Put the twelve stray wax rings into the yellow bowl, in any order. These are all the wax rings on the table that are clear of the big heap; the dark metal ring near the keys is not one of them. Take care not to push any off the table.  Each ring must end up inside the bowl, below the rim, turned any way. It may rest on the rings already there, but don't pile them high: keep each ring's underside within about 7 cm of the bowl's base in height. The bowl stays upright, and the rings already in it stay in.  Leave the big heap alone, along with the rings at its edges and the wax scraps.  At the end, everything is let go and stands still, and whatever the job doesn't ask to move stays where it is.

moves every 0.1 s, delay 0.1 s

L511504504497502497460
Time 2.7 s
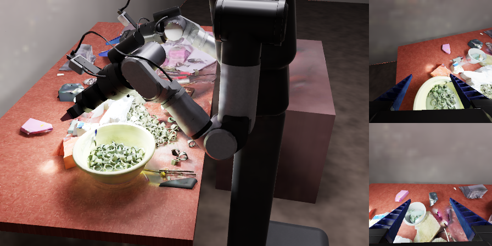C532 R422635606404525508508497600104e552633589 L422637493424557530537501593104e522634457

L523508509494504494460
L529508512493506494460e495496481
L530508512492506494467e492494475
L532511512491507493479
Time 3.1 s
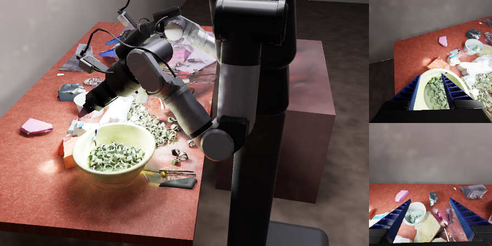C532 R422635606404525508508497600104e552633589 L429640496429564529541504591058e522633454

L532509514492507493492
L531509513492506493500e485495490
L531509513492506493500e481493488
L531509513492507493500
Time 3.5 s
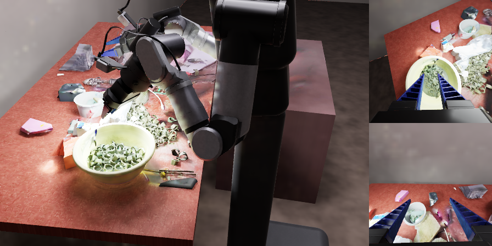C532 R422635606404525508508497600104e552633589 L445645501441577525551511585038e515630448

L531509514492507493500
L531509513492507493500e425445454
L530510509489508494500e428442476
L530510510490509494500
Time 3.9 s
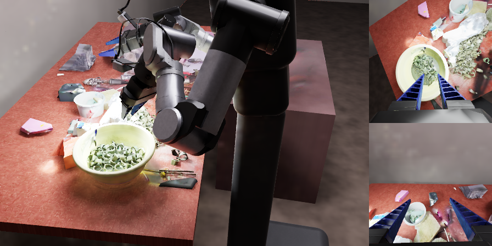C532 R422635606404525508508497600104e552633589 L458650506453586521559513579038e496617438

L529510511491508493500
L529512511491506493500e462470523
L527513510491507494500e469476528
L527516510491507494500
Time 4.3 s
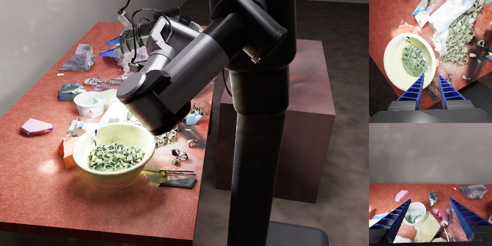C532 R422635606404525508508497600104e552633589 L470654511464592515567515572038e479604443

L527518511492506493500
L527520510492506492500
L524520508492506493500e492497527
L514513505495504496500e491490518
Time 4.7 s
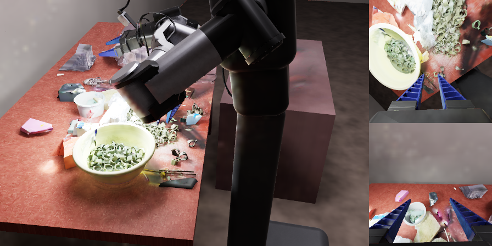C532 R422635606404525508508497600104e552633589 L483662515476597505577515562038e474603456

L510511504496503497500
L512513504495503496500
L512513504495503496500e494493517
L509510503497502497500e491487515
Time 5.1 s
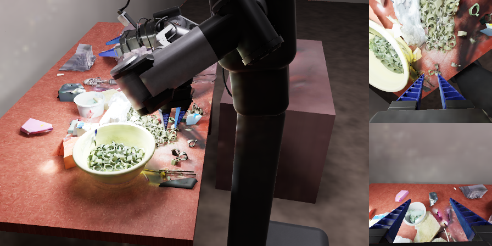C532 R422635606404525508508497600104e552633589 L488667517481598500580515558038e473602462

L503505502
L504505501498501499500
L505506502498502498500e494488511
L505506501498502498500e492483512
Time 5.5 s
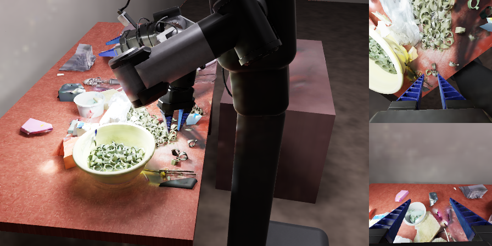C532 R422635606404525508508497600104e552633589 L490670518484599497582515556038e471599466

L501504500
L503504501498501499500
L504505502e496490511
L504505502499501499500e495487511
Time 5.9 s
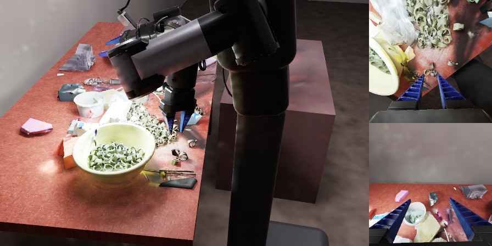C532 R422635606404525508508497600104e552633589 L492672519487599495583514554038e469595470

L501502500
hold
hold
hold
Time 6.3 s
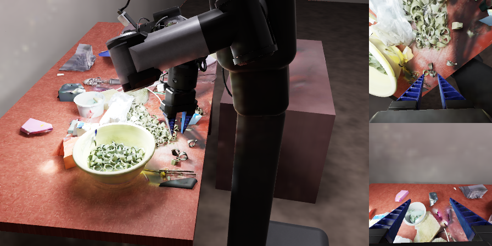C532 R422635606404525508508497600104e552633589 L493673519487599494584514553038e468592472

hold
L500510499499498500500
L499520498499496501500
L499523497498496501500
L499520497498497501500e503505505
L498517498e501502504
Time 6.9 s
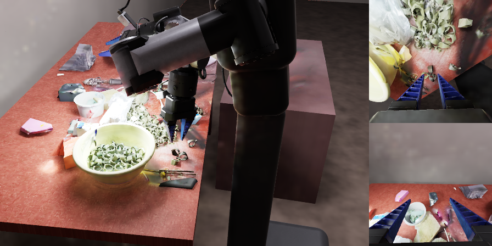C532 R422635606404525508508497600104e552633589 L492679518487599492581516556038e469595473

L497513498500499501500
L499510498500498501500
L500508499
L500507500
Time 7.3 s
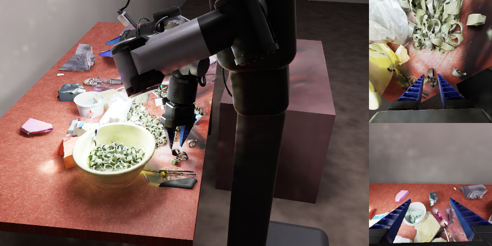C532 R422635606404525508508497600104e552633589 L492685518485599491579517558038e470596473

L499507500
L500507499
L499506499
L500506499
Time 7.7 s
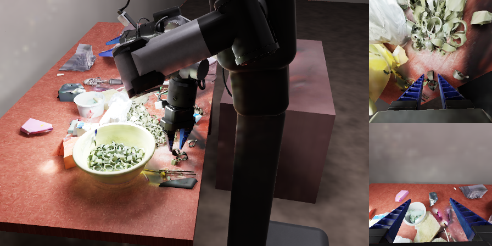C532 R422635606404525508508497600104e552633589 L491688517485599491579517559038e470598473

L500504500500501500462
L500501500500501500462
L500500500500500500477
L500500500500500500485
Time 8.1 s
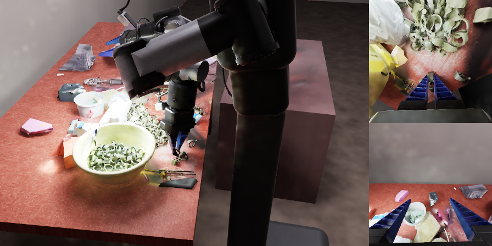C532 R422635606404525508508497600104e552633589 L491689517485599491579517558016e470598473

L500500500500500500485
L500500500500500500485
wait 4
L500488500
L500476500
L492463497501500499490
L487454491502500498490
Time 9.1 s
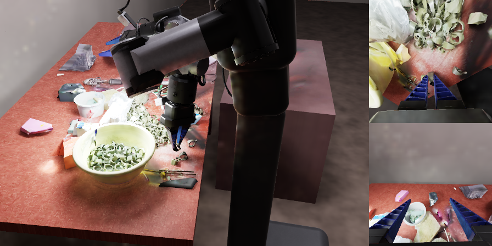C532 R422635606404525508508497600104e552633589 L491682516486599491579517558016e469594471

L478452486503500498490
L475454482503501497490
L472463480503500498490
L472472480502500499490
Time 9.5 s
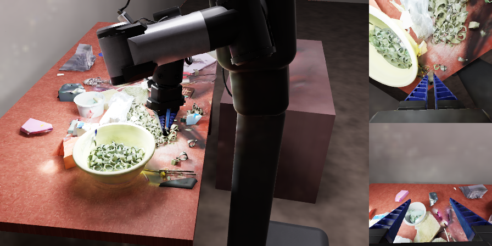C532 R422635606404525508508497600104e552633589 L482664509491599493580511559016e465581458

L473486479502500498490
L473496480
L474505478501499498490
L475509479501499498490
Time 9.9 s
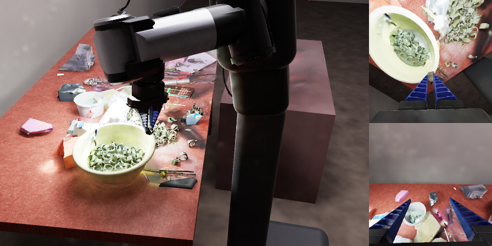C532 R422635606404525508508497600104e552633589 L471659500493600496581508558016e467573444

L475512478501498498490
L476514478501499498487
L476515478501499498487
L477514479501498497487
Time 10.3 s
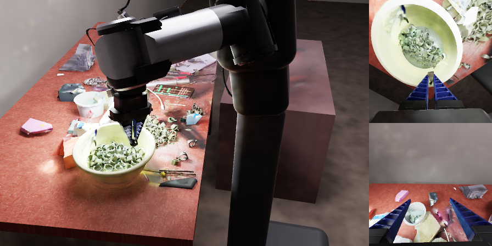C532 R422635606404525508508497600104e552633589 L461664492496600498581505558014e470572436

L486509487
L489510490
L489514490501500499490
L489514489e504510495
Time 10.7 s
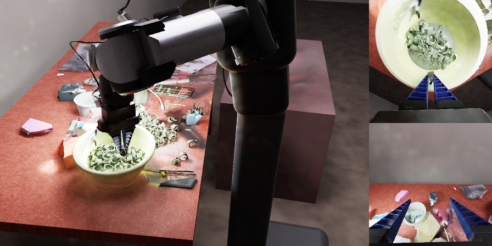C532 R422635606404525508508497600104e552633589 L454669487498600499581502559014e472573433

L493509492
L495508496501500499490
L495509498
L496508497
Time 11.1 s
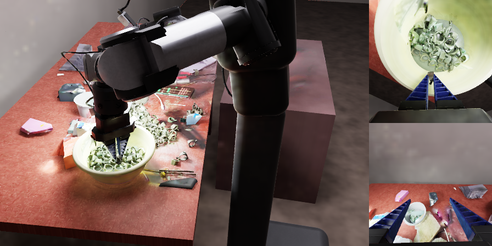C532 R422635606404525508508497600104e552633589 L451673483499600500581501559014e473576431

L498507498
L498506498
L498505498
L497505498
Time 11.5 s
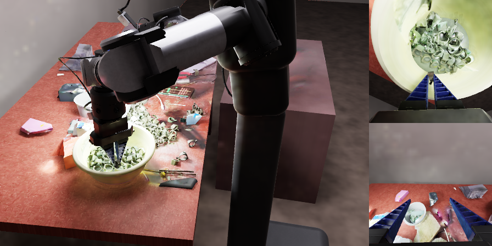C532 R422635606404525508508497600104e552633589 L450675483500600500581500559014e473577432

L498506498
L499504499
L500502499
hold
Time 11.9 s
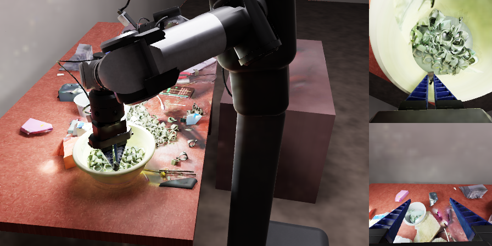C532 R422635606404525508508497600104e552633589 L449677482500600500581500559014e473578432

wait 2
L500499500500500500514
L500498500500500499514
L505489504500502499510
L509480507500504500500
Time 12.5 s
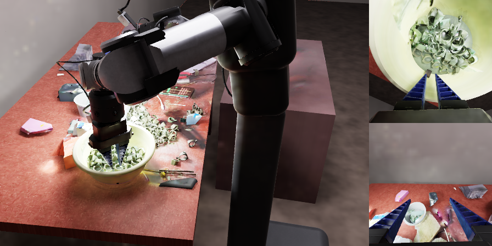C532 R422635606404525508508497600104e552633589 L450676482501600500581500559026e473578432

L512479509501512501500
L513482508500518501500
L514485509500519500500
L515487510500519500500
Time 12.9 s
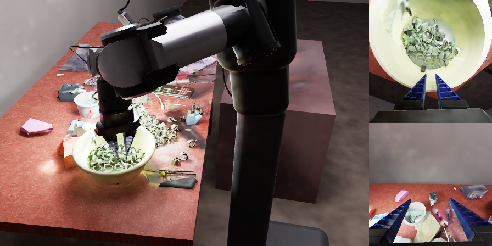C532 R422635606404525508508497600104e552633589 L454670485500600500589500545026e473574431

L516489509500519500500
L517490510500519500500
L517491510500519500506
L517491511500520500507e498503504
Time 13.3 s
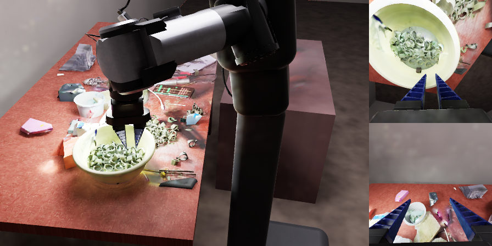C532 R422635606404525508508497600104e552633589 L462665489500600500599500515027e472572432

L517491511500520500500e498504504
L519492512501519500500
L519493511500519500500
L518494511500520500500
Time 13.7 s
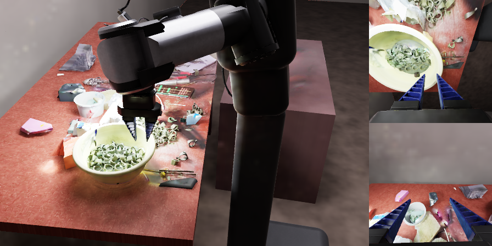C532 R422635606404525508508497600104e552633589 L469661493500600500599500486032e471573434

L518495511500520500500
L518496511500519501500
L518499512500519501500
L519502511500520500500
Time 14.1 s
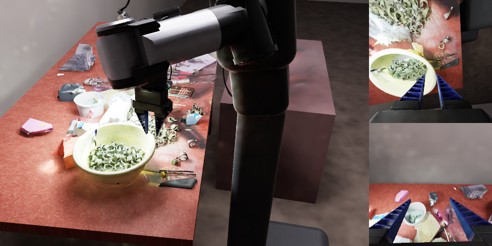C532 R422635606404525508508497600104e552633589 L477660498500600500591500459032e469574439

L518506510500520500500
L517508509500519500500e498514512
L517510509500519500500e499516512
L517512509500519499500
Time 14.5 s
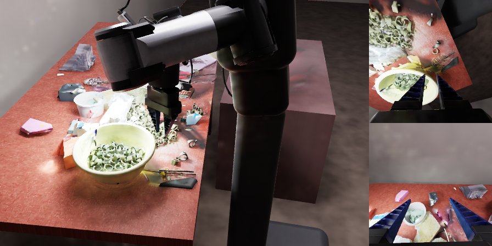C532 R422635606404525508508497600104e552633589 L483662502499600500577500437032e467577444

L516514507500519499500
L515514507500519500500
L516515507499519500500
L515515507500519499500
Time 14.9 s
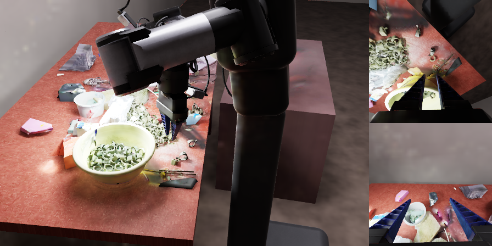C532 R422635606404525508508497600104e552633589 L490668506500600500553500415032e467583450

L513515506500518500500
L512514505499516500500
L509509504499511499500
L505508503500508500500
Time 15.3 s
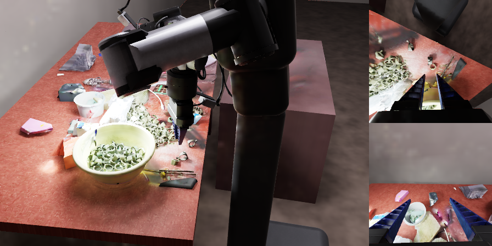C532 R422635606404525508508497600104e552633589 L495674509500600500530500405032e467587455

L504508503500509501500e502508503
L505508502500508500500
L504506502500506499500
L503505501500505500500
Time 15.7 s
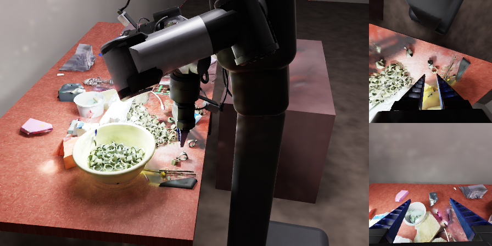C532 R422635606404525508508497600104e552633589 L497677510500600500519500402032e467589457

L502504501500504500500
L502504501
L502505501
L503505501500501500500
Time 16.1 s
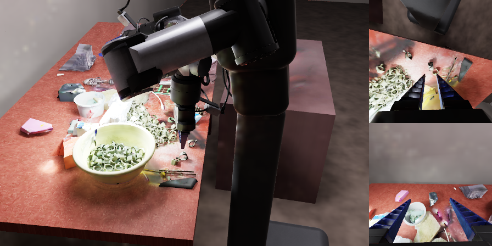C532 R422635606404525508508497600104e552633589 L498679511500600500514500401032e467590458

L502503501
hold
hold
hold
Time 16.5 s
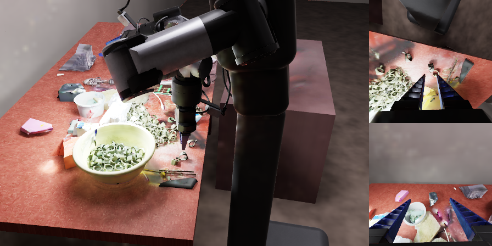C532 R422635606404525508508497600104e552633589 L498680511500600500513500401032e468591459

L501508499500498500500
L501515498500495500500
L502515497499494500500
L501512498500497500500
L501510499
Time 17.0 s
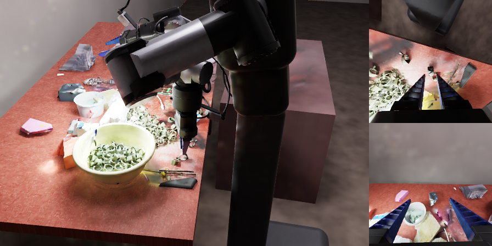C532 R422635606404525508508497600104e552633589 L499685511500600500518500402032e469595458

L500508498
L500507500
L500506500
L500506500
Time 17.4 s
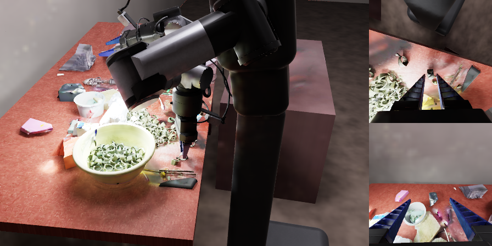C532 R422635606404525508508497600104e552633589 L499688510500600500519500402032e470596458

L500506500
L500505499
L500503499500499500468
L500501500499499500468
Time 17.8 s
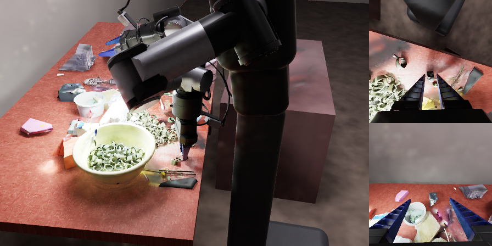C532 R422635606404525508508497600104e552633589 L499690510500600500519500402025e470597458

L500500500499500500482
L500500500500500500488
L500500500500500500488
L500500500500500500488
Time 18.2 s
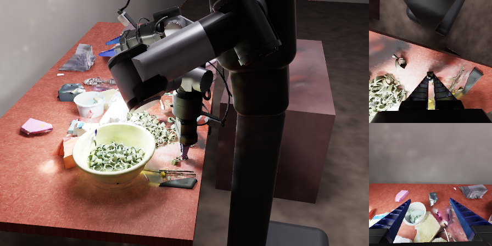C532 R422635606404525508508497600104e552633589 L499690510500600500519500402013e471598458

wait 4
L500488500
L500476500
L489462498501495502490
L481454495500491503490
L471453494500491504490
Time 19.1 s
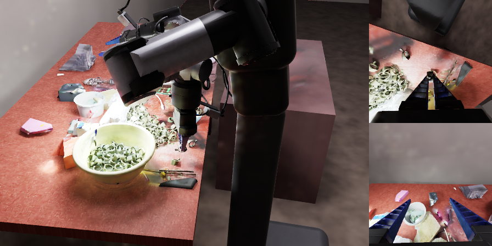C532 R422635606404525508508497600104e552633589 L497679509499600499524499403013e468591456

L464455493500490505490
L461463491500490505490e498474478
L462470491501492505490e501478478
L465484489500492504490
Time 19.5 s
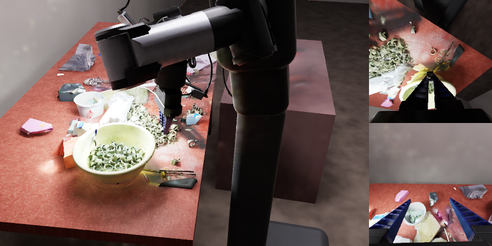C532 R422635606404525508508497600104e552633589 L483662505493600498537500407013e466579449

L465494491500493503490
L467502490500493502490
L466505489499493503490
L467508489499493503490
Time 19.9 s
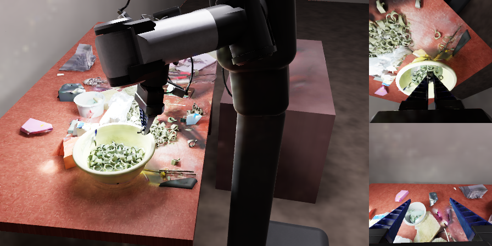C532 R422635606404525508508497600104e552633589 L468660501489599497546502411013e467575443

L468509489500493503490
L468510488499493503490
L468511488499493502490
L468511489500493502490
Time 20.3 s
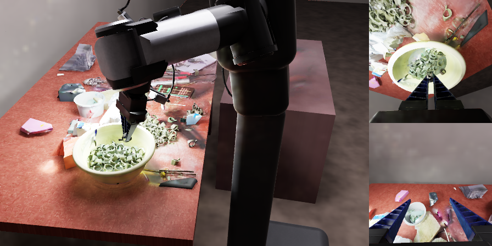C532 R422635606404525508508497600104e552633589 L455664497486599495554504416013e468575440

L467511488499492503490
L471513489499493503490
L478514492500495502490
L484512493499496501490
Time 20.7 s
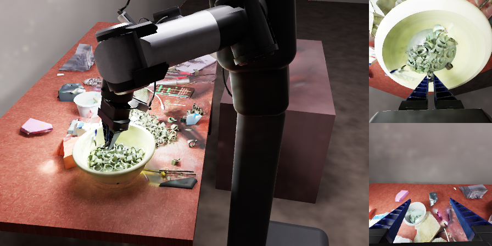C532 R422635606404525508508497600104e552633589 L443669493483598493562506422013e469577440

L488512496499497501490
L492511498
L495510497500498500490e498498504
L495508498e497496505
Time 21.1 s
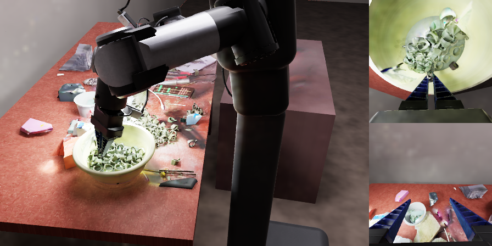C532 R422635606404525508508497600104e552633589 L438674491482598492564506424013e469579441

L495505498
L497505499500499501490
L497505499
L498505498
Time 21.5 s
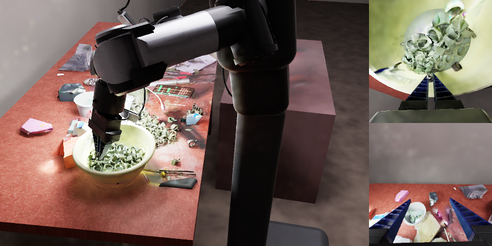C532 R422635606404525508508497600104e552633589 L436676491481598492566507425013e468578442

L498503498500499500490
L499503500e497495505
L499503500e497494506
L498500500
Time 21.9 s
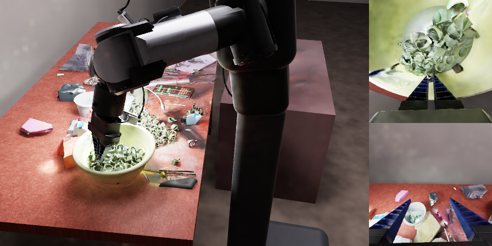C532 R422635606404525508508497600104e552633589 L436678490481598492566507425013e468578443

hold
hold
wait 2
L500498500500500500515
L500497500500500500515
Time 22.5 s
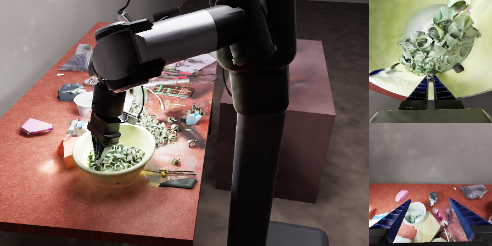C532 R422635606404525508508497600104e552633589 L436678490481598492566507425014e467577443

L505489503500500500511
L510481505
L522475514500503498500
L532472519501506497500
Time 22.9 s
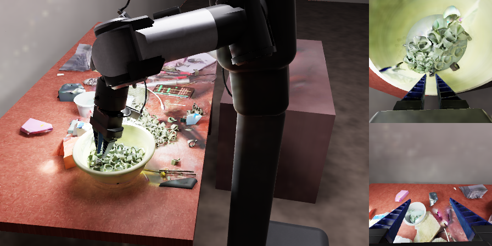C532 R422635606404525508508497600104e552633589 L439673492482598491566506425026e467575443

L531478520501506498500
L529486517501505498500
L530489518501505497500
L529488517501505498500
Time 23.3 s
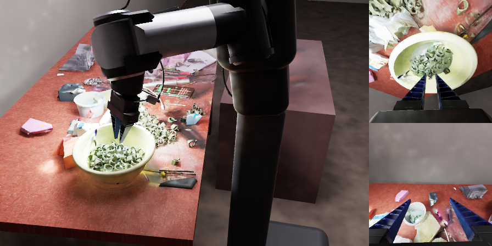C532 R422635606404525508508497600104e552633589 L452665499485599494561504421026e466571446

L528489518501505498506
L529490517500505497506
L529491517501504498500
L530492518501504498500
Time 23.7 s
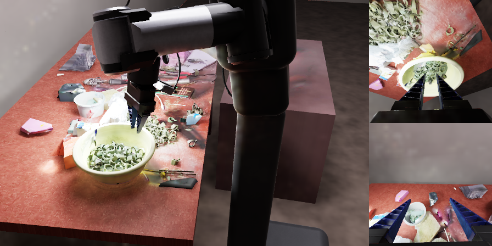C532 R422635606404525508508497600104e552633589 L464661507488599495556503417031e464571451

L530496518501505498500
L529500518501505498500
L529506516500505498500
L528511516500505498500
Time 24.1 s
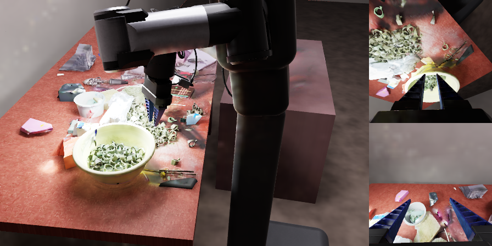C532 R422635606404525508508497600104e552633589 L477660514491600497551502414032e463574459

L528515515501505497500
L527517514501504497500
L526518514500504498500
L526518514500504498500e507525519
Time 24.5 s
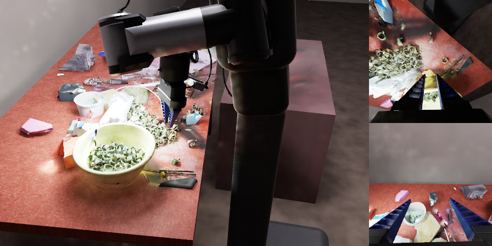C532 R422635606404525508508497600104e552633589 L488666521495600499546501411032e464580468

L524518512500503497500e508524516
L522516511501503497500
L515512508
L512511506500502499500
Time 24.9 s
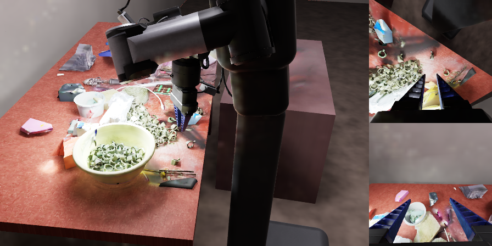C532 R422635606404525508508497600104e552633589 L498673526498600500541501409032e466588475

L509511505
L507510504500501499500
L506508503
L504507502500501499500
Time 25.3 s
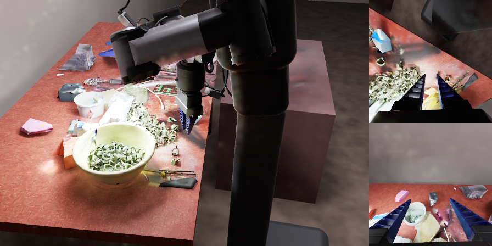C532 R422635606404525508508497600104e552633589 L501677528499600500539500408032e468591478

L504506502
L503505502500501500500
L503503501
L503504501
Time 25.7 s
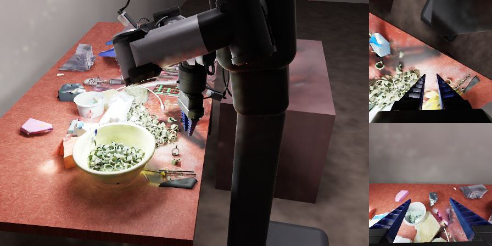C532 R422635606404525508508497600104e552633589 L503679529500600499538500408032e469593480

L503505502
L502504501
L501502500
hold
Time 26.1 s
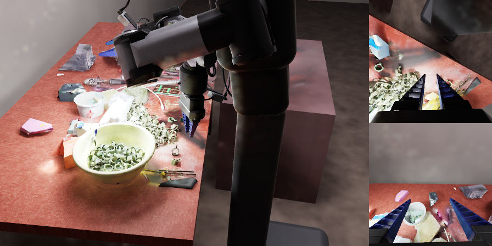C532 R422635606404525508508497600104e552633589 L503680529500600499538500408032e469594480

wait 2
L491500491501502500500
L484500483500504500500
L487500486
L491499490500502499500
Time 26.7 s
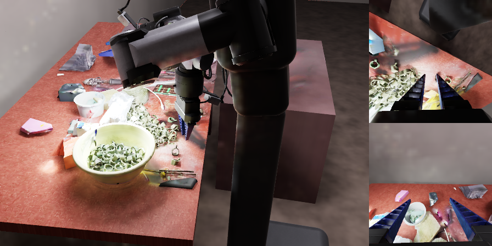C532 R422635606404525508508497600104e552633589 L500681525500600500535500406032e468592475

L489499489500503499500
L488499488
L491499490500502500500
L493499492
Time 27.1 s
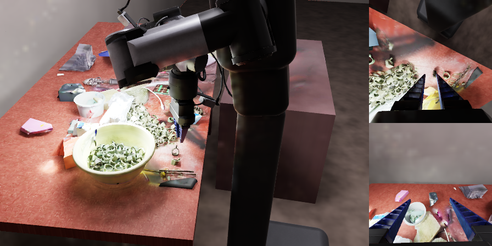C532 R422635606404525508508497600104e552633589 L496681521500600500533500405032e466590470

L496499495
L497499496
L496499496500502500500
L495499495
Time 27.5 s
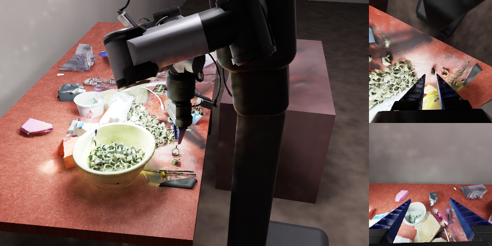C532 R422635606404525508508497600104e552633589 L494680519500600500531500405032e466588467

L495499495
L496499495
L497500496
L498500498
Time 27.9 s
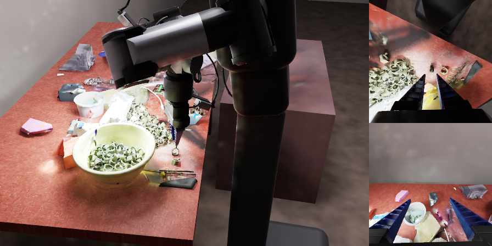C532 R422635606404525508508497600104e552633589 L492680518500600500530500405032e466587465

hold
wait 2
L499508498500502500500
L499514498500504500500
L500515497
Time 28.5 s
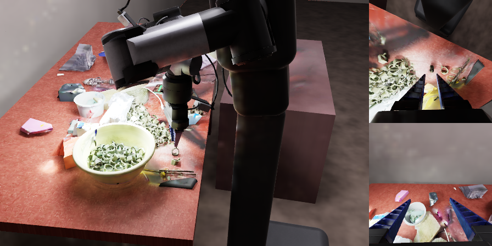C532 R422635606404525508508497600104e552633589 L491682517500600500528500404032e466588464

L501512499
L501511499
L501509500
L501507500
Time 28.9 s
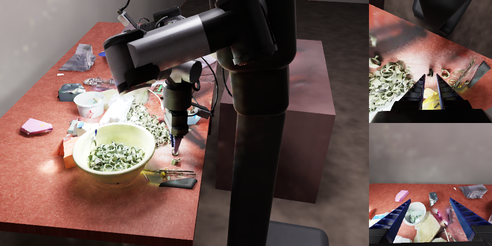C532 R422635606404525508508497600104e552633589 L491687517500600500527500404032e467590464

L501506500
L500506500
L500506500
L501506500e504508498
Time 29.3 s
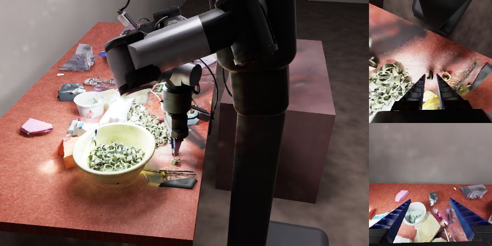C532 R422635606404525508508497600104e552633589 L491689516500600500527500404032e467592464

L501504500500501500468e503507498
L501501501500501500468
L500500501500500501483
L500500501500500501493
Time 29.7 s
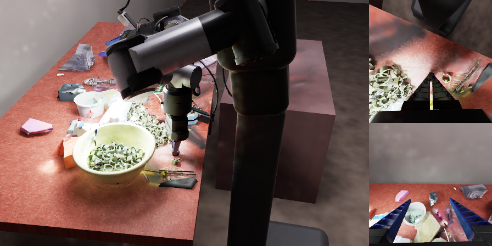C532 R422635606404525508508497600104e552633589 L492691516500600500526499404008e468593464

L501500501500500500493
L501500500500500500493
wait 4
L501487500
L500475500
L492461497501495500493
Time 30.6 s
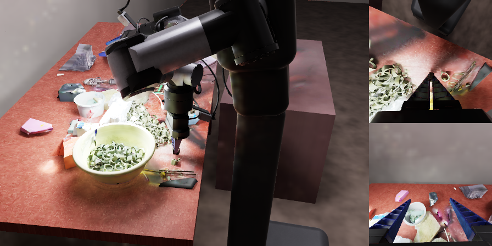C532 R422635606404525508508497600104e552633589 L492687516500600499527499404008e467592463

L486453492501489500493
L478451487501487501493
L475452483501487501493
L472461481501487501493e503475466
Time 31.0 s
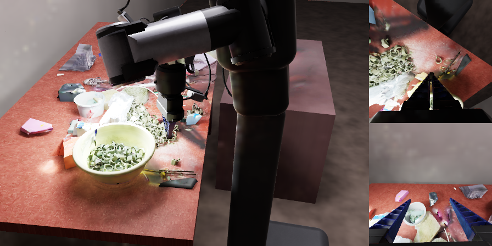C532 R422635606404525508508497600104e552633589 L486669511501600499542499409008e465580455

L471471481501489501493e506481467
L473488479500490500493
L473499480500491500493
L475511480500491499493
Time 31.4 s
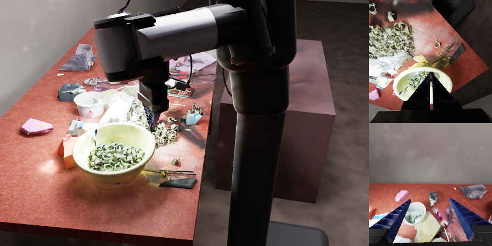C532 R422635606404525508508497600104e552633589 L474660502500600500555500417008e467572442

L476518481500490500493
L479523482500490500493
L483523485500492500493
L490515490499495500493
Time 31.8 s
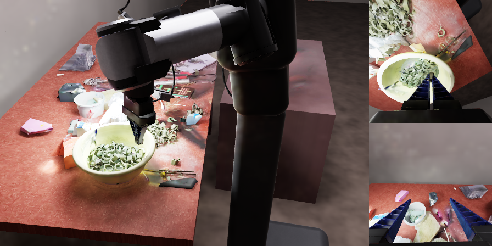C532 R422635606404525508508497600104e552633589 L466666496500600501565500424008e470573436

L493513493499496500493
L492514495500496500493
L494514494500496499493
L495511496500497500493
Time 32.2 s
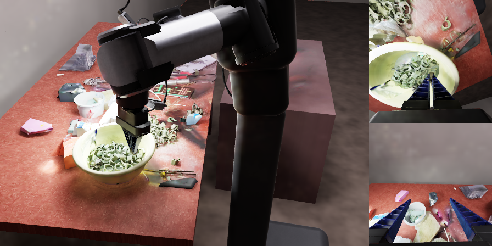C532 R422635606404525508508497600104e552633589 L462673492500600500571500429008e471576435

L496509497500497500493
L498505499
L498504499
L498505499
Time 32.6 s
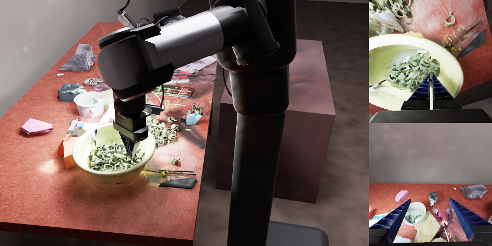C532 R422635606404525508508497600104e552633589 L460676491500600500573500432008e471577435

L498506498
L498506498
L498505498
L498504499
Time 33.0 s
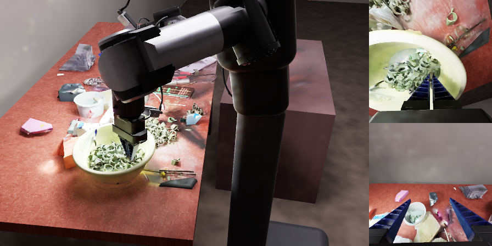C532 R422635606404525508508497600104e552633589 L459678490500600500573500432008e472578435

L499502500
hold
hold
hold
L500499500500500500520
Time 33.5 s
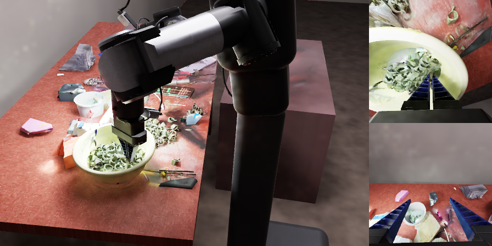C532 R422635606404525508508497600104e552633589 L459678490500600500573500432008e472579435

L500498500500500500520
L504488502500500500514
L509479504
L515466510499500502500
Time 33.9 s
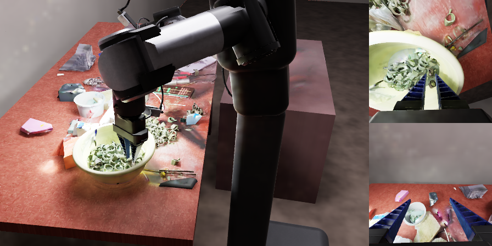C532 R422635606404525508508497600104e552633589 L461676490501600499573499432026e471577435

L521457511498500503500
L528456517498501503500
L534459518498501503500
L535479519499502502500
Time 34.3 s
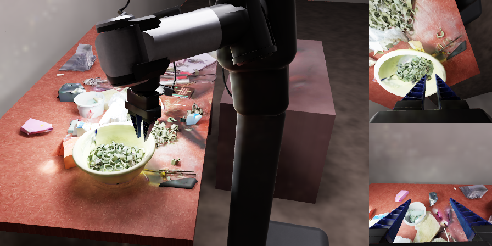C532 R422635606404525508508497600104e552633589 L471659495497600496575499433026e469572439

L531497517499502502500
L527512513498501502515e494522528
L522521511498501502515
L520528507498501500508
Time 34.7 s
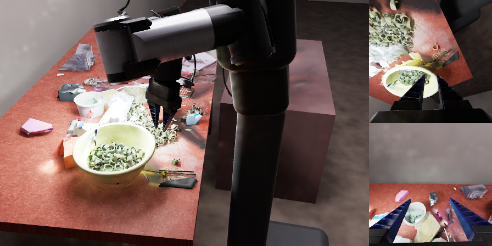C532 R422635606404525508508497600104e552633589 L483659502493600494574501432036e465576450

L516529505498500501500
L509518501
L508516501
L506518504499500501500e500508515
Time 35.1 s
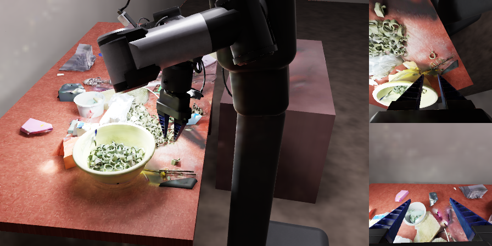C532 R422635606404525508508497600104e552633589 L488668504493599492573500432040e466585457

L509518502e500507516
L504511502
L504509502499500501500
L504509502
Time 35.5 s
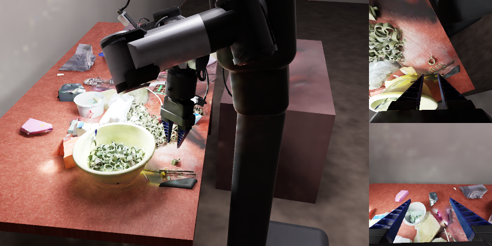C532 R422635606404525508508497600104e552633589 L491675506491599491573500432040e466588461

L503508500
L502506500
L502506501
L502506501499499500500e499500508
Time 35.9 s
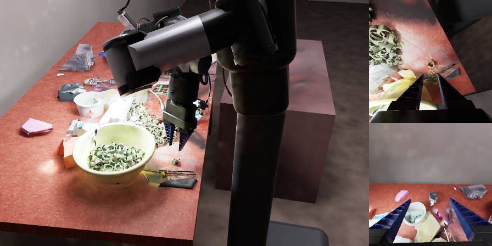C532 R422635606404525508508497600104e552633589 L492678506491599491573500432040e467590463

L503505501e499499509
L501504502
L501503501
hold
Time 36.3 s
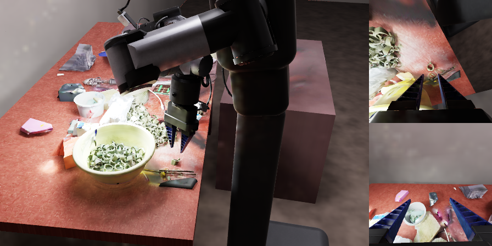C532 R422635606404525508508497600104e552633589 L493680507491599490573500432040e467591465

hold
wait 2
L498509499
L497516498
L498514496
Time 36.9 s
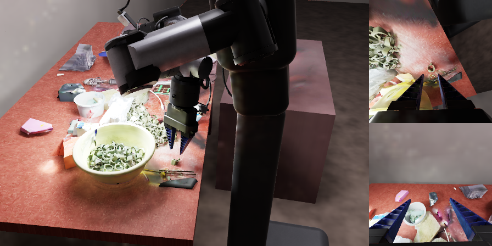C532 R422635606404525508508497600104e552633589 L493683507491599490574500432040e467592465

L499511498
L499510499
L499509499
L499507499
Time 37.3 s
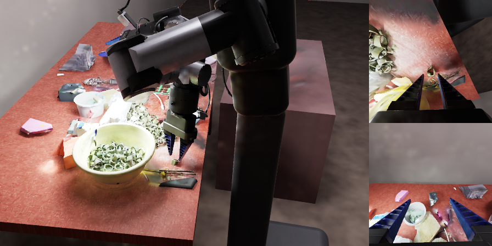C532 R422635606404525508508497600104e552633589 L492687506491599490574500432040e468594465

L499506499e505509495
L500506499e505510495
L500506498
L498505499
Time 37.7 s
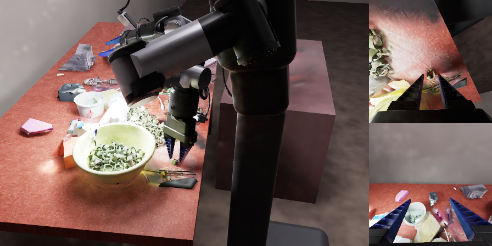C532 R422635606404525508508497600104e552633589 L492690506491599490574500432040e470597463

L499504499
L500501500500501500460
L500500500500501500460
L501500499500500500475
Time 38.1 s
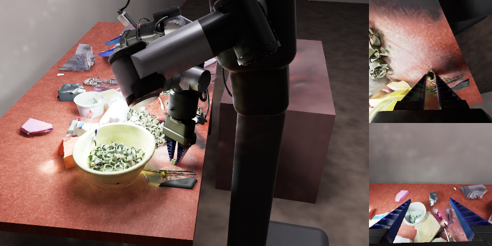C532 R422635606404525508508497600104e552633589 L492691506491599490574500432024e470597463

L501500500500500500478
L500500500500500500478
L500500499500500500478
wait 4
L500488500
L500476500
L493461502501498500490
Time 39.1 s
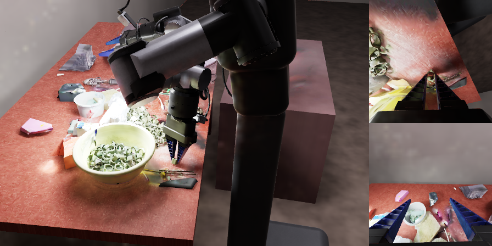C532 R422635606404525508508497600104e552633589 L492688505491599489574500432023e469595462

L488452501502495499490
L478448503503493499490
L473448502503493499490
L467459502504494500490
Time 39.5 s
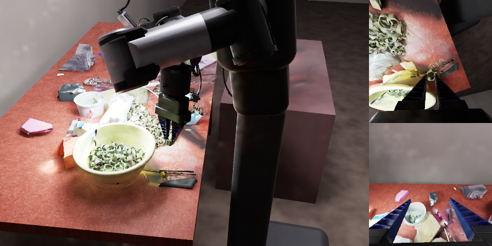C532 R422635606404525508508497600104e552633589 L487669504495599491579498439023e466584457

L464470502503495500490
L464487500502495500490
L463498501502495500490
L466506499502494499490
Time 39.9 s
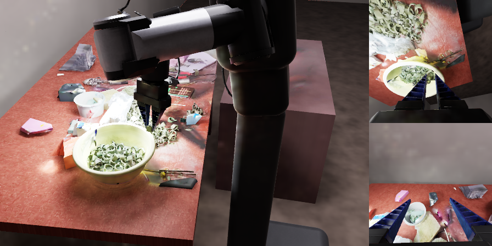C532 R422635606404525508508497600104e552633589 L472659504496600494583500444023e465574450

L466508499502494500490
L468510498501495499490
L468511499501495499490e502510497
L468512499502495499490e502512499
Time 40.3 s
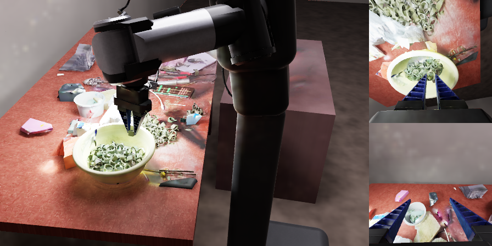C532 R422635606404525508508497600104e552633589 L458663504497600496587500450023e466575447

L469513499502495499490
L469513499501495499490
L473513500501495499490
L482509500501496499490
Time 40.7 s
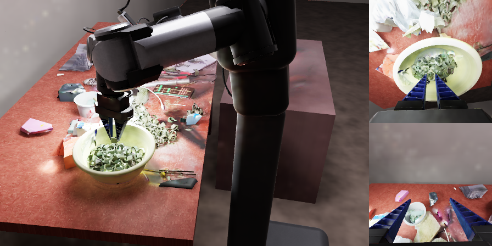C532 R422635606404525508508497600104e552633589 L447668503498600498589500455023e466579448

L488510500501498499490
L489512501502498499490
L491512501
L493509501500498500490
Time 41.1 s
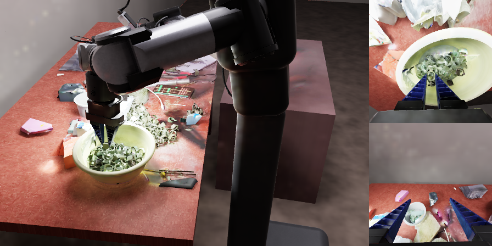C532 R422635606404525508508497600104e552633589 L440673503499600499591500459023e466581449

L495507501
L496505500
L497504501501500499490
L497504501
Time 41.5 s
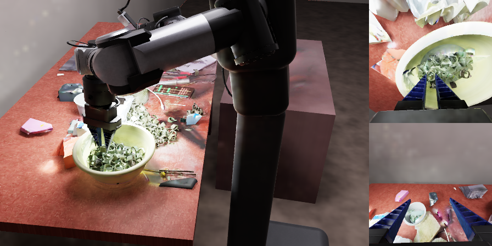C532 R422635606404525508508497600104e552633589 L438676502499600499592500461023e466583451

L497505501
L498505502
L498505502
L498503501
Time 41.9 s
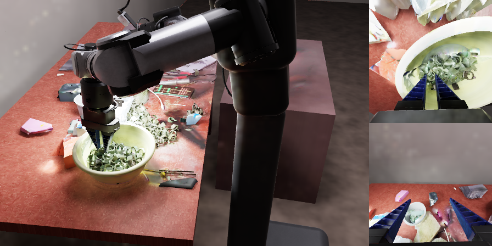C532 R422635606404525508508497600104e552633589 L436678502500600500592500461023e467584452

hold
hold
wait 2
L501498501500500500514
L500497501500500500510
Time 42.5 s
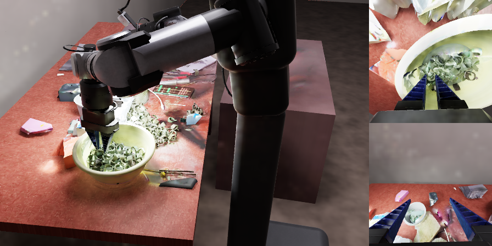C532 R422635606404525508508497600104e552633589 L436679502500600500592500461024e466584452

L505488505500500500507
L509479509
L517469518500505501500
L523463523500510500500
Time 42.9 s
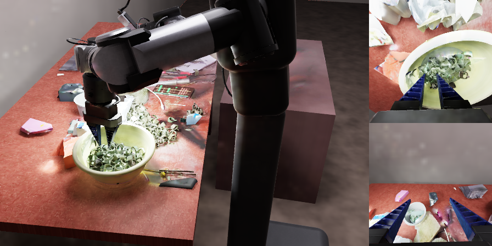C532 R422635606404525508508497600104e552633589 L439673505500600499592499460032e466582452

L526466527501511500500
L525473525501509501500
L526480524500509500500
L523484523500508500500
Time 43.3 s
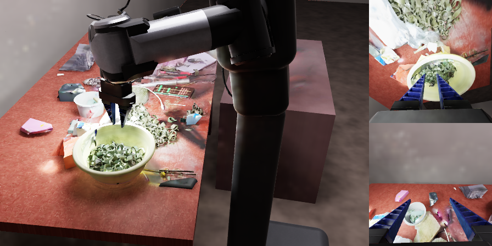C532 R422635606404525508508497600104e552633589 L450661515500600500585500448032e464577456

L523488523500507500500e499504516
L524491523500507500500e499506518
L526496524501507500500
L524497523501507500500
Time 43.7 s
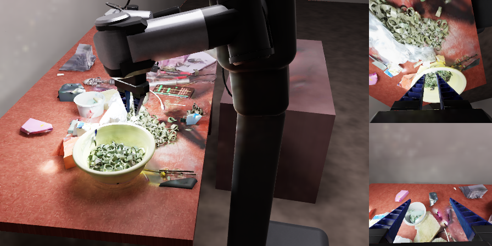C532 R422635606404525508508497600104e552633589 L460657525500600500579500439032e463578463

L525500522500507500500
L524502522500507500500
L524506522500507500500
L522508521499506501500
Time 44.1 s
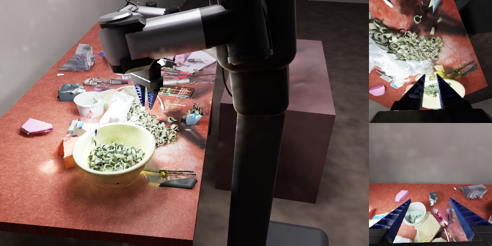C532 R422635606404525508508497600104e552633589 L470657534501600501573500431032e464580473

L522513520499507501500
L520516519500507500500
L519520517500506500500
L518522516500506500500
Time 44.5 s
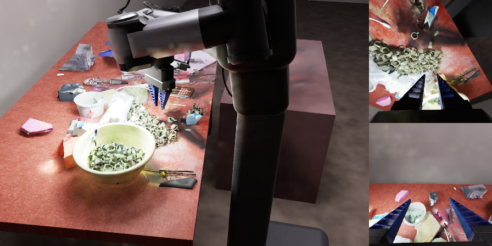C532 R422635606404525508508497600104e552633589 L479663543500600500566500424032e466584483

L518522515500507500500
L514520513500506500500
L510515508499504500500
L507512506499503500500
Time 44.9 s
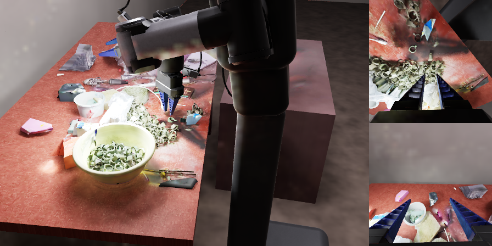C532 R422635606404525508508497600104e552633589 L486672549500600500558500419032e470588490

L507512506
L506511505500502500500
L504509504
L503507503500502500500
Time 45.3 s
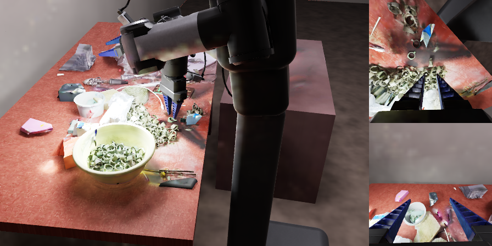C532 R422635606404525508508497600104e552633589 L489676552500600500556500417032e472591493

L503506502
L502504502
L502504502
L502505502500501500500
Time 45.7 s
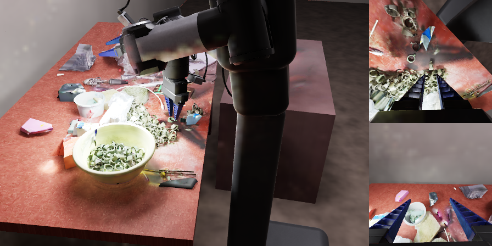C532 R422635606404525508508497600104e552633589 L490678553500600500554500416032e473592494

L502505501
L501504501
L500502501
hold
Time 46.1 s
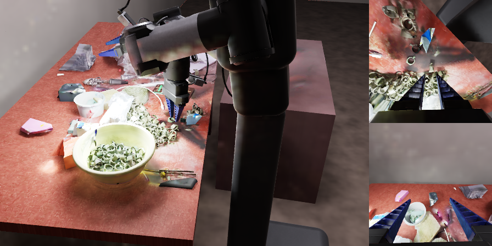C532 R422635606404525508508497600104e552633589 L491680553500600500554500416032e474593495

hold
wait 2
L500508498
L499515497
L499515496
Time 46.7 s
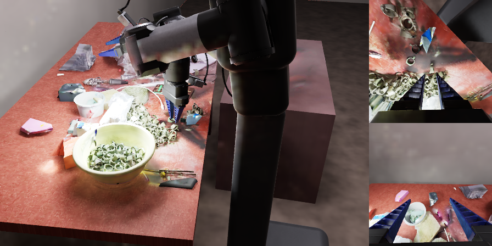C532 R422635606404525508508497600104e552633589 L490682553500600500553500416032e474594495

L500512498
L500510499
L500508499
L500507499
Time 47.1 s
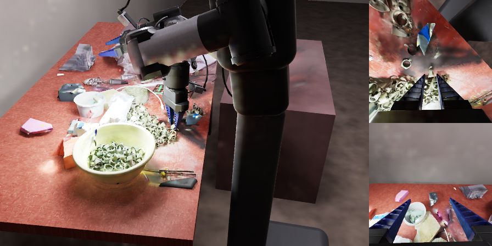C532 R422635606404525508508497600104e552633589 L490687552500600500554500416032e475596495

L500506500
L500506500
L500506500
L500505499
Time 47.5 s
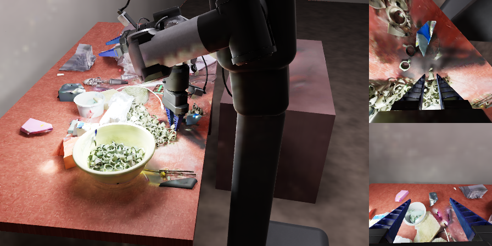C532 R422635606404525508508497600104e552633589 L490690553500600500554500416032e476597495

L500503499500500500468
L500501500500500500468
L500500500500500500482
L500500500500500500488
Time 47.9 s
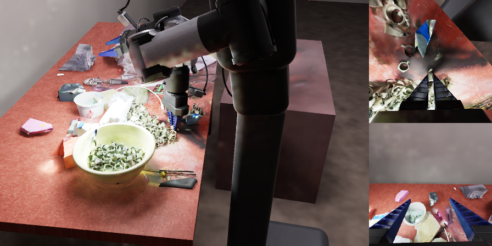C532 R422635606404525508508497600104e552633589 L490691552500600500554500416013e476598495

L500500500500500500488
L500500500500500500488
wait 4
L500488500
L500476500
L492464491500493500490
L485459481500486500490
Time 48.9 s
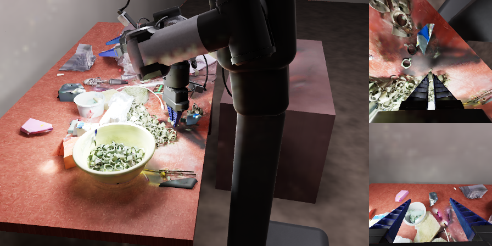C532 R422635606404525508508497600104e552633589 L490684551501600500555499417013e474595493

L477460473500483501490
L475463467501482501490
L473464464501482500490
L473464464500482500490
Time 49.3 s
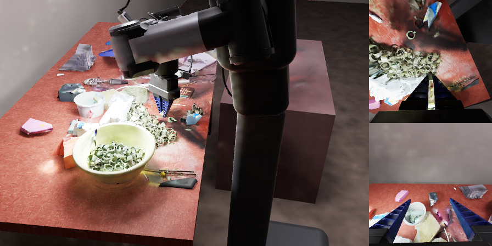C532 R422635606404525508508497600104e552633589 L480668539500600500575500434013e467587480

L476471470500485500490
L481478476501488500490
L482485476500489500490
L481488474500489500490
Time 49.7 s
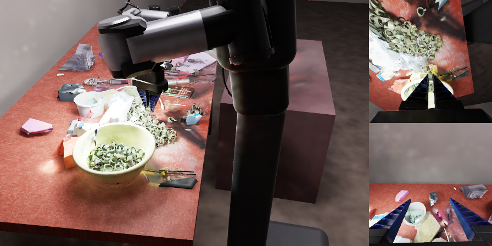C532 R422635606404525508508497600104e552633589 L471657527500600500587500451013e464580466

L481495473500488500490
L481501473500488500490
L482508473500488500490
L482512474500488500490
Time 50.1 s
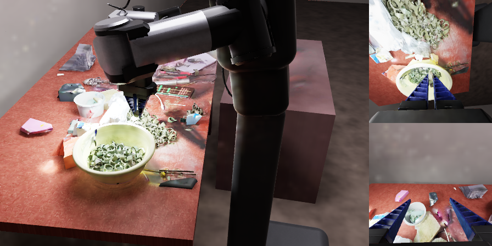C532 R422635606404525508508497600104e552633589 L463656515500600500594500467013e465578454

L482517475500488500490
L483519476500488500490
L484521476499488500490
L484522477499489500490
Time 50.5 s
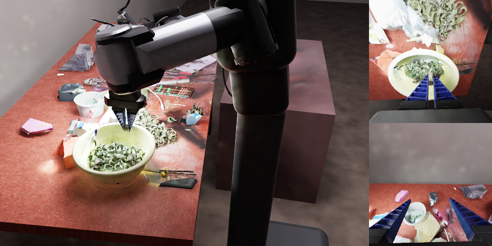C532 R422635606404525508508497600104e552633589 L455663506500600501599500483013e467580446

L491513486500493499490
L493512489500494500490
L492514490500493500490
L492516487499493500490
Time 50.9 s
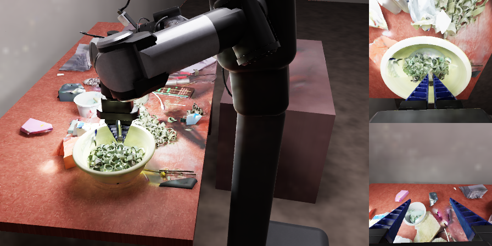C532 R422635606404525508508497600104e552633589 L451670500500600501600500494013e469582443

L494510491500495500490
L497508493500497500490
L497508494500497500490
L497508495e503508499
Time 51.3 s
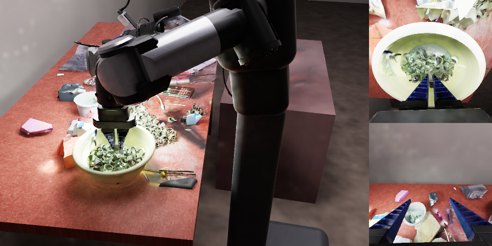C532 R422635606404525508508497600104e552633589 L449674497500600501600500500013e470584441

L497507496e503508500
L499506498500498500490
L498505497
L498505498
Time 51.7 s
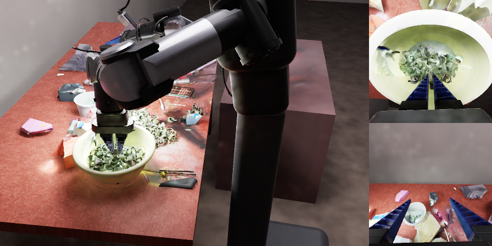C532 R422635606404525508508497600104e552633589 L448677495500600500600500502013e471586441

L498505497500499500490
L499503498
hold
hold
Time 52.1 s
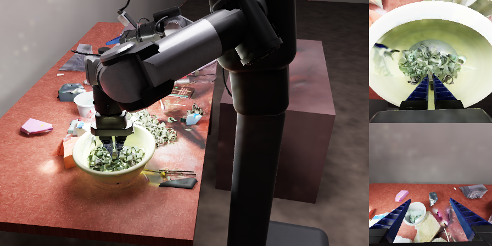C532 R422635606404525508508497600104e552633589 L447678495500600500600500503013e471587441

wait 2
L500499500499500500515
L500497500499500500515
L503489505500499500511
L507481510
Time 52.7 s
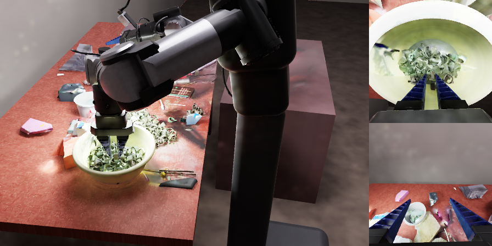C532 R422635606404525508508497600104e552633589 L448678495500600500600500504025e471586441

L512470522504494501500
L516464530507490502500
L517467532506491502500
L518473530505492502500
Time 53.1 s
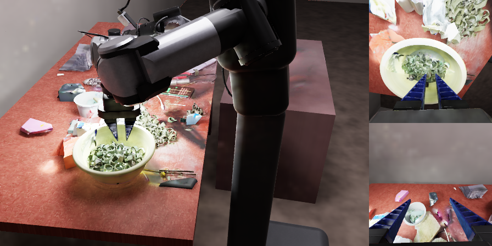C532 R422635606404525508508497600104e552633589 L453666504498600505599501515026e470584442

L518479530505493502500
L517483528505493502500e498507512
L517488529505493502516e498510515
L519492529505493501516
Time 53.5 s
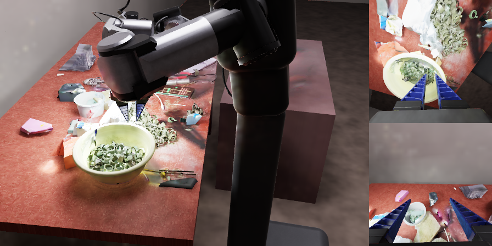C532 R422635606404525508508497600104e552633589 L460658516494599512596503528030e468584447

L518496529504494501508
L517498530504494502500
L519502529504493502500
L519505528504493501500
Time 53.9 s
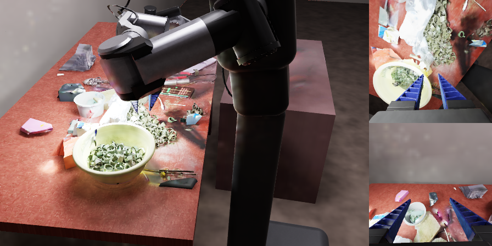C532 R422635606404525508508497600104e552633589 L466657527491598517593502537041e467588454

L518509527504493501500
L517512526504493501500
L518515525504493501500
L517516525504493501500
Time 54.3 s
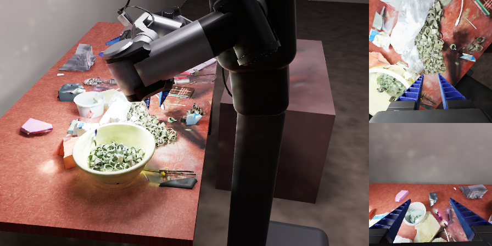C532 R422635606404525508508497600104e552633589 L474660539486597522588502547041e468594464

L518516524503493501500
L517516525504492501500
L517517525504492501500
L517517524504493501500
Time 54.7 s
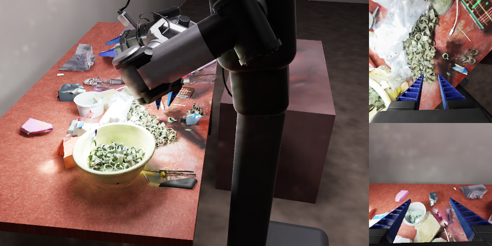C532 R422635606404525508508497600104e552633589 L481667552481594527581500558041e473602474

L516515522503494501500
L513514518502494500500
L510511514502495500500
L505506507501497500500e501499508
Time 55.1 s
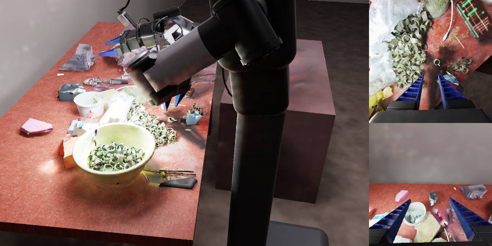C532 R422635606404525508508497600104e552633589 L487673561477593530576498566041e478607482

L504507505501498500500e500497506
L502508506501498501500
L503509505501498501500
L503507504
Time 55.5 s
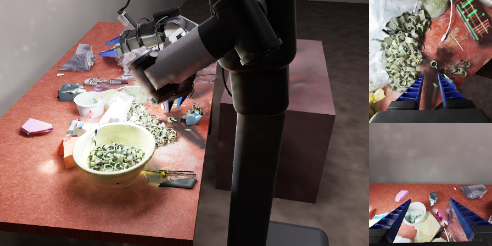C532 R422635606404525508508497600104e552633589 L489676564475592530573497568041e479608485

L503506503501498500500
L502505503
L503505502
L502504503500499500500
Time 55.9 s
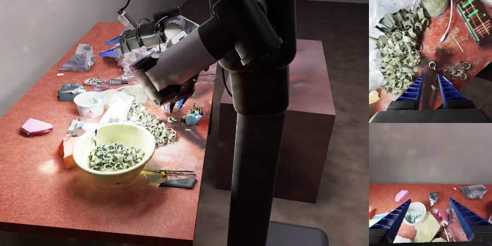C532 R422635606404525508508497600104e552633589 L489678565474591531572497569041e480609486

L502504503
L501503502e498496504
L501502501e496495503
hold
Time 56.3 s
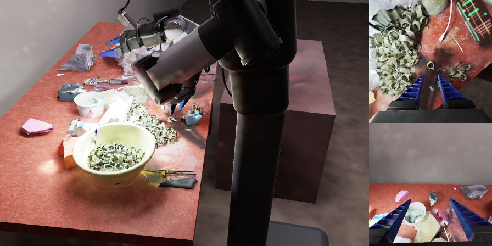C532 R422635606404525508508497600104e552633589 L490680566474591531571497570041e481609487

hold
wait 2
L497508503
L494515506
L495513504
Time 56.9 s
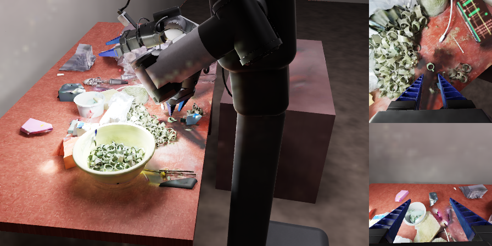C532 R422635606404525508508497600104e552633589 L489682567474591531571496570041e481608488

L497511503
L497511503
L497510502
L498508502
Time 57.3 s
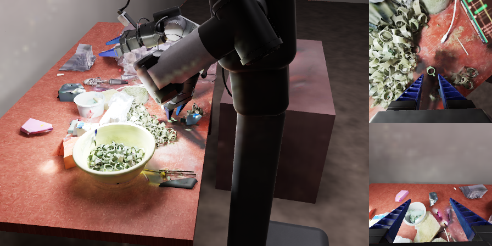C532 R422635606404525508508497600104e552633589 L488687569474591531571497570041e482610489

L499507502
L499506502
L499505502
L499505502
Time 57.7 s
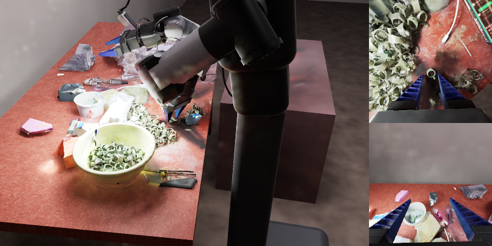C532 R422635606404525508508497600104e552633589 L487689569474592531571497570041e483610490

L498506501
L499504501500499500460
L500501500500499500460
L501501499500500500474e497497501
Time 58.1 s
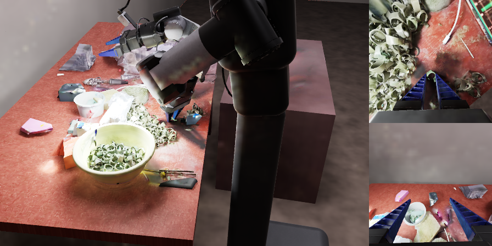C532 R422635606404525508508497600104e552633589 L486691570473591531571497570025e484610490

L501501499500500500478e497496501
L501501499500500500478
L501501499500500500478
hold
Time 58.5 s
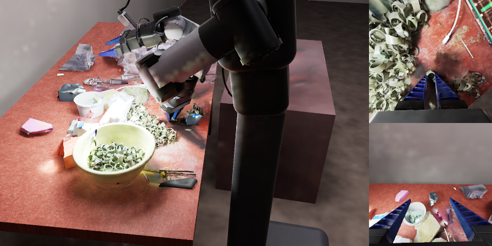C532 R422635606404525508508497600104e552633589 L486691570473591531571497571023e483610491

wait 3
L501488499
L501476499
L492463493499500498490
L486458482497500496490
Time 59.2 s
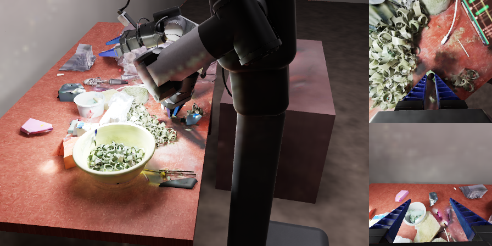C532 R422635606404525508508497600104e552633589 L487685568475592530571497571023e480607489

L478458473496500497490
L477461467496501497490
L475463464495501497490
L476463464495500496490
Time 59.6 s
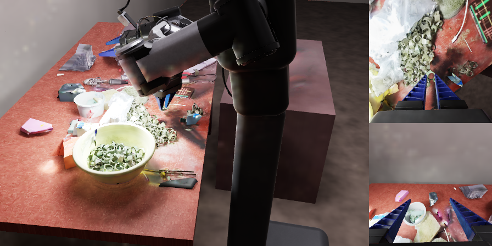C532 R422635606404525508508497600104e552633589 L480671557480595524571497571023e472599481

L479470471497500497490
L481477476498500498490
L483483476497500498490
L481485475497500498490
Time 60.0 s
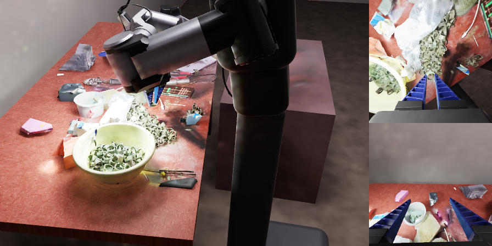C532 R422635606404525508508497600104e552633589 L471659542486598517571498571023e467591469

L482490473498500498490
L481492472498500499490
L482497472497500498490
L482498472497500497490
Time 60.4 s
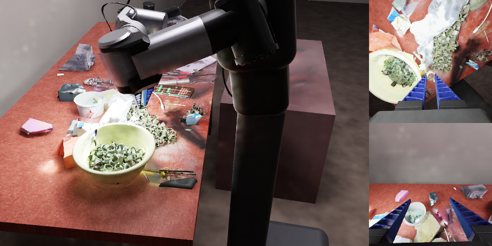C532 R422635606404525508508497600104e552633589 L465656531489599513571499570023e466587460

L482503472497499497490
L481506473497499498490
L484513475497500498490
L485518477497500498490
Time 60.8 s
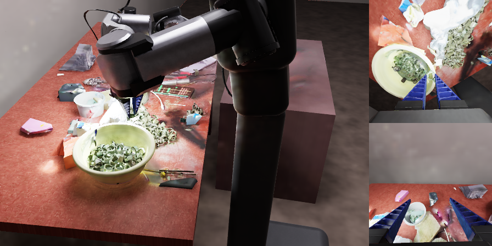C532 R422635606404525508508497600104e552633589 L457658518494599508571499570023e467585452

L488525480496499497490
L489526484497499497490
L494517491
L496514494498500499490
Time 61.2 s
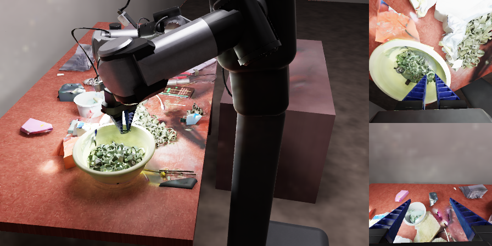C532 R422635606404525508508497600104e552633589 L453667511498600504571499570023e468587449

L495514495
L496514495498500499490
L496511495
L497509497
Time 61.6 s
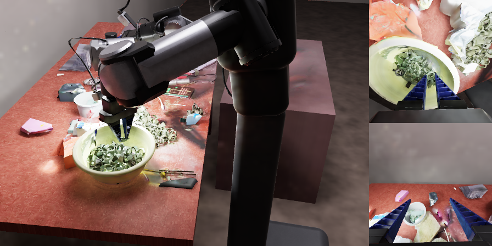C532 R422635606404525508508497600104e552633589 L452673508499600501571500570023e469589450

L498507498
L498506499
L498505499
L498505498499500500490
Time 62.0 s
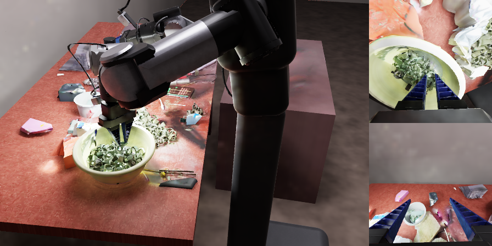C532 R422635606404525508508497600104e552633589 L451676507499600501571500570023e469591450

L498505499
L498505499
L498503499
hold
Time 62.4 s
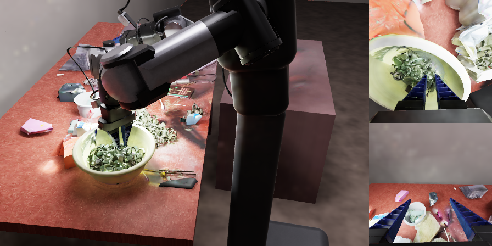C532 R422635606404525508508497600104e552633589 L451678507500600500571500571023e469591450

hold
hold
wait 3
R510502507497504497460 L500498501500500500514
R520504513495507495460 L500497501500500499510
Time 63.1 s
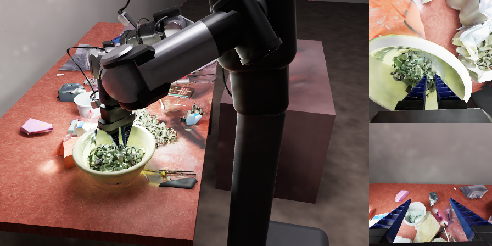C532 R423636606404526509509498600097e553633589 L450678507500600500571500570023e469591450

R526504518494509494460e513499505 L499487497500500499507
R528506520493510493460e514498511 L497477493
R525504516495508494471 L495470489
R521503514495507495488 L497468487
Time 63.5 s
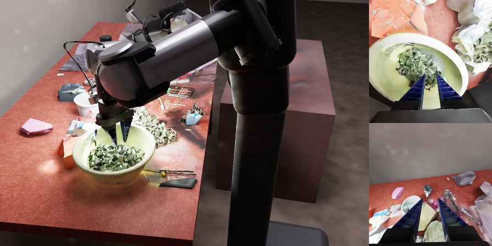C532 R433638613409537518522506597037e557632590 L450672504501600500571500571032e469588448

R519503513495507496500e509496514 L496467486
R520504514495508495500e511495519 L495472481
R522505513496507494500 L493477475
R518503511496506496500 L494482475
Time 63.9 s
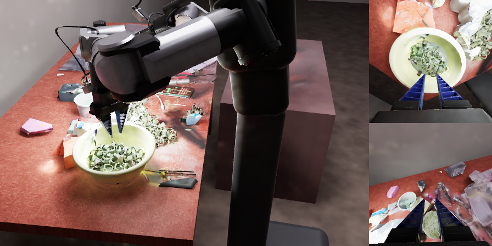C532 R442640619414545525533512594030e560631594 L448660497500600500571500570032e470581440

R522504515495508495500e507495513 L494488473
R527505518493509493500e507494517 L494491468
R529505519493509492500 L493493466
R529505520493511493500 L493494467
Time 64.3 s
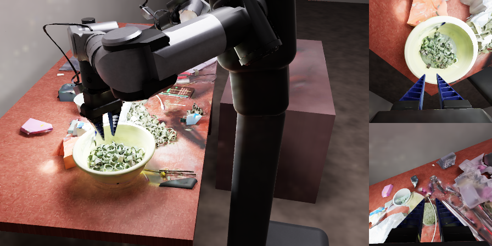C532 R452642625422555530545516588030e562630598 L445655485500600500571500570032e473576431

R528504520494510494500 L493495467
R528504519493510493500e504494514 L493495467
R530505521493511493500e503493516 L493494466
R528504520494510493500 L493494466
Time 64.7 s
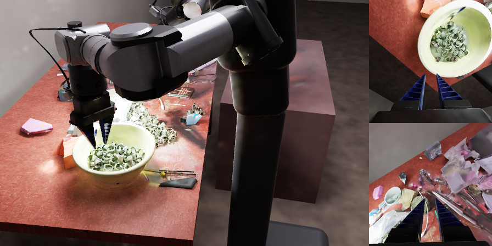C532 R464645633434566534560520577030e563628601 L442652471500600500572500570032e479571423

R529505520493510493500 L492495466
R528504520493510493500 L492495467e514495486
R529504521493511493500 L494495472e512497489
R528504520493511493500e505489519 L496496478
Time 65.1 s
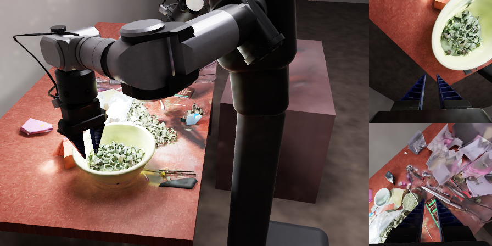C532 R477647641447577536573520566030e563626606 L439650457500600500572500570032e483568417

R528506520493510493500e509486523 L498498489
R529509521494510492500 L500499497
R529512521493511492500
R527512520492511493500e509486518
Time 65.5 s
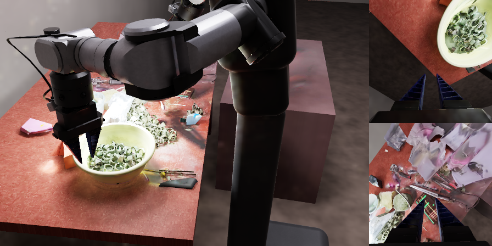C532 R488650649461585534584518552030e565622613 L438650453500600500571500570032e485567416

R525514520493511493500e512483521
R526517521494510492500
R524519519493510492500
R523520519492511492500e505485515
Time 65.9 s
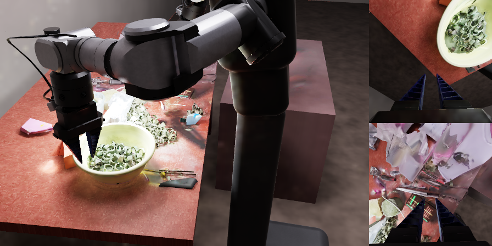C532 R499657657475592530592513537030e568617619 L438649453500600500571500570032e485567416

R520522518492511493500e505482518
R521524518493510492500
R513515510496506495500
R507512508496505497500
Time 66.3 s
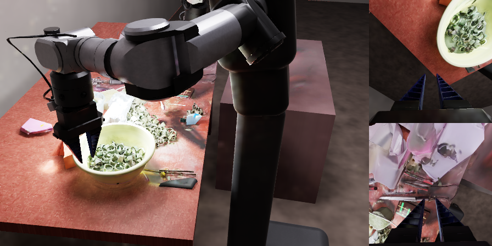C532 R507665664489597523597506522030e568612624 L438649453500600500571500570032e485567416

R507514509496505496500e501484514
R508514508496505496500e503481516
R510512507498504496500
R507510505498502498500
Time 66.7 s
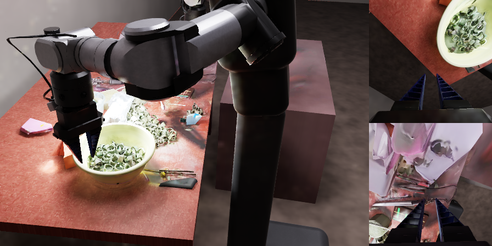C532 R509670667495598518599503515030e568608628 L438649453500600500571500570032e485567416

R504508505
R503506505e505490506
R503505504e506488508
R505505504
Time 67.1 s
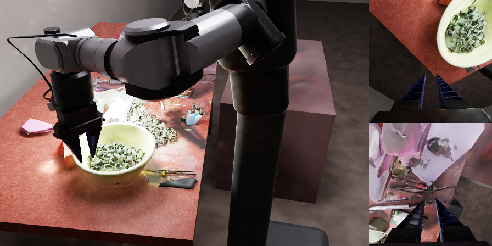C532 R511673669495598517599503514030e568606629 L438649453500600500571500570032e485567416

R504506502
R503505503500501499500
R504505502
R501503501e502494504
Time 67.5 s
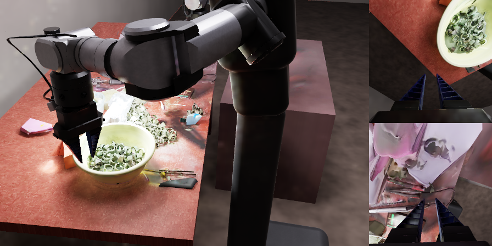C532 R512675670496599517599501513030e569604630 L438649453500600500571500570032e485567416

Re503494504
R502501501
hold
hold
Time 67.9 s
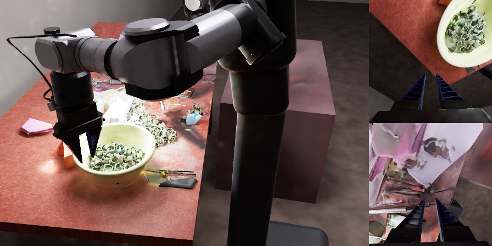C532 R512676670496599517599501513030e569603631 L438649453500600500571500570032e485567416

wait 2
R502509502500496500500
R503518504500493499500
R504515501500496499500
R501512500500497500500
R500513502500496500500
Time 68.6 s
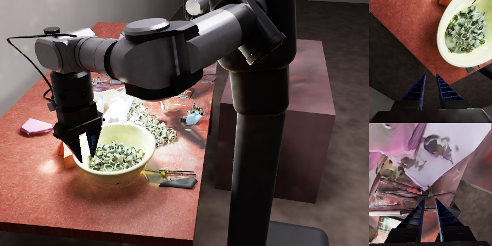C532 R513681671496598517598501520030e569604630 L438649453500600500571500570032e485567416

R501514501
R499511501500498500500
R499509501
R499508501500498500500
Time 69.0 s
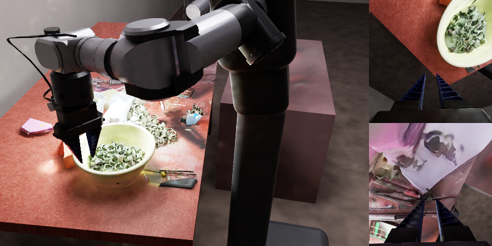C532 R514686672496598517597500523030e569605630 L438649453500600500571500570032e485567416

R499506500
R499506500
R498507500
R498505500
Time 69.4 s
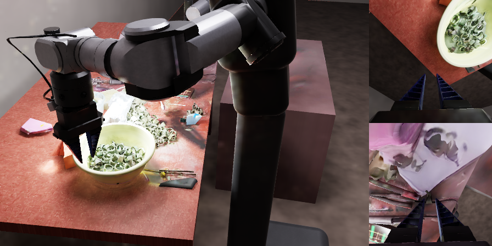C532 R514688673496598517597500524030e568606629 L438649453500600500571500570032e485567416

R498502500500499500470
R498501500500499500470
R498500499500500500485
R498500499500500500489
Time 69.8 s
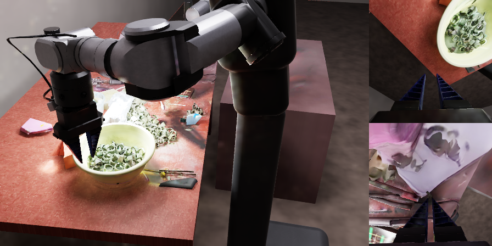C532 R514689673496598517597500525012e568606629 L438649453500600500571500570032e485567416

R498500499500500500489
R499500499500500500489
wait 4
R499489499
R499478499
R496465492501493501490
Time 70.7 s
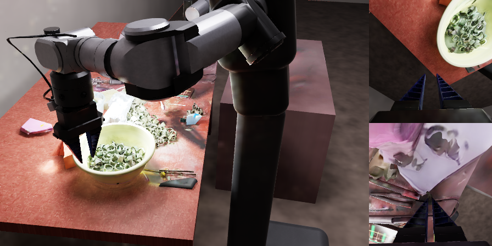C532 R514687672496599516597500524012e568605629 L438649453500600500571500570032e485567416

R493458481501487502490
R488459469501485503490
R486463461501484503490
R486466458501483503490
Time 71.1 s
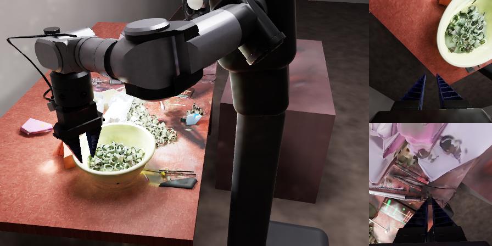C532 R511673664492598516593502538012e573601631 L438649453500600500571500570032e485567416

R485465459502483503490
R487473464501486502490e503480511
R489481470501489502490e501477512
R493488472501490501490
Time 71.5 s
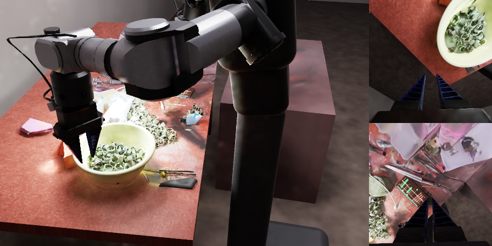C532 R505659647484598514582505558012e576597633 L438649453500600500571500570032e485567416

R491490470501490501490
R490493469501490501490e493488508
R488495468501489501490e491486509
R489498468500489501490
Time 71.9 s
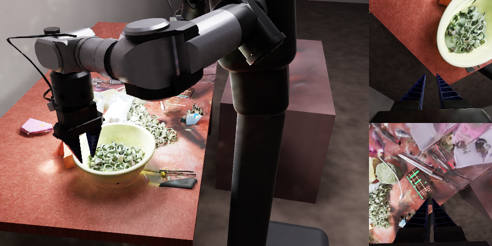C532 R501655633480597513572505570012e574592636 L438649453500600500571500570032e485567416

R489499468500490502490
R489500468501490502490
R489500467500490502490e483494506
R489499467500490502490e480492507
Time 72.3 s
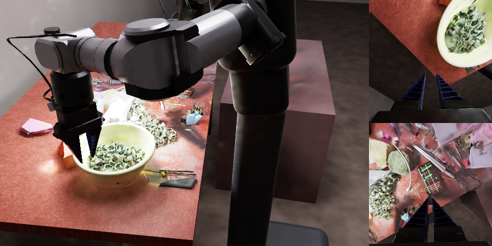C532 R496655620477597510561506579012e568592637 L438649453500600500571500570032e485567416

R490499468501489501490
R489499467501489501490
R489500467500490502490
R489500467500490502490e474502500
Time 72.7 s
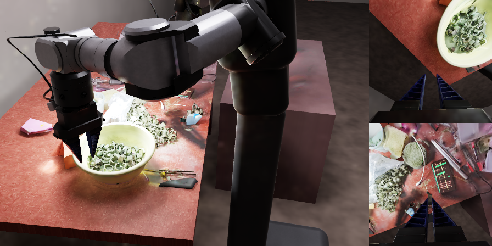C532 R492655607473596508549507587012e560592638 L438649453500600500571500570032e485567416

R490500467500490501490e471500500
R489499468501490502490
R489499468501490502490
R489499467500490501490e468503493
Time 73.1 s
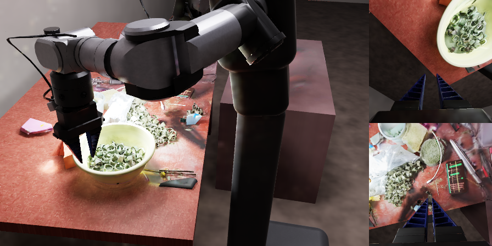C532 R488655593470595504536507593012e548595637 L438649453500600500571500570032e485567416

R489499468500490501490e467499494
R489500468501490502490
R490500468501490502490
R490500468500490501490e468499488
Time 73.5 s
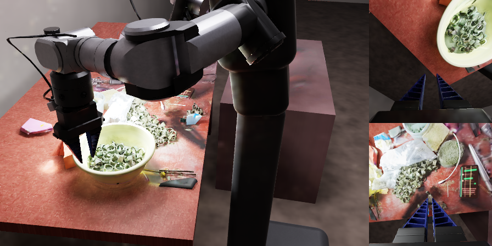C532 R483655579468595500522507597012e536598632 L438649453500600500571500570032e485567416

R489500469501490501490e467493489
R489500469501490501490
R489500468501490501490
R489500469501491502490
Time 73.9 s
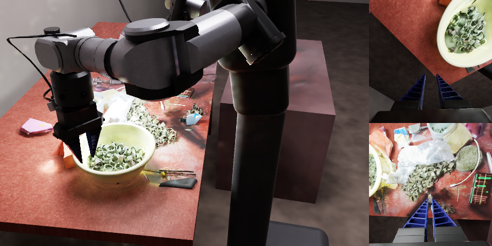C532 R479655566467594496508507599012e523598626 L438649453500600500571500570032e485567416

R489500469500491502490e472490485
R490500470501490501490e471485485
R488499471502490502490
R489500468500490502490
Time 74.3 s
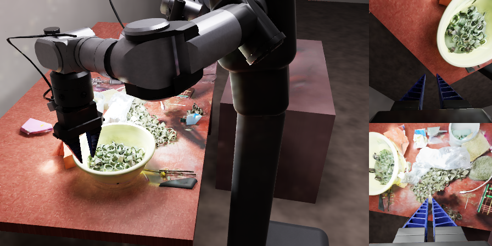C532 R475655553465593492494506600012e512596618 L438649453500600500571500570032e485567416

R489500469500490501490
R489500469501491501490e477489479
R489500468501491502490e477486478
R489500469501490502490
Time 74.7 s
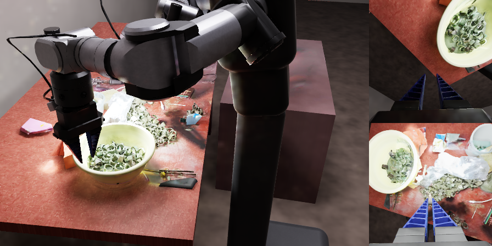C532 R471655539465593488480506598012e504595609 L438649453500600500571500570032e485567416

R489500469501490501490
R489500469500491501490
R489500469500491502490
R489502469501491502490
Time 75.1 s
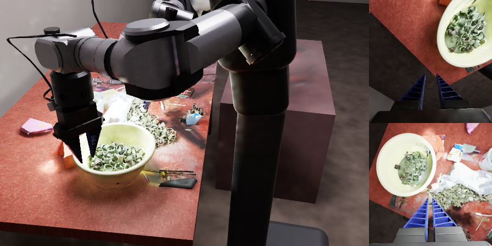C532 R467655525465592483466504594012e497594599 L438649453500600500571500570032e485567416

R489504469501491502490
R489510471501491501490
R490514473501491501490
R491520477500491502490
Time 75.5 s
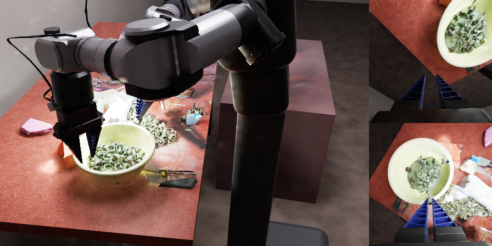C532 R463657514466592479454503589012e494593589 L438649453500600500571500570032e485567416

R492525480500491502490
R495527485501492501490
R496523488501493500490
R496519492501495500490e499500492
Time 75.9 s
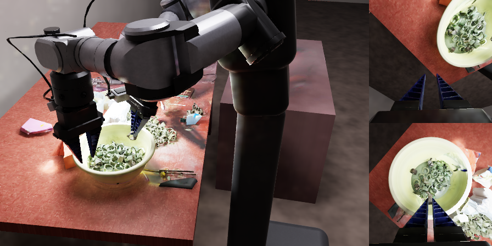C532 R460666505466591475443501582012e494596583 L438649453500600500571500570032e485567416

R497516494500497500490
R497512495500497501490
R498510496500497501490
R499509496
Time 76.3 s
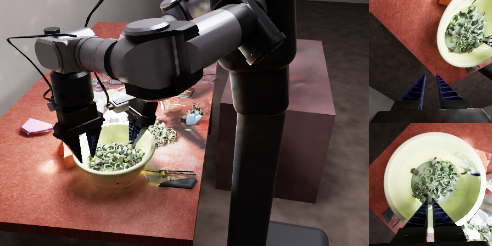C532 R459673501467591473437501578012e495597580 L438649453500600500571500570032e485567416

R499508497501499500490
R499507497501498500490
R499507497
R499505498e497495498
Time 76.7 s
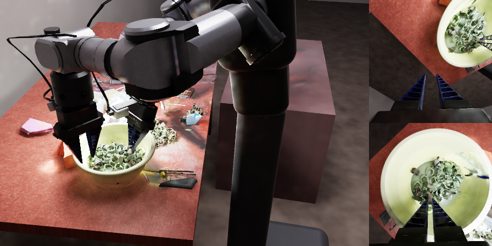C532 R458676500468591473436500576012e495598578 L438649453500600500571500570032e485567416

R500504499e497494499
R498503500
R498502500
hold
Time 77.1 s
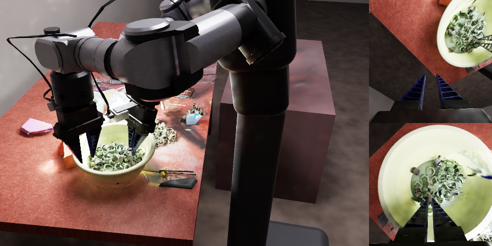C532 R458677499468591473435500576012e494597577 L438649453500600500571500570032e485567416

hold
hold
R500498499499499500516
R500497500500499500516
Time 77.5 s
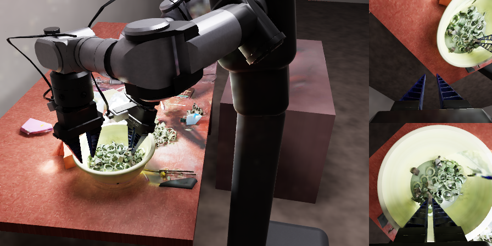C532 R458677499468591473435500576013e494596577 L438649453500600500571500570032e485567416

R501488505500499500512
R504479509
R508467516503492500500
R513458521505485499500
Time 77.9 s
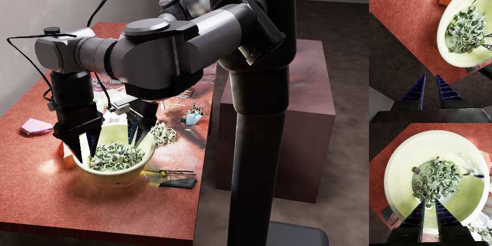C532 R459673501469591473434500575026e493595580 L438649453500600500571500570032e485567416

R511464524505486500500
R512476524504489500500
R515486526504489500500
R515490528503489500500
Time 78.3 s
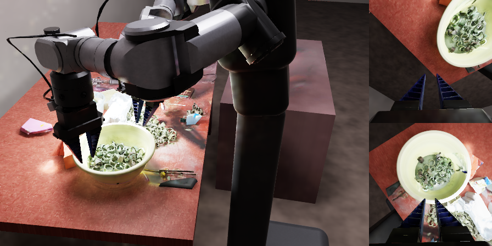C532 R466659512476594474420496559026e491585591 L438649453500600500571500570032e485567416

R517495530504490499509
R517498530504490499509
R518501530504489499505
R518501531504489499500
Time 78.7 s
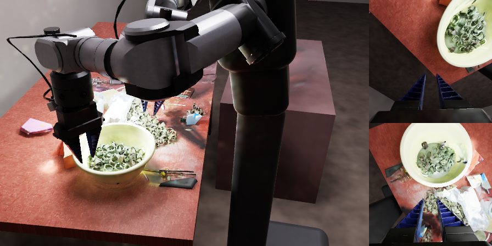C532 R472657524481595476411493545035e494581601 L438649453500600500571500570032e485567416

R519501530504490499500
R518501530504490499500e513499524
R519501530504489498500e515500524
R518501530504490498500
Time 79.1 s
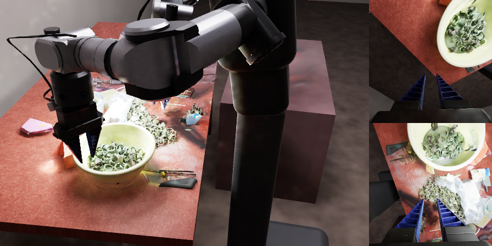C532 R479657537486597479405492530035e498579611 L438649453500600500571500570032e485567416

R517503529504490499500
R518505530504490499500
R519507530503490499500
R519508529503490499500
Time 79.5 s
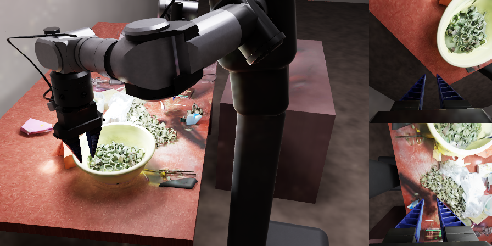C532 R486658549490598483401492514035e505576620 L438649453500600500571500570032e485567416

R519510529504489498500
R518510529504489498500
R518511529504490499500
R518512528504490499500
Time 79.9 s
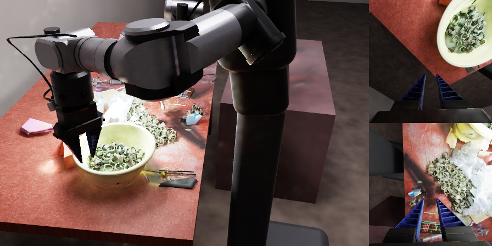C532 R493662562494599487400493497035e512574628 L438649453500600500571500570032e485567416

R519512528504490498500
R518512529504490499500e522501515
R518512529504490499500e523501514
R520511528504491498500
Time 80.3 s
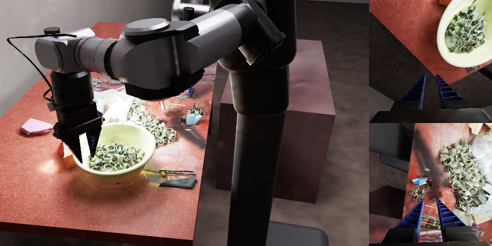C532 R500667573496600492402495481035e520573634 L438649453500600500571500570032e485567416

R518510526504491498500
R516510523503492498500
R512508517502494499500
R510508513502495499500
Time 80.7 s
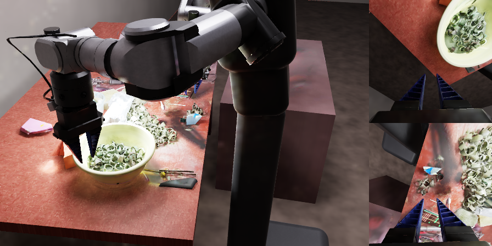C532 R506671584499600497405498468035e527572638 L438649453500600500571500570032e485567416

R508509510502496499500
R506509509501497499500
R505508508501497500500
R504506508501498500500
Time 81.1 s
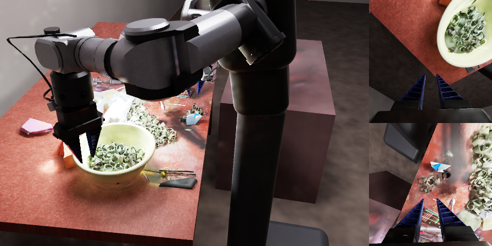C532 R508674587499600499408499462035e530572639 L438649453500600500571500570032e485567416

R505505506501498499500
R504504505
R504506504
R503507504501499499500
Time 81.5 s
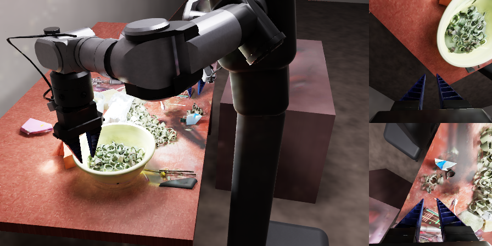C532 R509676589499600500409499459035e531572639 L438649453500600500571500570032e485567416

R502505503
R501502501
R502500501
R502500501
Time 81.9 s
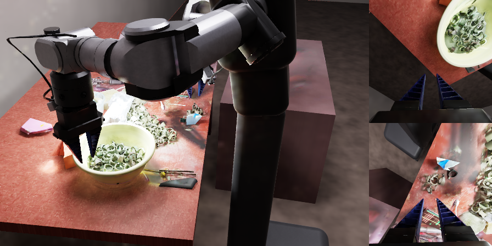C532 R509678590500600500409500459035e531573639 L438649453500600500571500570032e485567416

R501500501
R501501502
R501501502
R501500501
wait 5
R502510500
R502518499
R502515498
R501512499
R500513499
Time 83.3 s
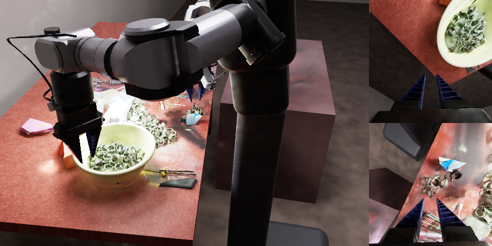C532 R510683590500600501409500459035e530577638 L438649453500600500571500570032e485567416

R501512499
R501510499
R501509499
R500508500
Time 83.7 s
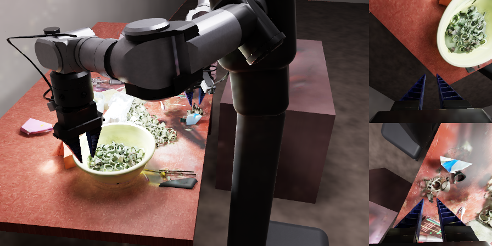C532 R510687590500600501409501459035e529579637 L438649453500600500571500570032e485567416

R500508500
R500507499
R501505499
R500504499
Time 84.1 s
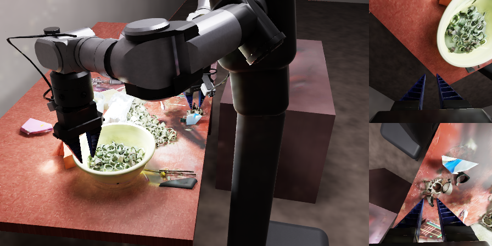C532 R510690590500600501409501459035e529581637 L438649453500600500571500570032e485567416

R500502499499500500465
R500501499499500500465
R500501500500500500480
R500501500500500500490
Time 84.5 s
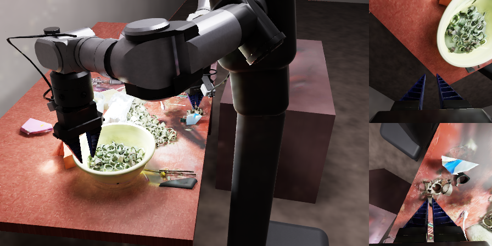C532 R510690590500600500409500459011e529581637 L438649453500600500571500570032e485567416

R501501500500500500490
R501501500500500500490
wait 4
R500488500
R500476500
R489464490498505502490
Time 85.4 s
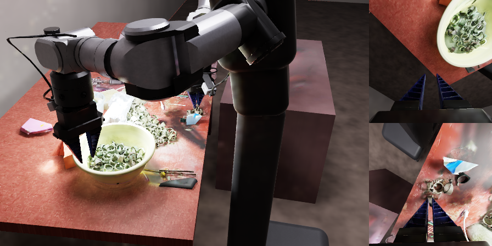C532 R511687590501600500409501459011e529579637 L438649453500600500571500570032e485567416

R482459480495511502490
R472460471494512502490
R468463467494513502490
R465464462494513503490
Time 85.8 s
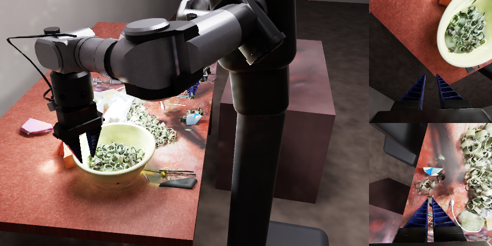C532 R504672581500600494403499475011e526573637 L438649453500600500571500570032e485567416

R466465463495513503490
R470473469495510503490e480502487
R474481474496508502490e484505489
R478488475496509501490
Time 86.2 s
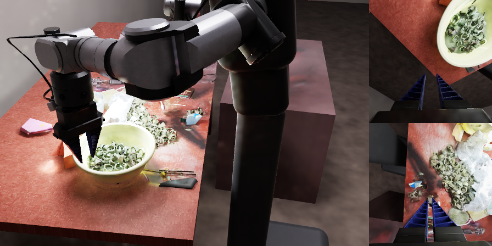C532 R493660567496599487400495493011e517572632 L438649453500600500571500570032e485567416

R476490474496508501490
R476493475497508501490
R475496474497508502490
R476498473497508501490
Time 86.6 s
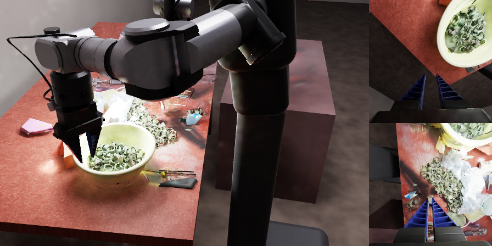C532 R484657556493598482400494506011e509574625 L438649453500600500571500570032e485567416

R476498474496508501490
R476498474496508501490
R476499473496508501490
R476498472496508501490e487512479
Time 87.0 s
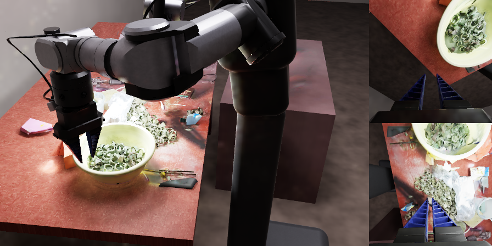C532 R475657545491597478402494518011e503578617 L438649453500600500571500570032e485567416

R476498473496509501490e488512478
R477499473497509501490
R477499474497509501490
R476498474496508501490
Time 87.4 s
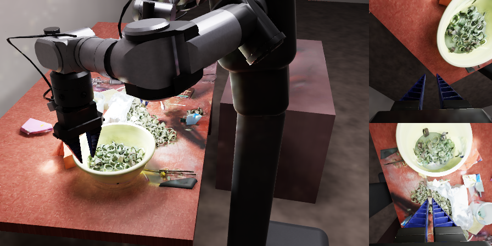C532 R467656535487596475404495529011e498582609 L438649453500600500571500570032e485567416

R476499473496508501490
R476500473496509501490
R476501473496509501490
R477504474496508501490
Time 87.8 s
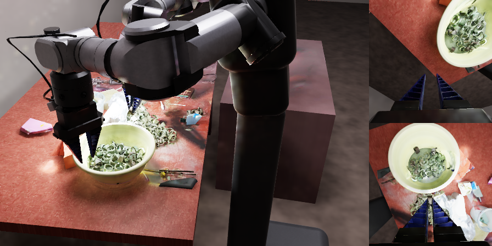C532 R456657523483594472410496542011e494584598 L438649453500600500571500570032e485567416

R478507474496508501490
R479513476497509501490e498514475
R481517479497509501490e500516476
R490512488497505500490
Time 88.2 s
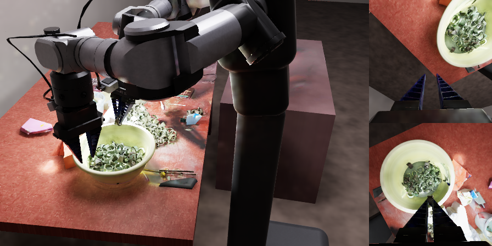C532 R448661513477593470415497553011e492588589 L438649453500600500571500570032e485567416

R492512492498504500490
R492515490498505500490
R494516490498505500490
R495511494499503500490
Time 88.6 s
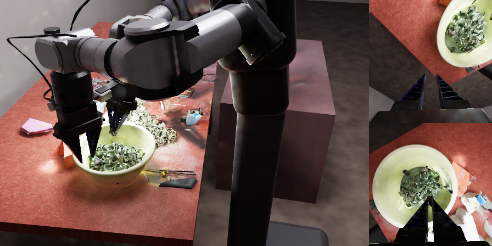C532 R444667508475591468419498559011e493592583 L438649453500600500571500570032e485567416

R496509495499502500490
R496509496
R498509497499501500490
R498507497e498497496
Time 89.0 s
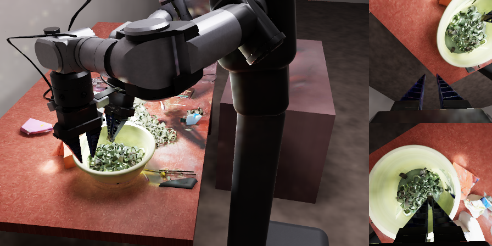C532 R442671507474591468421499562011e493594581 L438649453500600500571500570032e485567416

R498506496499501500490e498496495
R496505497
R497506497500502500490
R498504498
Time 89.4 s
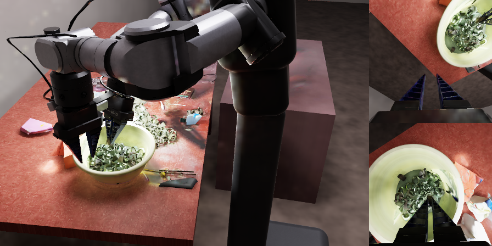C532 R442673506474591467422500563011e493594579 L438649453500600500571500570032e485567416

R499502498
hold
hold
hold
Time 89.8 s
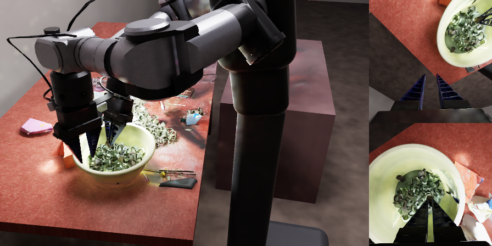C532 R441674505473591468423500564011e493594578 L438649453500600500571500570032e485567416

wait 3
R500498500500500500517
R500497500500500500517
R504488505500500500512
R507480509
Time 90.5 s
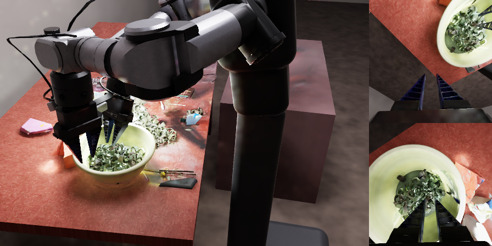C532 R442673505474591468423500564026e493593579 L438649453500600500571500570032e485567416

R514469516501503498500
R522462522503506496500
R522468522503505497500
R521478519502504498500
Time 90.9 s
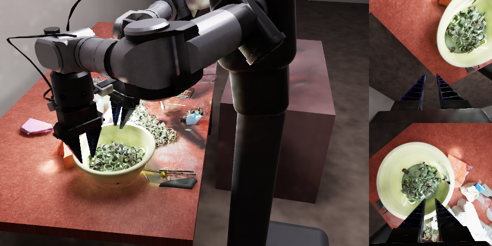C532 R449662513475593472427501569026e492588588 L438649453500600500571500570032e485567416

R522487522502504497500
R522490523501504497500
R523495524502505497513
R524497524502504497513
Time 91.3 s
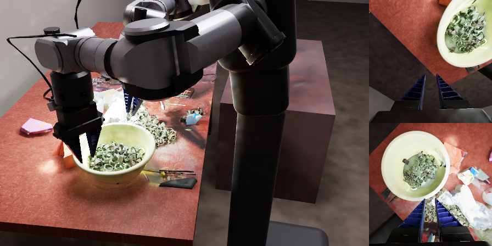C532 R457657521477594476431502573026e493586596 L438649453500600500571500570032e485567416

R525499524502504497507
R525499525502505497500
R525501524502504497500
R524502525502504497500
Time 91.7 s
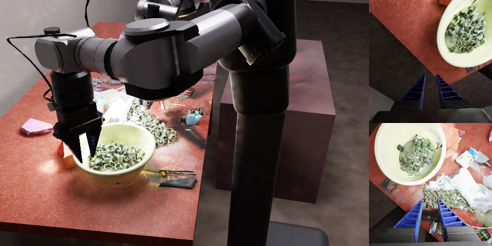C532 R468656533480596481437503578039e497586605 L438649453500600500571500570032e485567416

R524504525502505496500
R524506525502505496500
R524508525503504497500
R525509525503504497500e516508517
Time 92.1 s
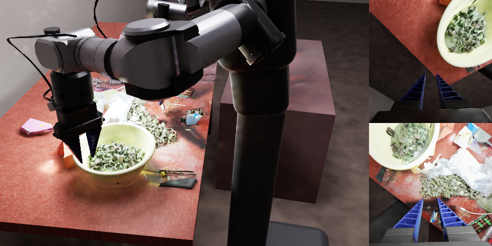C532 R477658543484597485443503582039e502586613 L438649453500600500571500570032e485567416

R524510524502505496500e518509517
R523510523502505496500
R522510524502505497500
R524511524502505497500
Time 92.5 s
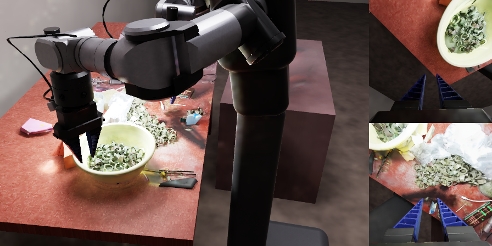C532 R487663553487599489449503586039e509588620 L438649453500600500571500570032e485567416

R524511524502505497500
R524511523502504497500
R524511523502504496500
R525511523502505496500
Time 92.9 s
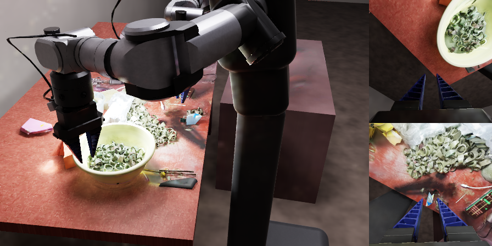C532 R496667563491599493455502589039e517589627 L438649453500600500571500570032e485567416

R524511524503505497500
R525511523502505497500
R523510522502505497500
R520509519502504497500
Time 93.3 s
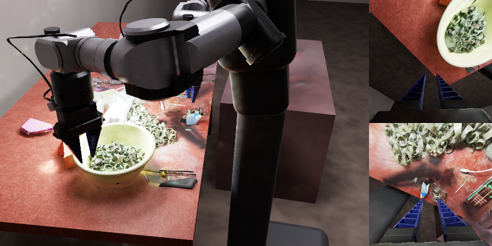C532 R506672573495600497462501592039e525588632 L438649453500600500571500570032e485567416

R515506514501503497500
R511507511501503498500
R509509508e511505503
R508509507501502498500e510506502
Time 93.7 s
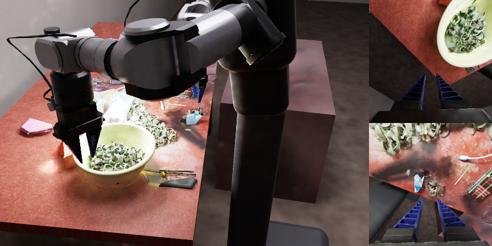C532 R511675578498600499466501594039e530587635 L438649453500600500571500570032e485567416

R506506507
R504505506501502499500
R504505505
R503504504
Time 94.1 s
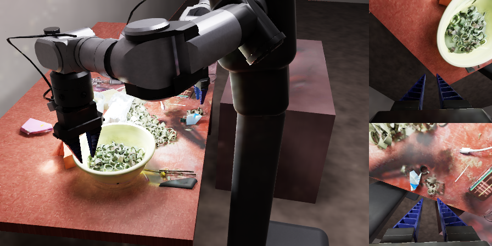C532 R513678580500600499468500595039e533588636 L438649453500600500571500570032e485567416

R503504504
R503506504
R503504503
R501501502
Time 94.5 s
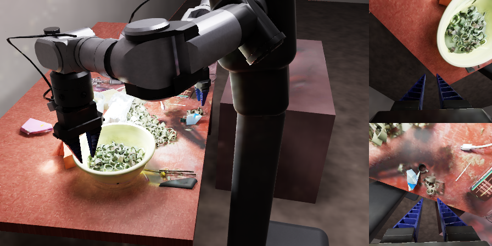C532 R514680581500600499468500595039e534589636 L438649453500600500571500570032e485567416

hold
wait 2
R499508501
R499515500
R501515499
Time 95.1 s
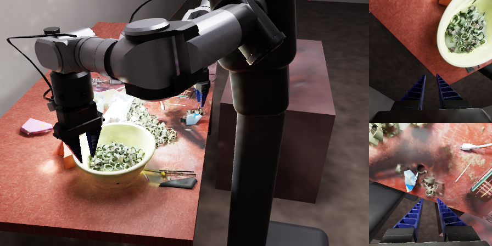C532 R514682582499600500468500595039e534589636 L438649453500600500571500570032e485567416

R501512499
R501510500
R501509500
R501508499
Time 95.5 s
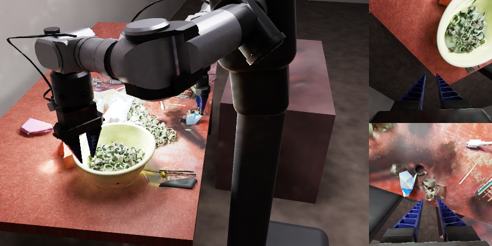C532 R514687582500600500468500595039e535592635 L438649453500600500571500570032e485567416

R501507499
R501507499
R501507500
R501504499500500499461
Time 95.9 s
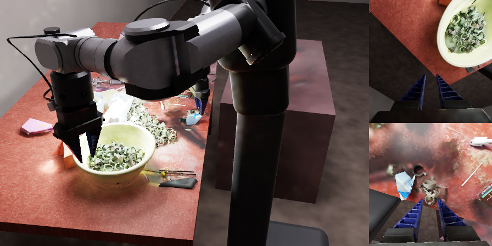C532 R514690582500600500468500595039e535594634 L438649453500600500571500570032e485567416

R501501499500500499461
R500500500500500500476
R499500500501500500476
R499500500501500500476
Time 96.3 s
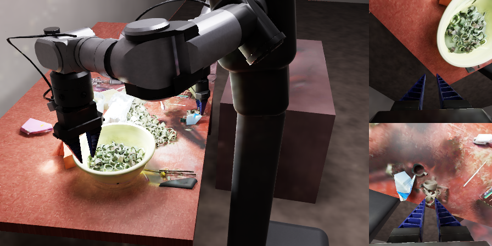C532 R514691581501600500468500595025e535594634 L438649453500600500571500570032e485567416

hold
hold
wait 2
R500488501
R500476500
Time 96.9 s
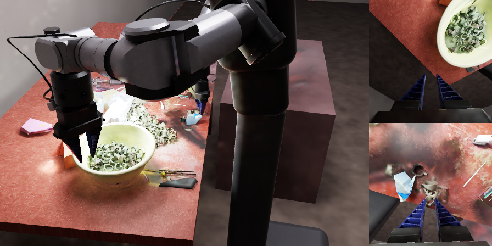C532 R515690582501600501468500595025e534594634 L438649453500600500571500570032e485567416

R492464489498497504490
R486458479496494506490
R480459468495493507490
R474463463495493507490
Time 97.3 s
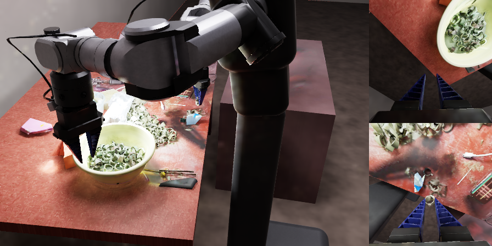C532 R511676576496600498464501593025e530590634 L438649453500600500571500570032e485567416

R476469462495493506490
R478473467496494506490e477505485
R482479470496495505490e479505484
R482484472496496505490
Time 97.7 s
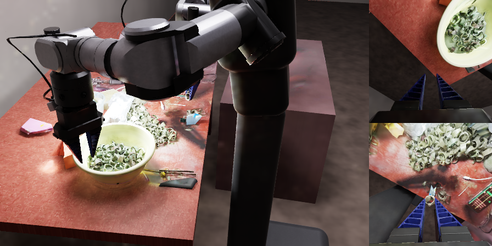C532 R502664561489599491455503589025e520591628 L438649453500600500571500570032e485567416

R482489472497496505490
R481492471498496504490
R481495471498495504490
R482498472497496504490e482499482
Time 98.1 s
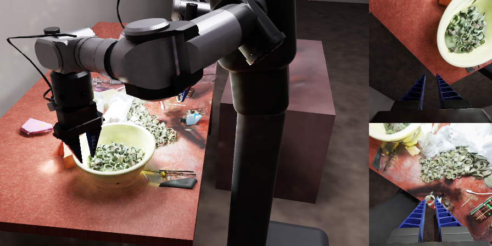C532 R494659549483597486450504586025e511592620 L438649453500600500571500570032e485567416

R483499472497496504490e483499482
R482499471497496504490
R482500470497495504490
R482500471498495504490
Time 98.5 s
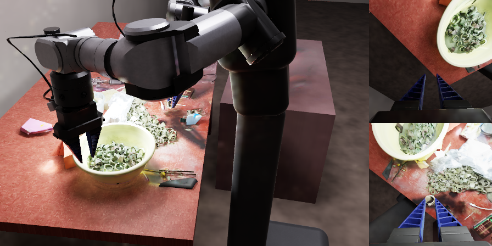C532 R487659537478596480444504583025e505593612 L438649453500600500571500570032e485567416

R482500471497496504490
R482500470497496504490
R482500471498496503490
R482500470497496504490
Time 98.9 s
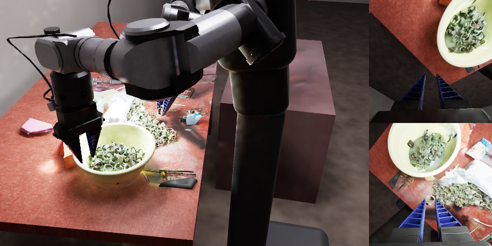C532 R479659525474593475439504579025e500595603 L438649453500600500571500570032e485567416

R481500471497496504490
R483500471497495503490
R481501471497496504490
R482503471497496504490
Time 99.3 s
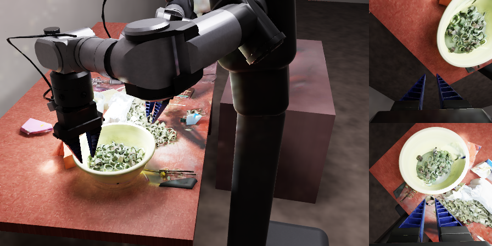C532 R472659512471591469434504575025e497595595 L438649453500600500571500570032e485567416

R483505471498496504490
R482506472498496504490
R483507472497496504490e500507481
R482509473497496504490
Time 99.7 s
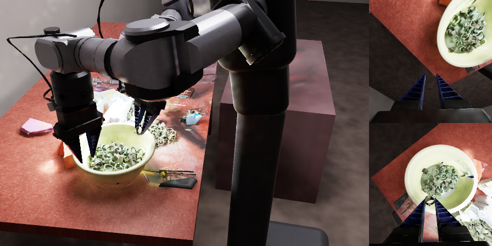C532 R464661500467587464429502570025e495596586 L438649453500600500571500570032e485567416

R485512474497496503490
R486513478498497503490
R491510485
R494511490499498501490
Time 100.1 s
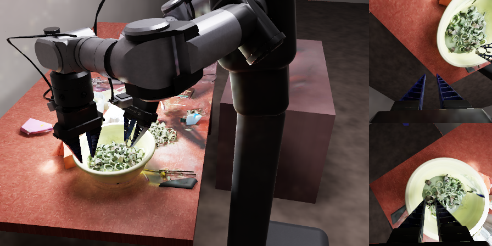C532 R458665490465584459425501566025e495599579 L438649453500600500571500570032e485567416

R494512491498497502490
R496512493e499499496
R498510494499499501490e498496496
R497507495
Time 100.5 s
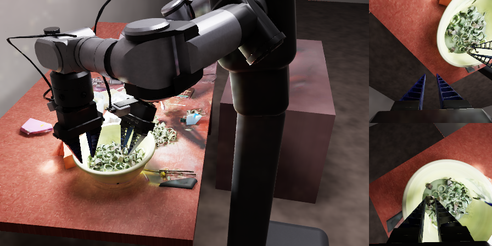C532 R456670486464583457423500564025e496600576 L438649453500600500571500570032e485567416

R498505496
R498505496
R498506497
R499506497
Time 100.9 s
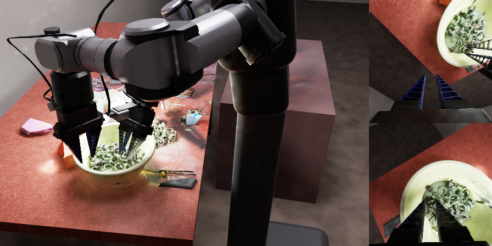C532 R455672485464582457423500564025e496599575 L438649453500600500571500570032e485567416

R500506497499499500490
R500503498e498496499
Re497495500
hold
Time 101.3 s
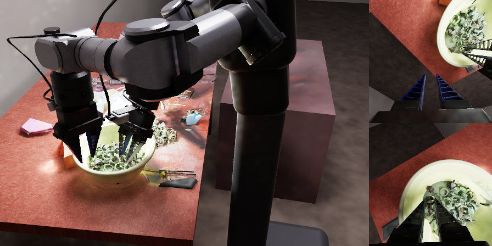C532 R455674484464582456423500563025e496599574 L438649453500600500571500570032e485567416

hold
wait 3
R500499500500500500514
R500497500500500500510
R504489505501500500507
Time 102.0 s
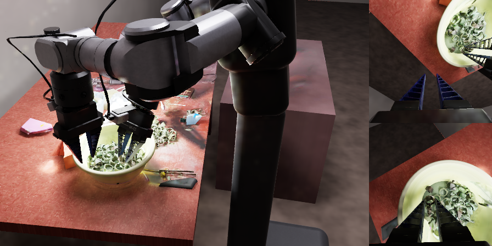C532 R454673484464582456423500563030e495598575 L438649453500600500571500570032e485567416

R507481510
R512475519501503497500
R517473528503506495500
R517479529503505496500
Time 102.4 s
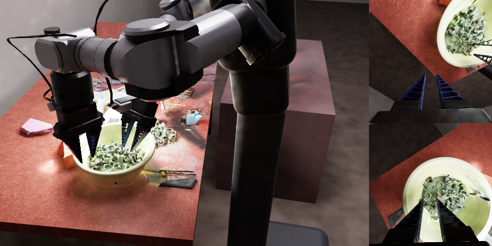C532 R458666491465585460425501567034e494595580 L438649453500600500571500570032e485567416

R517485526502504496500
R517490528502505496500
R518492528502505496500
R519494529503504495511
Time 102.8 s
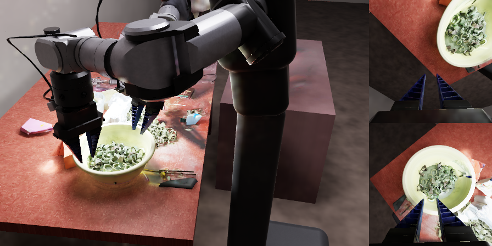C532 R464661502467588465430502572034e493592588 L438649453500600500571500570032e485567416

R518495528503504495511
R517497528502505496506
R518498529502505496500
R519499530503505495500
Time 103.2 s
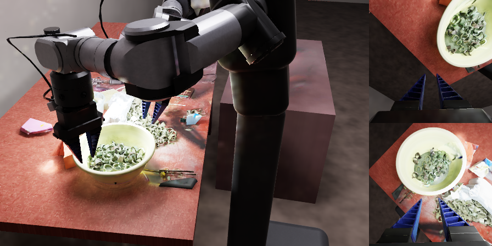C532 R472659516471591472437504577044e496590598 L438649453500600500571500570032e485567416

R518499529503504495500
R518500529503504496500
R517501529503505496500
R518503529502505496500
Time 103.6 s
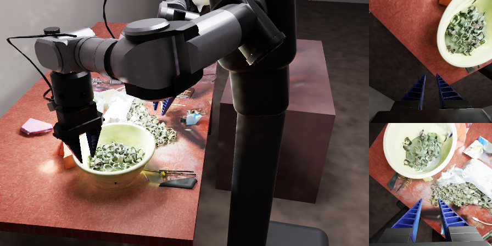C532 R479659529475594478443504582044e499589606 L438649453500600500571500570032e485567416

R518504530502505496500e516505521
R519506530503505495500e517506519
R518507528503505495500
R517509528503505495500
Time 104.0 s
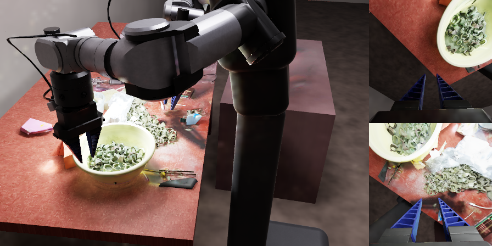C532 R486661542480597484450504586044e505590615 L438649453500600500571500570032e485567416

R517511529503505495500
R518512529503505495500
R519512528502505495500
R519511528502505495500
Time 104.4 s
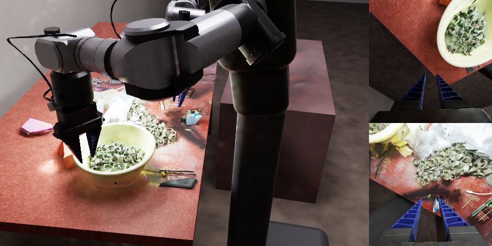C532 R492665553485598489456503590044e511590621 L438649453500600500571500570032e485567416

R518511528503504496500
R518512527503504496500e522502515
R519512527503505495500e523502514
R518511528503505495500
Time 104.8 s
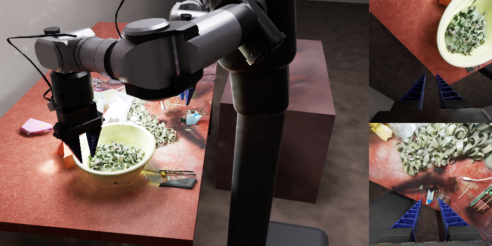C532 R500670566491599494464502593044e520589629 L438649453500600500571500570032e485567416

R515509525502504496500
R511507516501503497500
R509508512501502497500
R508509512501502497500
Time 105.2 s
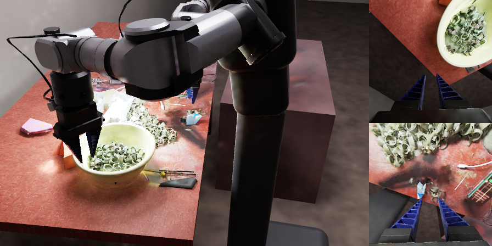C532 R505674575496600497469501595044e526588633 L438649453500600500571500570032e485567416

R508509511501503498500
R506508509501502498500
R505506507
R503504504
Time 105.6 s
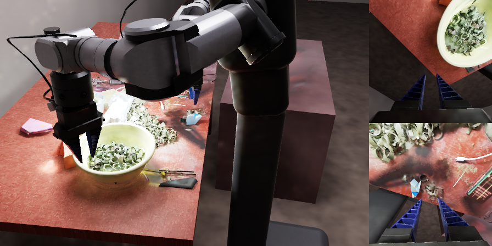C532 R507677579499600499472501596044e529587635 L438649453500600500571500570032e485567416

R503504503501501499500
R503506504
R503507503
R504507503
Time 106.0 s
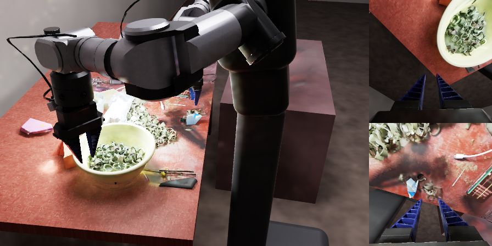C532 R508679581500600500473500596044e530588635 L438649453500600500571500570032e485567416

R503505502
R502502501
hold
hold
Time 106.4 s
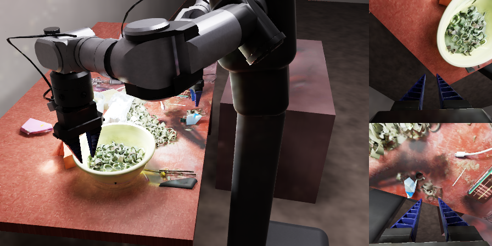C532 R509680581500600500473500596044e531588635 L438649453500600500571500570032e485567416

hold
R501510500
R501517500
R502515499
R501512499
R501510499
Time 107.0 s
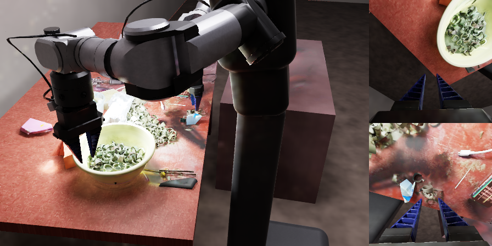C532 R509685581500600500473500596044e531591634 L438649453500600500571500570032e485567416

R501509500
R500508499
R501508499
R501508499
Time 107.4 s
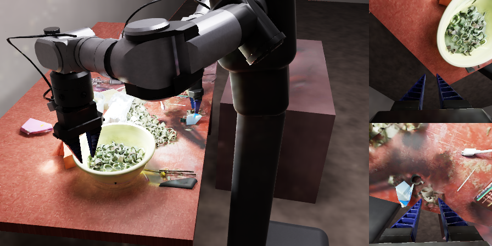C532 R509689581500600500473500596044e531593633 L438649453500600500571500570032e485567416

R501508500
R501505500
R501502499500501499460
R500500499500500500460
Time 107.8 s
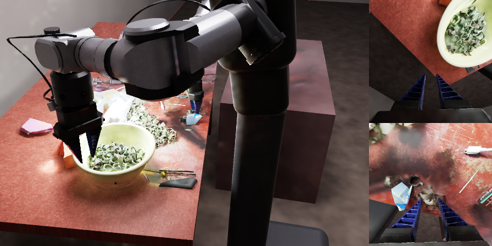C532 R509691582500600500473500596037e531594633 L438649453500600500571500570032e485567416

R500500499500500500470
R500500500500500500474
R500500500500500500474
R500500500500500500474
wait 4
R500488500
R500476500
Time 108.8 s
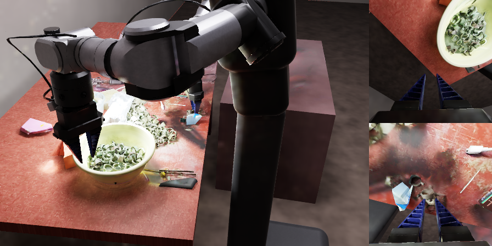C532 R509691581501600500473500596027e531593633 L438649453500600500571500570032e485567416

R490465490499497503490
R484459481497494506490
R477460471496493507490
R473464466496493507490
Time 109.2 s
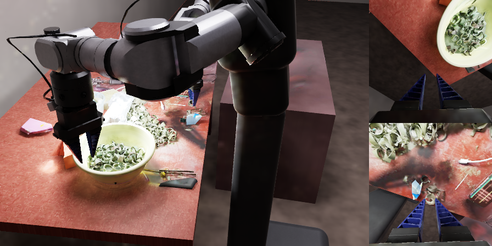C532 R506677576496600497469502595027e528589633 L438649453500600500571500570032e485567416

R470465461495492508490
R471465462495492508490e474502483
R475472467496493506490e478503483
R479479472497495505490
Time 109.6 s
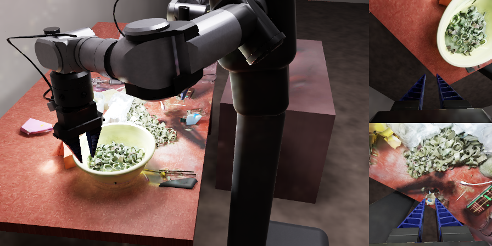C532 R495663561488599490458504591027e518588628 L438649453500600500571500570032e485567416

R479485475498495505490
R479488474498495505490
R479492473498496504490
R478495472497496504490
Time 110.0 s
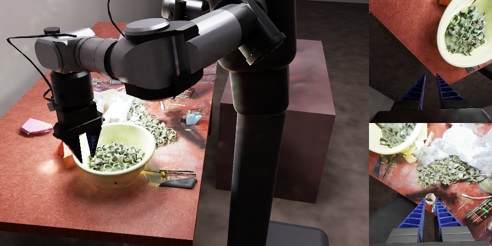C532 R487657550482597485452505587027e510589620 L438649453500600500571500570032e485567416

R478498472497495504490
R479499472498495504490
R479500472498496504490
R479499471497496505490
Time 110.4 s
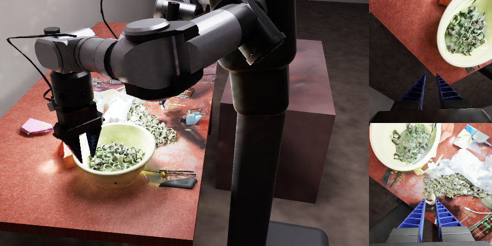C532 R478657538478595480445505584027e503590612 L438649453500600500571500570032e485567416

R479500472497495504490
R480500472498495504490
R479500472498496504490
R480500471497495504490
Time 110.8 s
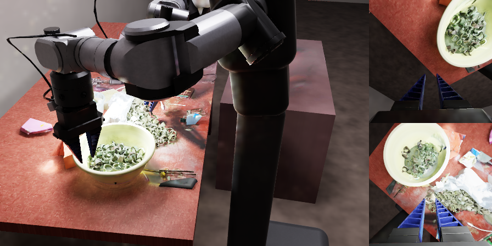C532 R469656526474593474440505580027e499592604 L438649453500600500571500570032e485567416

R479502473498496504490
R479504473498496504490
R479506472497496504490e497509479
R480508473498496504490e498510479
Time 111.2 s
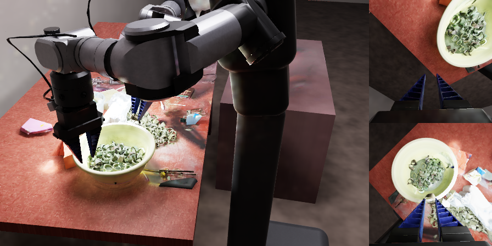C532 R460658514470590469434504575027e496593595 L438649453500600500571500570032e485567416

R482511473497496504490
R481512474497496504490
R482514476498496503490
R482515476498496504490
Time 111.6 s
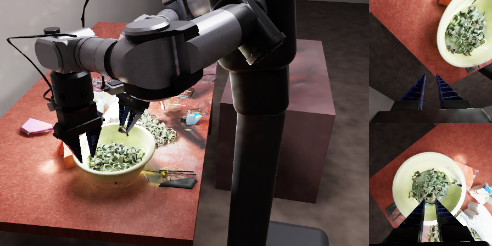C532 R452662502467587463429503570027e495597587 L438649453500600500571500570032e485567416

R483516478498496504490
R487516482498496503490
R490514487499498502490
R494513491499499501490
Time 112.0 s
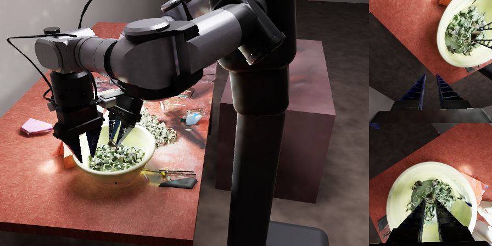C532 R446668494465584458425501566027e495599580 L438649453500600500571500570032e485567416

R496512493499498501490e498498493
R496511496e498496495
R496507496500499502490
R498506496
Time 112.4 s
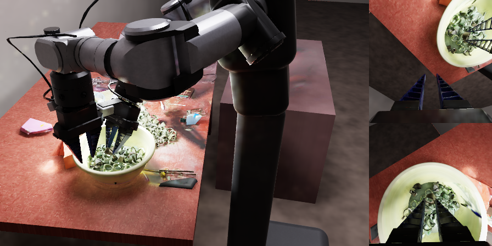C532 R444672491464583457424501565027e495599577 L438649453500600500571500570032e485567416

R499507496
R498507496500499500490
R499504497
R500504498e497494498
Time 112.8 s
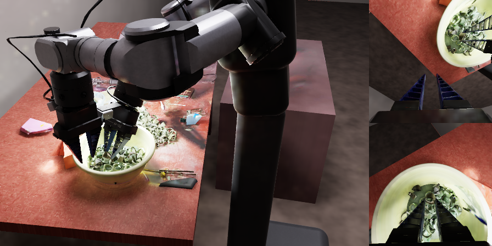C532 R443675490464582456423500564027e496599575 L438649453500600500571500570032e485567416

R500504497e496494498
R498502499
hold
hold
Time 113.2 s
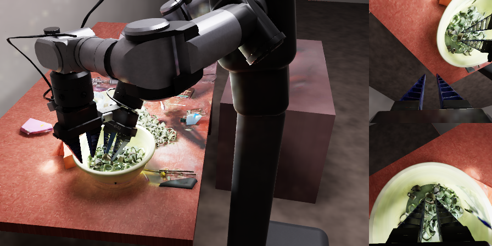C532 R443676489464582456423500564027e495598574 L438649453500600500571500570032e485567416

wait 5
R500498500500500500514
R500497500500500500510
R504488506500499500507
R507481512
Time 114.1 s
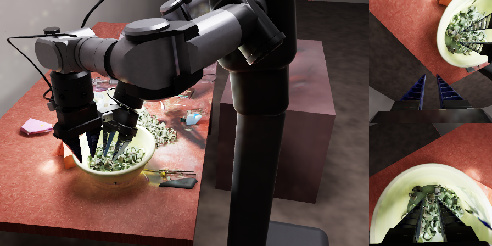C532 R443676489464582456423500563036e495598574 L438649453500600500571500570032e485567416

R513473522502496500500
R520469530504492499500
R519473530504492500500
R518480526503493500500
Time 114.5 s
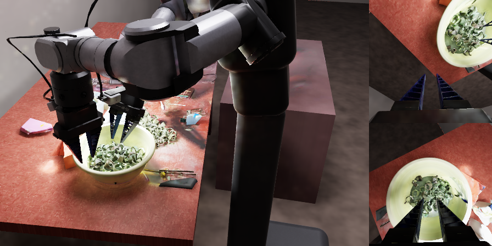C532 R449665499468584457418499558036e493592587 L438649453500600500571500570032e485567416

R519485526504493499500
R517486527504494499500
R518488527503494500500
R518490528503494500500
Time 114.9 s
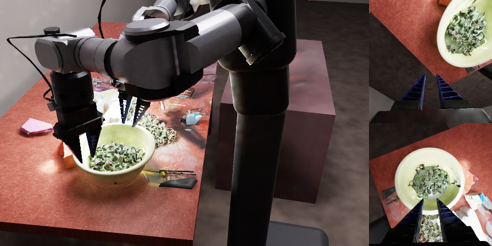C532 R456659509473587458414497550036e494587597 L438649453500600500571500570032e485567416

R520493528503494499500
R519495529503494499500
R520499530504494499500
R520502530504494499500
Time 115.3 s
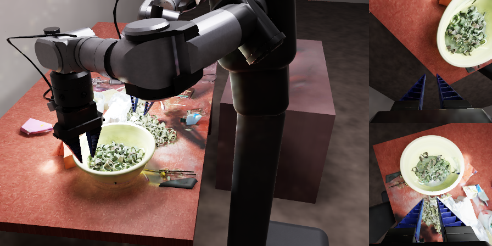C532 R465656523478589460409495541036e498582609 L438649453500600500571500570032e485567416

R521505530503494499500
R521506530503494499500
R521507528504494498500e518502521
R520509528504494498500e518503519
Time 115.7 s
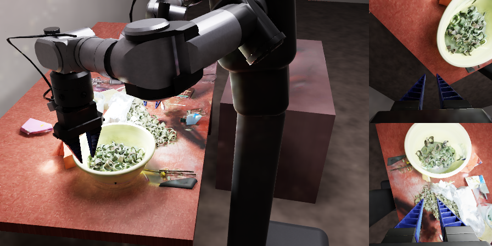C532 R473658535483591463405494531036e504579618 L438649453500600500571500570032e485567416

R520510528503494499500
R520511528503494499500
R521512528503494498500
R520512528503495498500
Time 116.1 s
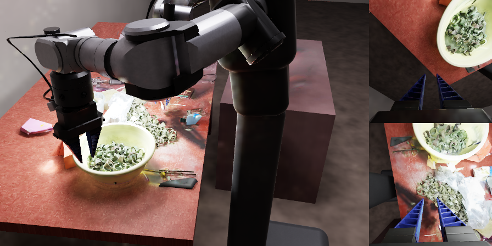C532 R480662547487593467403494522036e511579626 L438649453500600500571500570032e485567416

R520512528503495499500
R520512528504494499500
R521512528504494498500
R520511528503494499500
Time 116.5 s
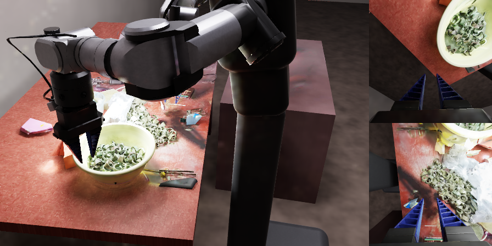C532 R488667558492595471401495513036e519577632 L438649453500600500571500570032e485567416

R520511529503495499500
R521512528504495498500
R519512526504494498500e521499510
R517510523503495499500e520499509
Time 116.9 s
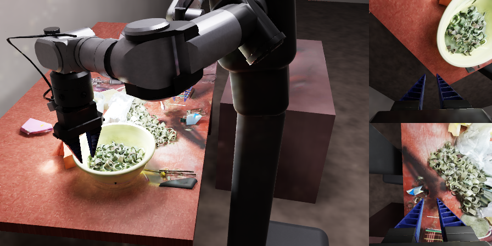C532 R495671569495597474400496505036e526574637 L438649453500600500571500570032e485567416

R512507518502498500500
R510508513501498499500
R509509511501497499500
R507509510502498499500
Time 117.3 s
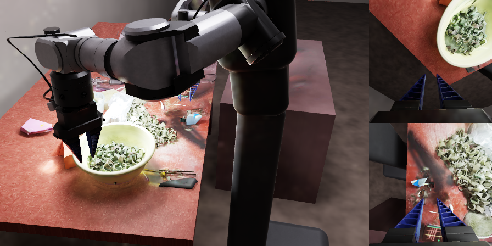C532 R500675576497597477400497498036e531574639 L438649453500600500571500570032e485567416

R506507508
R505506507501499500500
R504506507501499500500
R503504505
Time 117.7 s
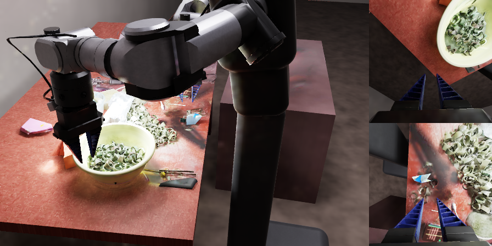C532 R502678580498598479400497495036e533574640 L438649453500600500571500570032e485567416

R503504504
R503506504501499499500
R503506504
R502504502
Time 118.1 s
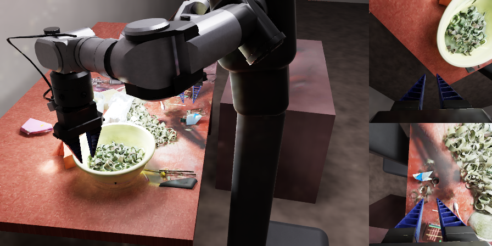C532 R503680581499598479400498494036e533575640 L438649453500600500571500570032e485567416

R502502501
R501501501
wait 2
R502508498
R502515496
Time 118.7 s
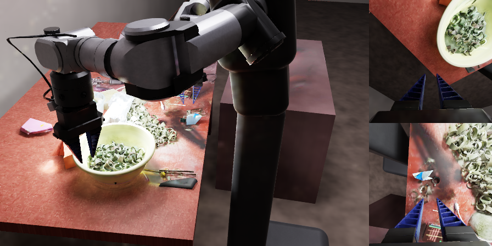C532 R503681581499598480400498494036e533576639 L438649453500600500571500570032e485567416

R503515496
R502512498
R501510498
R501509498
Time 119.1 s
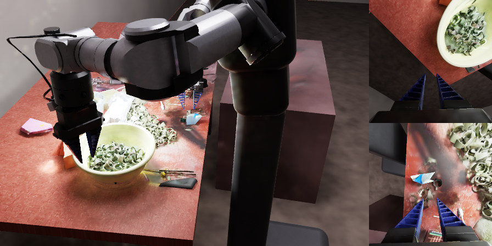C532 R504686580499598480400498494036e532580638 L438649453500600500571500570032e485567416

R501508499
R501507499
R500507499
R500508498
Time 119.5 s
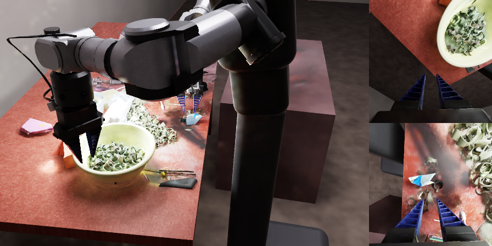C532 R504689579499598480400498494036e532582638 L438649453500600500571500570032e485567416

R501505499500500500464
R501501500500500500464
R501500500500500500480
R501500500500500500488
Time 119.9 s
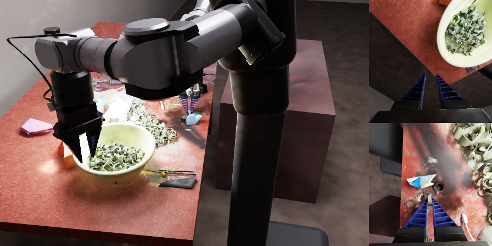C532 R504691579499598480400498494013e531583637 L438649453500600500571500570032e485567416

R501500500500501500488
R501500500500501500488
hold
hold
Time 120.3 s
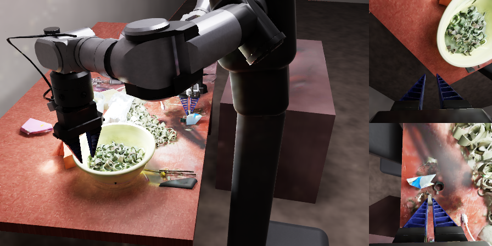C532 R504691579499598480400498495013e531583637 L438649453500600500571500570032e485567416

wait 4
R500487501
R500475501
R490464489498503501490
R484460479497508502490
R477460469497509503490
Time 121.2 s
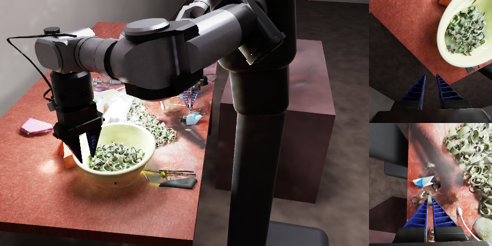C532 R503680576499598478400499500013e530578638 L438649453500600500571500570032e485567416

R475463462497509502490
R472464458496509502490
R472464459496509502490
R476473465497508502490e475508482
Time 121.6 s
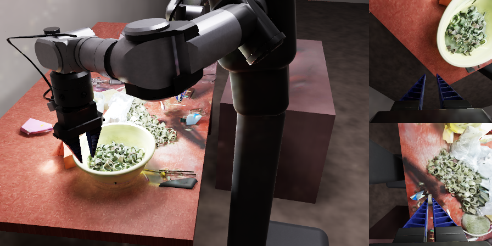C532 R493665561494596474401498516013e521577633 L438649453500600500571500570032e485567416

R479481471498506502490e479510483
R482488473498506501490
R481490472498506501490
R481493472498506501490
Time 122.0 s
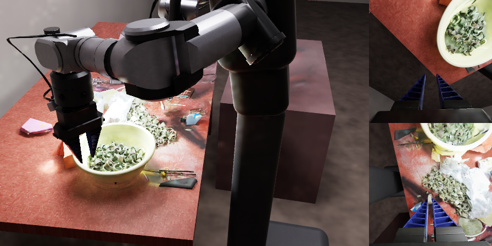C532 R486658548489595472404497526013e512581626 L438649453500600500571500570032e485567416

R480496472498506501490
R480498472498506501490
R480498472498506501490
R480499472498506501490
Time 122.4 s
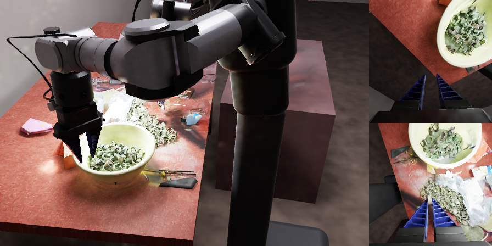C532 R478657536486594470407498536013e504584616 L438649453500600500571500570032e485567416

R480499472498506501490
R481499472499506501490
R480499471499506501490e488510472
R480500471498506501490e491511472
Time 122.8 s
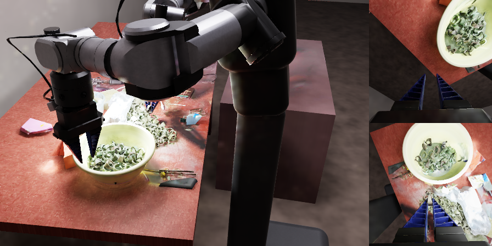C532 R471657525482593469410498544013e498587606 L438649453500600500571500570032e485567416

R481501472498507501490
R482506473498507501490
R482510472498506501490
R485518476498506500490
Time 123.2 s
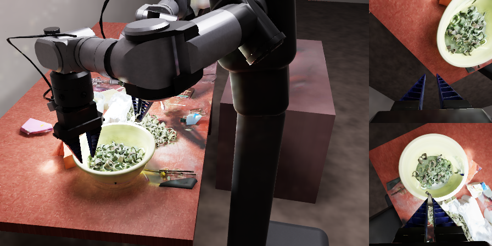C532 R463658513478592468415498553013e495591594 L438649453500600500571500570032e485567416

R487521481498506500490
R493517490499504500490
R496515492500503500490
R496515492499504500490
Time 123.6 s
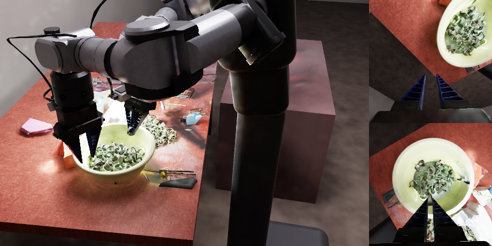C532 R459665506476591467419499558013e494594588 L438649453500600500571500570032e485567416

R497515493499503500490
R497513495499502500490
R499508496
R499507497
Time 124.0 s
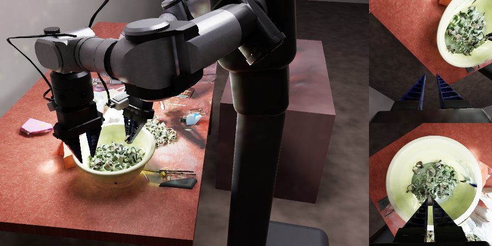C532 R457671504474591467422500562013e495597584 L438649453500600500571500570032e485567416

R499507496500501500490
R499507497
R499507497e498497496
R498507497e497496496
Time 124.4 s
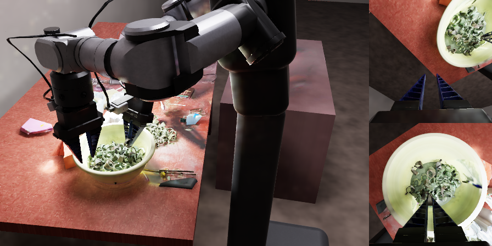C532 R457673502474591467422500563013e496598583 L438649453500600500571500570032e485567416

R498505498
R499502498
hold
hold
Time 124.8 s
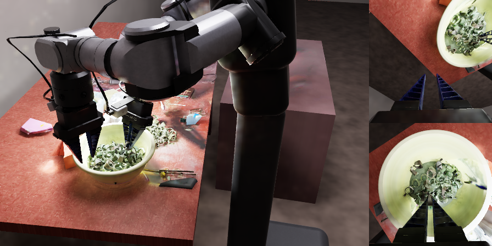C532 R456675502474591468423500563013e495598582 L438649453500600500571500570032e485567416

hold
hold
hold
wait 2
R500498500500501500515
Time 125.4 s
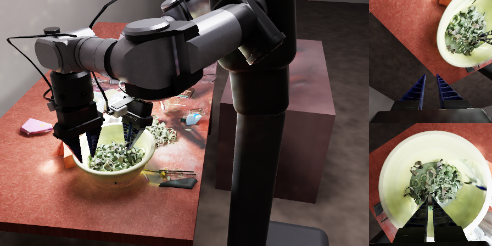C532 R456675502473591468422500563013e495598582 L438649453500600500571500570032e485567416

R500497500500501500515
R503488504500499500512
R505479508
R509467516503492500500
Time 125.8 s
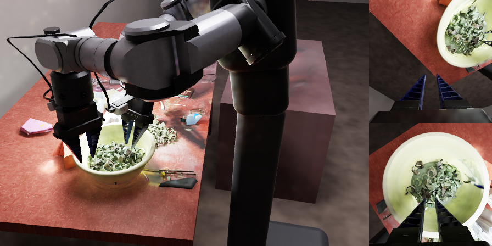C532 R457672503474591468422500563027e494596584 L438649453500600500571500570032e485567416

R514459522507484499500
R513466525506485500500
R513478525505487501500
R517489528505488500500
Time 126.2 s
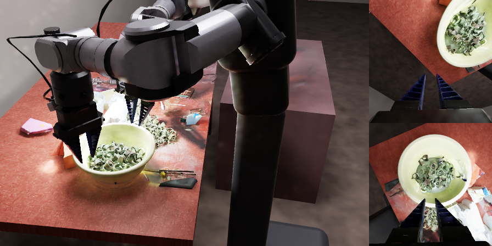C532 R463659512481594471411497546027e492587591 L438649453500600500571500570032e485567416

R518492529505488500500
R519497531505488499510
R519499530505488499510
R519502531505488499505
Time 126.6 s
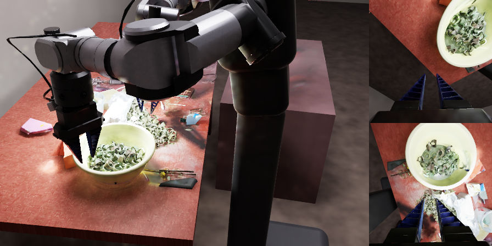C532 R469656522486595474405494531032e494583600 L438649453500600500571500570032e485567416

R520504531505488499500
R520507531506489499500
R520509530506489499500
R520512530505488499500e514505519
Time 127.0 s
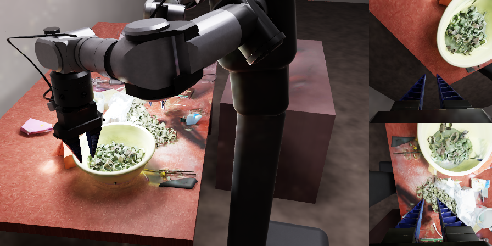C532 R477658536491598480401493511036e498581609 L438649453500600500571500570032e485567416

R519514530505488499500e515506519
R519515528505489499500
R518516528505488499500
R519517527505488499500
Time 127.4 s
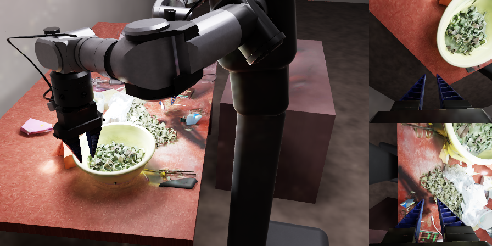C532 R485664548495599486401494492036e503582617 L438649453500600500571500570032e485567416

R519517527505489499500
R520516527505489498500
R518515526505489499500
R511510516503493499500
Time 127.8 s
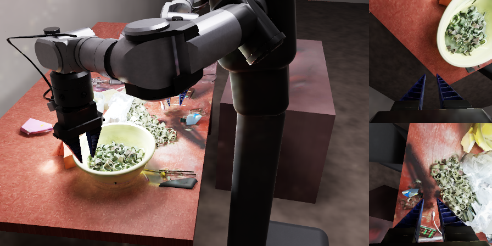C532 R492670560498600493404496474036e508582622 L438649453500600500571500570032e485567416

R510510512502495499500
R509511514503494500500
R511511514503494499500
R509508511502495499500
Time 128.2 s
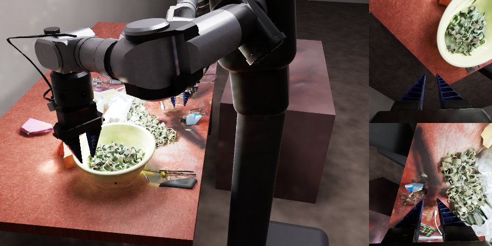C532 R495675565499600497407498464036e510583624 L438649453500600500571500570032e485567416

R506507508502497499500
R505507506501498499500
R503507505501498500500e506507502
R503507505e506507502
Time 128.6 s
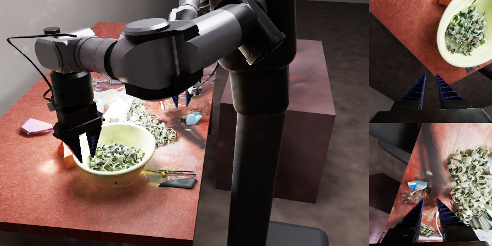C532 R497678568500600499409499459036e512583625 L438649453500600500571500570032e485567416

R503506504501499500500
R503506504501498500500
R503505503
R502503501
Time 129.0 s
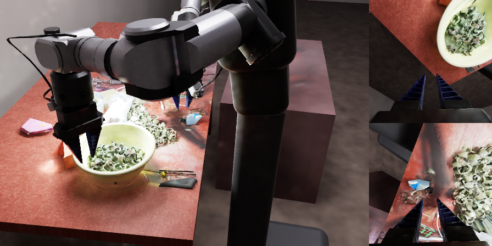C532 R498680570499600500410499457036e513585625 L438649453500600500571500570032e485567416

hold
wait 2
R501509500
R500516500
R501515501
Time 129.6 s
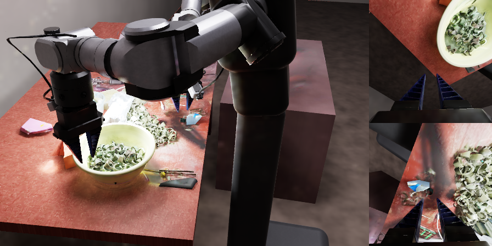C532 R498683570499600500410499457036e513587625 L438649453500600500571500570032e485567416

R501512501
R501511501
R501509500
R501508500
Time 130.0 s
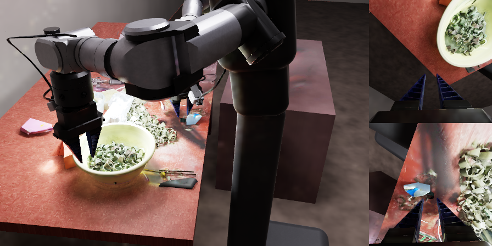C532 R498688570499600500410500457036e514589624 L438649453500600500571500570032e485567416

R501507500
R501507501
R500507500
R500505500
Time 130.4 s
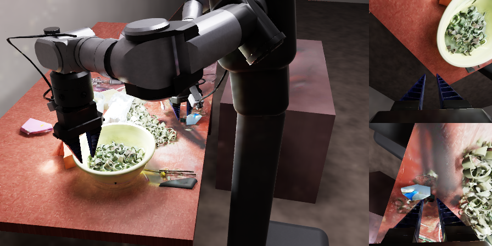C532 R498691570499600500410500457036e514591624 L438649453500600500571500570032e485567416

R501502500500500499464
R500501500500500500464
R500500500500500500478
R500500500500500500478
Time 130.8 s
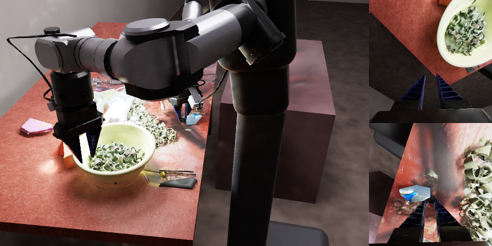C532 R498692570500600500410500457023e514591623 L438649453500600500571500570032e485567416

R501500500500500500478
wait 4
R500488500
R500476500
R488464491496506501490
R482458482493512502490
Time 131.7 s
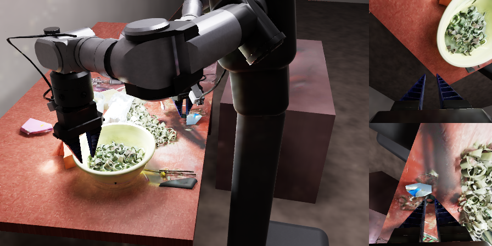C532 R499685569501600499409501459023e513588624 L438649453500600500571500570032e485567416

R471459472492514503490
R468462466491514502490
R464463464491515503490
R465464465491516503490e487498488
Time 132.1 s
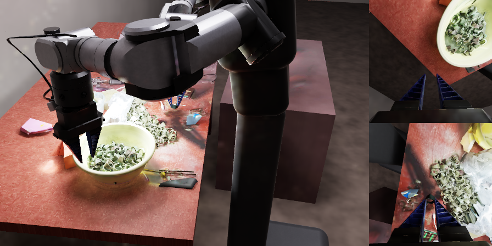C532 R489669557498599487402495480023e509583623 L438649453500600500571500570032e485567416

R470472469492513502490e489502488
R475480474494510502490
R476486476495509501490
R476488475494509501490
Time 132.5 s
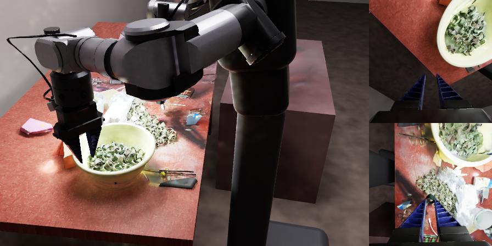C532 R478659545493597477400492499023e504583618 L438649453500600500571500570032e485567416

R475492474494510502490
R475495473495510501490
R475497473495509501490
R474498473494509502490
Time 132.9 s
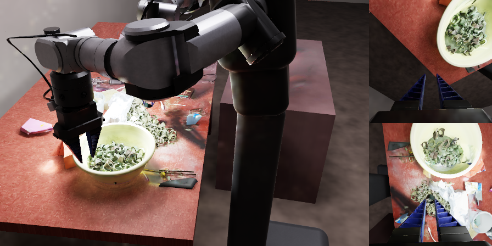C532 R469657534488595471401492513023e500585611 L438649453500600500571500570032e485567416

R475499474494510501490
R475498474494510501490
R474499473494509501490
R475501473494509501490e495513477
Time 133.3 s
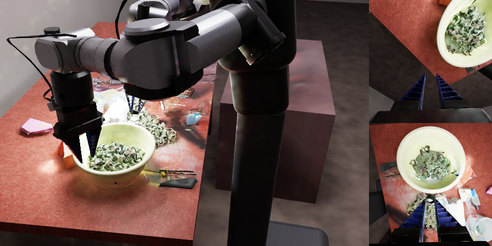C532 R459657522482592465404492528023e497588603 L438649453500600500571500570032e485567416

R475504474495510501490e497514477
R478506475495510500490
R477507475494510501490
R476509476494510501490
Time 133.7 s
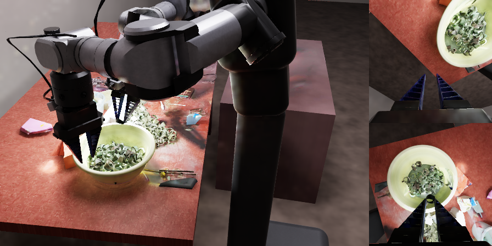C532 R450659512477589462408493540023e495593594 L438649453500600500571500570032e485567416

R478511476494510500490
R478511476494510500490
R487507486497506500490
R489508491498505500490
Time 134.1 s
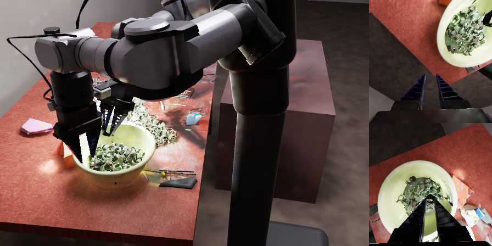C532 R441663501470585457415497553023e495597583 L438649453500600500571500570032e485567416

R487511488497506501490
R489513488497506500490
R494509494498504500490
R495508497e498496497
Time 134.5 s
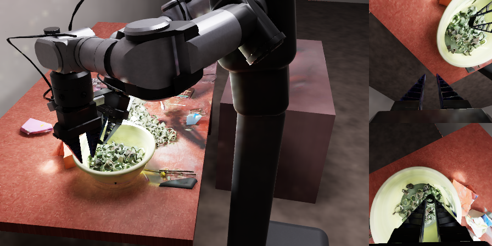C532 R436667497466583457420498559023e495598578 L438649453500600500571500570032e485567416

R496509496499502500490e497495496
R495507497
R496506497499501500490
R496505497
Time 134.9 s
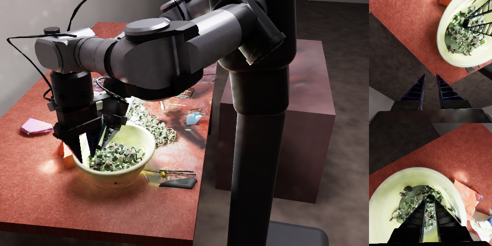C532 R435670495465583456421499562023e495598576 L438649453500600500571500570032e485567416

R497506498499502500490
R497506497
R498506498e497495497
R499503499e497494499
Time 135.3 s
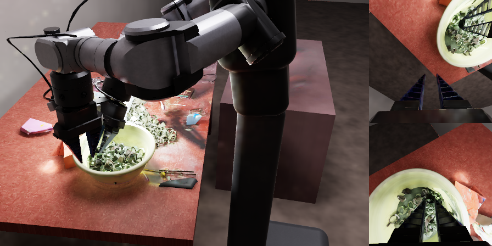C532 R434673494464582456422500563023e495599574 L438649453500600500571500570032e485567416

R497500502
R497499502
R498499501
R498499501
R498499501
R498499501
R498499501
R498499501
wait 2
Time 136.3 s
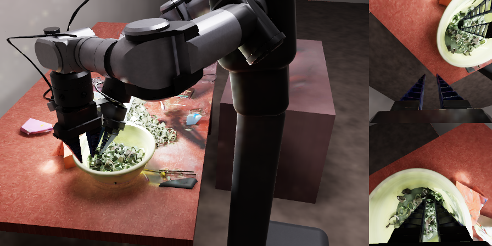C532 R434674494464582456422500563023e495597574 L438649453500600500571500570032e485567416

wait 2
R500498500500501500514
R500497500500501500510
R501487501500500500507
R502477502
R505462504
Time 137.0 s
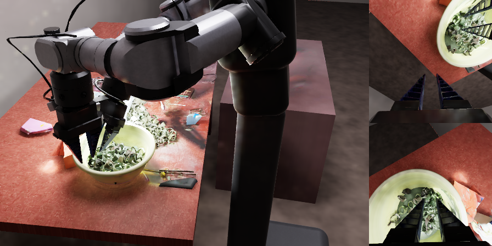C532 R434670494464582456423500564032e494596576 L438649453500600500571500570032e485567416

R509452507
R513448514e493475529
R519451519e496476533
R512472511
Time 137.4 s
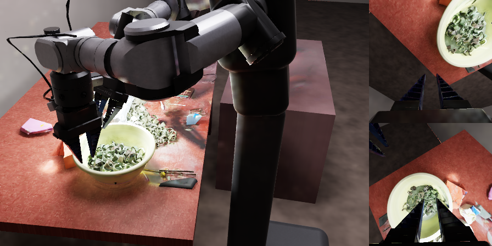C532 R438651500464582456423500564032e491588585 L438649453500600500571500570032e485567416

R505491500
R502501499
hold
hold
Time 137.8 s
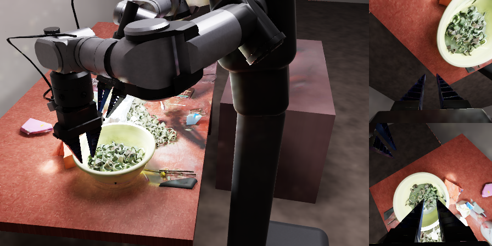C532 R440647501464582456423500563032e491585589 L438649453500600500571500570032e485567416

hold
hold
hold
hold
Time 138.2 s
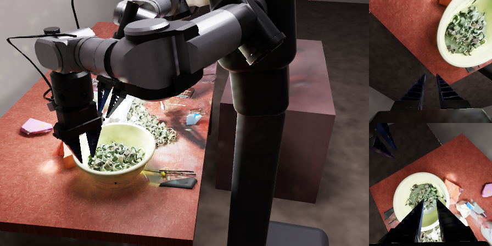C532 R440647501464582456423500563032e491585589 L438649453500600500571500570032e485567416

hold
hold
hold
hold
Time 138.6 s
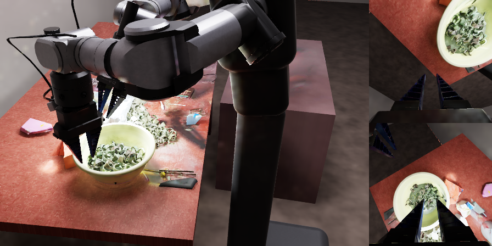C532 R440647501464582456423500563032e491586589 L438649453500600500571500570032e485567416

hold
hold
hold
hold
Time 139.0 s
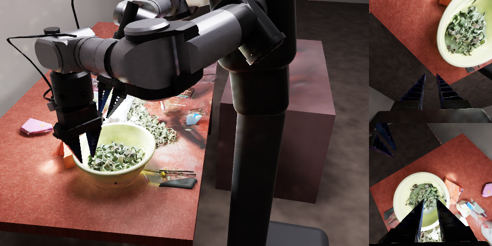C532 R440647501464582456423500563032e491586589 L438649453500600500571500570032e485567416

done
